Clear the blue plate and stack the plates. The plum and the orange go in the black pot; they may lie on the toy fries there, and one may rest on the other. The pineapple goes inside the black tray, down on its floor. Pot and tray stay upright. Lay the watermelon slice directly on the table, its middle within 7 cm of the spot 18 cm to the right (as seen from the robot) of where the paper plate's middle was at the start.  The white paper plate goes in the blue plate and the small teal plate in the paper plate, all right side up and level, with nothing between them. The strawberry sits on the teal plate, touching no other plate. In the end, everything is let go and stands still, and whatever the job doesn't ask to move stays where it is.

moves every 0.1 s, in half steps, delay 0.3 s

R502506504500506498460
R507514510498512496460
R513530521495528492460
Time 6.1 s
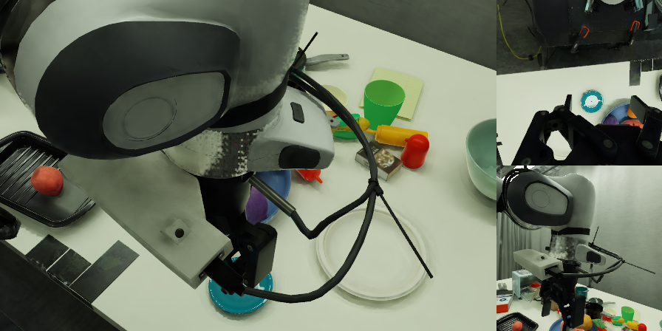C548 R486617320484599496425490565088e400525256

R522546533491542487460
R531570548485562483460
R538586557481578481466
R544602563475590482475
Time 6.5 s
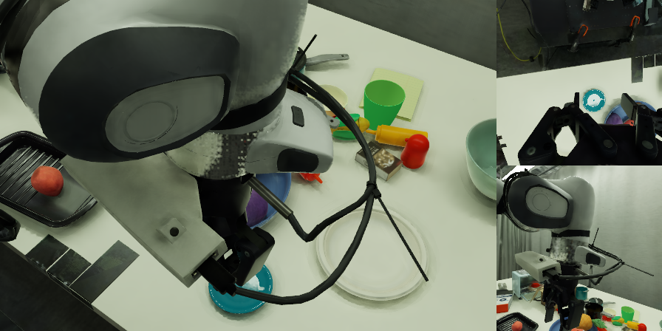C548 R487619322486599497430492571061e401525257

R549610567471596482484
R555614568467600484493
R561612572463602489500
R567610576461602493500
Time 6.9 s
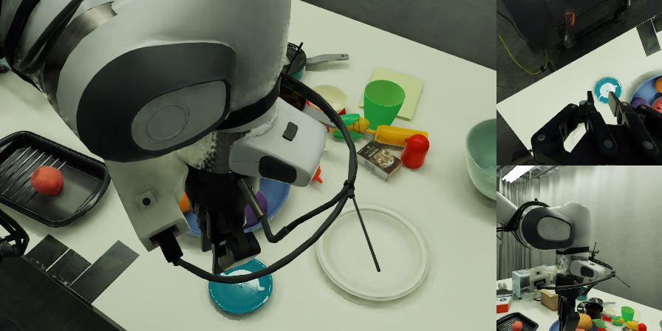C548 R491630330493599492462505592025e407523267

R572610579460604497500
R572612581460604503500
R570612579459604509500
R559608576463598515500
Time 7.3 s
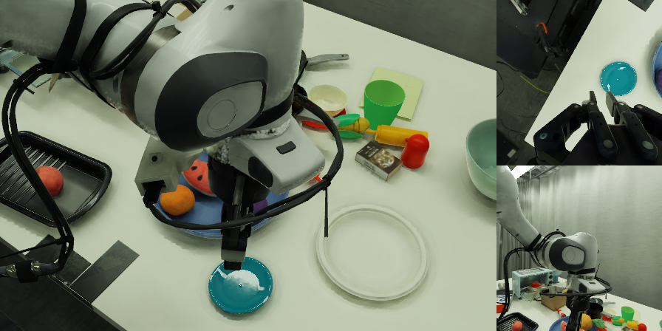C548 R496647340490598480513521597022e423523285

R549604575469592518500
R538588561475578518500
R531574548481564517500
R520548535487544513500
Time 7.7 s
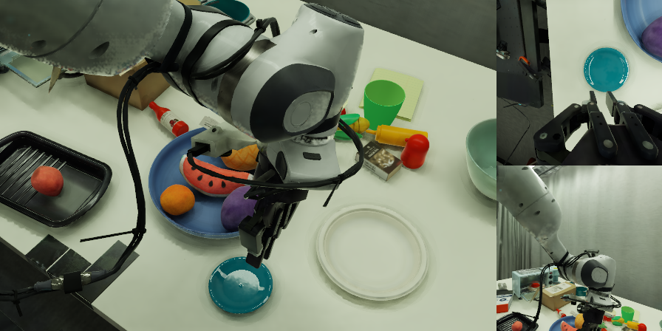C548 R503663350475593472557538573022e444533304

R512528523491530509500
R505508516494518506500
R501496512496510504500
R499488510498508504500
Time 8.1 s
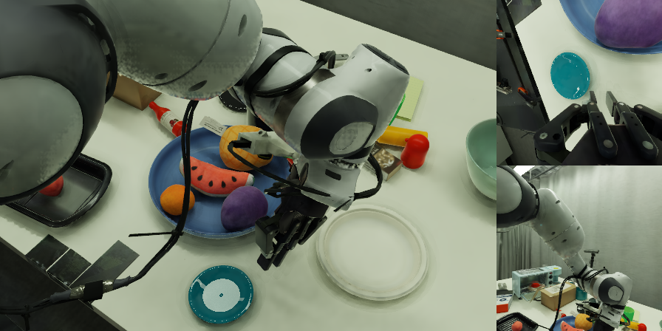C548 R507676356461588473573547550022e457545313

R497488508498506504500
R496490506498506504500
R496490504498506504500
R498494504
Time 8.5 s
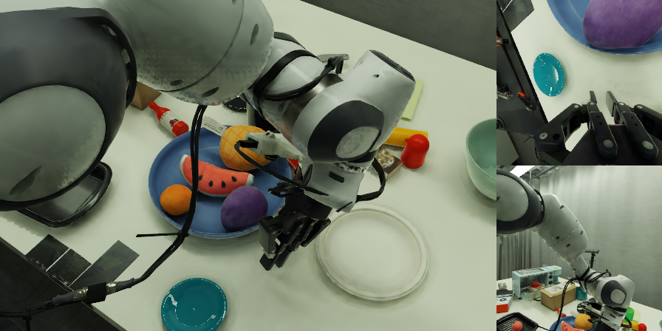C548 R508677357460588474574548547022e459547315

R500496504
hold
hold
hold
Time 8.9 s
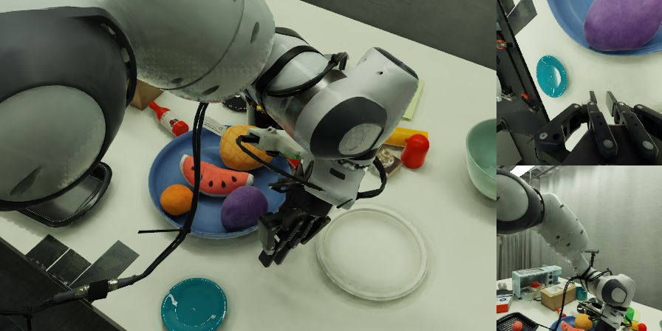C548 R508676357458587474575549545022e459547315

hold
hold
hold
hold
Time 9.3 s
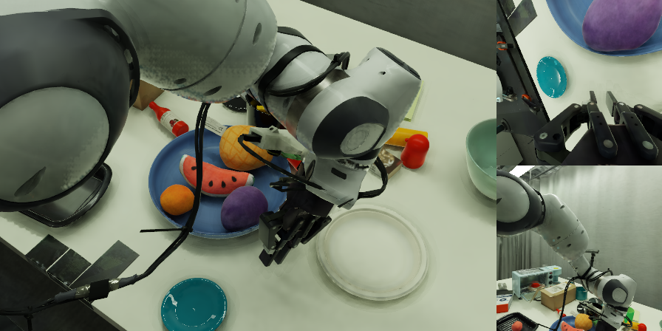C548 R508676357457587474575550544022e459548315

R489494493500504500500
R481488483500508500500
R457478463500520500500
R434466442500530500500
R419470427502538498500
R412480422504542496500
R425498433504534494500
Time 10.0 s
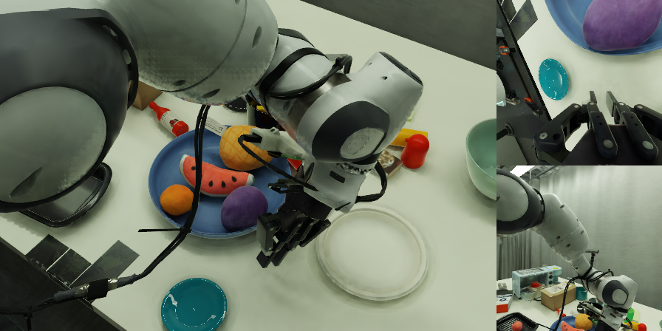C548 R506676356455586476576551539022e458547314

R438510446504526494500
R460510467504516494500
R475506482504510494500
R487500489504506494500
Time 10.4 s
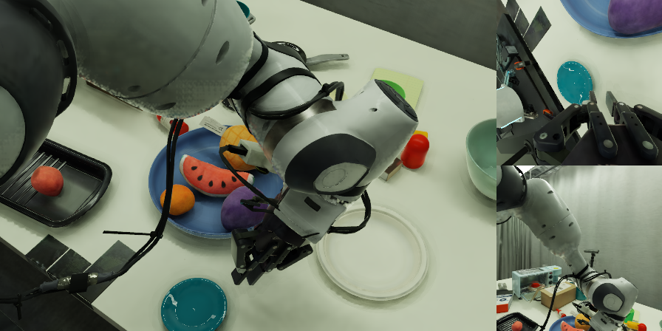C548 R496674347450585484582553524022e453540308

R493498492503504492500
R495496492503502492500
R493496492504502494500
R491494493
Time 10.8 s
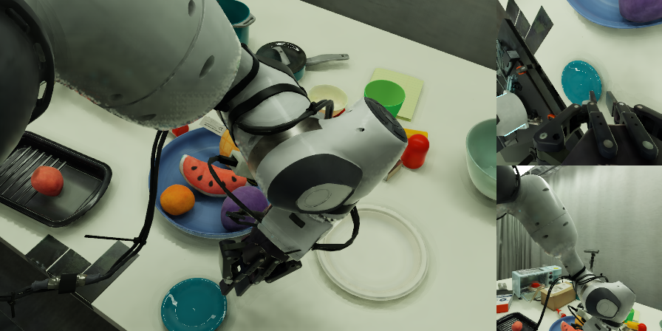C548 R493676345449585486583553520022e451538307

R494496494
R496498498
hold
hold
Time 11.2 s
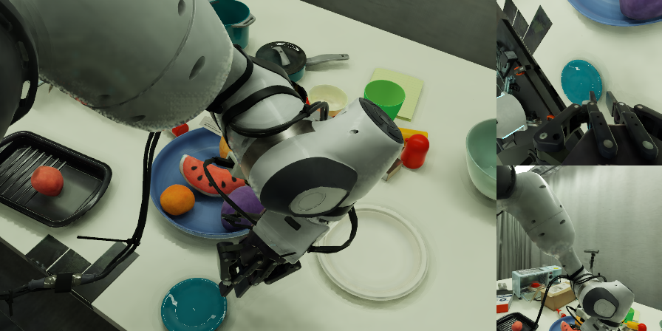C548 R493675344451586488584550520022e450536305

hold
hold
R504502500
R504502500
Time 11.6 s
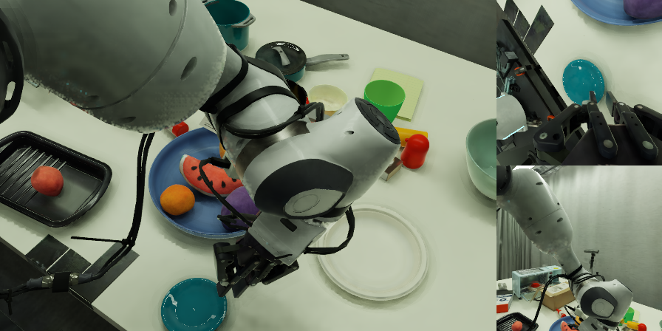C548 R492675344452587489585550520022e449536304

R504502500
R502502500
R502502502
R502508500
R500514500
R496526500
R494538498
R492542499
R490542499
R492534499
R492526501
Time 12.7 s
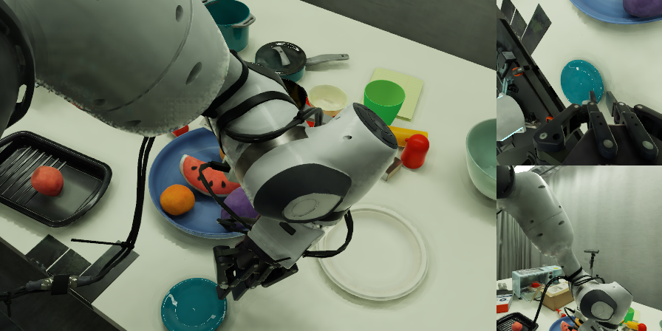C548 R492677343452587488585550519022e450536305

R492518501
R490514501
R484510501
R480510499
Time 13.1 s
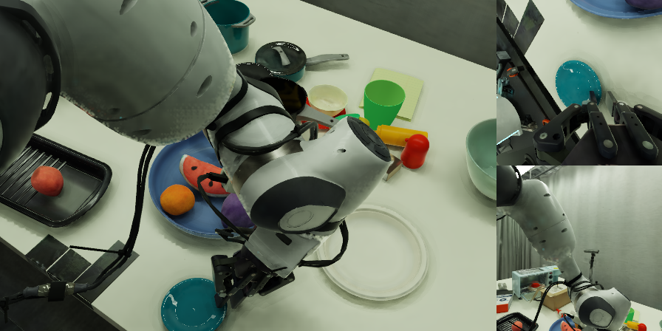C548 R491682343452587487585550519022e452538307

R478510500
R474510498
R472512498
R474512496
R474512496
R478514496502498500494
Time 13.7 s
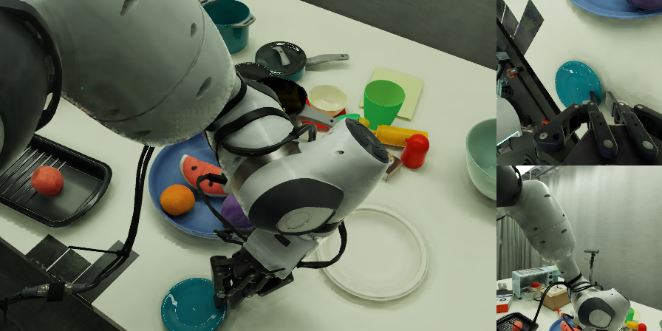C548 R490683343452587488585550519022e452538307

R480514495502498500494
R480514495
R482512497
R482512497
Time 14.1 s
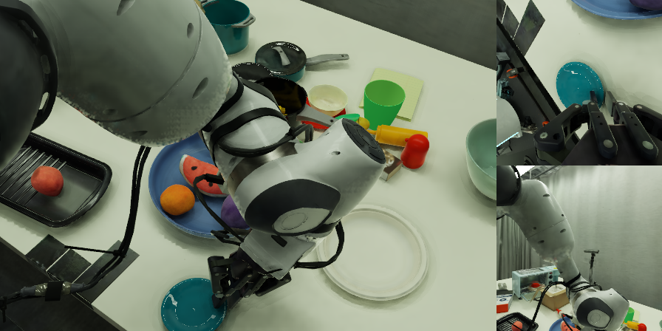C548 R490683343452587488585549519018e452538307

R484512497
R484512497
R484512497
R484512497
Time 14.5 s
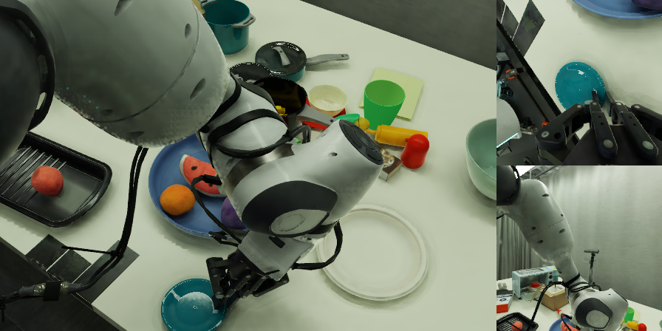C548 R489683343452587488585549519016e451538306

R484512497
R484512497
R484512497
R484512497
R484512497
R484512497
R484512497
R484512497
R480512495
R476512494
R478512496500498502496
R480514495
R482512495500498502484
R484512495500498502486
R484512495500498502486
R484512495500498502487
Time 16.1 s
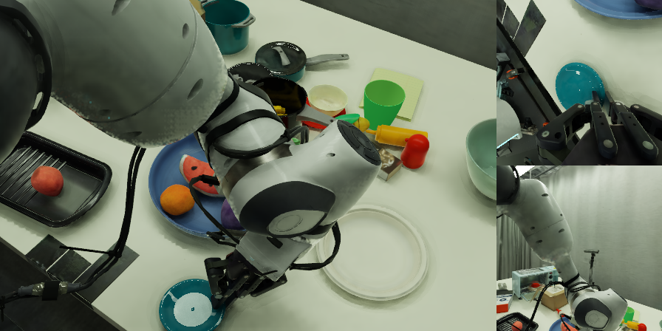C548 R489683343452587488585549519014e451537306

R481506493
R479500493
R475484492
R469468490
R467446490500494502489
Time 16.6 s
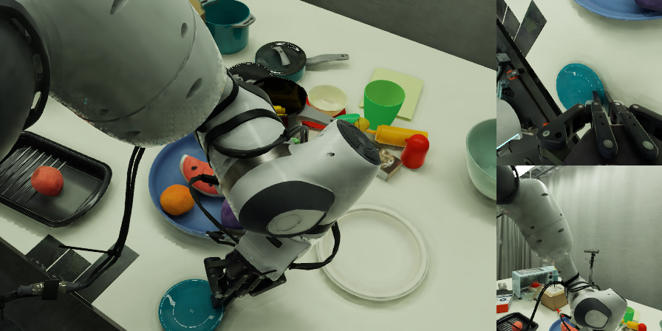C548 R488683343452587489585549519012e451537306

R469426492498490504490
R486412501498472504491
R506406506496456506492
R539410519495432508494
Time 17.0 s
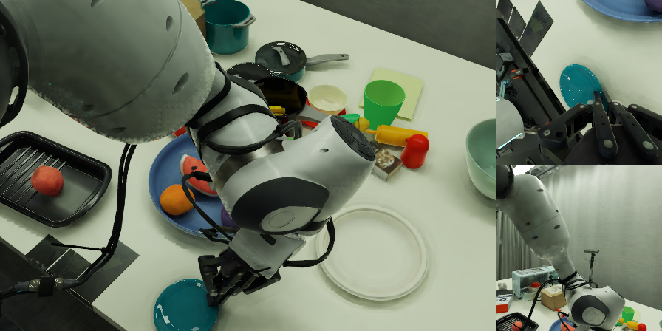C548 R486680343452587489585549520008e448535305

R566418531493414511495
R591430542491398511500
R608444551487388513500
R618462556483384513496
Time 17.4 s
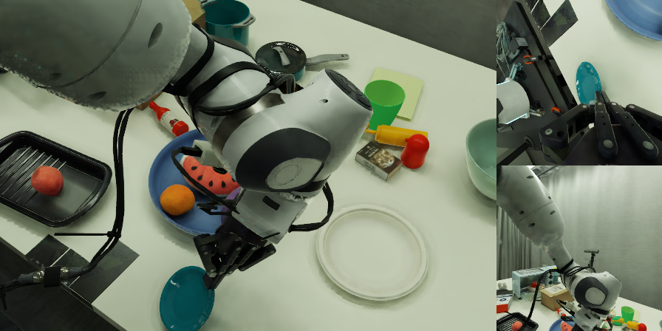C548 R486668345454586478578551537004e445533304

R624472560479382512496
R631484561477382510496
R633490561474382508496
R633496561474384506496
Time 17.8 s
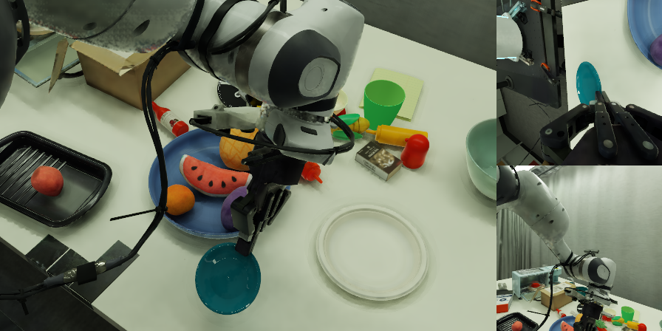C548 R500659352471584454546554570004e447538311

R631500561474384502496
R629512563478386500496
R625520562480388497496
R608522553482400495496
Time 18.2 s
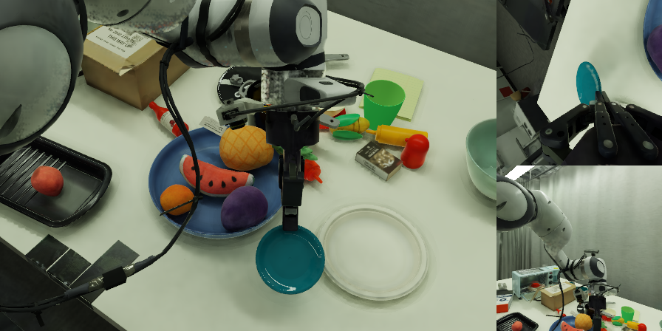C548 R517659361504579438498562579004e450545321

R593522542484412495496
R568514525486434495496
R553506514488450497496
R536496505490468497496
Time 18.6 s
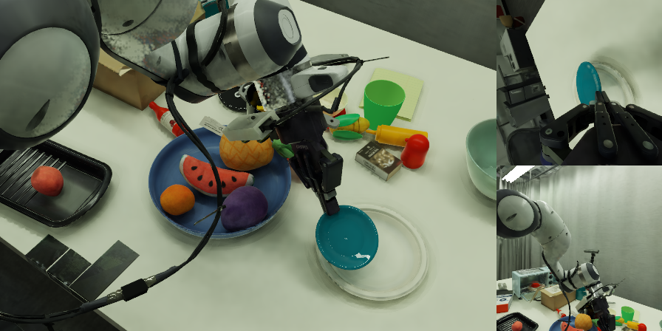C548 R533663371538574444461567563004e450549325

R526490502492480497496
R520486499494488496496
R516484499494490498496
R516484497494492498496
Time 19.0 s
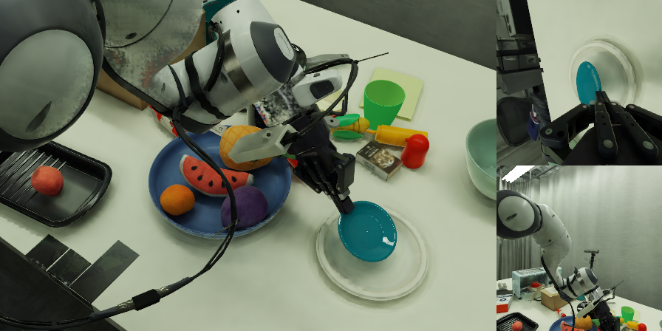C548 R539667374551572452449570551004e451549325

R516484497494492496496
R514484497496494496496
R508488499
R504490500
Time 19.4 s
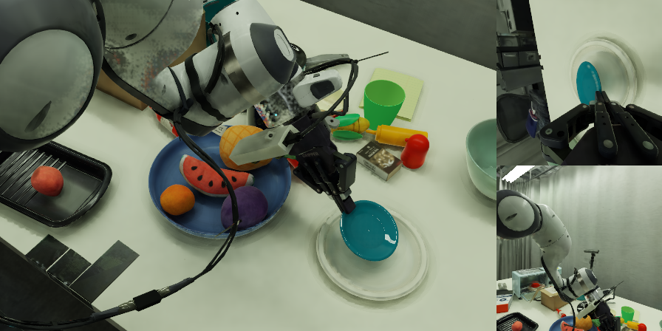C548 R540667374552571453448570549004e451549325

R500494500
hold
hold
hold
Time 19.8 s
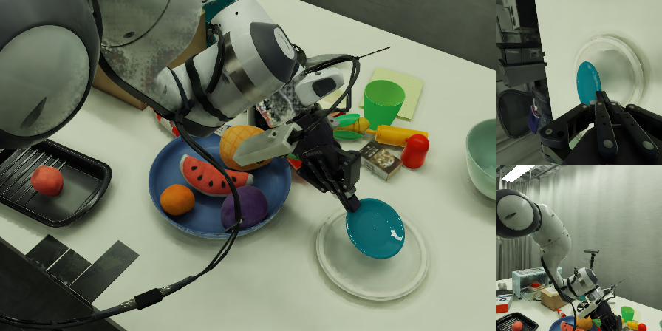C548 R541665374554570453448572546004e450549325

hold
R500506496
R504512494
R505528492
R508544493
R506556496
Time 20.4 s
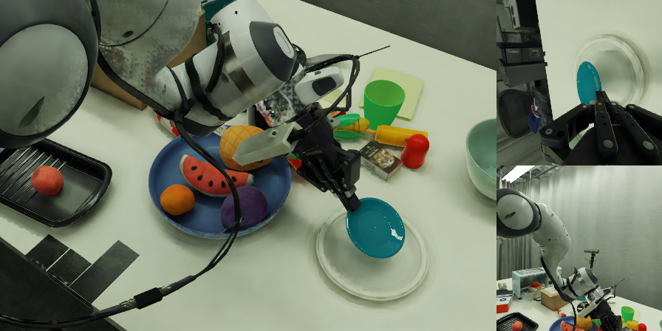C548 R541665374554570453448572546003e450549325

R506566500
R506564504
R506558506
R507546510
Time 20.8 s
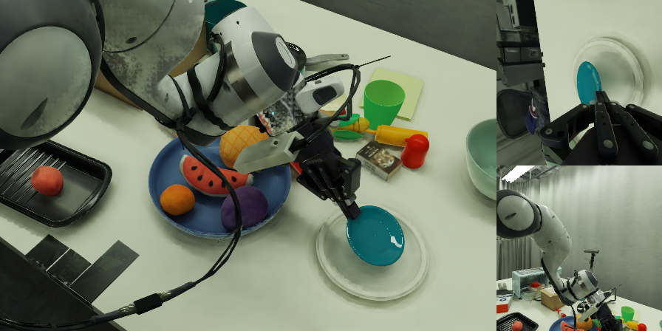C548 R541669372554570453446572545003e451550326

R509538511504504496496
R511528513504504496496
R511522513504504496496
R509520515504506496514
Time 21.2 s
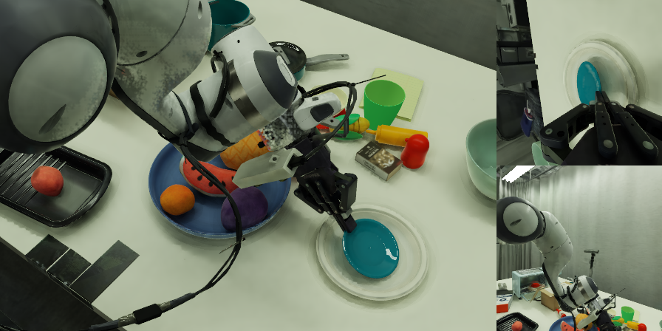C548 R541675371553570453446571544003e452553327

R507520516504506496506
R507520518504506496513
R505520518504504496500
R505518516504504496506
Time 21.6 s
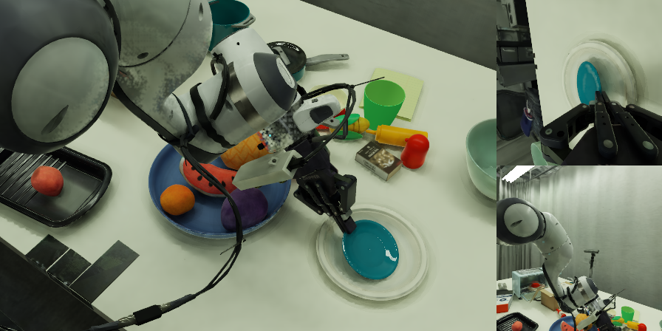C548 R541676371554570453446571544008e452553328

R507518516504506496500
R507516514504506496500
R509516513504506496500
R509516511502506498500
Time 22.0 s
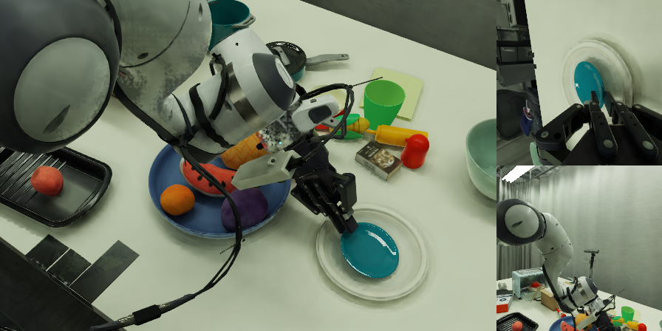C548 R540677372554570453446571544017e452553328

R507516512
R505512508
R502506504
hold
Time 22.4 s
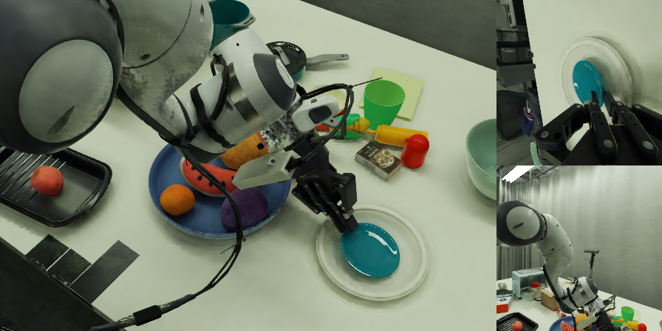C548 R541677373554570453447572545017e453554329

R496496496
R494494494
R494494494
R492496497
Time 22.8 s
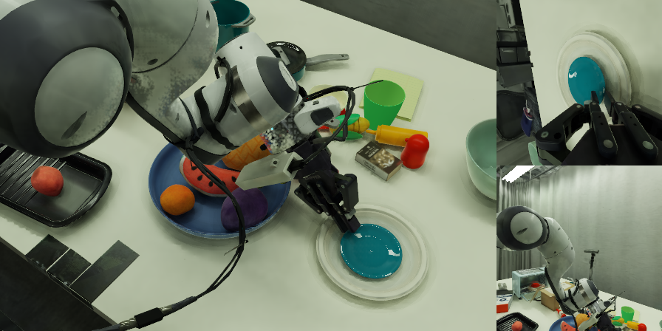C548 R542679374554570453448572546017e453556330

R494496496
R494496498
R496496498
R498496498
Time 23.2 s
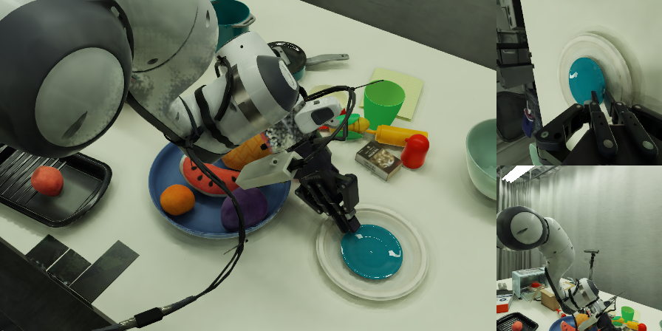C548 R542679374554569452448572546017e453557330

R498496498
R498496498
R498496498
R498498496
R498500496
R498500496
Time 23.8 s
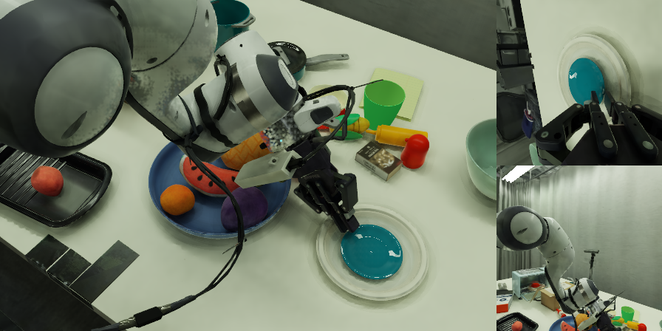C548 R542679374553570452448572547017e453556330

R498500496
hold
hold
hold
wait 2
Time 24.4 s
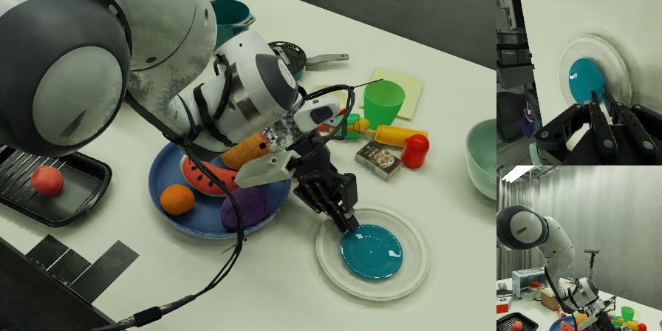C548 R541679373553570452448572546017e453556330

hold
R498494504
R494488506
R475470514504502502500
R457456519506504504500
R421434524513508511500
R394418525517512517500
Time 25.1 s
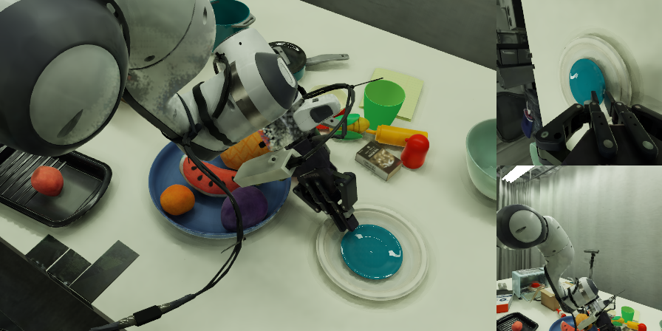C548 R541678374553570452448571546017e453555329

R361412524526520524500
R339410517532524530500
R322424512538528533540
R316436505540528533540
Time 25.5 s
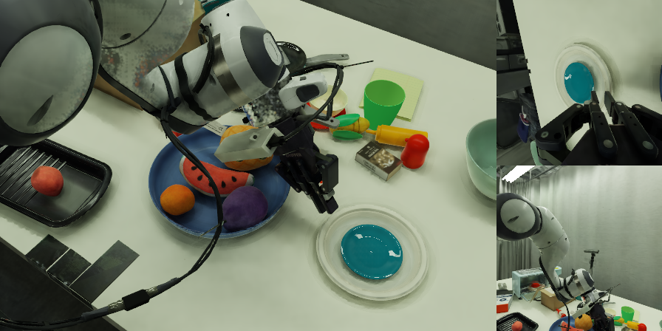C548 R530670379545577455446564555017e448548325

R318462503544530533540
R322484506548530531540
R344520505550530525537
R362544504548532521528
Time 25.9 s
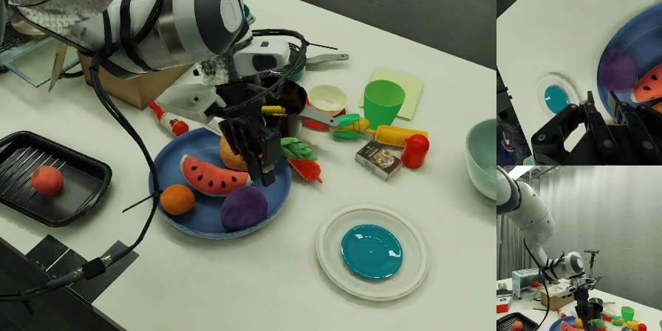C548 R502659384524591466445541573033e439536315

R400564499541530515520
R430572499535528512511
R466560498524522506500
R486548503516516503500
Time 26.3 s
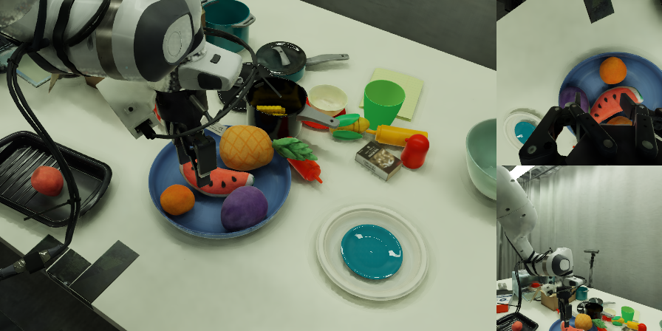C548 R476661386505599487451514586068e431529306

R501526508510512499500
R505514516508508499500
R507508518506508498500
R507506518504506498500
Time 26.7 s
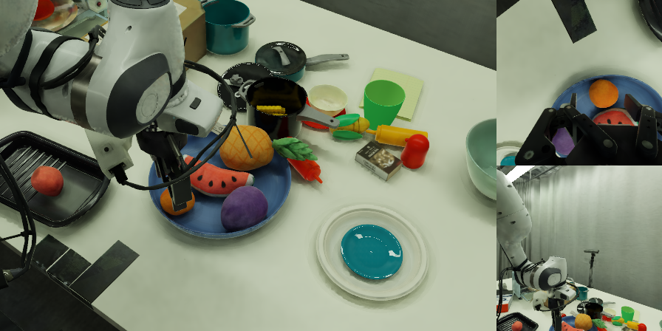C548 R468670384499600498457502590075e430528304

R507506518504506498500
R507506518504506500500
R507508514504506500500
R507508510
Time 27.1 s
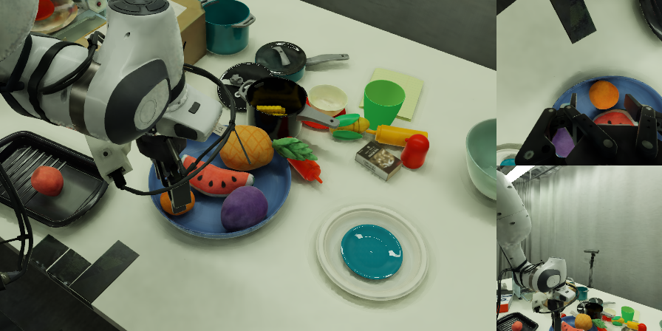C548 R468670384500600499458501591075e430528304

R507506508
R504502506
R502498506
R502498504
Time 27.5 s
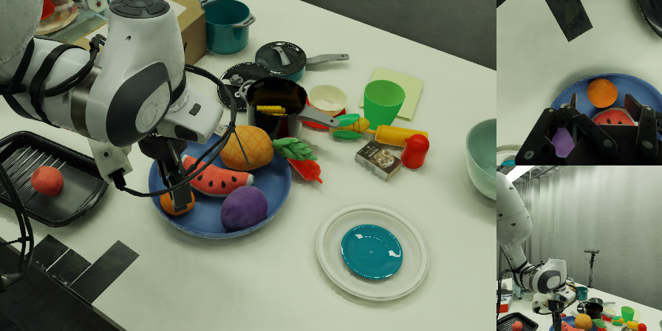C548 R469671385500600501460499592075e431529305

R500498502
hold
hold
hold
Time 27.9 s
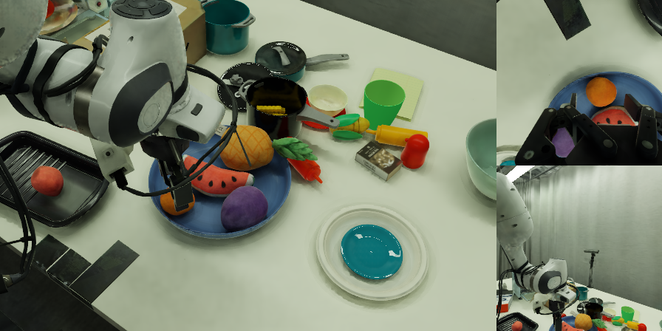C548 R469671386500600501460499592075e431529305

R500504502
R500508506
R503524510
R503538514
R503546514
R503550512
R505538508
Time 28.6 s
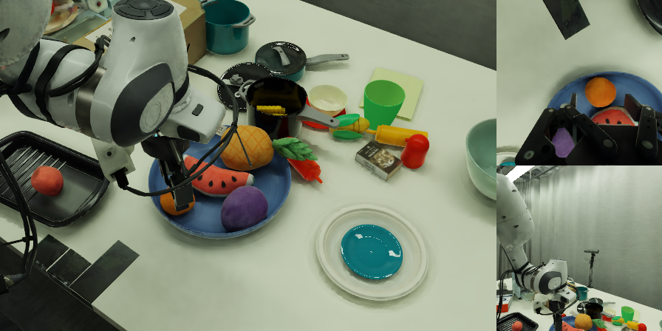C548 R469672387499600501461499592075e432530306

R506526506
R506512504500498496460
R508506501500498496460
R508502501500498494460
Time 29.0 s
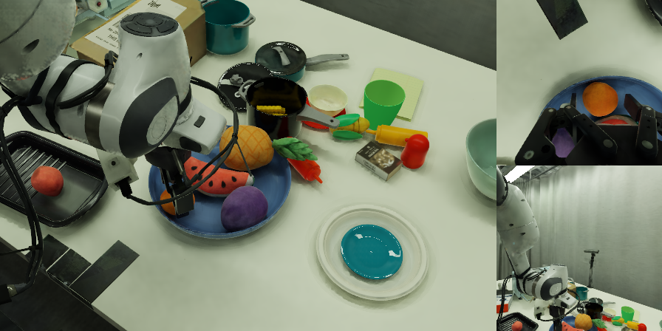C548 R468679388498600501461499592075e436532310

R508500501500498494460
R508500499500498496460
R506500500500498496460
R504492500500498496460
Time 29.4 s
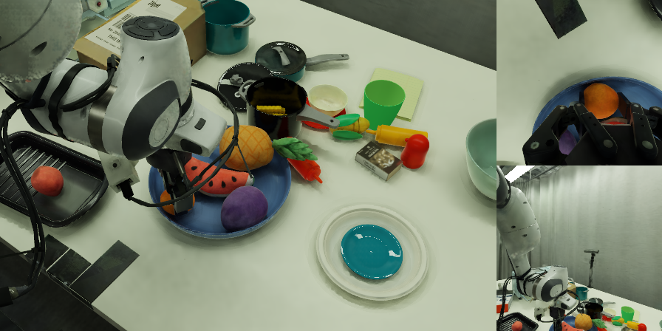C548 R468680388498600501461499592050e437533311

R502484500500500498460
R502456502
R506430504
R511386507
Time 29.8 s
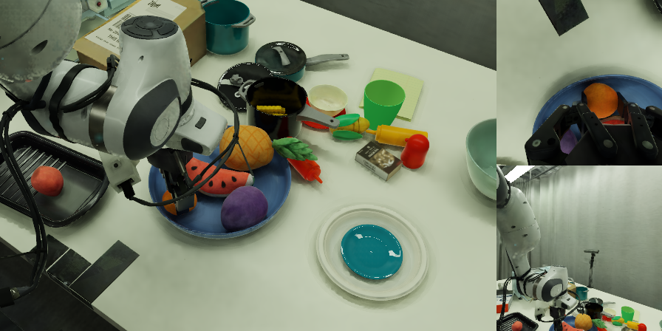C548 R469680388499600500460499592047e436533311

R511350507
R513318515
R515302519
R522310533498496504490
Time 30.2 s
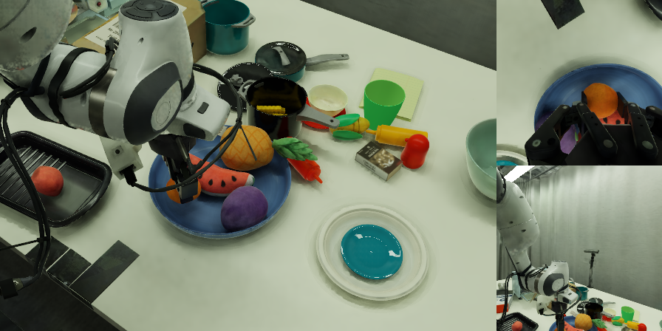C548 R472672391501600501461500592047e434531309

R531328544498494506490
R549368565499494508490
R566402584499494510490
R590454606499494510490
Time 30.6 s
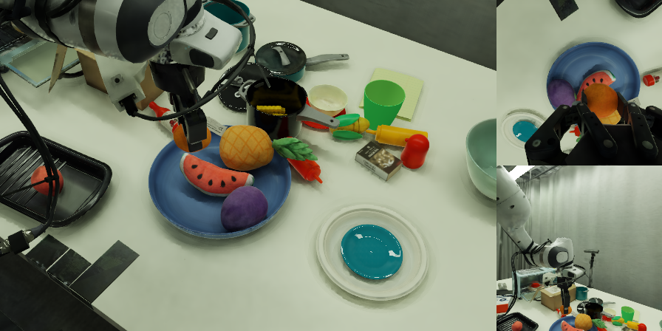C548 R478645396504600501463501593047e427526301

R607496625497494512490
R616544634495494510490
R620576638495492510490
R611604631495492508490
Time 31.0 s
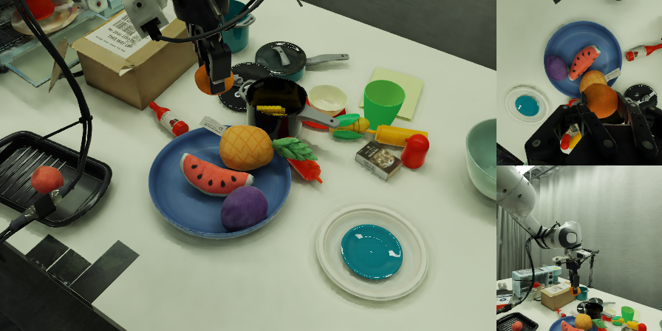C548 R488628407505600503463499593047e431529304

R601618621494492506490
R581610603494492506490
R566596586496492504490
R546564563498492504490
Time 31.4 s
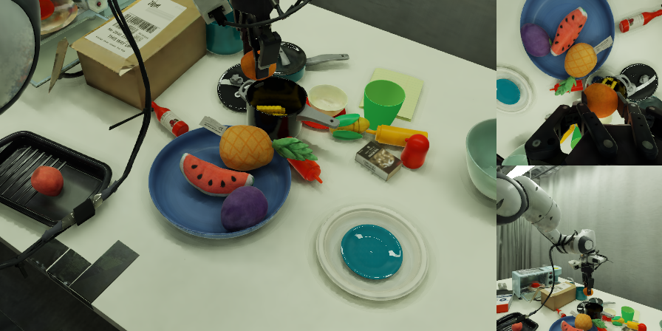C548 R504638425502600502463499593047e445543321

R533538542498492504490
R520512523498492504490
R511496511498492504490
R506488504498492502490
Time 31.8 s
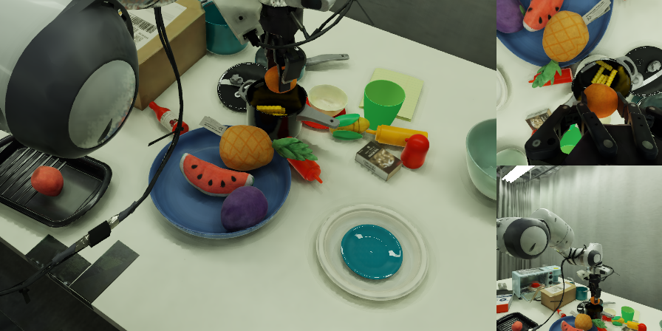C548 R513654437501600501463500593047e453561334

R502488500498492502490
R500490496496494504490
R500492494496494504490
R502494496498494504490
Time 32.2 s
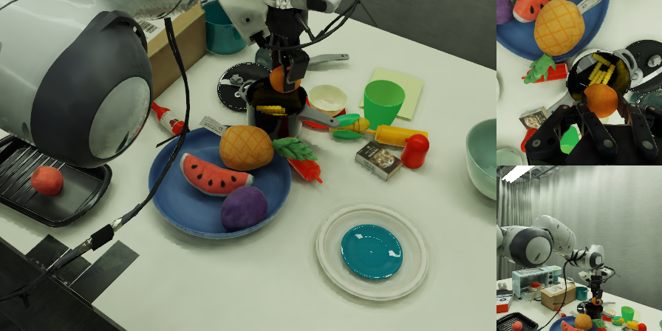C548 R515656439502600502463499593047e454566336

hold
hold
hold
R496502502
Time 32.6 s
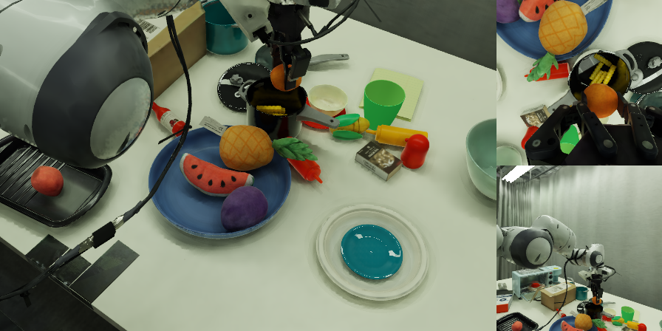C548 R515654439501600500461500592047e454567337

R496500502
hold
hold
hold
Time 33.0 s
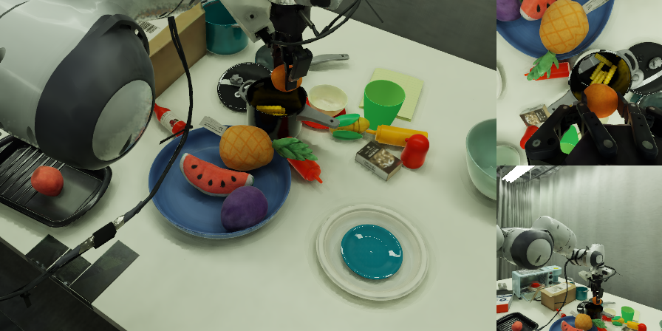C548 R516655439501600500460500592047e455567337

hold
hold
R496506496
R490514497
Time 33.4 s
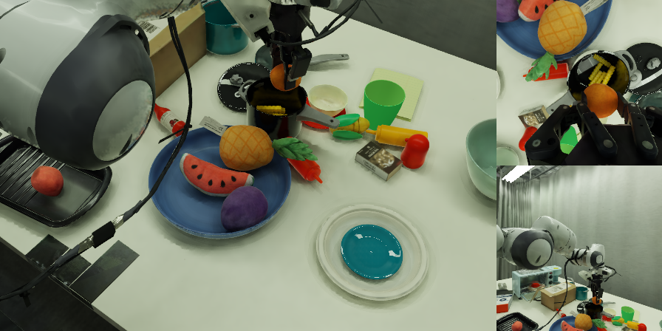C548 R515655439500600500460500592047e455567337

R482536497
R476558496
R478580500
R482592503
R488586505
R492572505
R496548504504502494490
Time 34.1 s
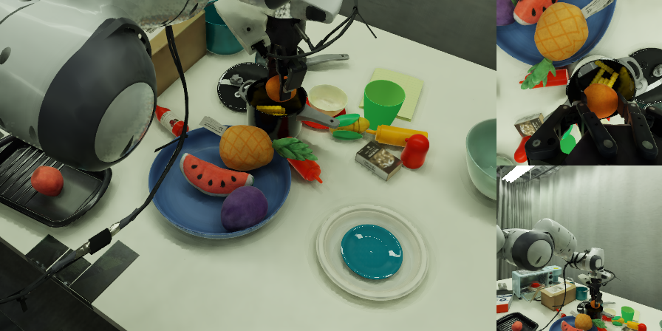C548 R513662438498600499460500591047e455568337

R498526504504502494490
R498512504502502494514
R498504504502502494513
R498504504502502494513
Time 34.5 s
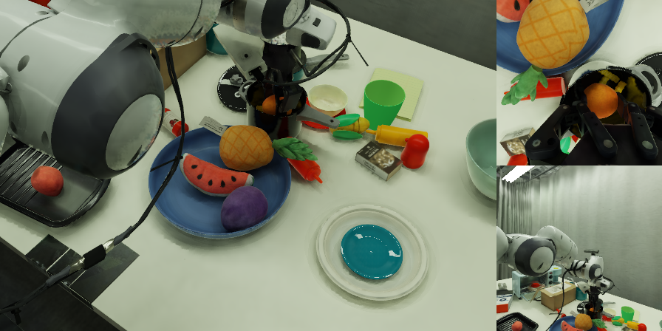C548 R512673438497600499459500591047e456572339

R498504504502502494508
R498504504502502494500
R500504504502502494500
R498504502
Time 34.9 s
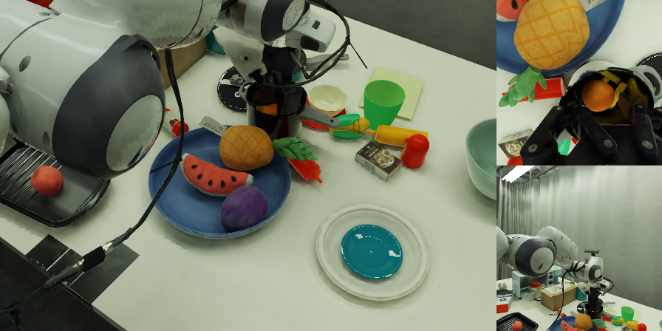C548 R512674438498600499459500591060e456572339

hold
hold
R502496494
R502494494
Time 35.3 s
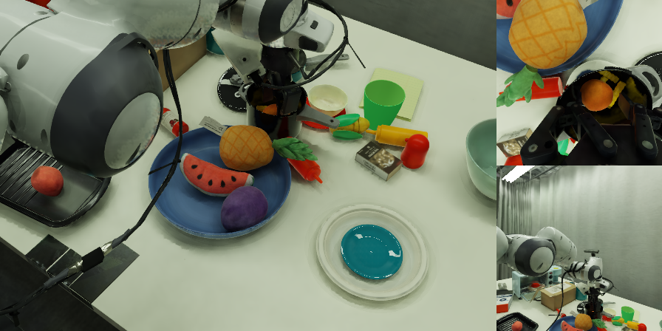C548 R512675439499600500459499591060e455572339

R500494494
R500494496
R500496498
hold
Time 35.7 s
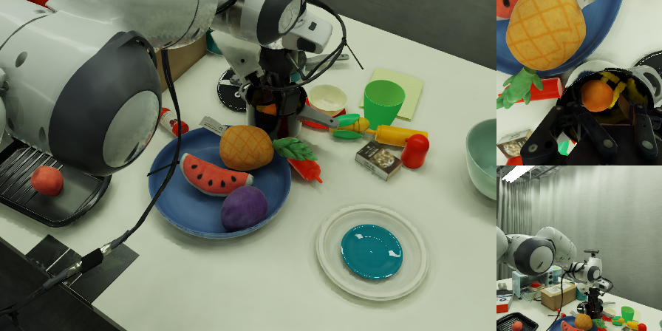C548 R512675439500600500460500592060e455572339

hold
hold
hold
R500492500
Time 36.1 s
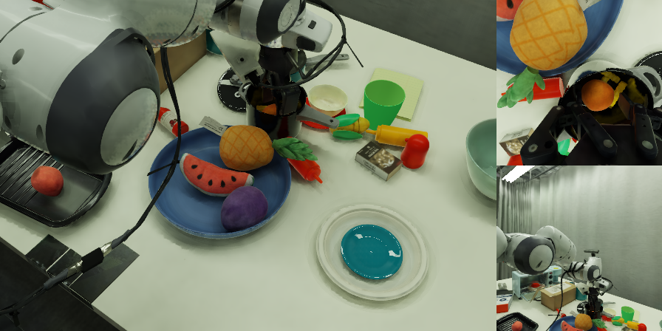C548 R512674438500600500460500592060e455571339

R500486500
R498464500
R498446498
R489424487500506502500
R478410473500510504500
R458410445500516506500
R438414420501520508500
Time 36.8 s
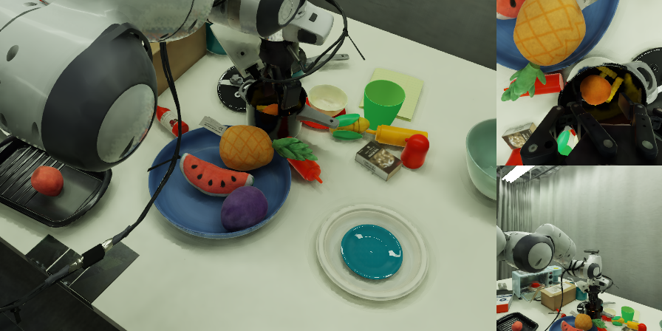C548 R513670439502600502460499592060e454569338

R414436388505526510500
R399456367509530509500
R387488349511534509510
R380512338511536507510
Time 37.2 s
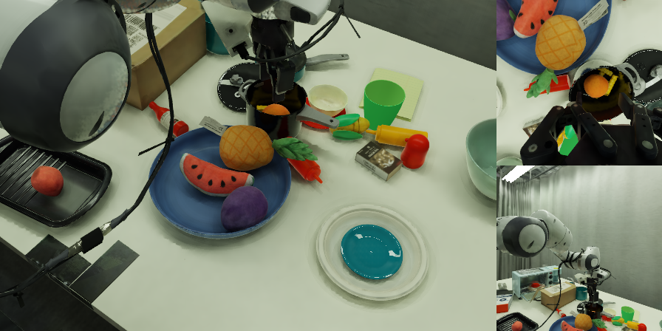C548 R509657435502600502467499594060e450557332

R389538345508536505508
R398552361510534505500
R420556393510528503500
R438556422508522503500
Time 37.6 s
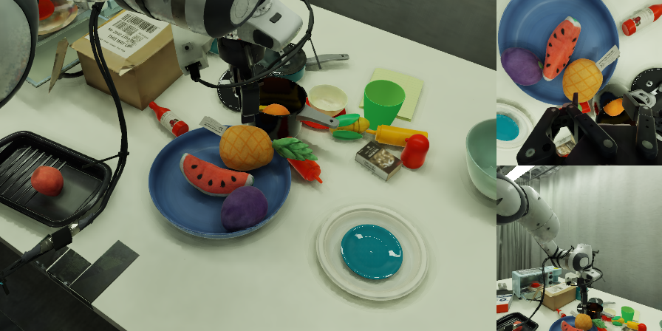C548 R495655417501600506483494598070e442540319

R463542454506516504500
R479528481506510504500
R492510501506508502500
R497498510506506502500
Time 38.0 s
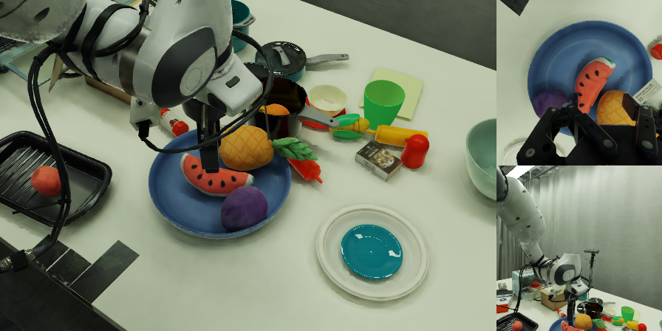C548 R483665399501600508496492600070e436532311

R499492514504504502500
R499490516
R499490516
R499490516
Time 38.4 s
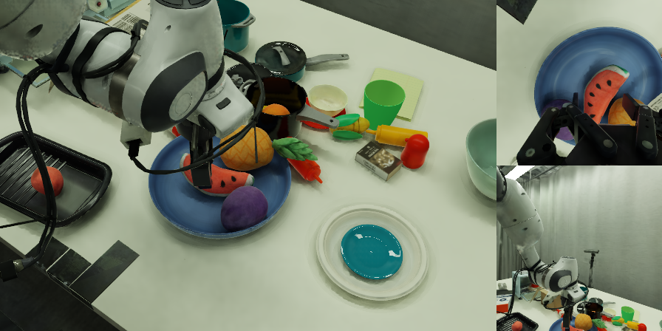C548 R481669396501600509499491600070e435532310

R501492514
R503494512
R503498510
R502500506
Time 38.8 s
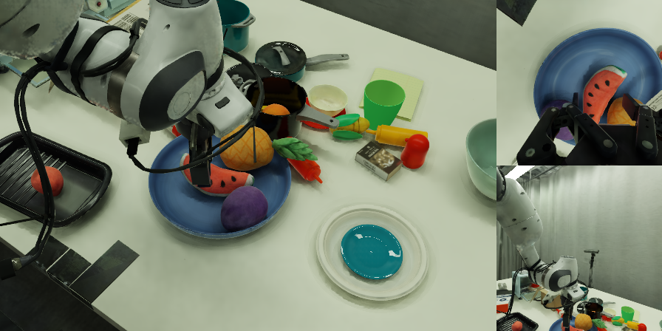C548 R481668397501599510500490599070e435532310

R502502504
R502504502
R502504500
R500506500
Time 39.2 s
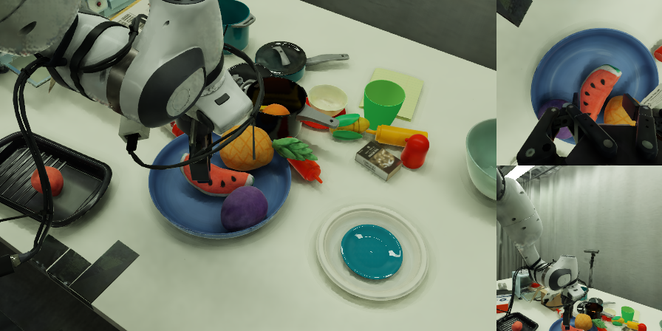C548 R481667398501599511501489599070e435532310

R500506500
R500506500
R500504500
hold
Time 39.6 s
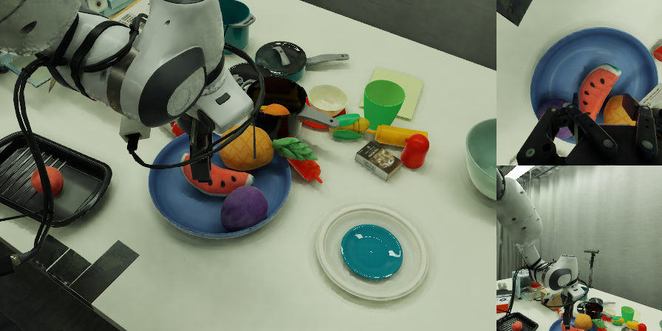C548 R481667398501599511500489599070e435532310

hold
hold
hold
hold
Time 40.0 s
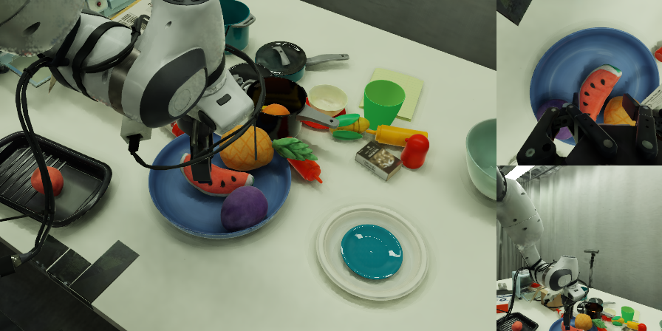C548 R481668398500599511500489599070e435532310

R496502500500508500500
R494504502500514500500
R488516505500528500500
R483528509500538500500
R485544513500534498500
R489558515502526498500
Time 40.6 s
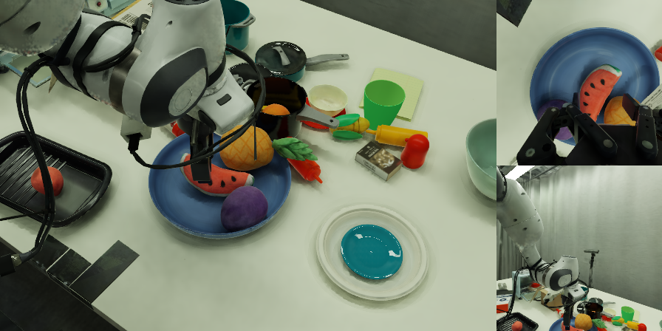C548 R481668398500599511502489599070e435532311

R499562514504518496500
R505560514504512496500
R509544511504508496500
R509526513504506496500
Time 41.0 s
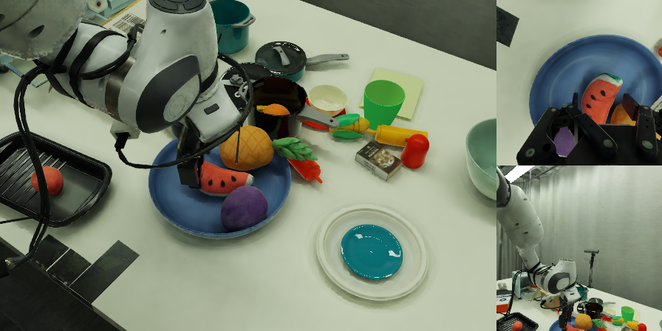C548 R478673399500600509515491598070e435534314

R507512514504506496460
R505504512504506496460
R503502510504506496460
R503502508504506496460
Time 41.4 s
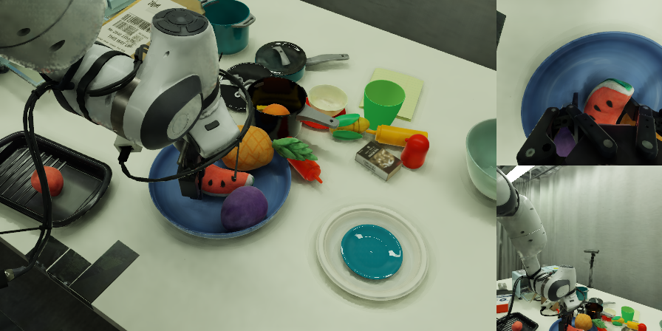C548 R479680399500600509517491598068e438537318

R503502508504506496460
R500502506502504496460
R500502502502502496460
R500502498500500496460
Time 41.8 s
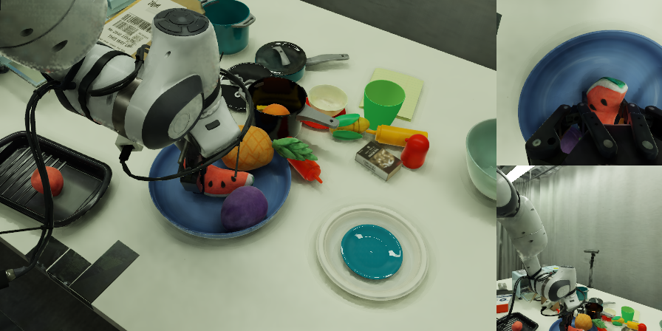C548 R479680400500600510519490598045e438538319

R502502496
R500500494
R500500494
R500500494
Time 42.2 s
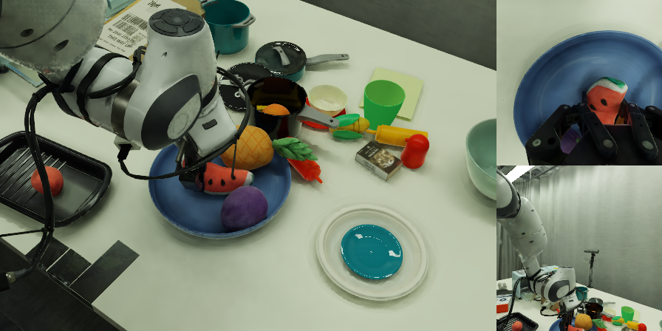C548 R479681401502599511520489597045e438538319

R500498496
R500498496
R498498496
R498498498
R496490500
R494482502
R492458503500498500490
R492436503500496500490
R507404489500488502490
R520380477498478502490
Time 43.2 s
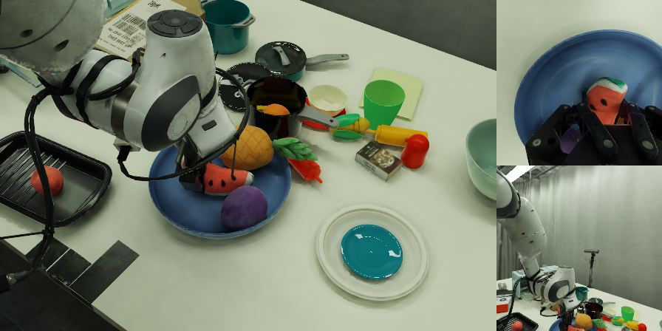C548 R479681401503599511519489597045e437538319

R555372450498464502490
R583374430498456504490
R614400410498448506490
R629424401498444506490
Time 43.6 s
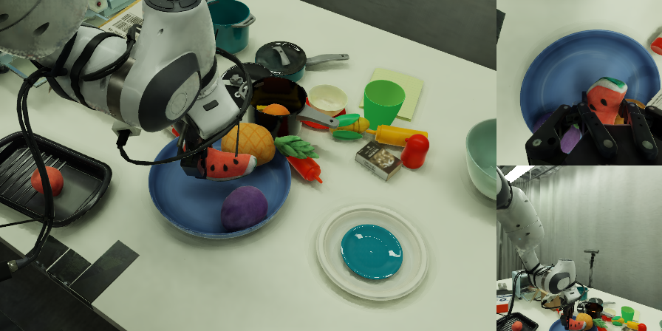C548 R481670401504599511514488598045e435534313

R641454400500440506490
R648474402501440508490
R650488405501438508490
R656494411501438508490
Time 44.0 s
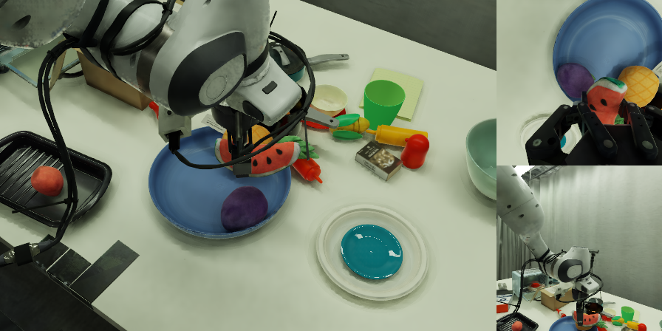C548 R500656387503599510490490599045e435529303

R661500417503438508490
R663504421503438510490
R665516422505436510490
R667526426505436510490
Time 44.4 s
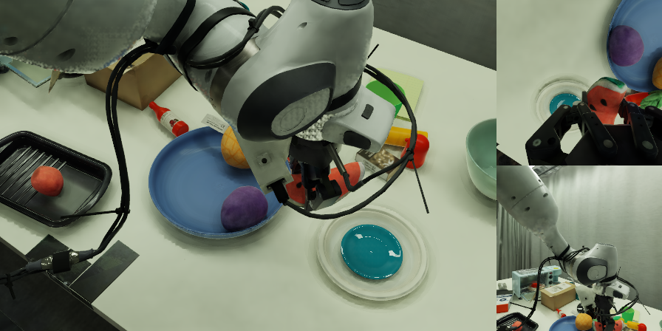C548 R523653368500600508463493592045e441530300

R665544428505436510490
R666558430505438510490
R660574435507440510490
R658586437507440508490
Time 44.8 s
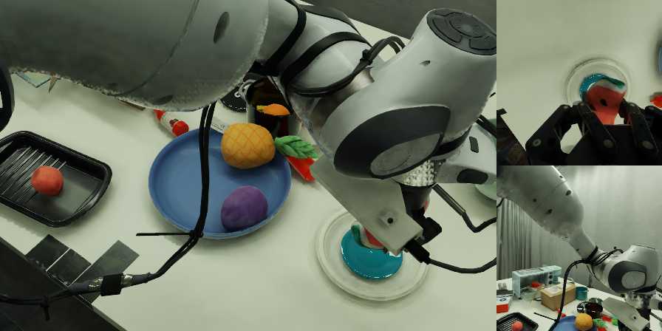C548 R547654351497600506437494578045e453536299

R639592450507448508490
R620594462506454506490
R587584482506466506490
R562574498506474506490
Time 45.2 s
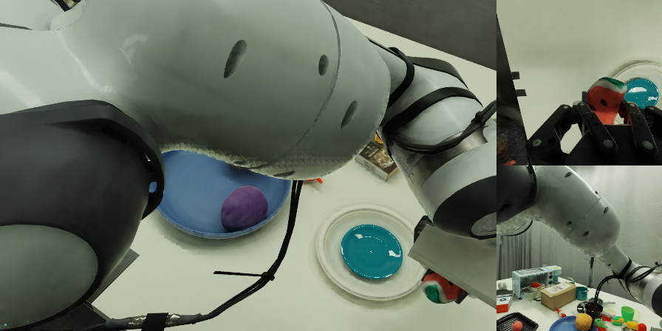C548 R568664337494600503419493558045e469549300

R541552509506482506490
R527534514506488504490
R519516513506490504490
R513504511506492504490
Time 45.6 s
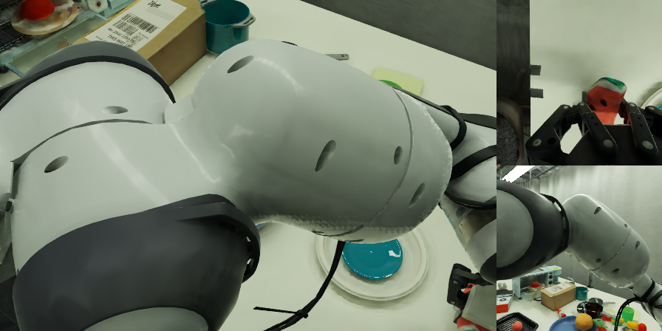C548 R580678331492600502411492546045e479562300

R513500509506492504522
R511500507506494504522
R508500505506494504522
R506502506506494506516
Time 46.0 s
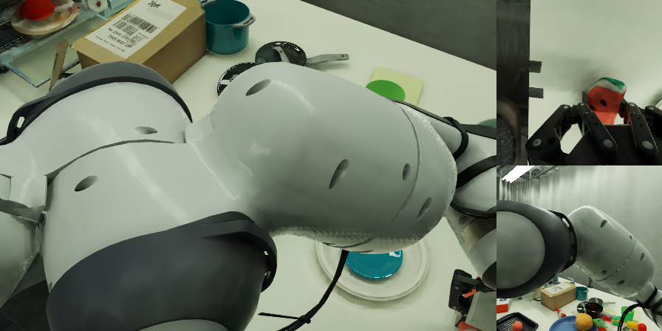C548 R581681332492600502411492544045e481566300

R506502506506494506508
R508502505506494504500
R506502504504496502500
R504502504
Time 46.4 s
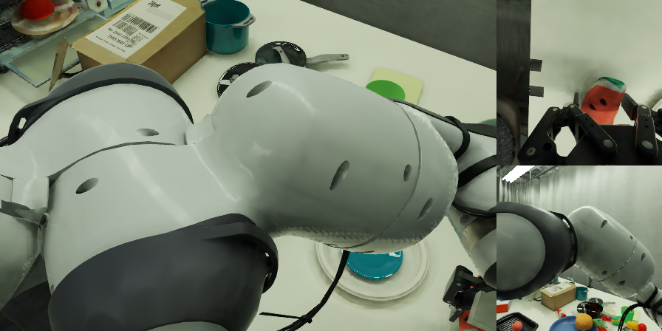C548 R582681332491600502410491543067e482566300

R500500504
R498498504
R496498504
R496498502
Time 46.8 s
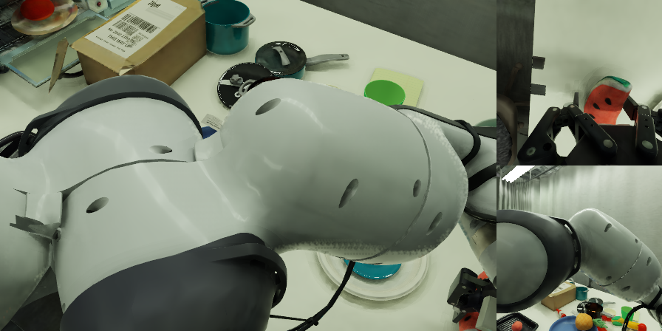C548 R583682332490599504410489541067e483568299

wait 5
R498490500
R498480500
R494454500
R490428503500504500500
R473400512500508498500
R453384521498512496500
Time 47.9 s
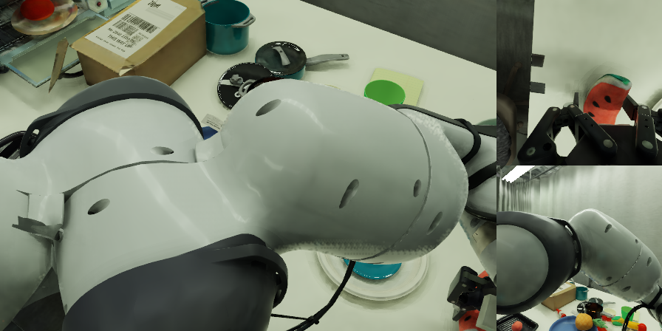C548 R583681333490599504409489541067e483568299

R413392540496518496500
R377408553494522496500
R340440565494524494520
R320466571493526490520
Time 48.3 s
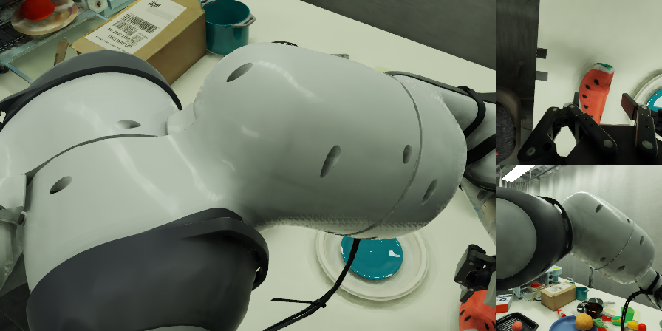C548 R582669336492600505410490542067e479561299

R308486571491526489517
R302494570491528489509
R304494566491528487500
R308492565491526485500
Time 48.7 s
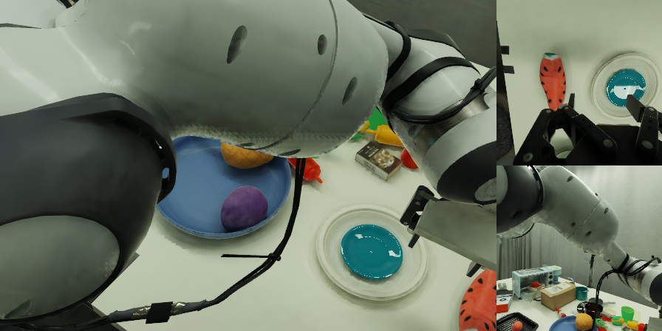C548 R563659349493600504414492551083e466547302

R312492565491526485500
R316494567493526484500
R330504564493526484500
R342516561495524486500
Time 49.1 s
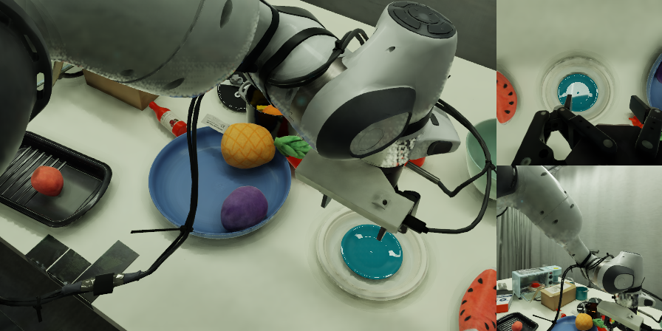C548 R534660364496600501421496561087e451537304

R373526549497520486500
R400532537497518488500
R441530520499514490500
R470526508499510492500
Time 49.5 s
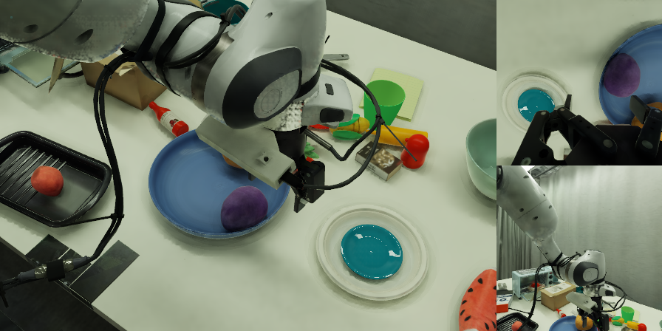C548 R507661377500600496427502569087e440532306

R492516501501506492500
R502510500501504492500
R504506500501504492500
R504506502502504494500
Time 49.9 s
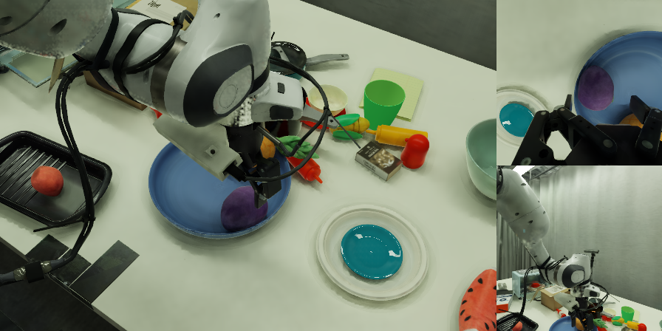C548 R496666381501600495431505572087e437531307

R504506502502504494500
R504506502502502494500
R502504500
hold
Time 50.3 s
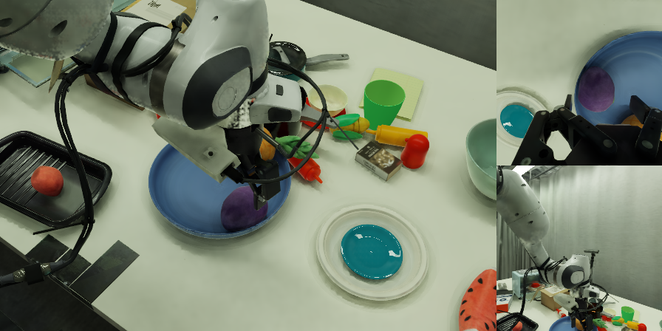C548 R496666381502600495432505573087e437531307

hold
hold
hold
hold
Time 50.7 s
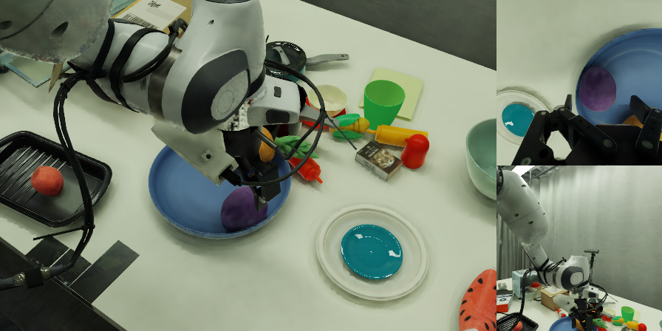C548 R497667381504600495433507574087e437532307

R500506502
R502514504
R502534506
R504552506
R504560504
R504562502
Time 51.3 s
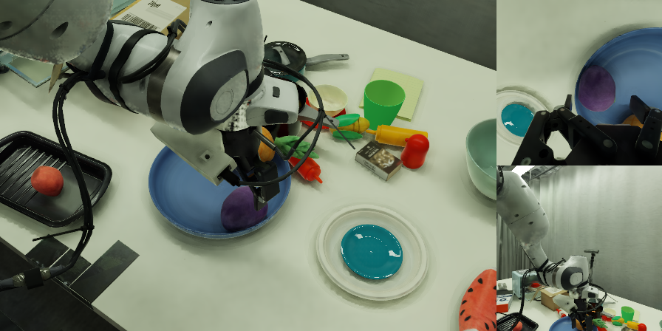C548 R497667381505600495433507574087e437532308

R506546502
R508530501
R508514501500502500460
R508506503500502500460
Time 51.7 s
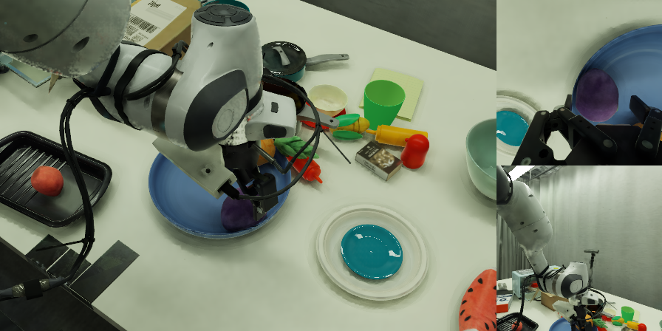C548 R496675382505600495432506573087e440534311

R508502503500502500460
R508502503500502500460
R508502501500502500460
R506502502500500500460
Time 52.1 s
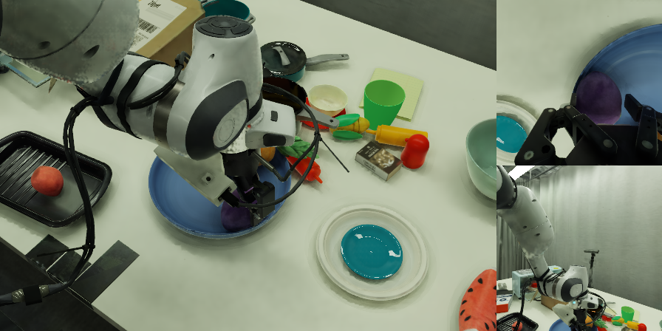C548 R496678381504600495433506574071e441536313

R506494502500500500460
R506486504500500500460
R507466510
R505446514
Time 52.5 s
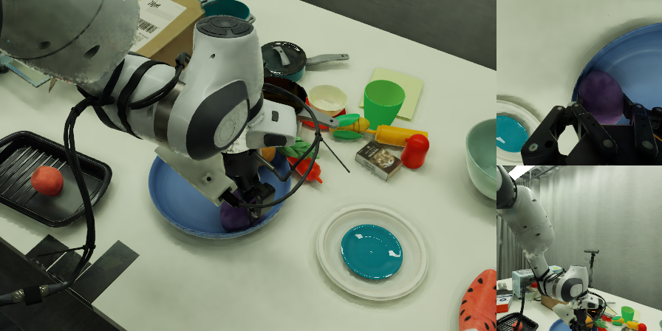C548 R497678381505600496433506574058e441536313

R506416530
R505390544
R509370570498500506490
R512362589501500508490
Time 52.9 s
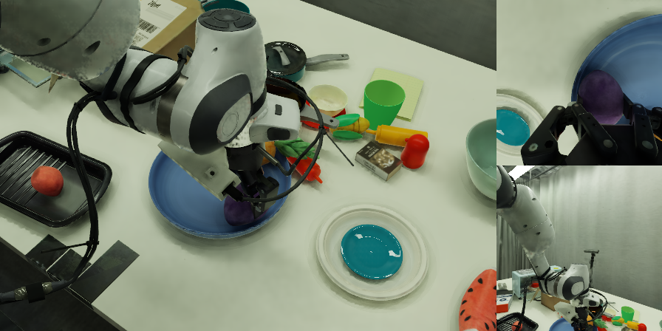C548 R499675384506600497433506574058e441535312

R516376615503502510490
R519396633503500510490
R523432651503500512490
R529464664501500512490
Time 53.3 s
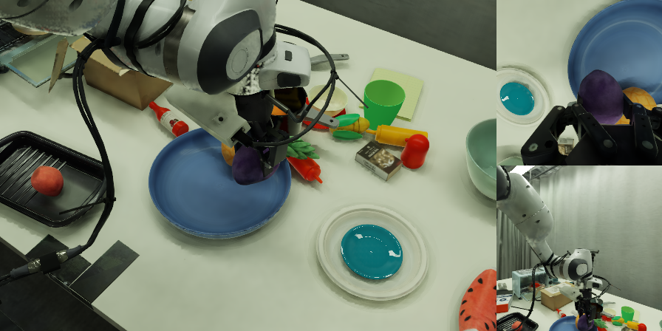C548 R502657394507600497433507574058e439534312

R532504668501500514490
R536532666501502514490
R532548644501502514490
R529550622501502512490
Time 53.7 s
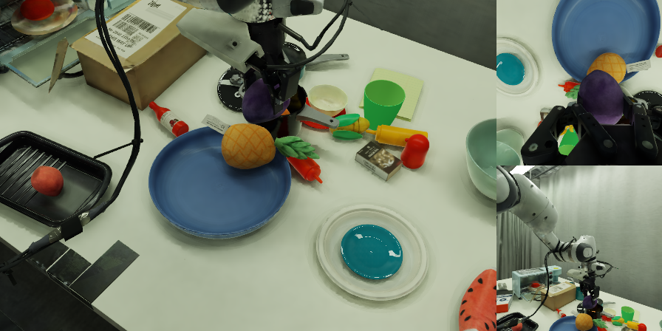C548 R506644414506600500433504574058e441539318

R518540589501500510490
R510526563501500510490
R503510538501502510490
R498496522501502510490
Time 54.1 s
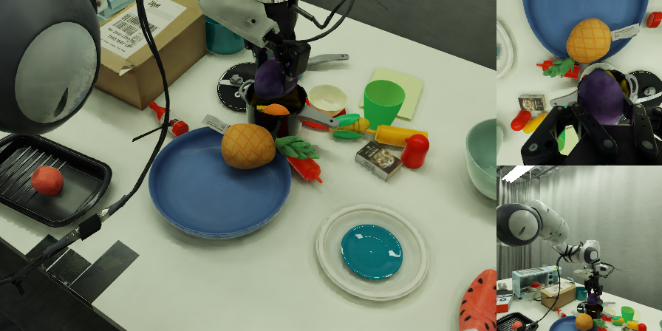C548 R511650433504600500433503574058e448555332

R493490513501502510490
R491490509501500510490
R488492505501500510490
R488494505501500510490
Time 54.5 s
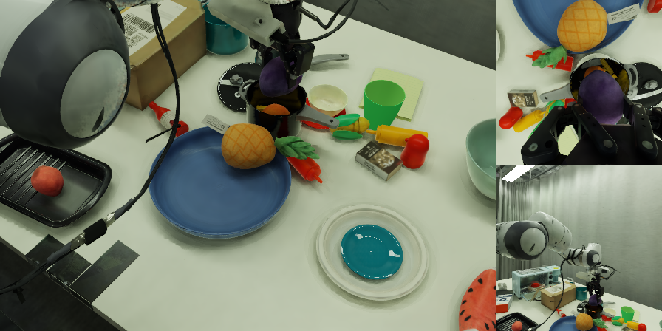C548 R513654438504600500433503574058e450563337

R490496503501500508490
R496498502
hold
hold
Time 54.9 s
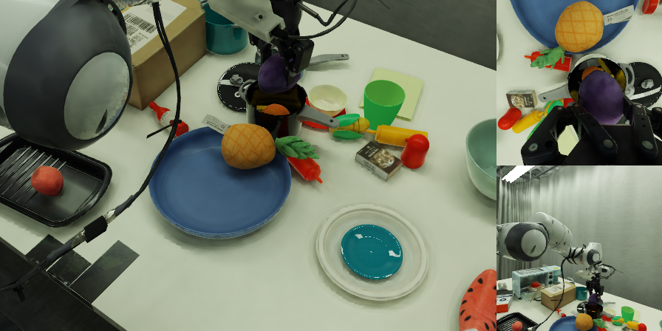C548 R512652439502600500433501575058e451564337

hold
hold
hold
hold
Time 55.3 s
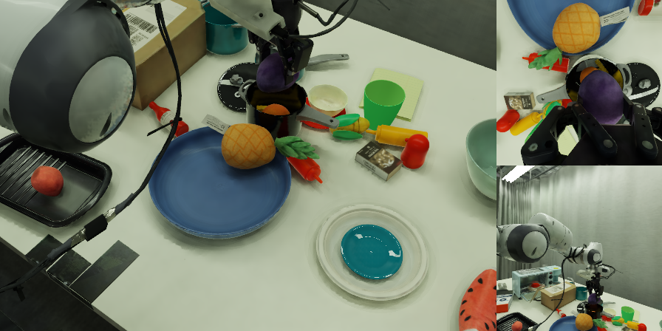C548 R512652439500600500434500575058e451565337

hold
hold
R500510498
R502520496
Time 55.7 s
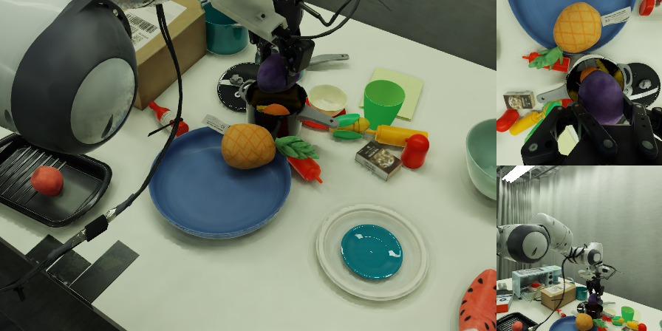C548 R512653439500600500433500574058e452565337

R502546496
R504570494
R504580498
R504580500
R504558500
R504534502
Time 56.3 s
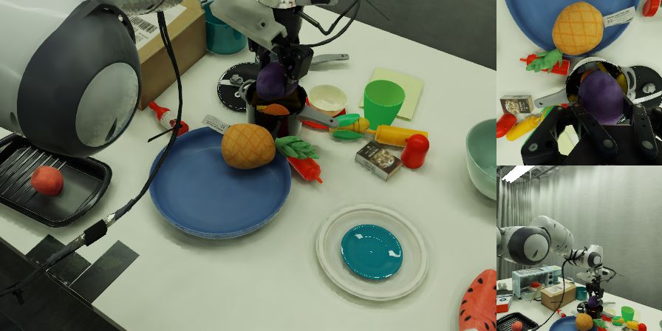C548 R512658438499600499433500574058e452567338

R504516502504500496515
R504508500504500496515
R504506500504500496515
R504506500504500496510
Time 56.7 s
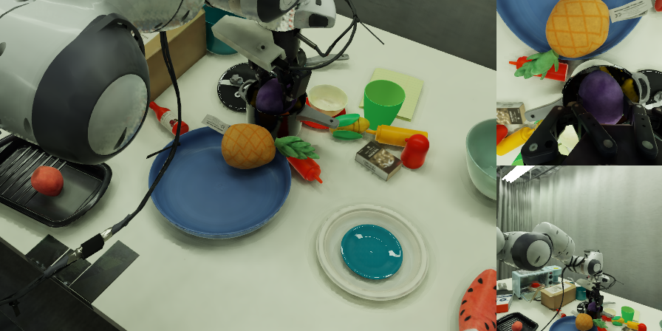C548 R512667438498600498433500574058e453570339

R504506498
R504506498
R502504496
R502500494
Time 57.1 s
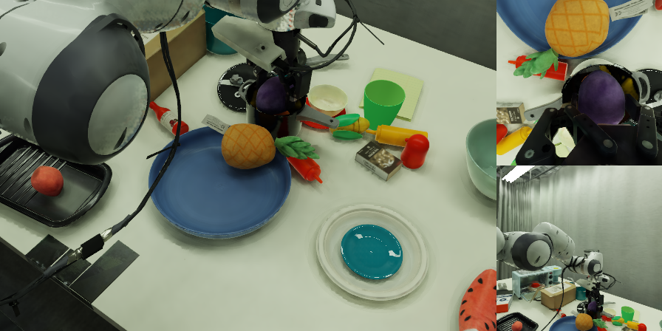C548 R512667439499600499433500574073e453570339

R502494494
R500492494
R500492496
R498494498
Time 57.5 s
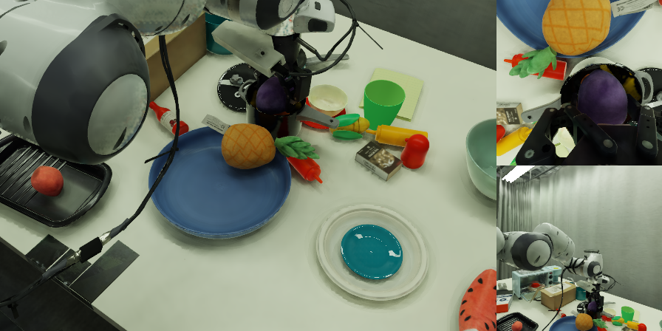C548 R512668439500600501433499574073e453570339

hold
hold
R500504500
hold
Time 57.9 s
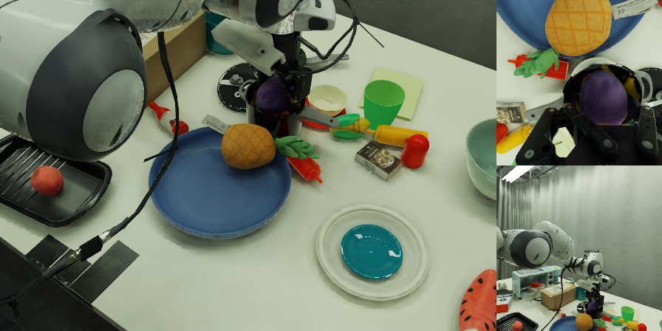C548 R513667438500600501433499574073e453568339

hold
hold
hold
hold
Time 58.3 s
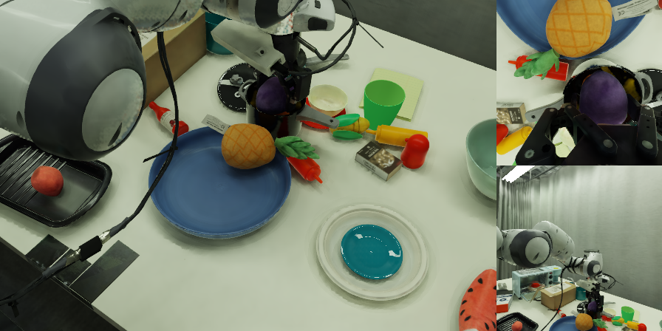C548 R512667438500600500433500574073e452568339

hold
R500492502
R500484502
R482472495500498500500
R465462488500494500500
R428456471500490500500
R395454455500484502500
R353464436498480502500
R324474420498476502500
R307484407498472500506
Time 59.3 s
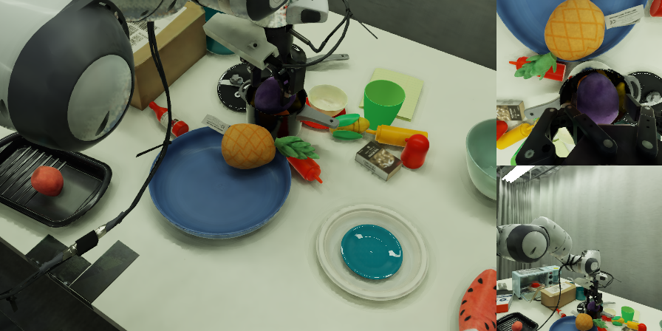C548 R508663438501600501431500572073e450563337

R300488398498470500506
R302490393498470498505
R308488393500470496500
R312488395500470496500
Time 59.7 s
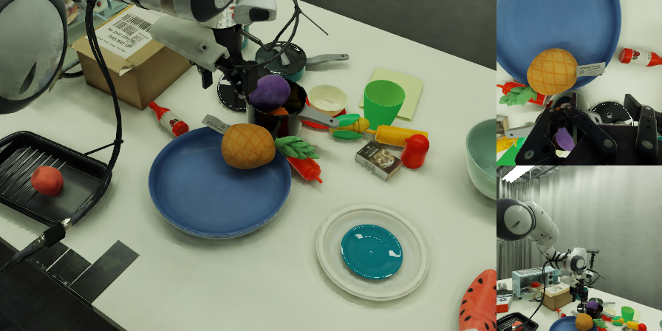C548 R484661431499600501423498564077e440548330

R315488399502470496500
R319494402502470496500
R323500408502472496500
R334516415502474496500
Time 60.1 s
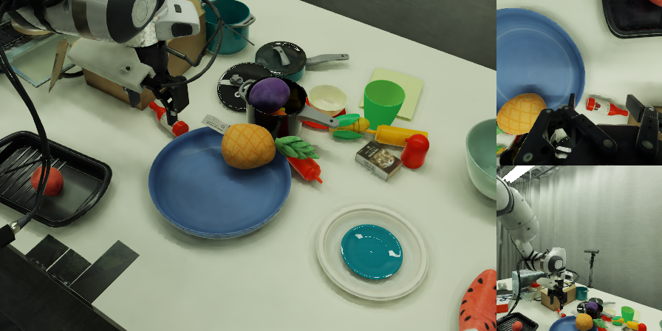C548 R454661419498600500414498551079e429536320

R346530424502478496500
R376540440502482496500
R400544453502486496500
R440536472502492496500
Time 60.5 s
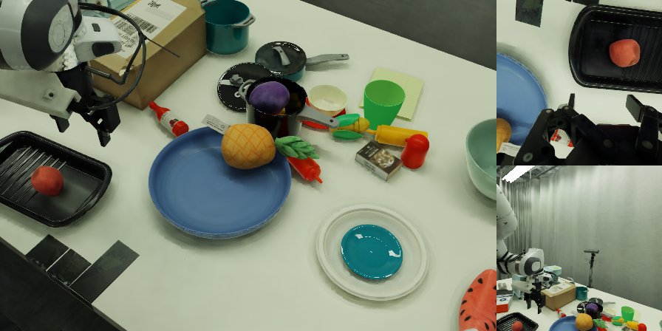C548 R427663407498600499407498537079e421530311

R465526486502496496500
R484514501
R491506509
R491502511
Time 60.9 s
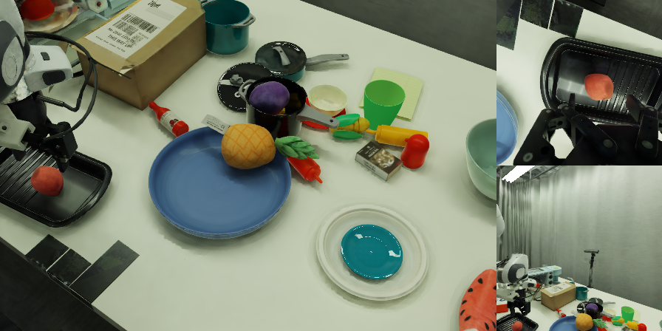C548 R412670399498600499404499528079e417529310

R491502513
R491502511
R491502511
R495500508
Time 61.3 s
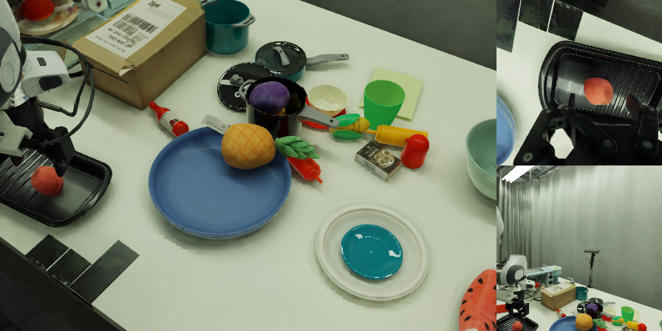C548 R411671398499600499404499528079e417529310

R499500508
R503500508
R502500506
hold
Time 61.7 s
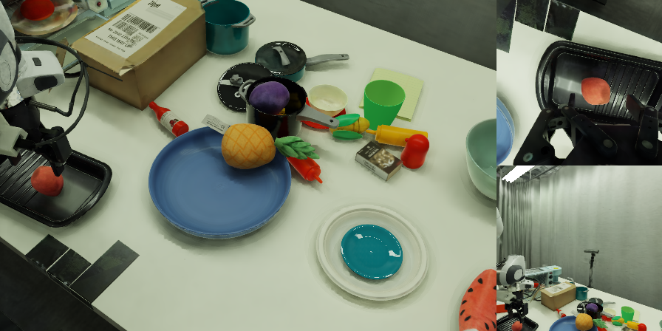C548 R410671398500600500404500528079e416529310

hold
hold
hold
hold
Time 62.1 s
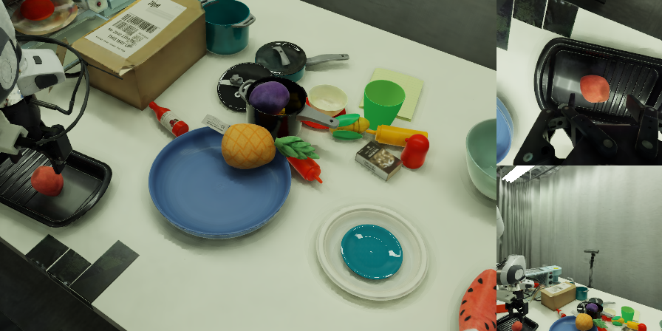C548 R410671399500600500404500529079e417529311

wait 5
R502504496
R504512496
R504528496
R504542496
R502550498
R502552502
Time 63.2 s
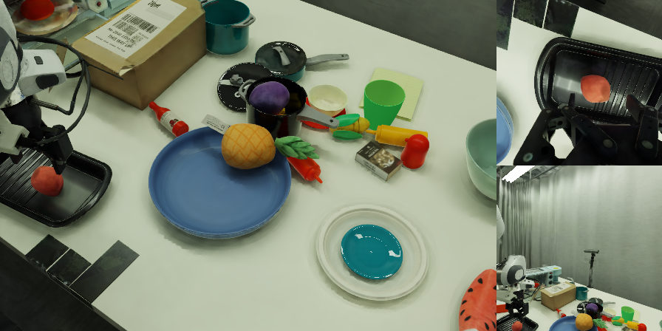C548 R410672399500600500404500528079e417529312

R502540504
R502528506
R503516508504502500460
R501508510506502500460
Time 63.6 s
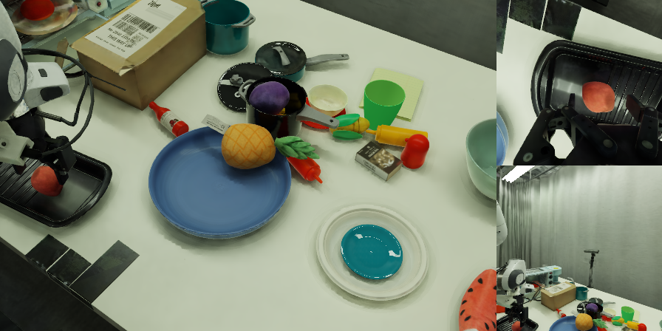C548 R410678398500600498404500528079e418531315

R501504510506502500460
R501502508504502500460
R500502506504502500460
R500502506504502500460
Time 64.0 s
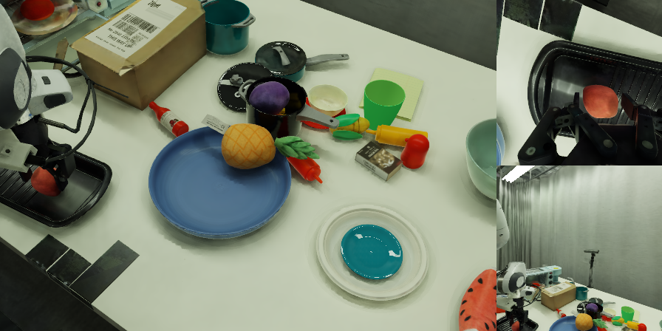C548 R410680398500600498404500528062e419532317

R500494506504502500460
R500488502502500500460
R510470495500498500460
R522452492
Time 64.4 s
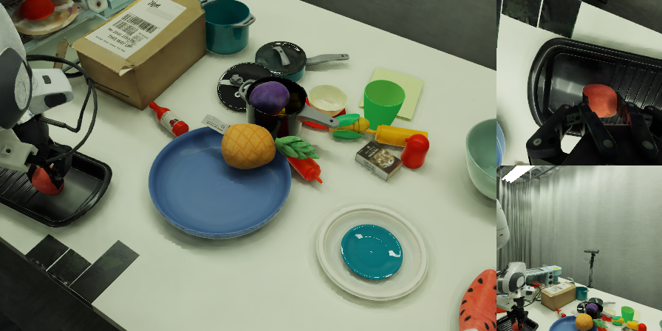C548 R411680399500600500404500528043e419532317

R553426484500492500490
R578408473498488500490
R615404456498482500490
R640408444498480502490
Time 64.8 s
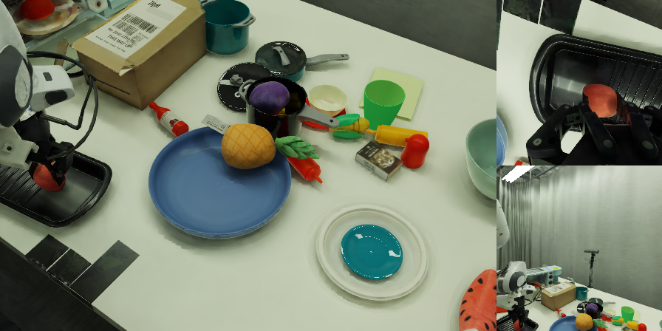C548 R412678400500600501404500529043e419532315

R658426433496476502490
R663442426496474504490
R663462428496474504490
R662476431496474504490
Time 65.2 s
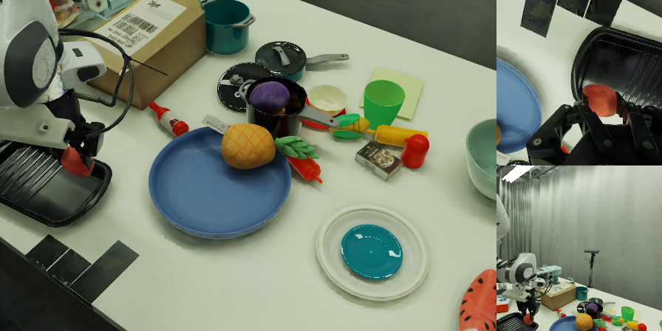C548 R430666398501600502402501522043e420527307

R660486435496472506490
R660490439498472506490
R663490449499472508490
R663494455499472508490
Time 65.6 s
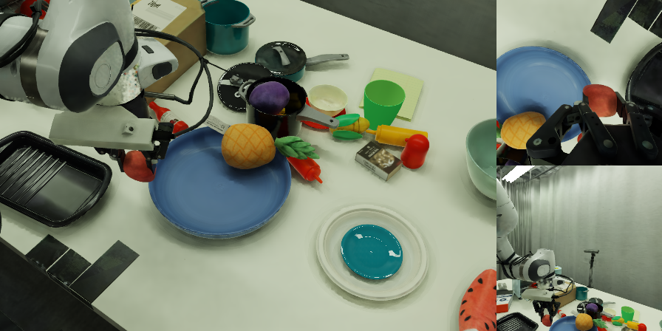C548 R458662389503600501401503511043e423526300

R666498460499472508490
R668502464499472508490
R668504466499472508490
R670504470499472510490
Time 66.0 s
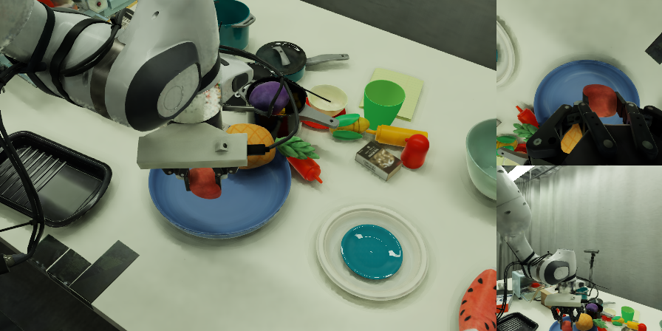C548 R486660379503600501400503500043e429527300

R670508472499472510490
R671514474501472510490
R663526479501474510490
R653538481501474510490
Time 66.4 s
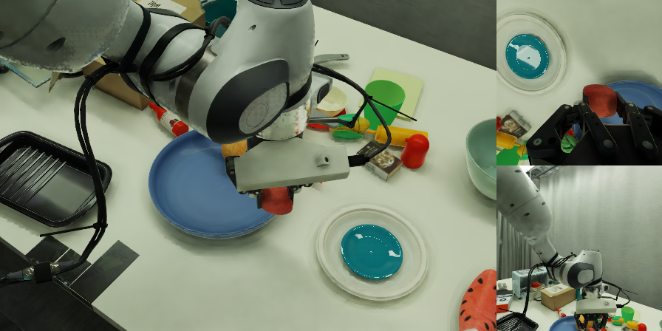C548 R513660372504600500401504488043e439530303

R626546489503478510490
R604550497503480510490
R567542505505484510490
R541532511505488510490
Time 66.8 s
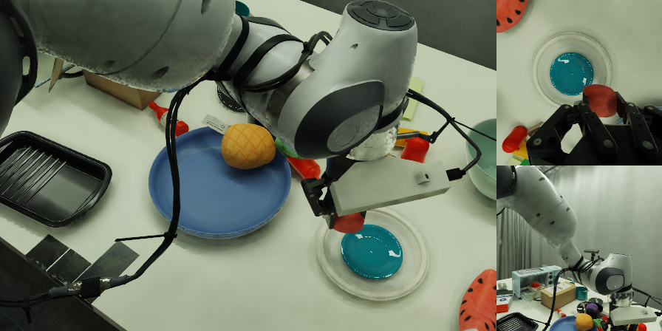C548 R538663365504600498403503477043e451538307

R517516517505490510490
R503502518505492508490
R497496516507494508490
R493492513507496508490
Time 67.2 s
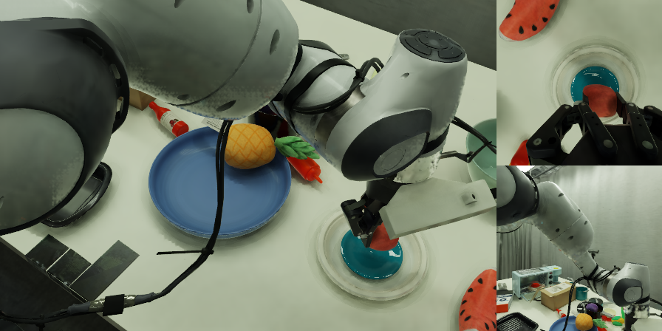C548 R550670362503600498404502472043e460545310

R491494513505496508490
R491494511505496510490
R493496509505496508490
R496498506504496506490
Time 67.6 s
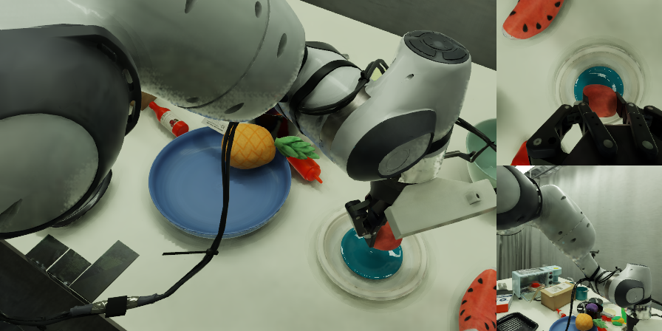C548 R551670363503600498404502471043e461546310

hold
hold
hold
hold
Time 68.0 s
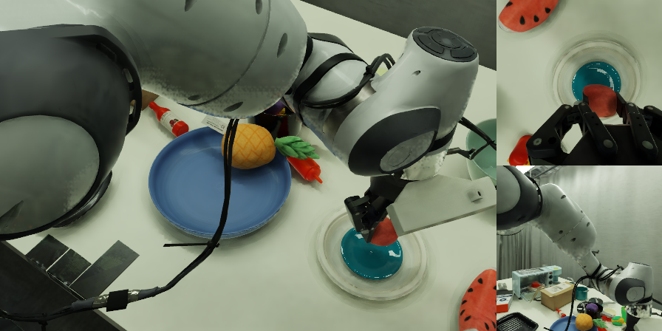C548 R550669365500600500405500469043e461546310

hold
hold
hold
R496504500
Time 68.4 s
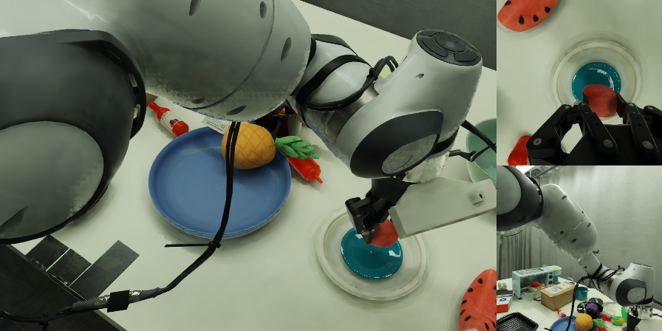C548 R550670364499600500405499469043e462547310

R494512500
R492530501
R490546501
R494552500
R498552502
R502538502
R504524504502502494490
R504512504502502494524
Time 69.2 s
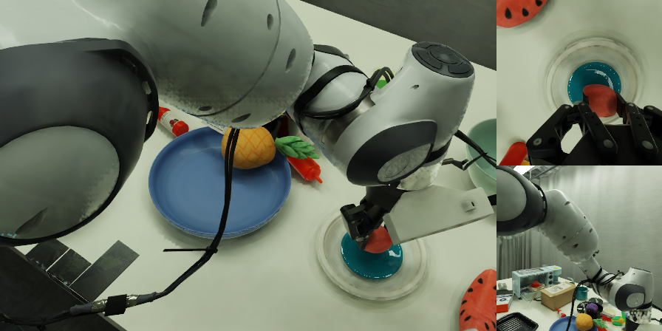C548 R549675364497600499405497468043e463549311

R504506504502502494524
R504506504502502494524
R504506504502502494518
R504506504502502494509
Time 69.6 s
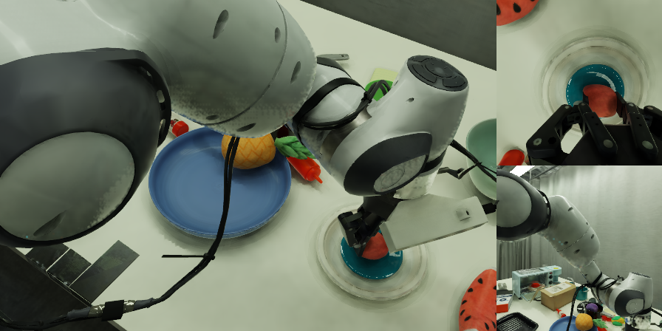C548 R548679364497600499405497468046e464550312

R504504502
R500504502
R496502498
R496502498
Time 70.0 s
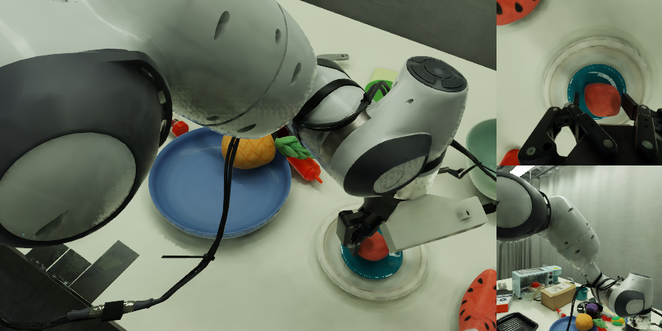C548 R549679365498600500405498468067e464551312

R496498498
R498496498
R498496496
R500494496
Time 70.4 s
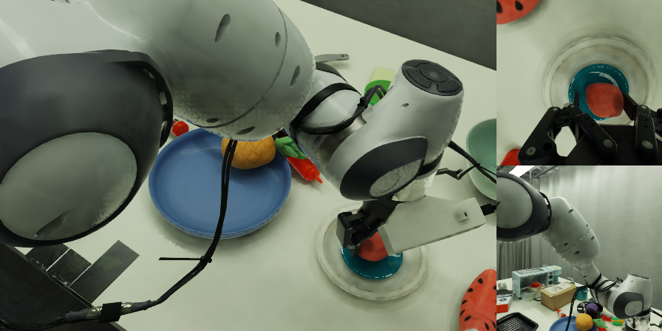C548 R549680365499600500405500469067e464551312

R500496494
R500494494
R500494496
R498496496
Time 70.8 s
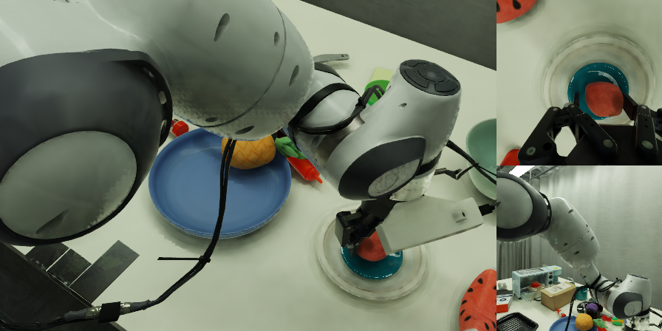C548 R549680365499600500405500469067e464551312

R498496498
hold
hold
hold
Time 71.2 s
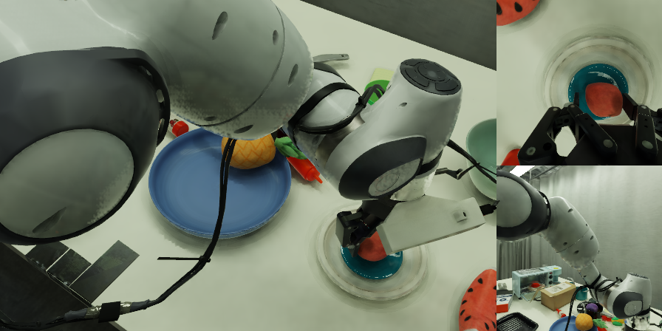C548 R549680365500600500405500469067e464550312

hold
R500494498
R500486498
R494472504500496500500
R485460511500490498500
R462448529502478496500
R441440544504464494500
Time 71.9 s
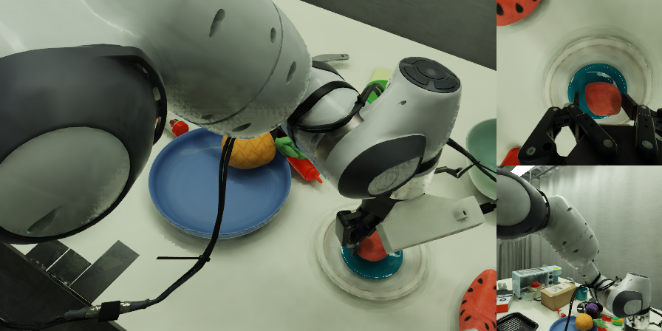C548 R549679365500600500405500469067e463549312

R411444568507446489500
R392450586511430485500
R372462597515418483500
R361468604517412481500
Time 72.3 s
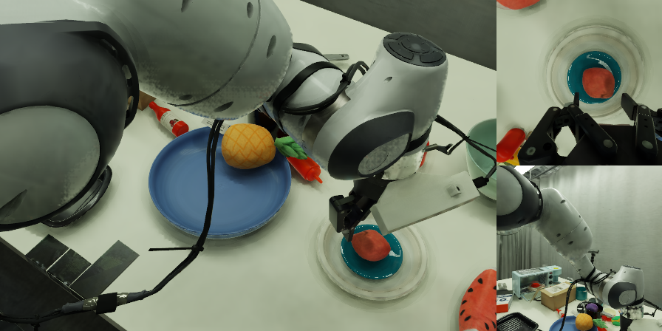C548 R545672370503600501408503460067e459545311

R359472604521408481521
R361472604523406482521
R376478595521412487518
R390484590521420490509
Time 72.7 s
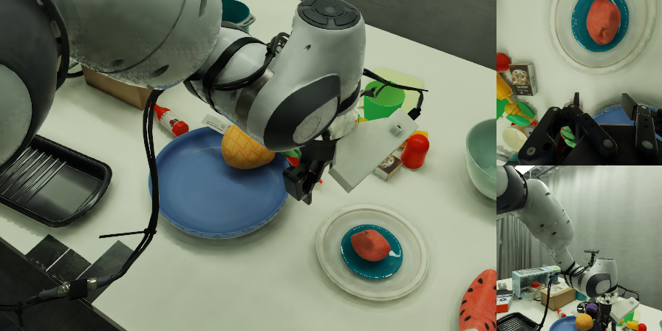C548 R526666387510599511431515429068e450539310

R419490574520434493500
R440496562518446497500
R467502542514464499500
R486508533512478499500
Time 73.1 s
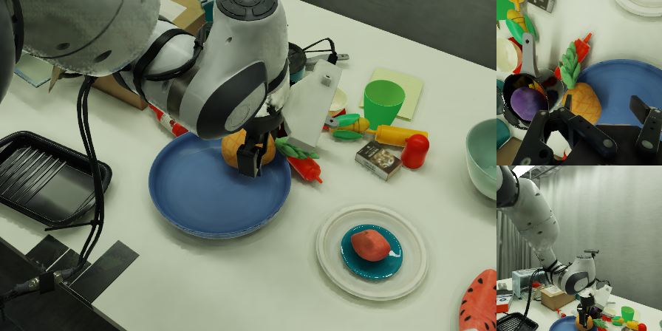C548 R505663403509596525469526409088e445535309

R502508524508488501500
R507510518508492501500
R509506517506494502500
R509504517506496502500
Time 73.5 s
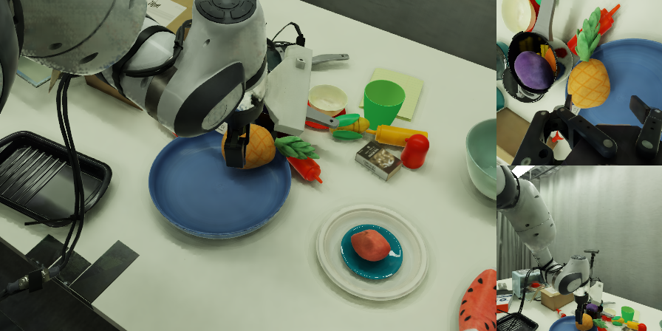C548 R498663408506595531486531406088e445535308

R507502518506496504500
R507502518506498504500
R509502515506498502500
R509502513
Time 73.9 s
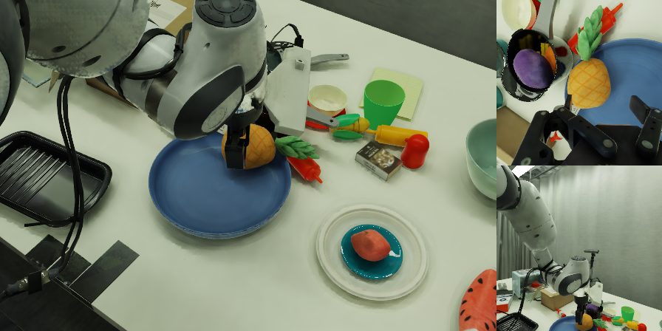C548 R498664408505595531488531406088e446536308

R507502512
R503500508
R500498504
hold
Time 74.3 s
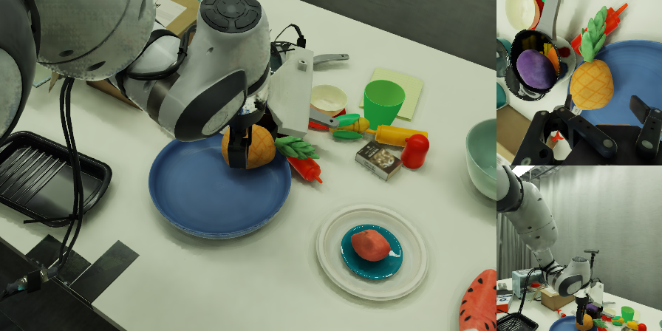C548 R499664410504594533488534407088e447536308

hold
hold
hold
hold
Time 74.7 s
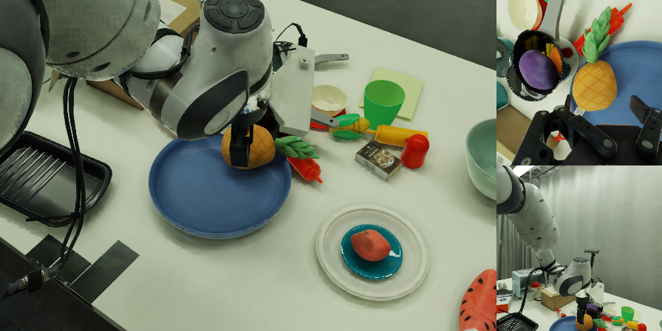C548 R499664411504594534488534407088e448537309

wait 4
R498508500
R498516504
R499538512498498500500
R499558520
R502568528
R506572532
R508556530
R510540525
R509526517500500498460
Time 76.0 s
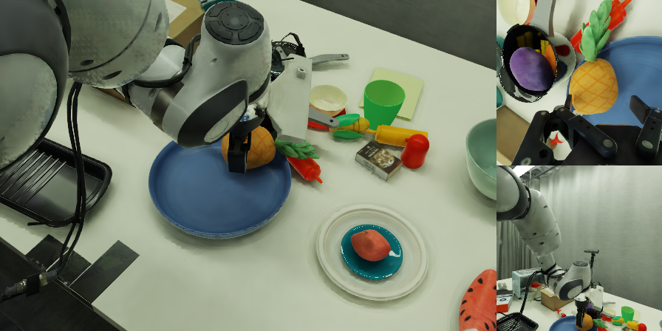C548 R498670412503594534488534407088e450539311

R509520509498500498460
R509514507498500496460
R508512505498500496460
R506512506498500496460
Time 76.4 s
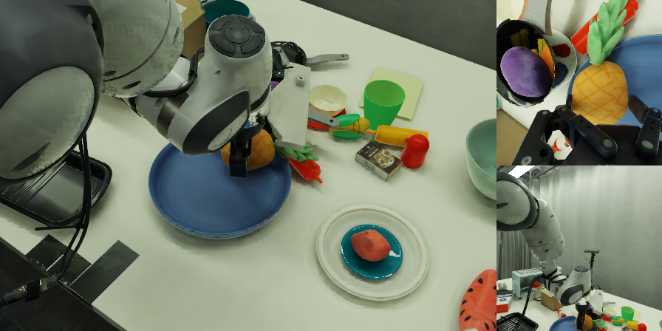C548 R498675414502594534489534407080e453543314

R506512506498500496460
R506502506498502498460
R504492504
R496470502
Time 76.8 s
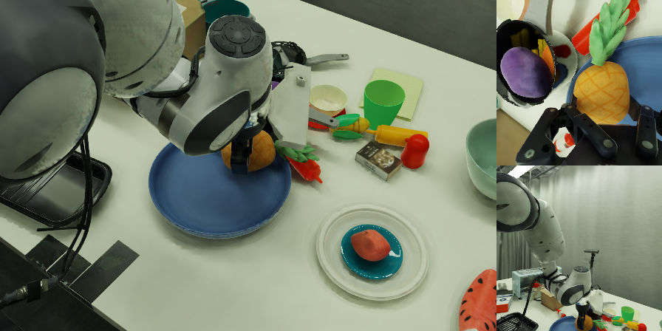C548 R498675414503594534490534407072e453543315

R490452499
R462428495496504502490
R433408489492508505490
R386408480486510507490
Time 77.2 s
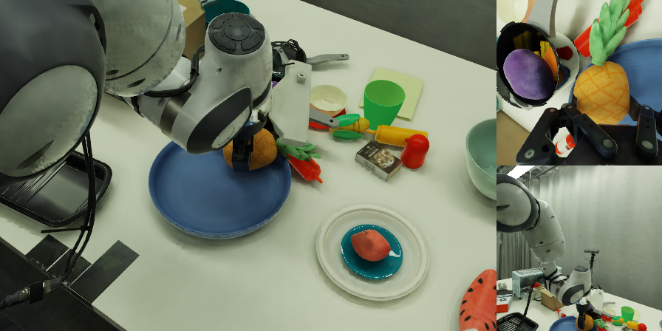C548 R499675415504594534490534407072e453543315

R351414468482514507490
R319436456478516508490
R304456447478518508490
R301472440476520508490
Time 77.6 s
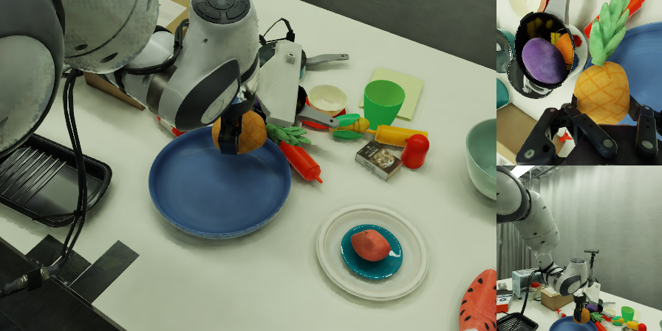C548 R492665418503595533486533407072e447539313

R305482437476522508490
R311484439476522508490
R313484441478522508490
R314486445478522508490
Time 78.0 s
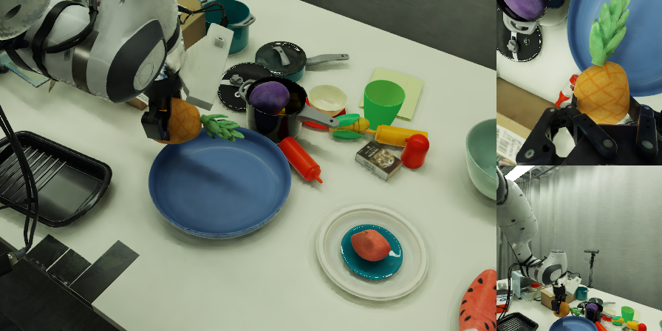C548 R462660417500597524477523405072e433532310

R316488445478520506490
R326496448480520505490
R338502451480518505490
R369510455484516505490
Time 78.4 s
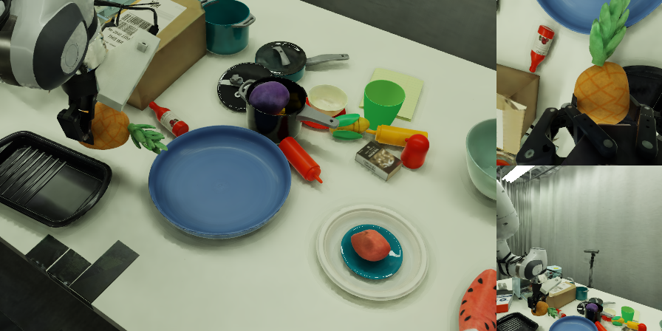C548 R432660413496599515467512407072e424529308

R395516461486514505490
R434518469488510503490
R460522473490508503490
R483516479492504501490
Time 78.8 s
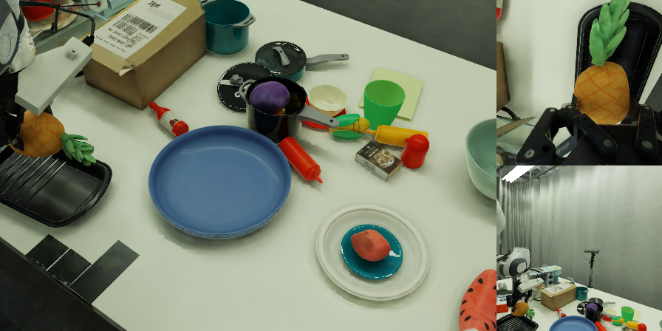C548 R406661409493599508459504409072e418528309

R495508482494504500490
R497502486
R499496488
R499496490
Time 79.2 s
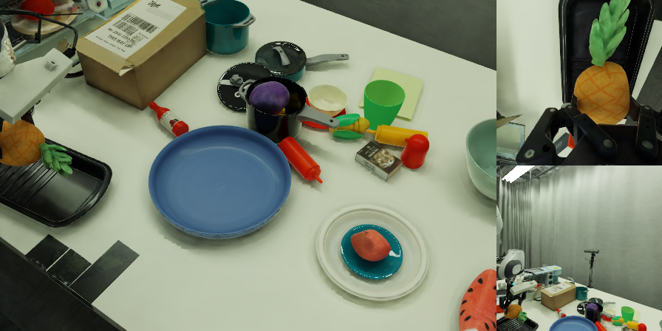C548 R399664407491599505456501410072e417529310

R499496490
R499496490
R499496490
R501496490
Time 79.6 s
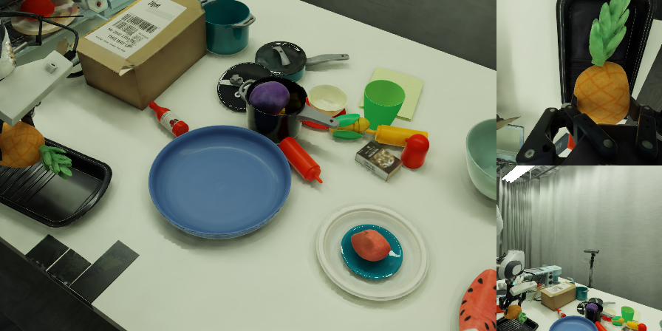C548 R399665407491599505455500411072e418529311

R504494494
R506494496
R506494496
R504496498
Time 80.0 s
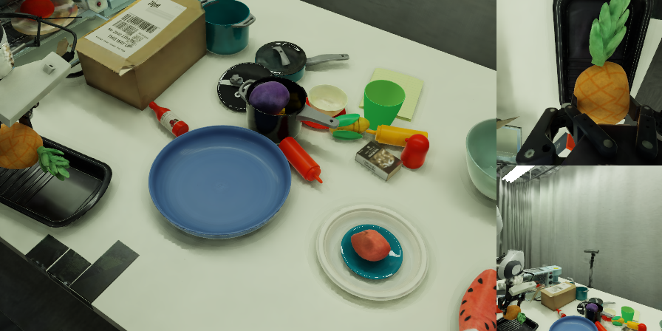C548 R398665406491600504455499411072e417529311

hold
hold
hold
hold
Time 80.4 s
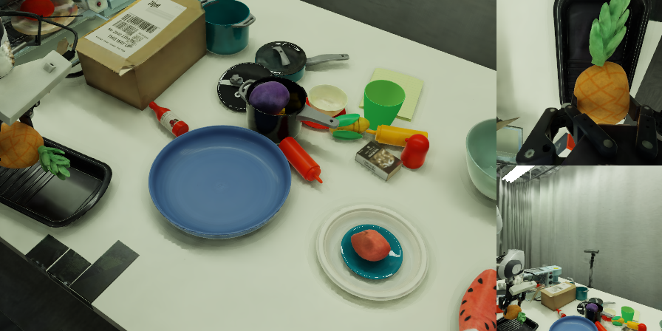C548 R399664406491600504455499411072e417529310

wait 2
R504504498
R508506495
R516520493500504500490
R521532490502506500490
R518548495502506500490
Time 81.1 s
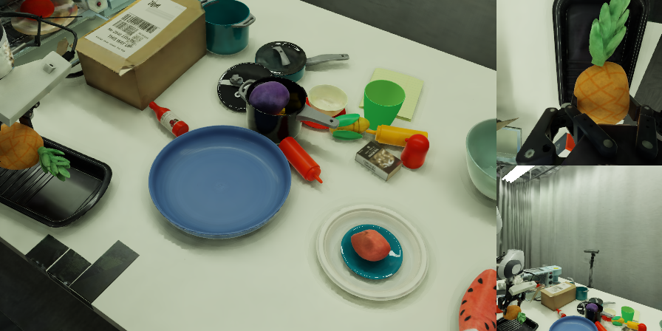C548 R399664405492600503455499411072e417529310

R514560501
R505562508
R499560512
R495548514
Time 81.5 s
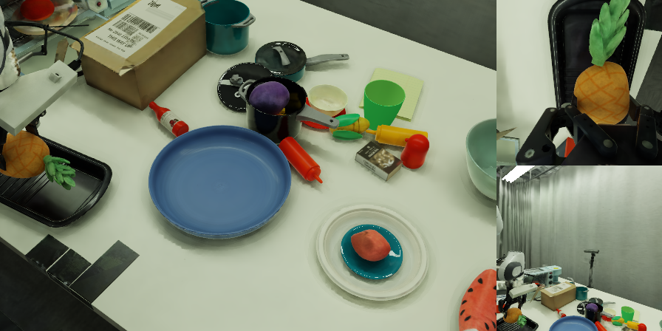C548 R402667402493600502453499412072e418529310

R493536517
R493526517504502502516
R491518519504502502516
R491516517504502502516
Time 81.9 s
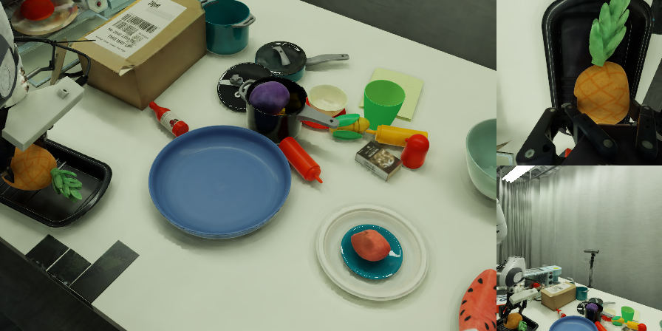C548 R403674401493600502453498412072e420531314

R493514517504500502510
R493514517
R493514517
R495514512
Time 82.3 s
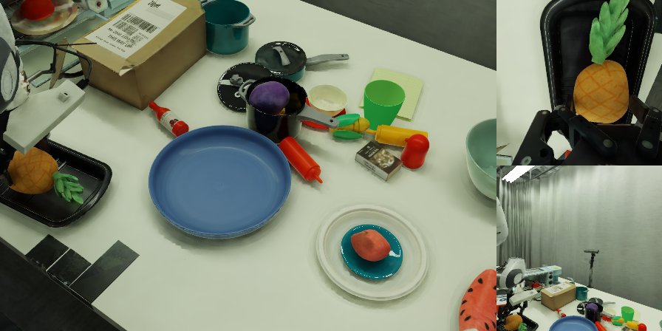C548 R403675402493600502452499412087e421531315

R495512510
R499506508
R499502508
R500498506
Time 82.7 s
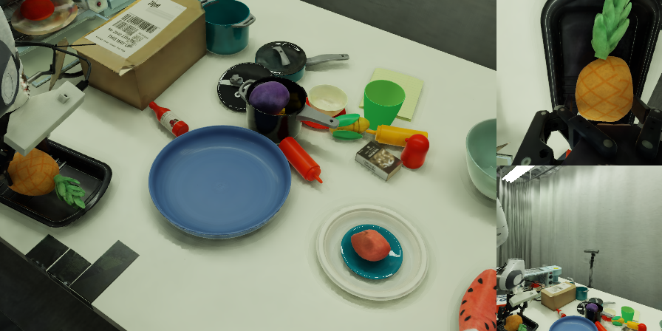C548 R403676403492600504453500412087e421532316

R500496502
hold
hold
hold
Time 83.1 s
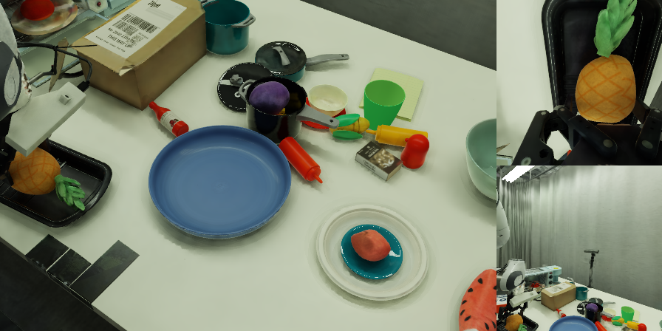C548 R402677404492600504452500412087e421533317

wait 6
R502490496
R502482496
R508462493
R511442491500504500500
R537424481502510498500
R558414474504514496500
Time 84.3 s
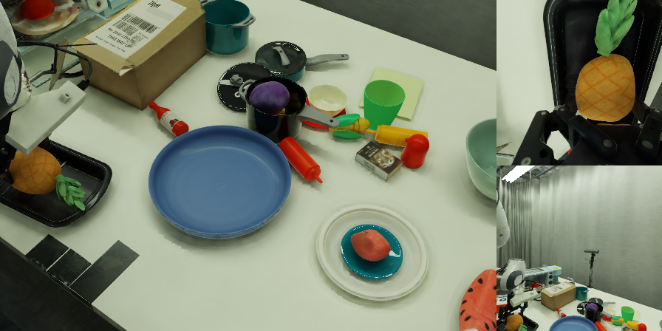C548 R402676404492600505452500412087e421532316

R599424457507524491500
R628438443511530489500
R657460429513538485500
R677478424517546483500
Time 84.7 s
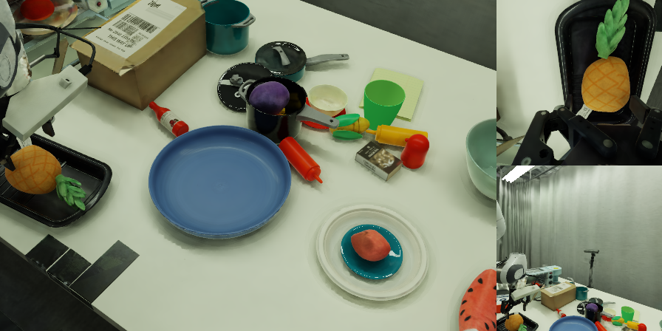C548 R407667405494600507447503415087e419529310

R685490425519550481460
R687496427519550479460
R686498429516550477460
R682498433514550477460
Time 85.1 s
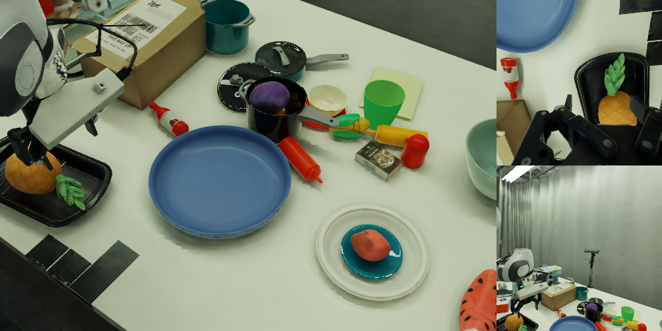C548 R431661397504599513432512428086e417525299

R680498435514550475464
R680496437514548475473
R678502441512548477483
R677508448510548477492
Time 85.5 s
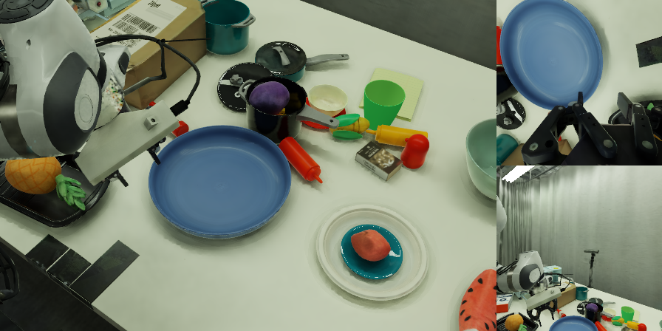C548 R460661387521596517418527449052e420524294

R677524456508548477500
R680540461506548477500
R674560464503546480500
R666574468501544480500
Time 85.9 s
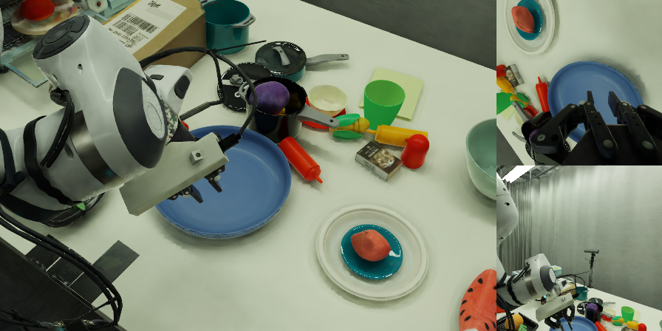C548 R488659376539591514414542472030e426524293

R641580478499536484500
R619580488499530488500
R584566498499520492500
R560552504500512496500
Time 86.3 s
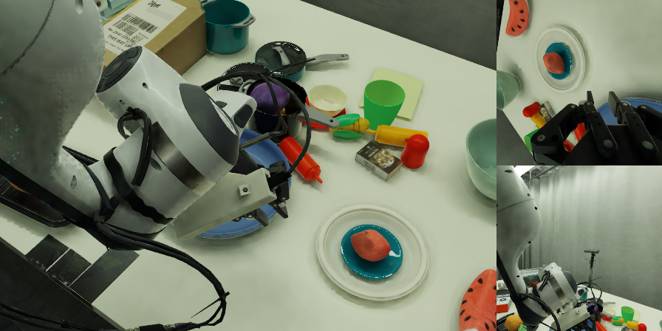C548 R513665368553585505415553494030e437528298

R534534506
R520522505
R512514501
R508510499
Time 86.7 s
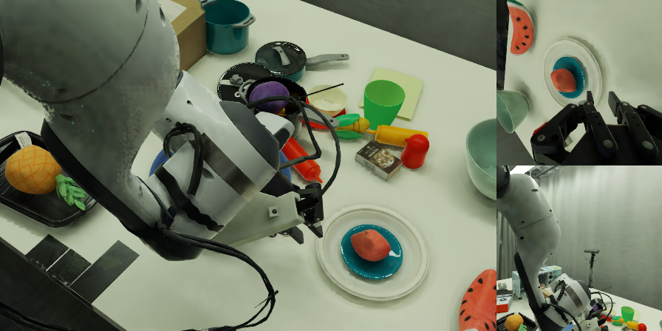C548 R525673366556583499418556503030e446534305

R506510498
R506510498
R506510498
R504510500
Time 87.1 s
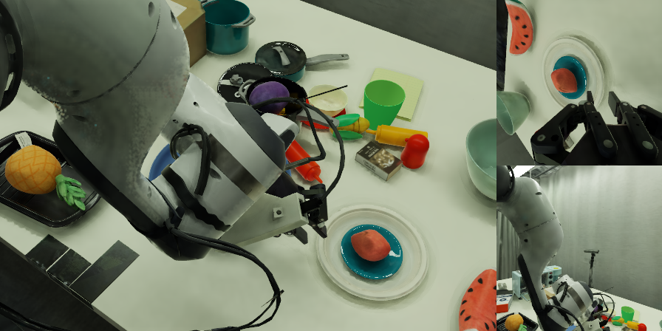C548 R526673367557582499418557504030e447535306

R504506500
hold
hold
hold
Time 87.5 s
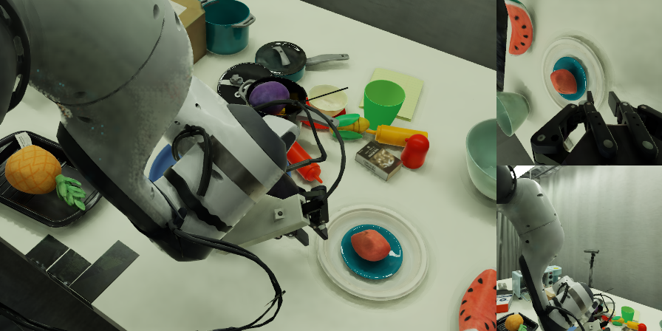C548 R527675366557582498418557503030e448536306

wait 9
R500504498
R500508498
R502520498
R504532500
R506540500
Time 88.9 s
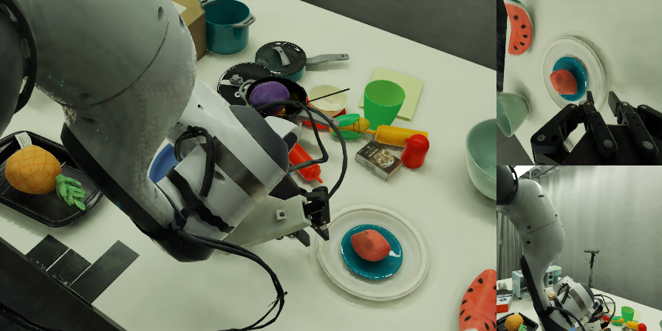C548 R527675366557582498418557503030e449536307

R508542501
R510536503
R510530505
R512524505
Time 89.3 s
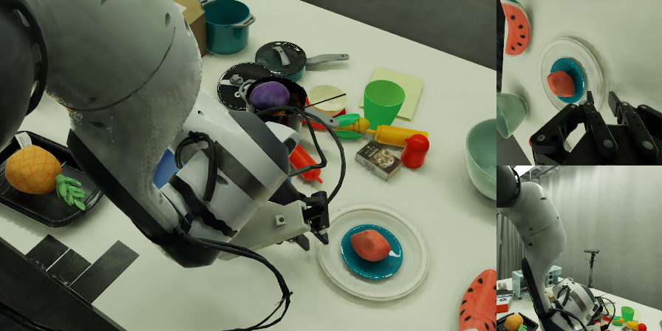C548 R527678366557582498418557503030e450537307

R514520505
R518516503
R522514502
R518512501
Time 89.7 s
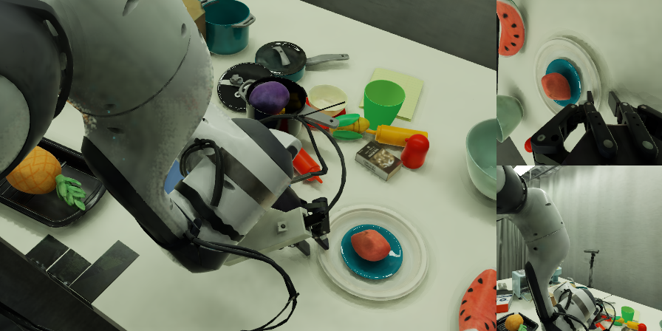C548 R528681366557582498418557503030e452539309

R520510503
R520510503
R516510503
R514512503
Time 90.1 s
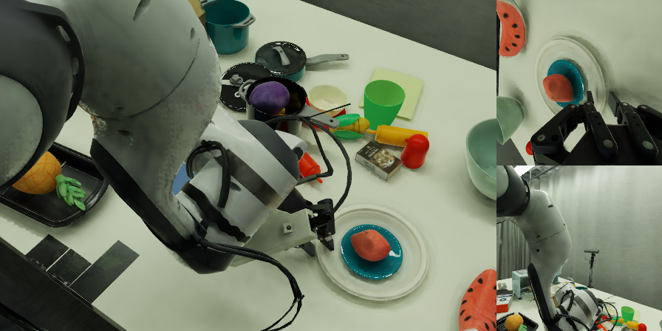C548 R530682366557582498418557503030e453540309

R512512503
R510514503500498502493
R510514503500498502493
R508514503500498502488
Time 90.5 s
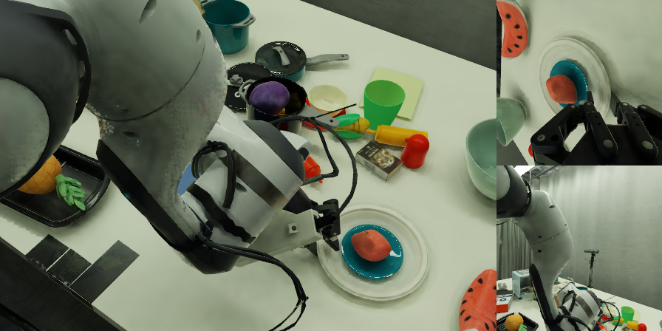C548 R532682366558582498418558504030e454541309

R508514501500498502494
R508514501500498502495
R506512502
R506510504
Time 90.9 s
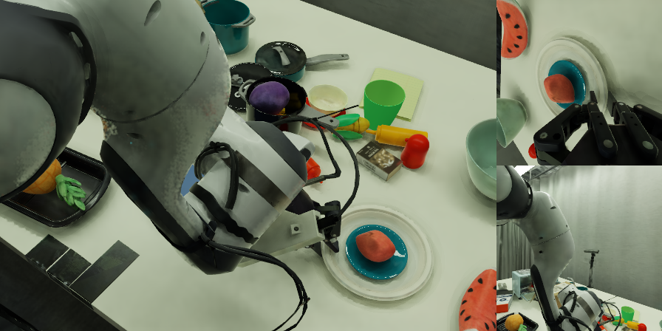C548 R533682366558582497418558504019e455541310

R504510504
R504510504
R502510504
R500510502
R498510502
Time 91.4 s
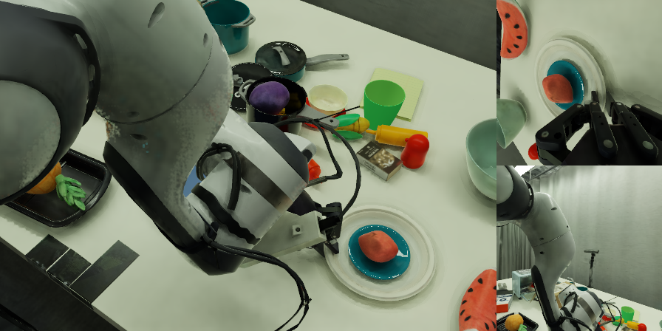C548 R533682366558582497418558504016e455542310

R496510500
R496510500
R496510500
R496510500
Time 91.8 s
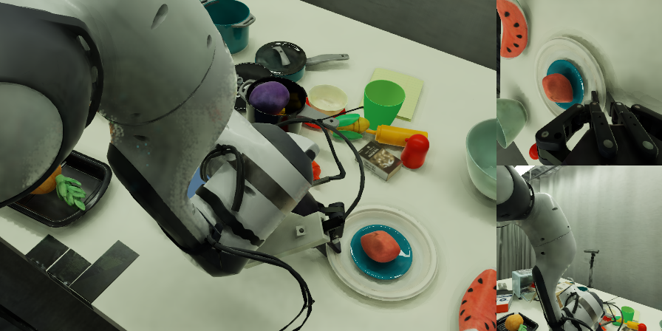C548 R534682366557582498418557504016e455542310

R496510500
R496510500
R496504500498498502483
R496500500498500502483
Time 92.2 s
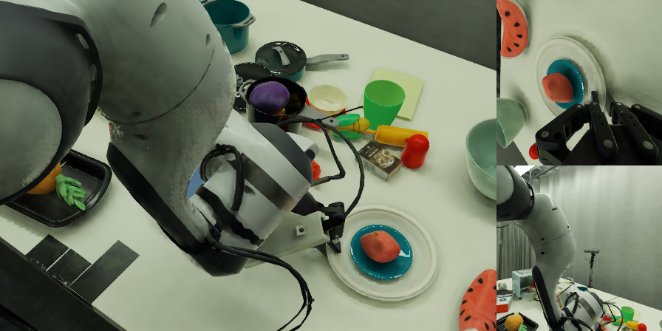C548 R534682366558582498418558504016e455542310

R496500500500500502486
R496500500500500502486
R496494500500500502486
R496490500
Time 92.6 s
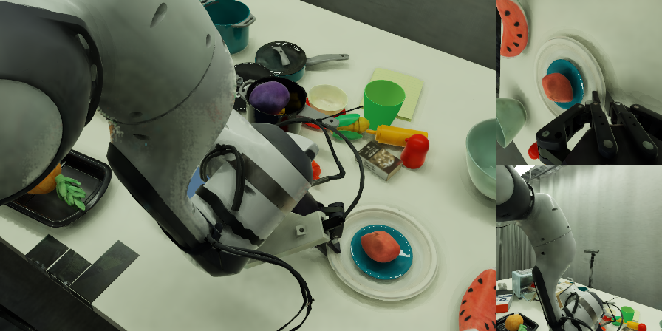C548 R534683366558582498418558503014e455542310

R494476500
R494462500
R484444505
R475426510500504500490
R455414519500506500490
R437408522500508498490
R414414528496512496490
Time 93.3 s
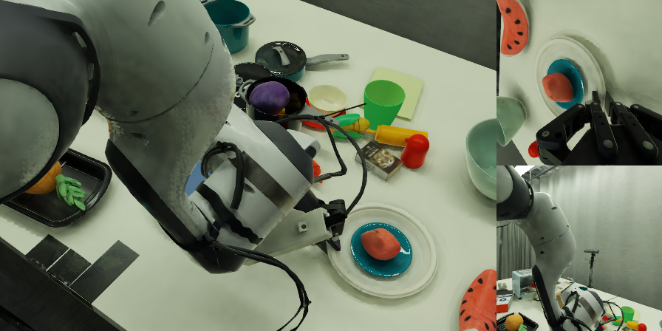C548 R534681367557582499418557503014e454541310

R398424529494514496490
R382438532494516496490
R376450535494516496490
R376460533494518496490
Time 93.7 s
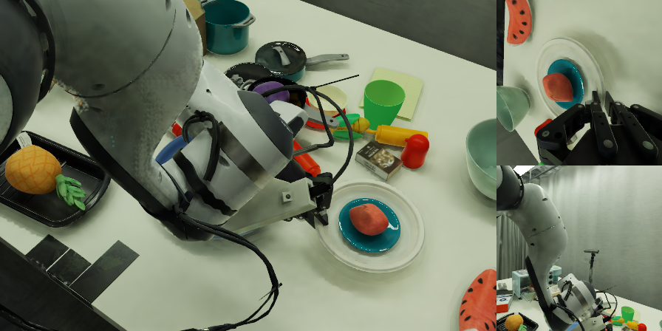C548 R527673375556583499417556506014e449537309

R380466534496522496490
R380470534498522496490
R384470538498522494490
R387470542498522494490
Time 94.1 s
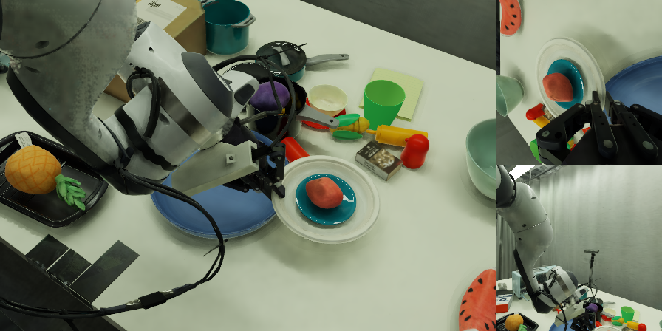C548 R510669385556583496418556509014e441535311

R389470546498524494490
R395474545498522496490
R403480545498522496490
R418486536496520496490
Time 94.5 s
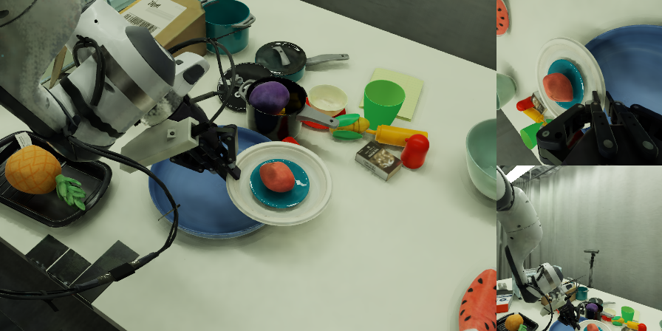C548 R492668394556582492419557514014e436535315

R432488527496520496490
R451488515496516498490
R466486506496514498490
R482484495496514498490
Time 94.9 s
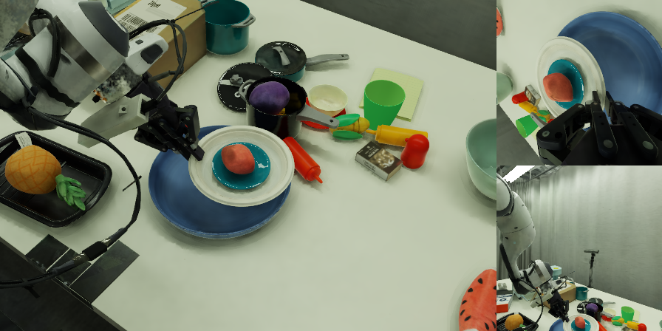C548 R477667403556582489420557519013e432536319

R489482489498512498490
R493482484498512498490
R493482482498510498490
R493482482496510498490
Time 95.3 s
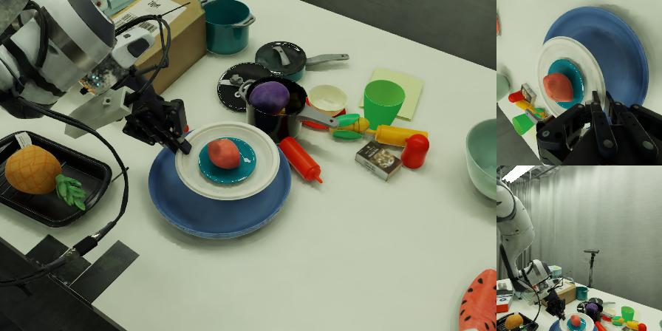C548 R472668406556582487421557521013e431538323

R493480482496510498490
R493482486498508498490
R493484490
R497488492
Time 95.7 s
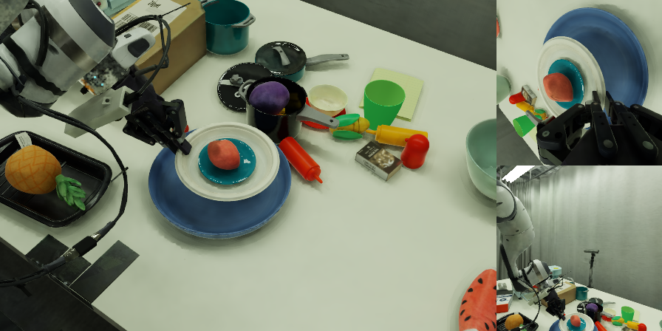C548 R472668406556582486421558522013e431538323

R499490492
R502492494
R502496494
R500500494
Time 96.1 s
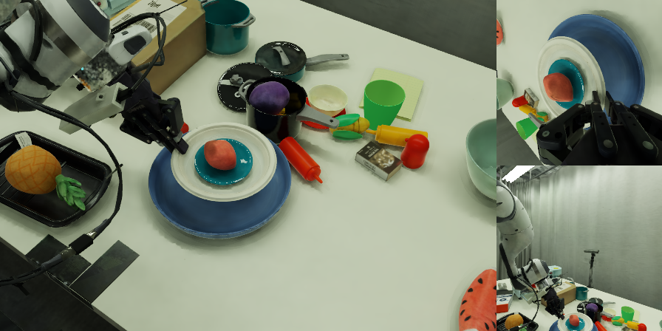C548 R471666405556581483422558524013e431538323

R500502494
R500502494
hold
hold
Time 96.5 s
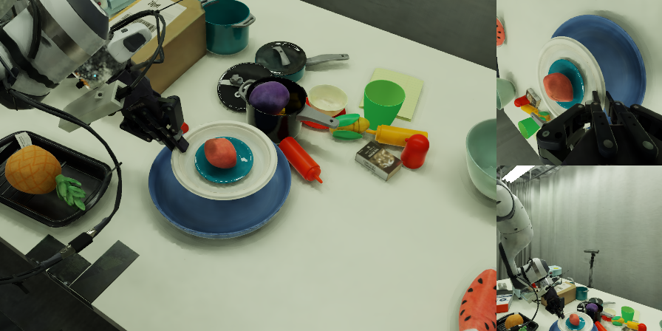C548 R471665405556581483423558524013e430538322

hold
hold
hold
R500502504
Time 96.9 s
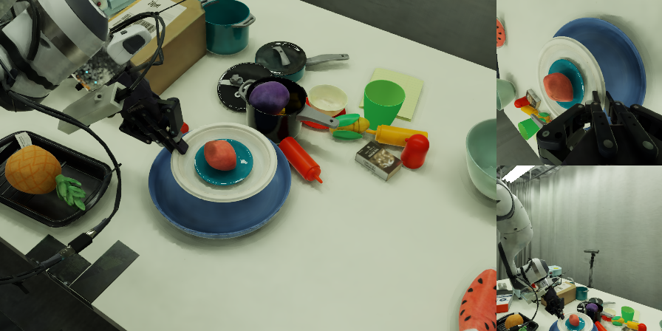C548 R471665404556581483423559524013e430537322

R498502504
R498502504
R498502504
R500502504
hold
R500506502
R500510500
R500518500
R500528500500500504490
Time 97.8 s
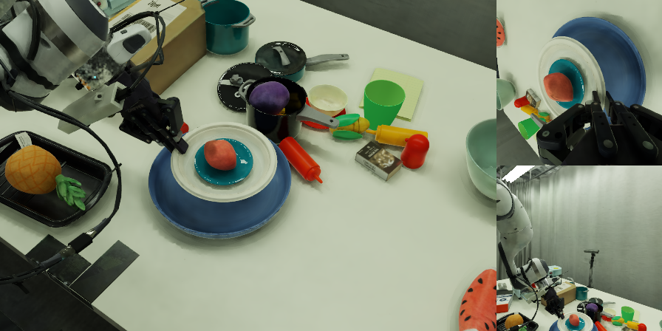C548 R471665404556581483422558524013e430537322

R502540500
R502550500500500506490
R504554500
R504552502502500504490
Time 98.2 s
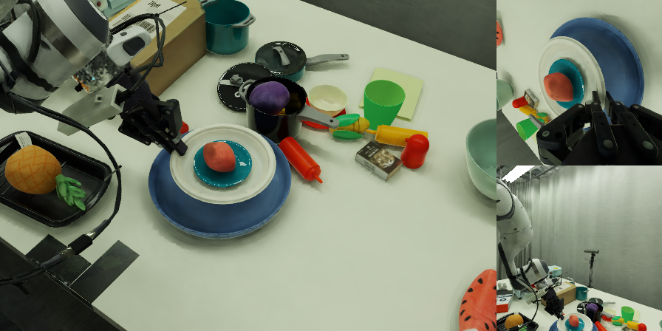C548 R470666404555582484422557524013e431537322

R506548504502500504490
R506542506
R509534507
R509530507502500500490
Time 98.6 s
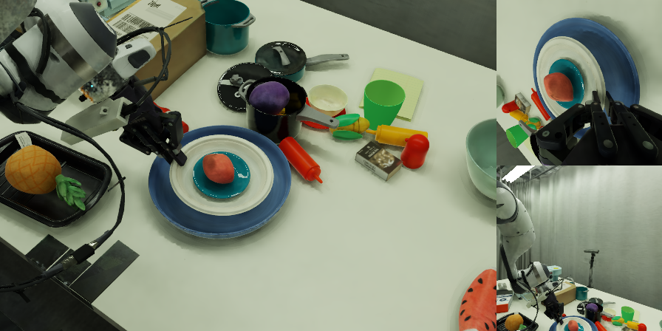C548 R470672403552584484419554524013e432539323

R511524509
R511518509
R513516509502500498514
R511516509502500496513
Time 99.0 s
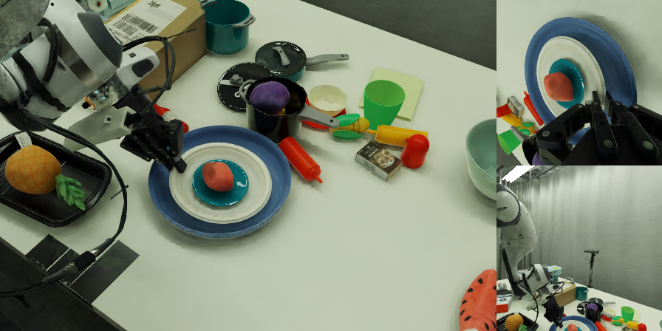C548 R469676403550585484418552524013e433540325

R511514509502500496513
R509514509502498496512
R507510510
R507508510
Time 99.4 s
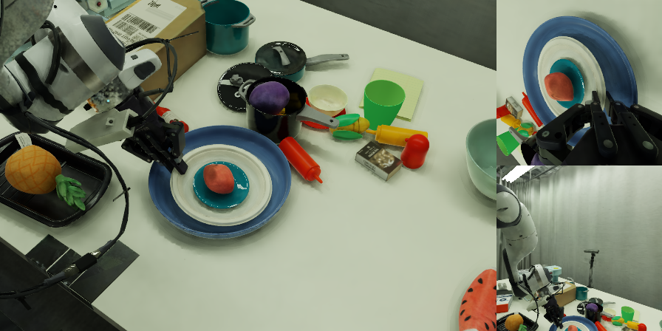C548 R470677403549586484418552525018e434541325

R507506508
R504506506
R502504506
R498502504
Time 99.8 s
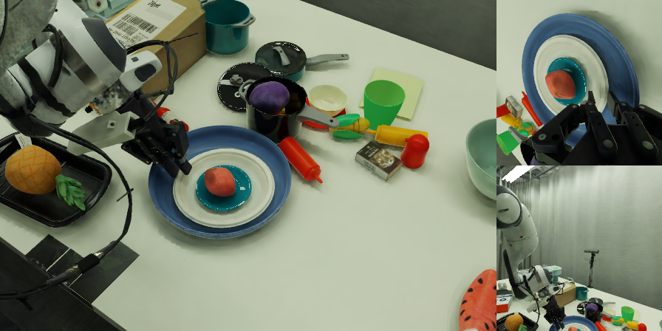C548 R470678403550585485418552525026e434541325

R498498504
hold
hold
hold
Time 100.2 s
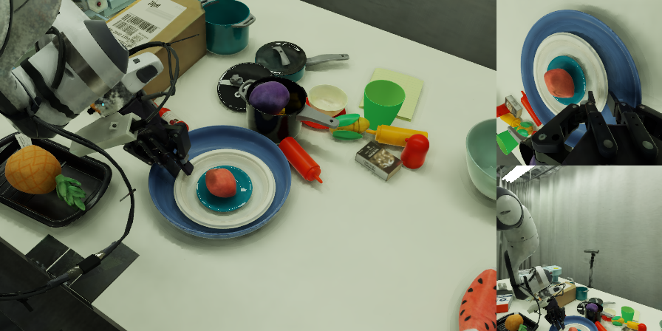C548 R471679404551585485419553524026e434542326

R500498496
R500498496
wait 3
R498494498
R494490498
R488478501
R480464501
R474442502
R468422500
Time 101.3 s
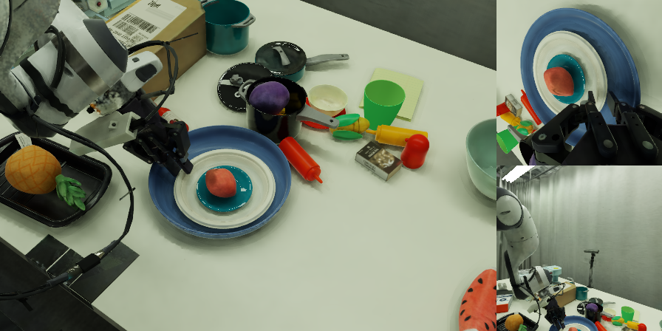C548 R471679404551585486419553524026e434542326

R467404484499502508500
R466394468499500516500
R467388432502500530540
R471386402505498540540
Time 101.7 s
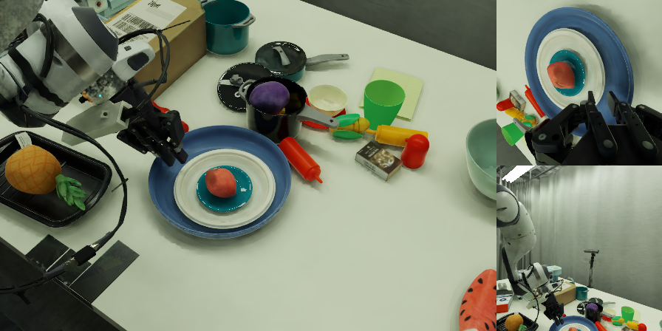C548 R468673407551585487419553526026e432539324

R471390372512496553540
R472396354518496561540
R472410356520494557540
R475424367519494549532
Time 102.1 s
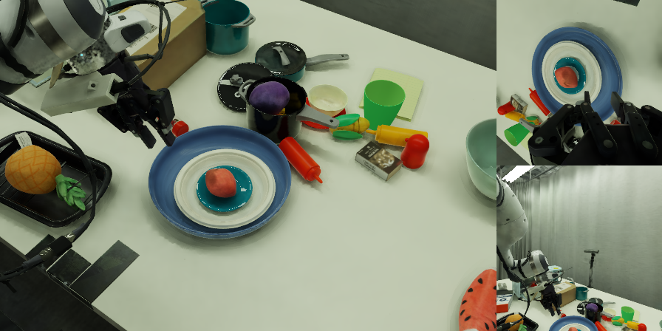C548 R463658402537592488413539529042e426531311

R477446399516494535524
R479464425514494525515
R481482451507494516506
R484492469503494510500
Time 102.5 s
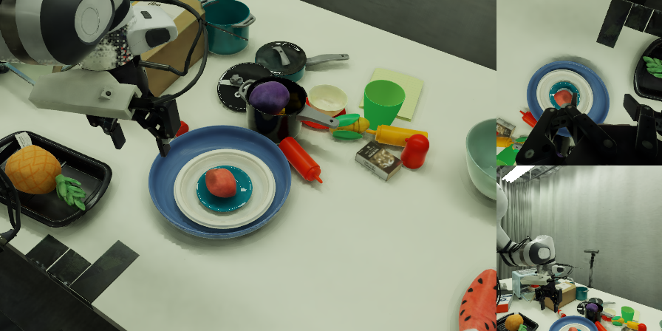C548 R460645384509600496405510531077e416523291

R485498481500496506500
R487498487500496506500
R487498489500496506500
R489496489500496506500
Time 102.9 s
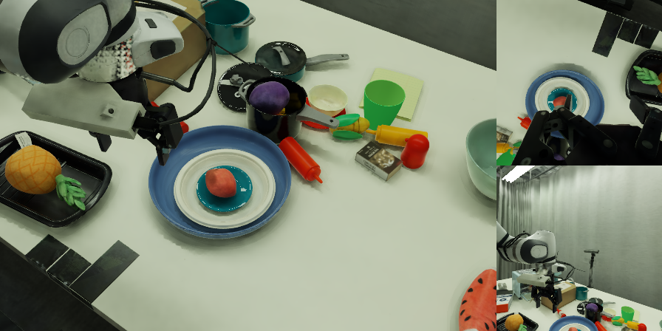C548 R459642378502600500405502530088e411522282

R491496489
R495496490
R500496494
R502498496
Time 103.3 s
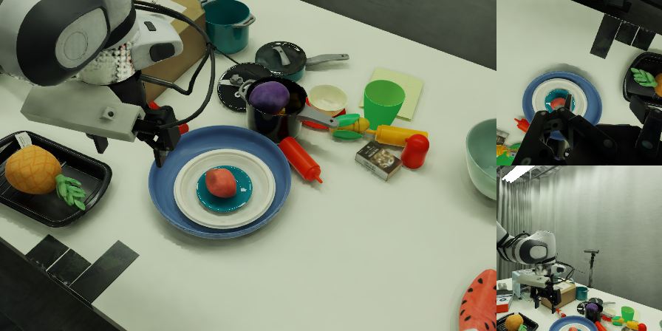C548 R458642377500600500404500529088e411522282

hold
hold
hold
hold
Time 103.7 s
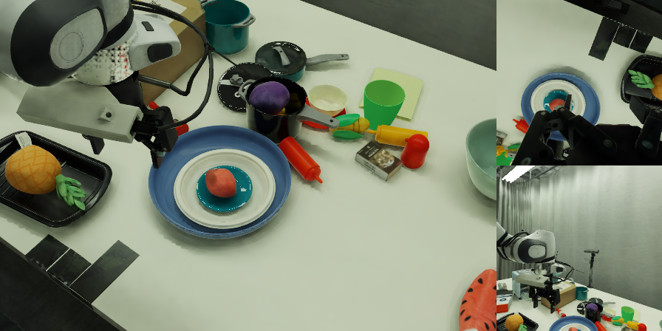C548 R457642377500600500404499528088e410522281

hold
hold
hold
hold
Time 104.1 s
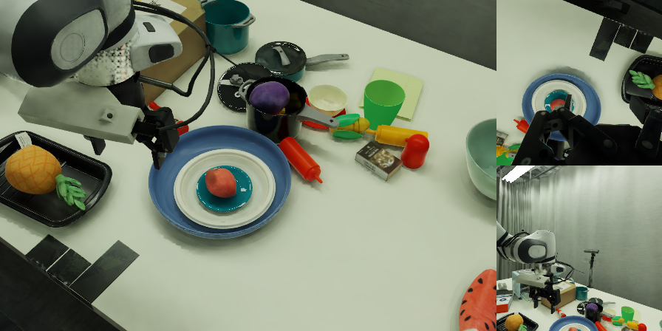C548 R457642376500600500404499529088e410522281

hold
hold
hold
hold
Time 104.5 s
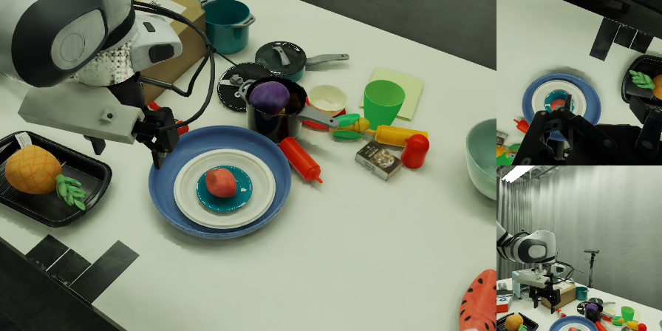C548 R457642376500600500404499529088e410522281

hold
hold
hold
hold
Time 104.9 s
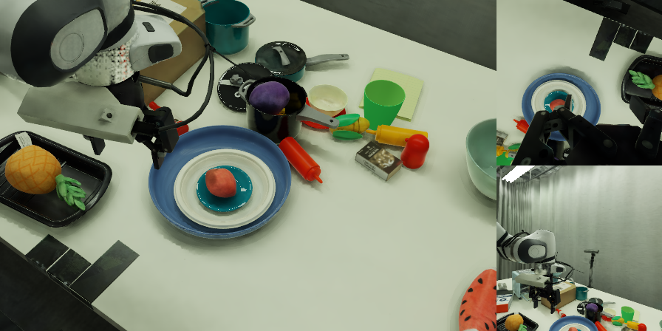C548 R457642376500600500404500529088e410522281

hold
hold
hold
hold
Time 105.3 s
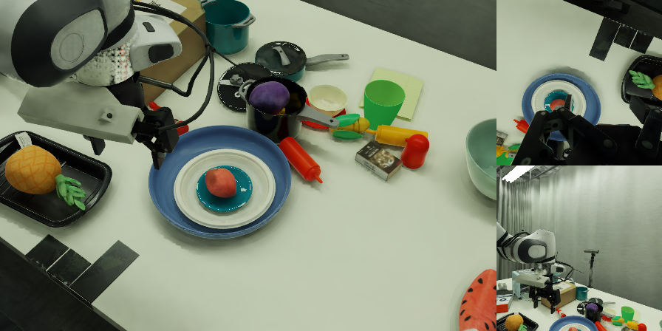C548 R457642376500600500404500529088e410522281

done
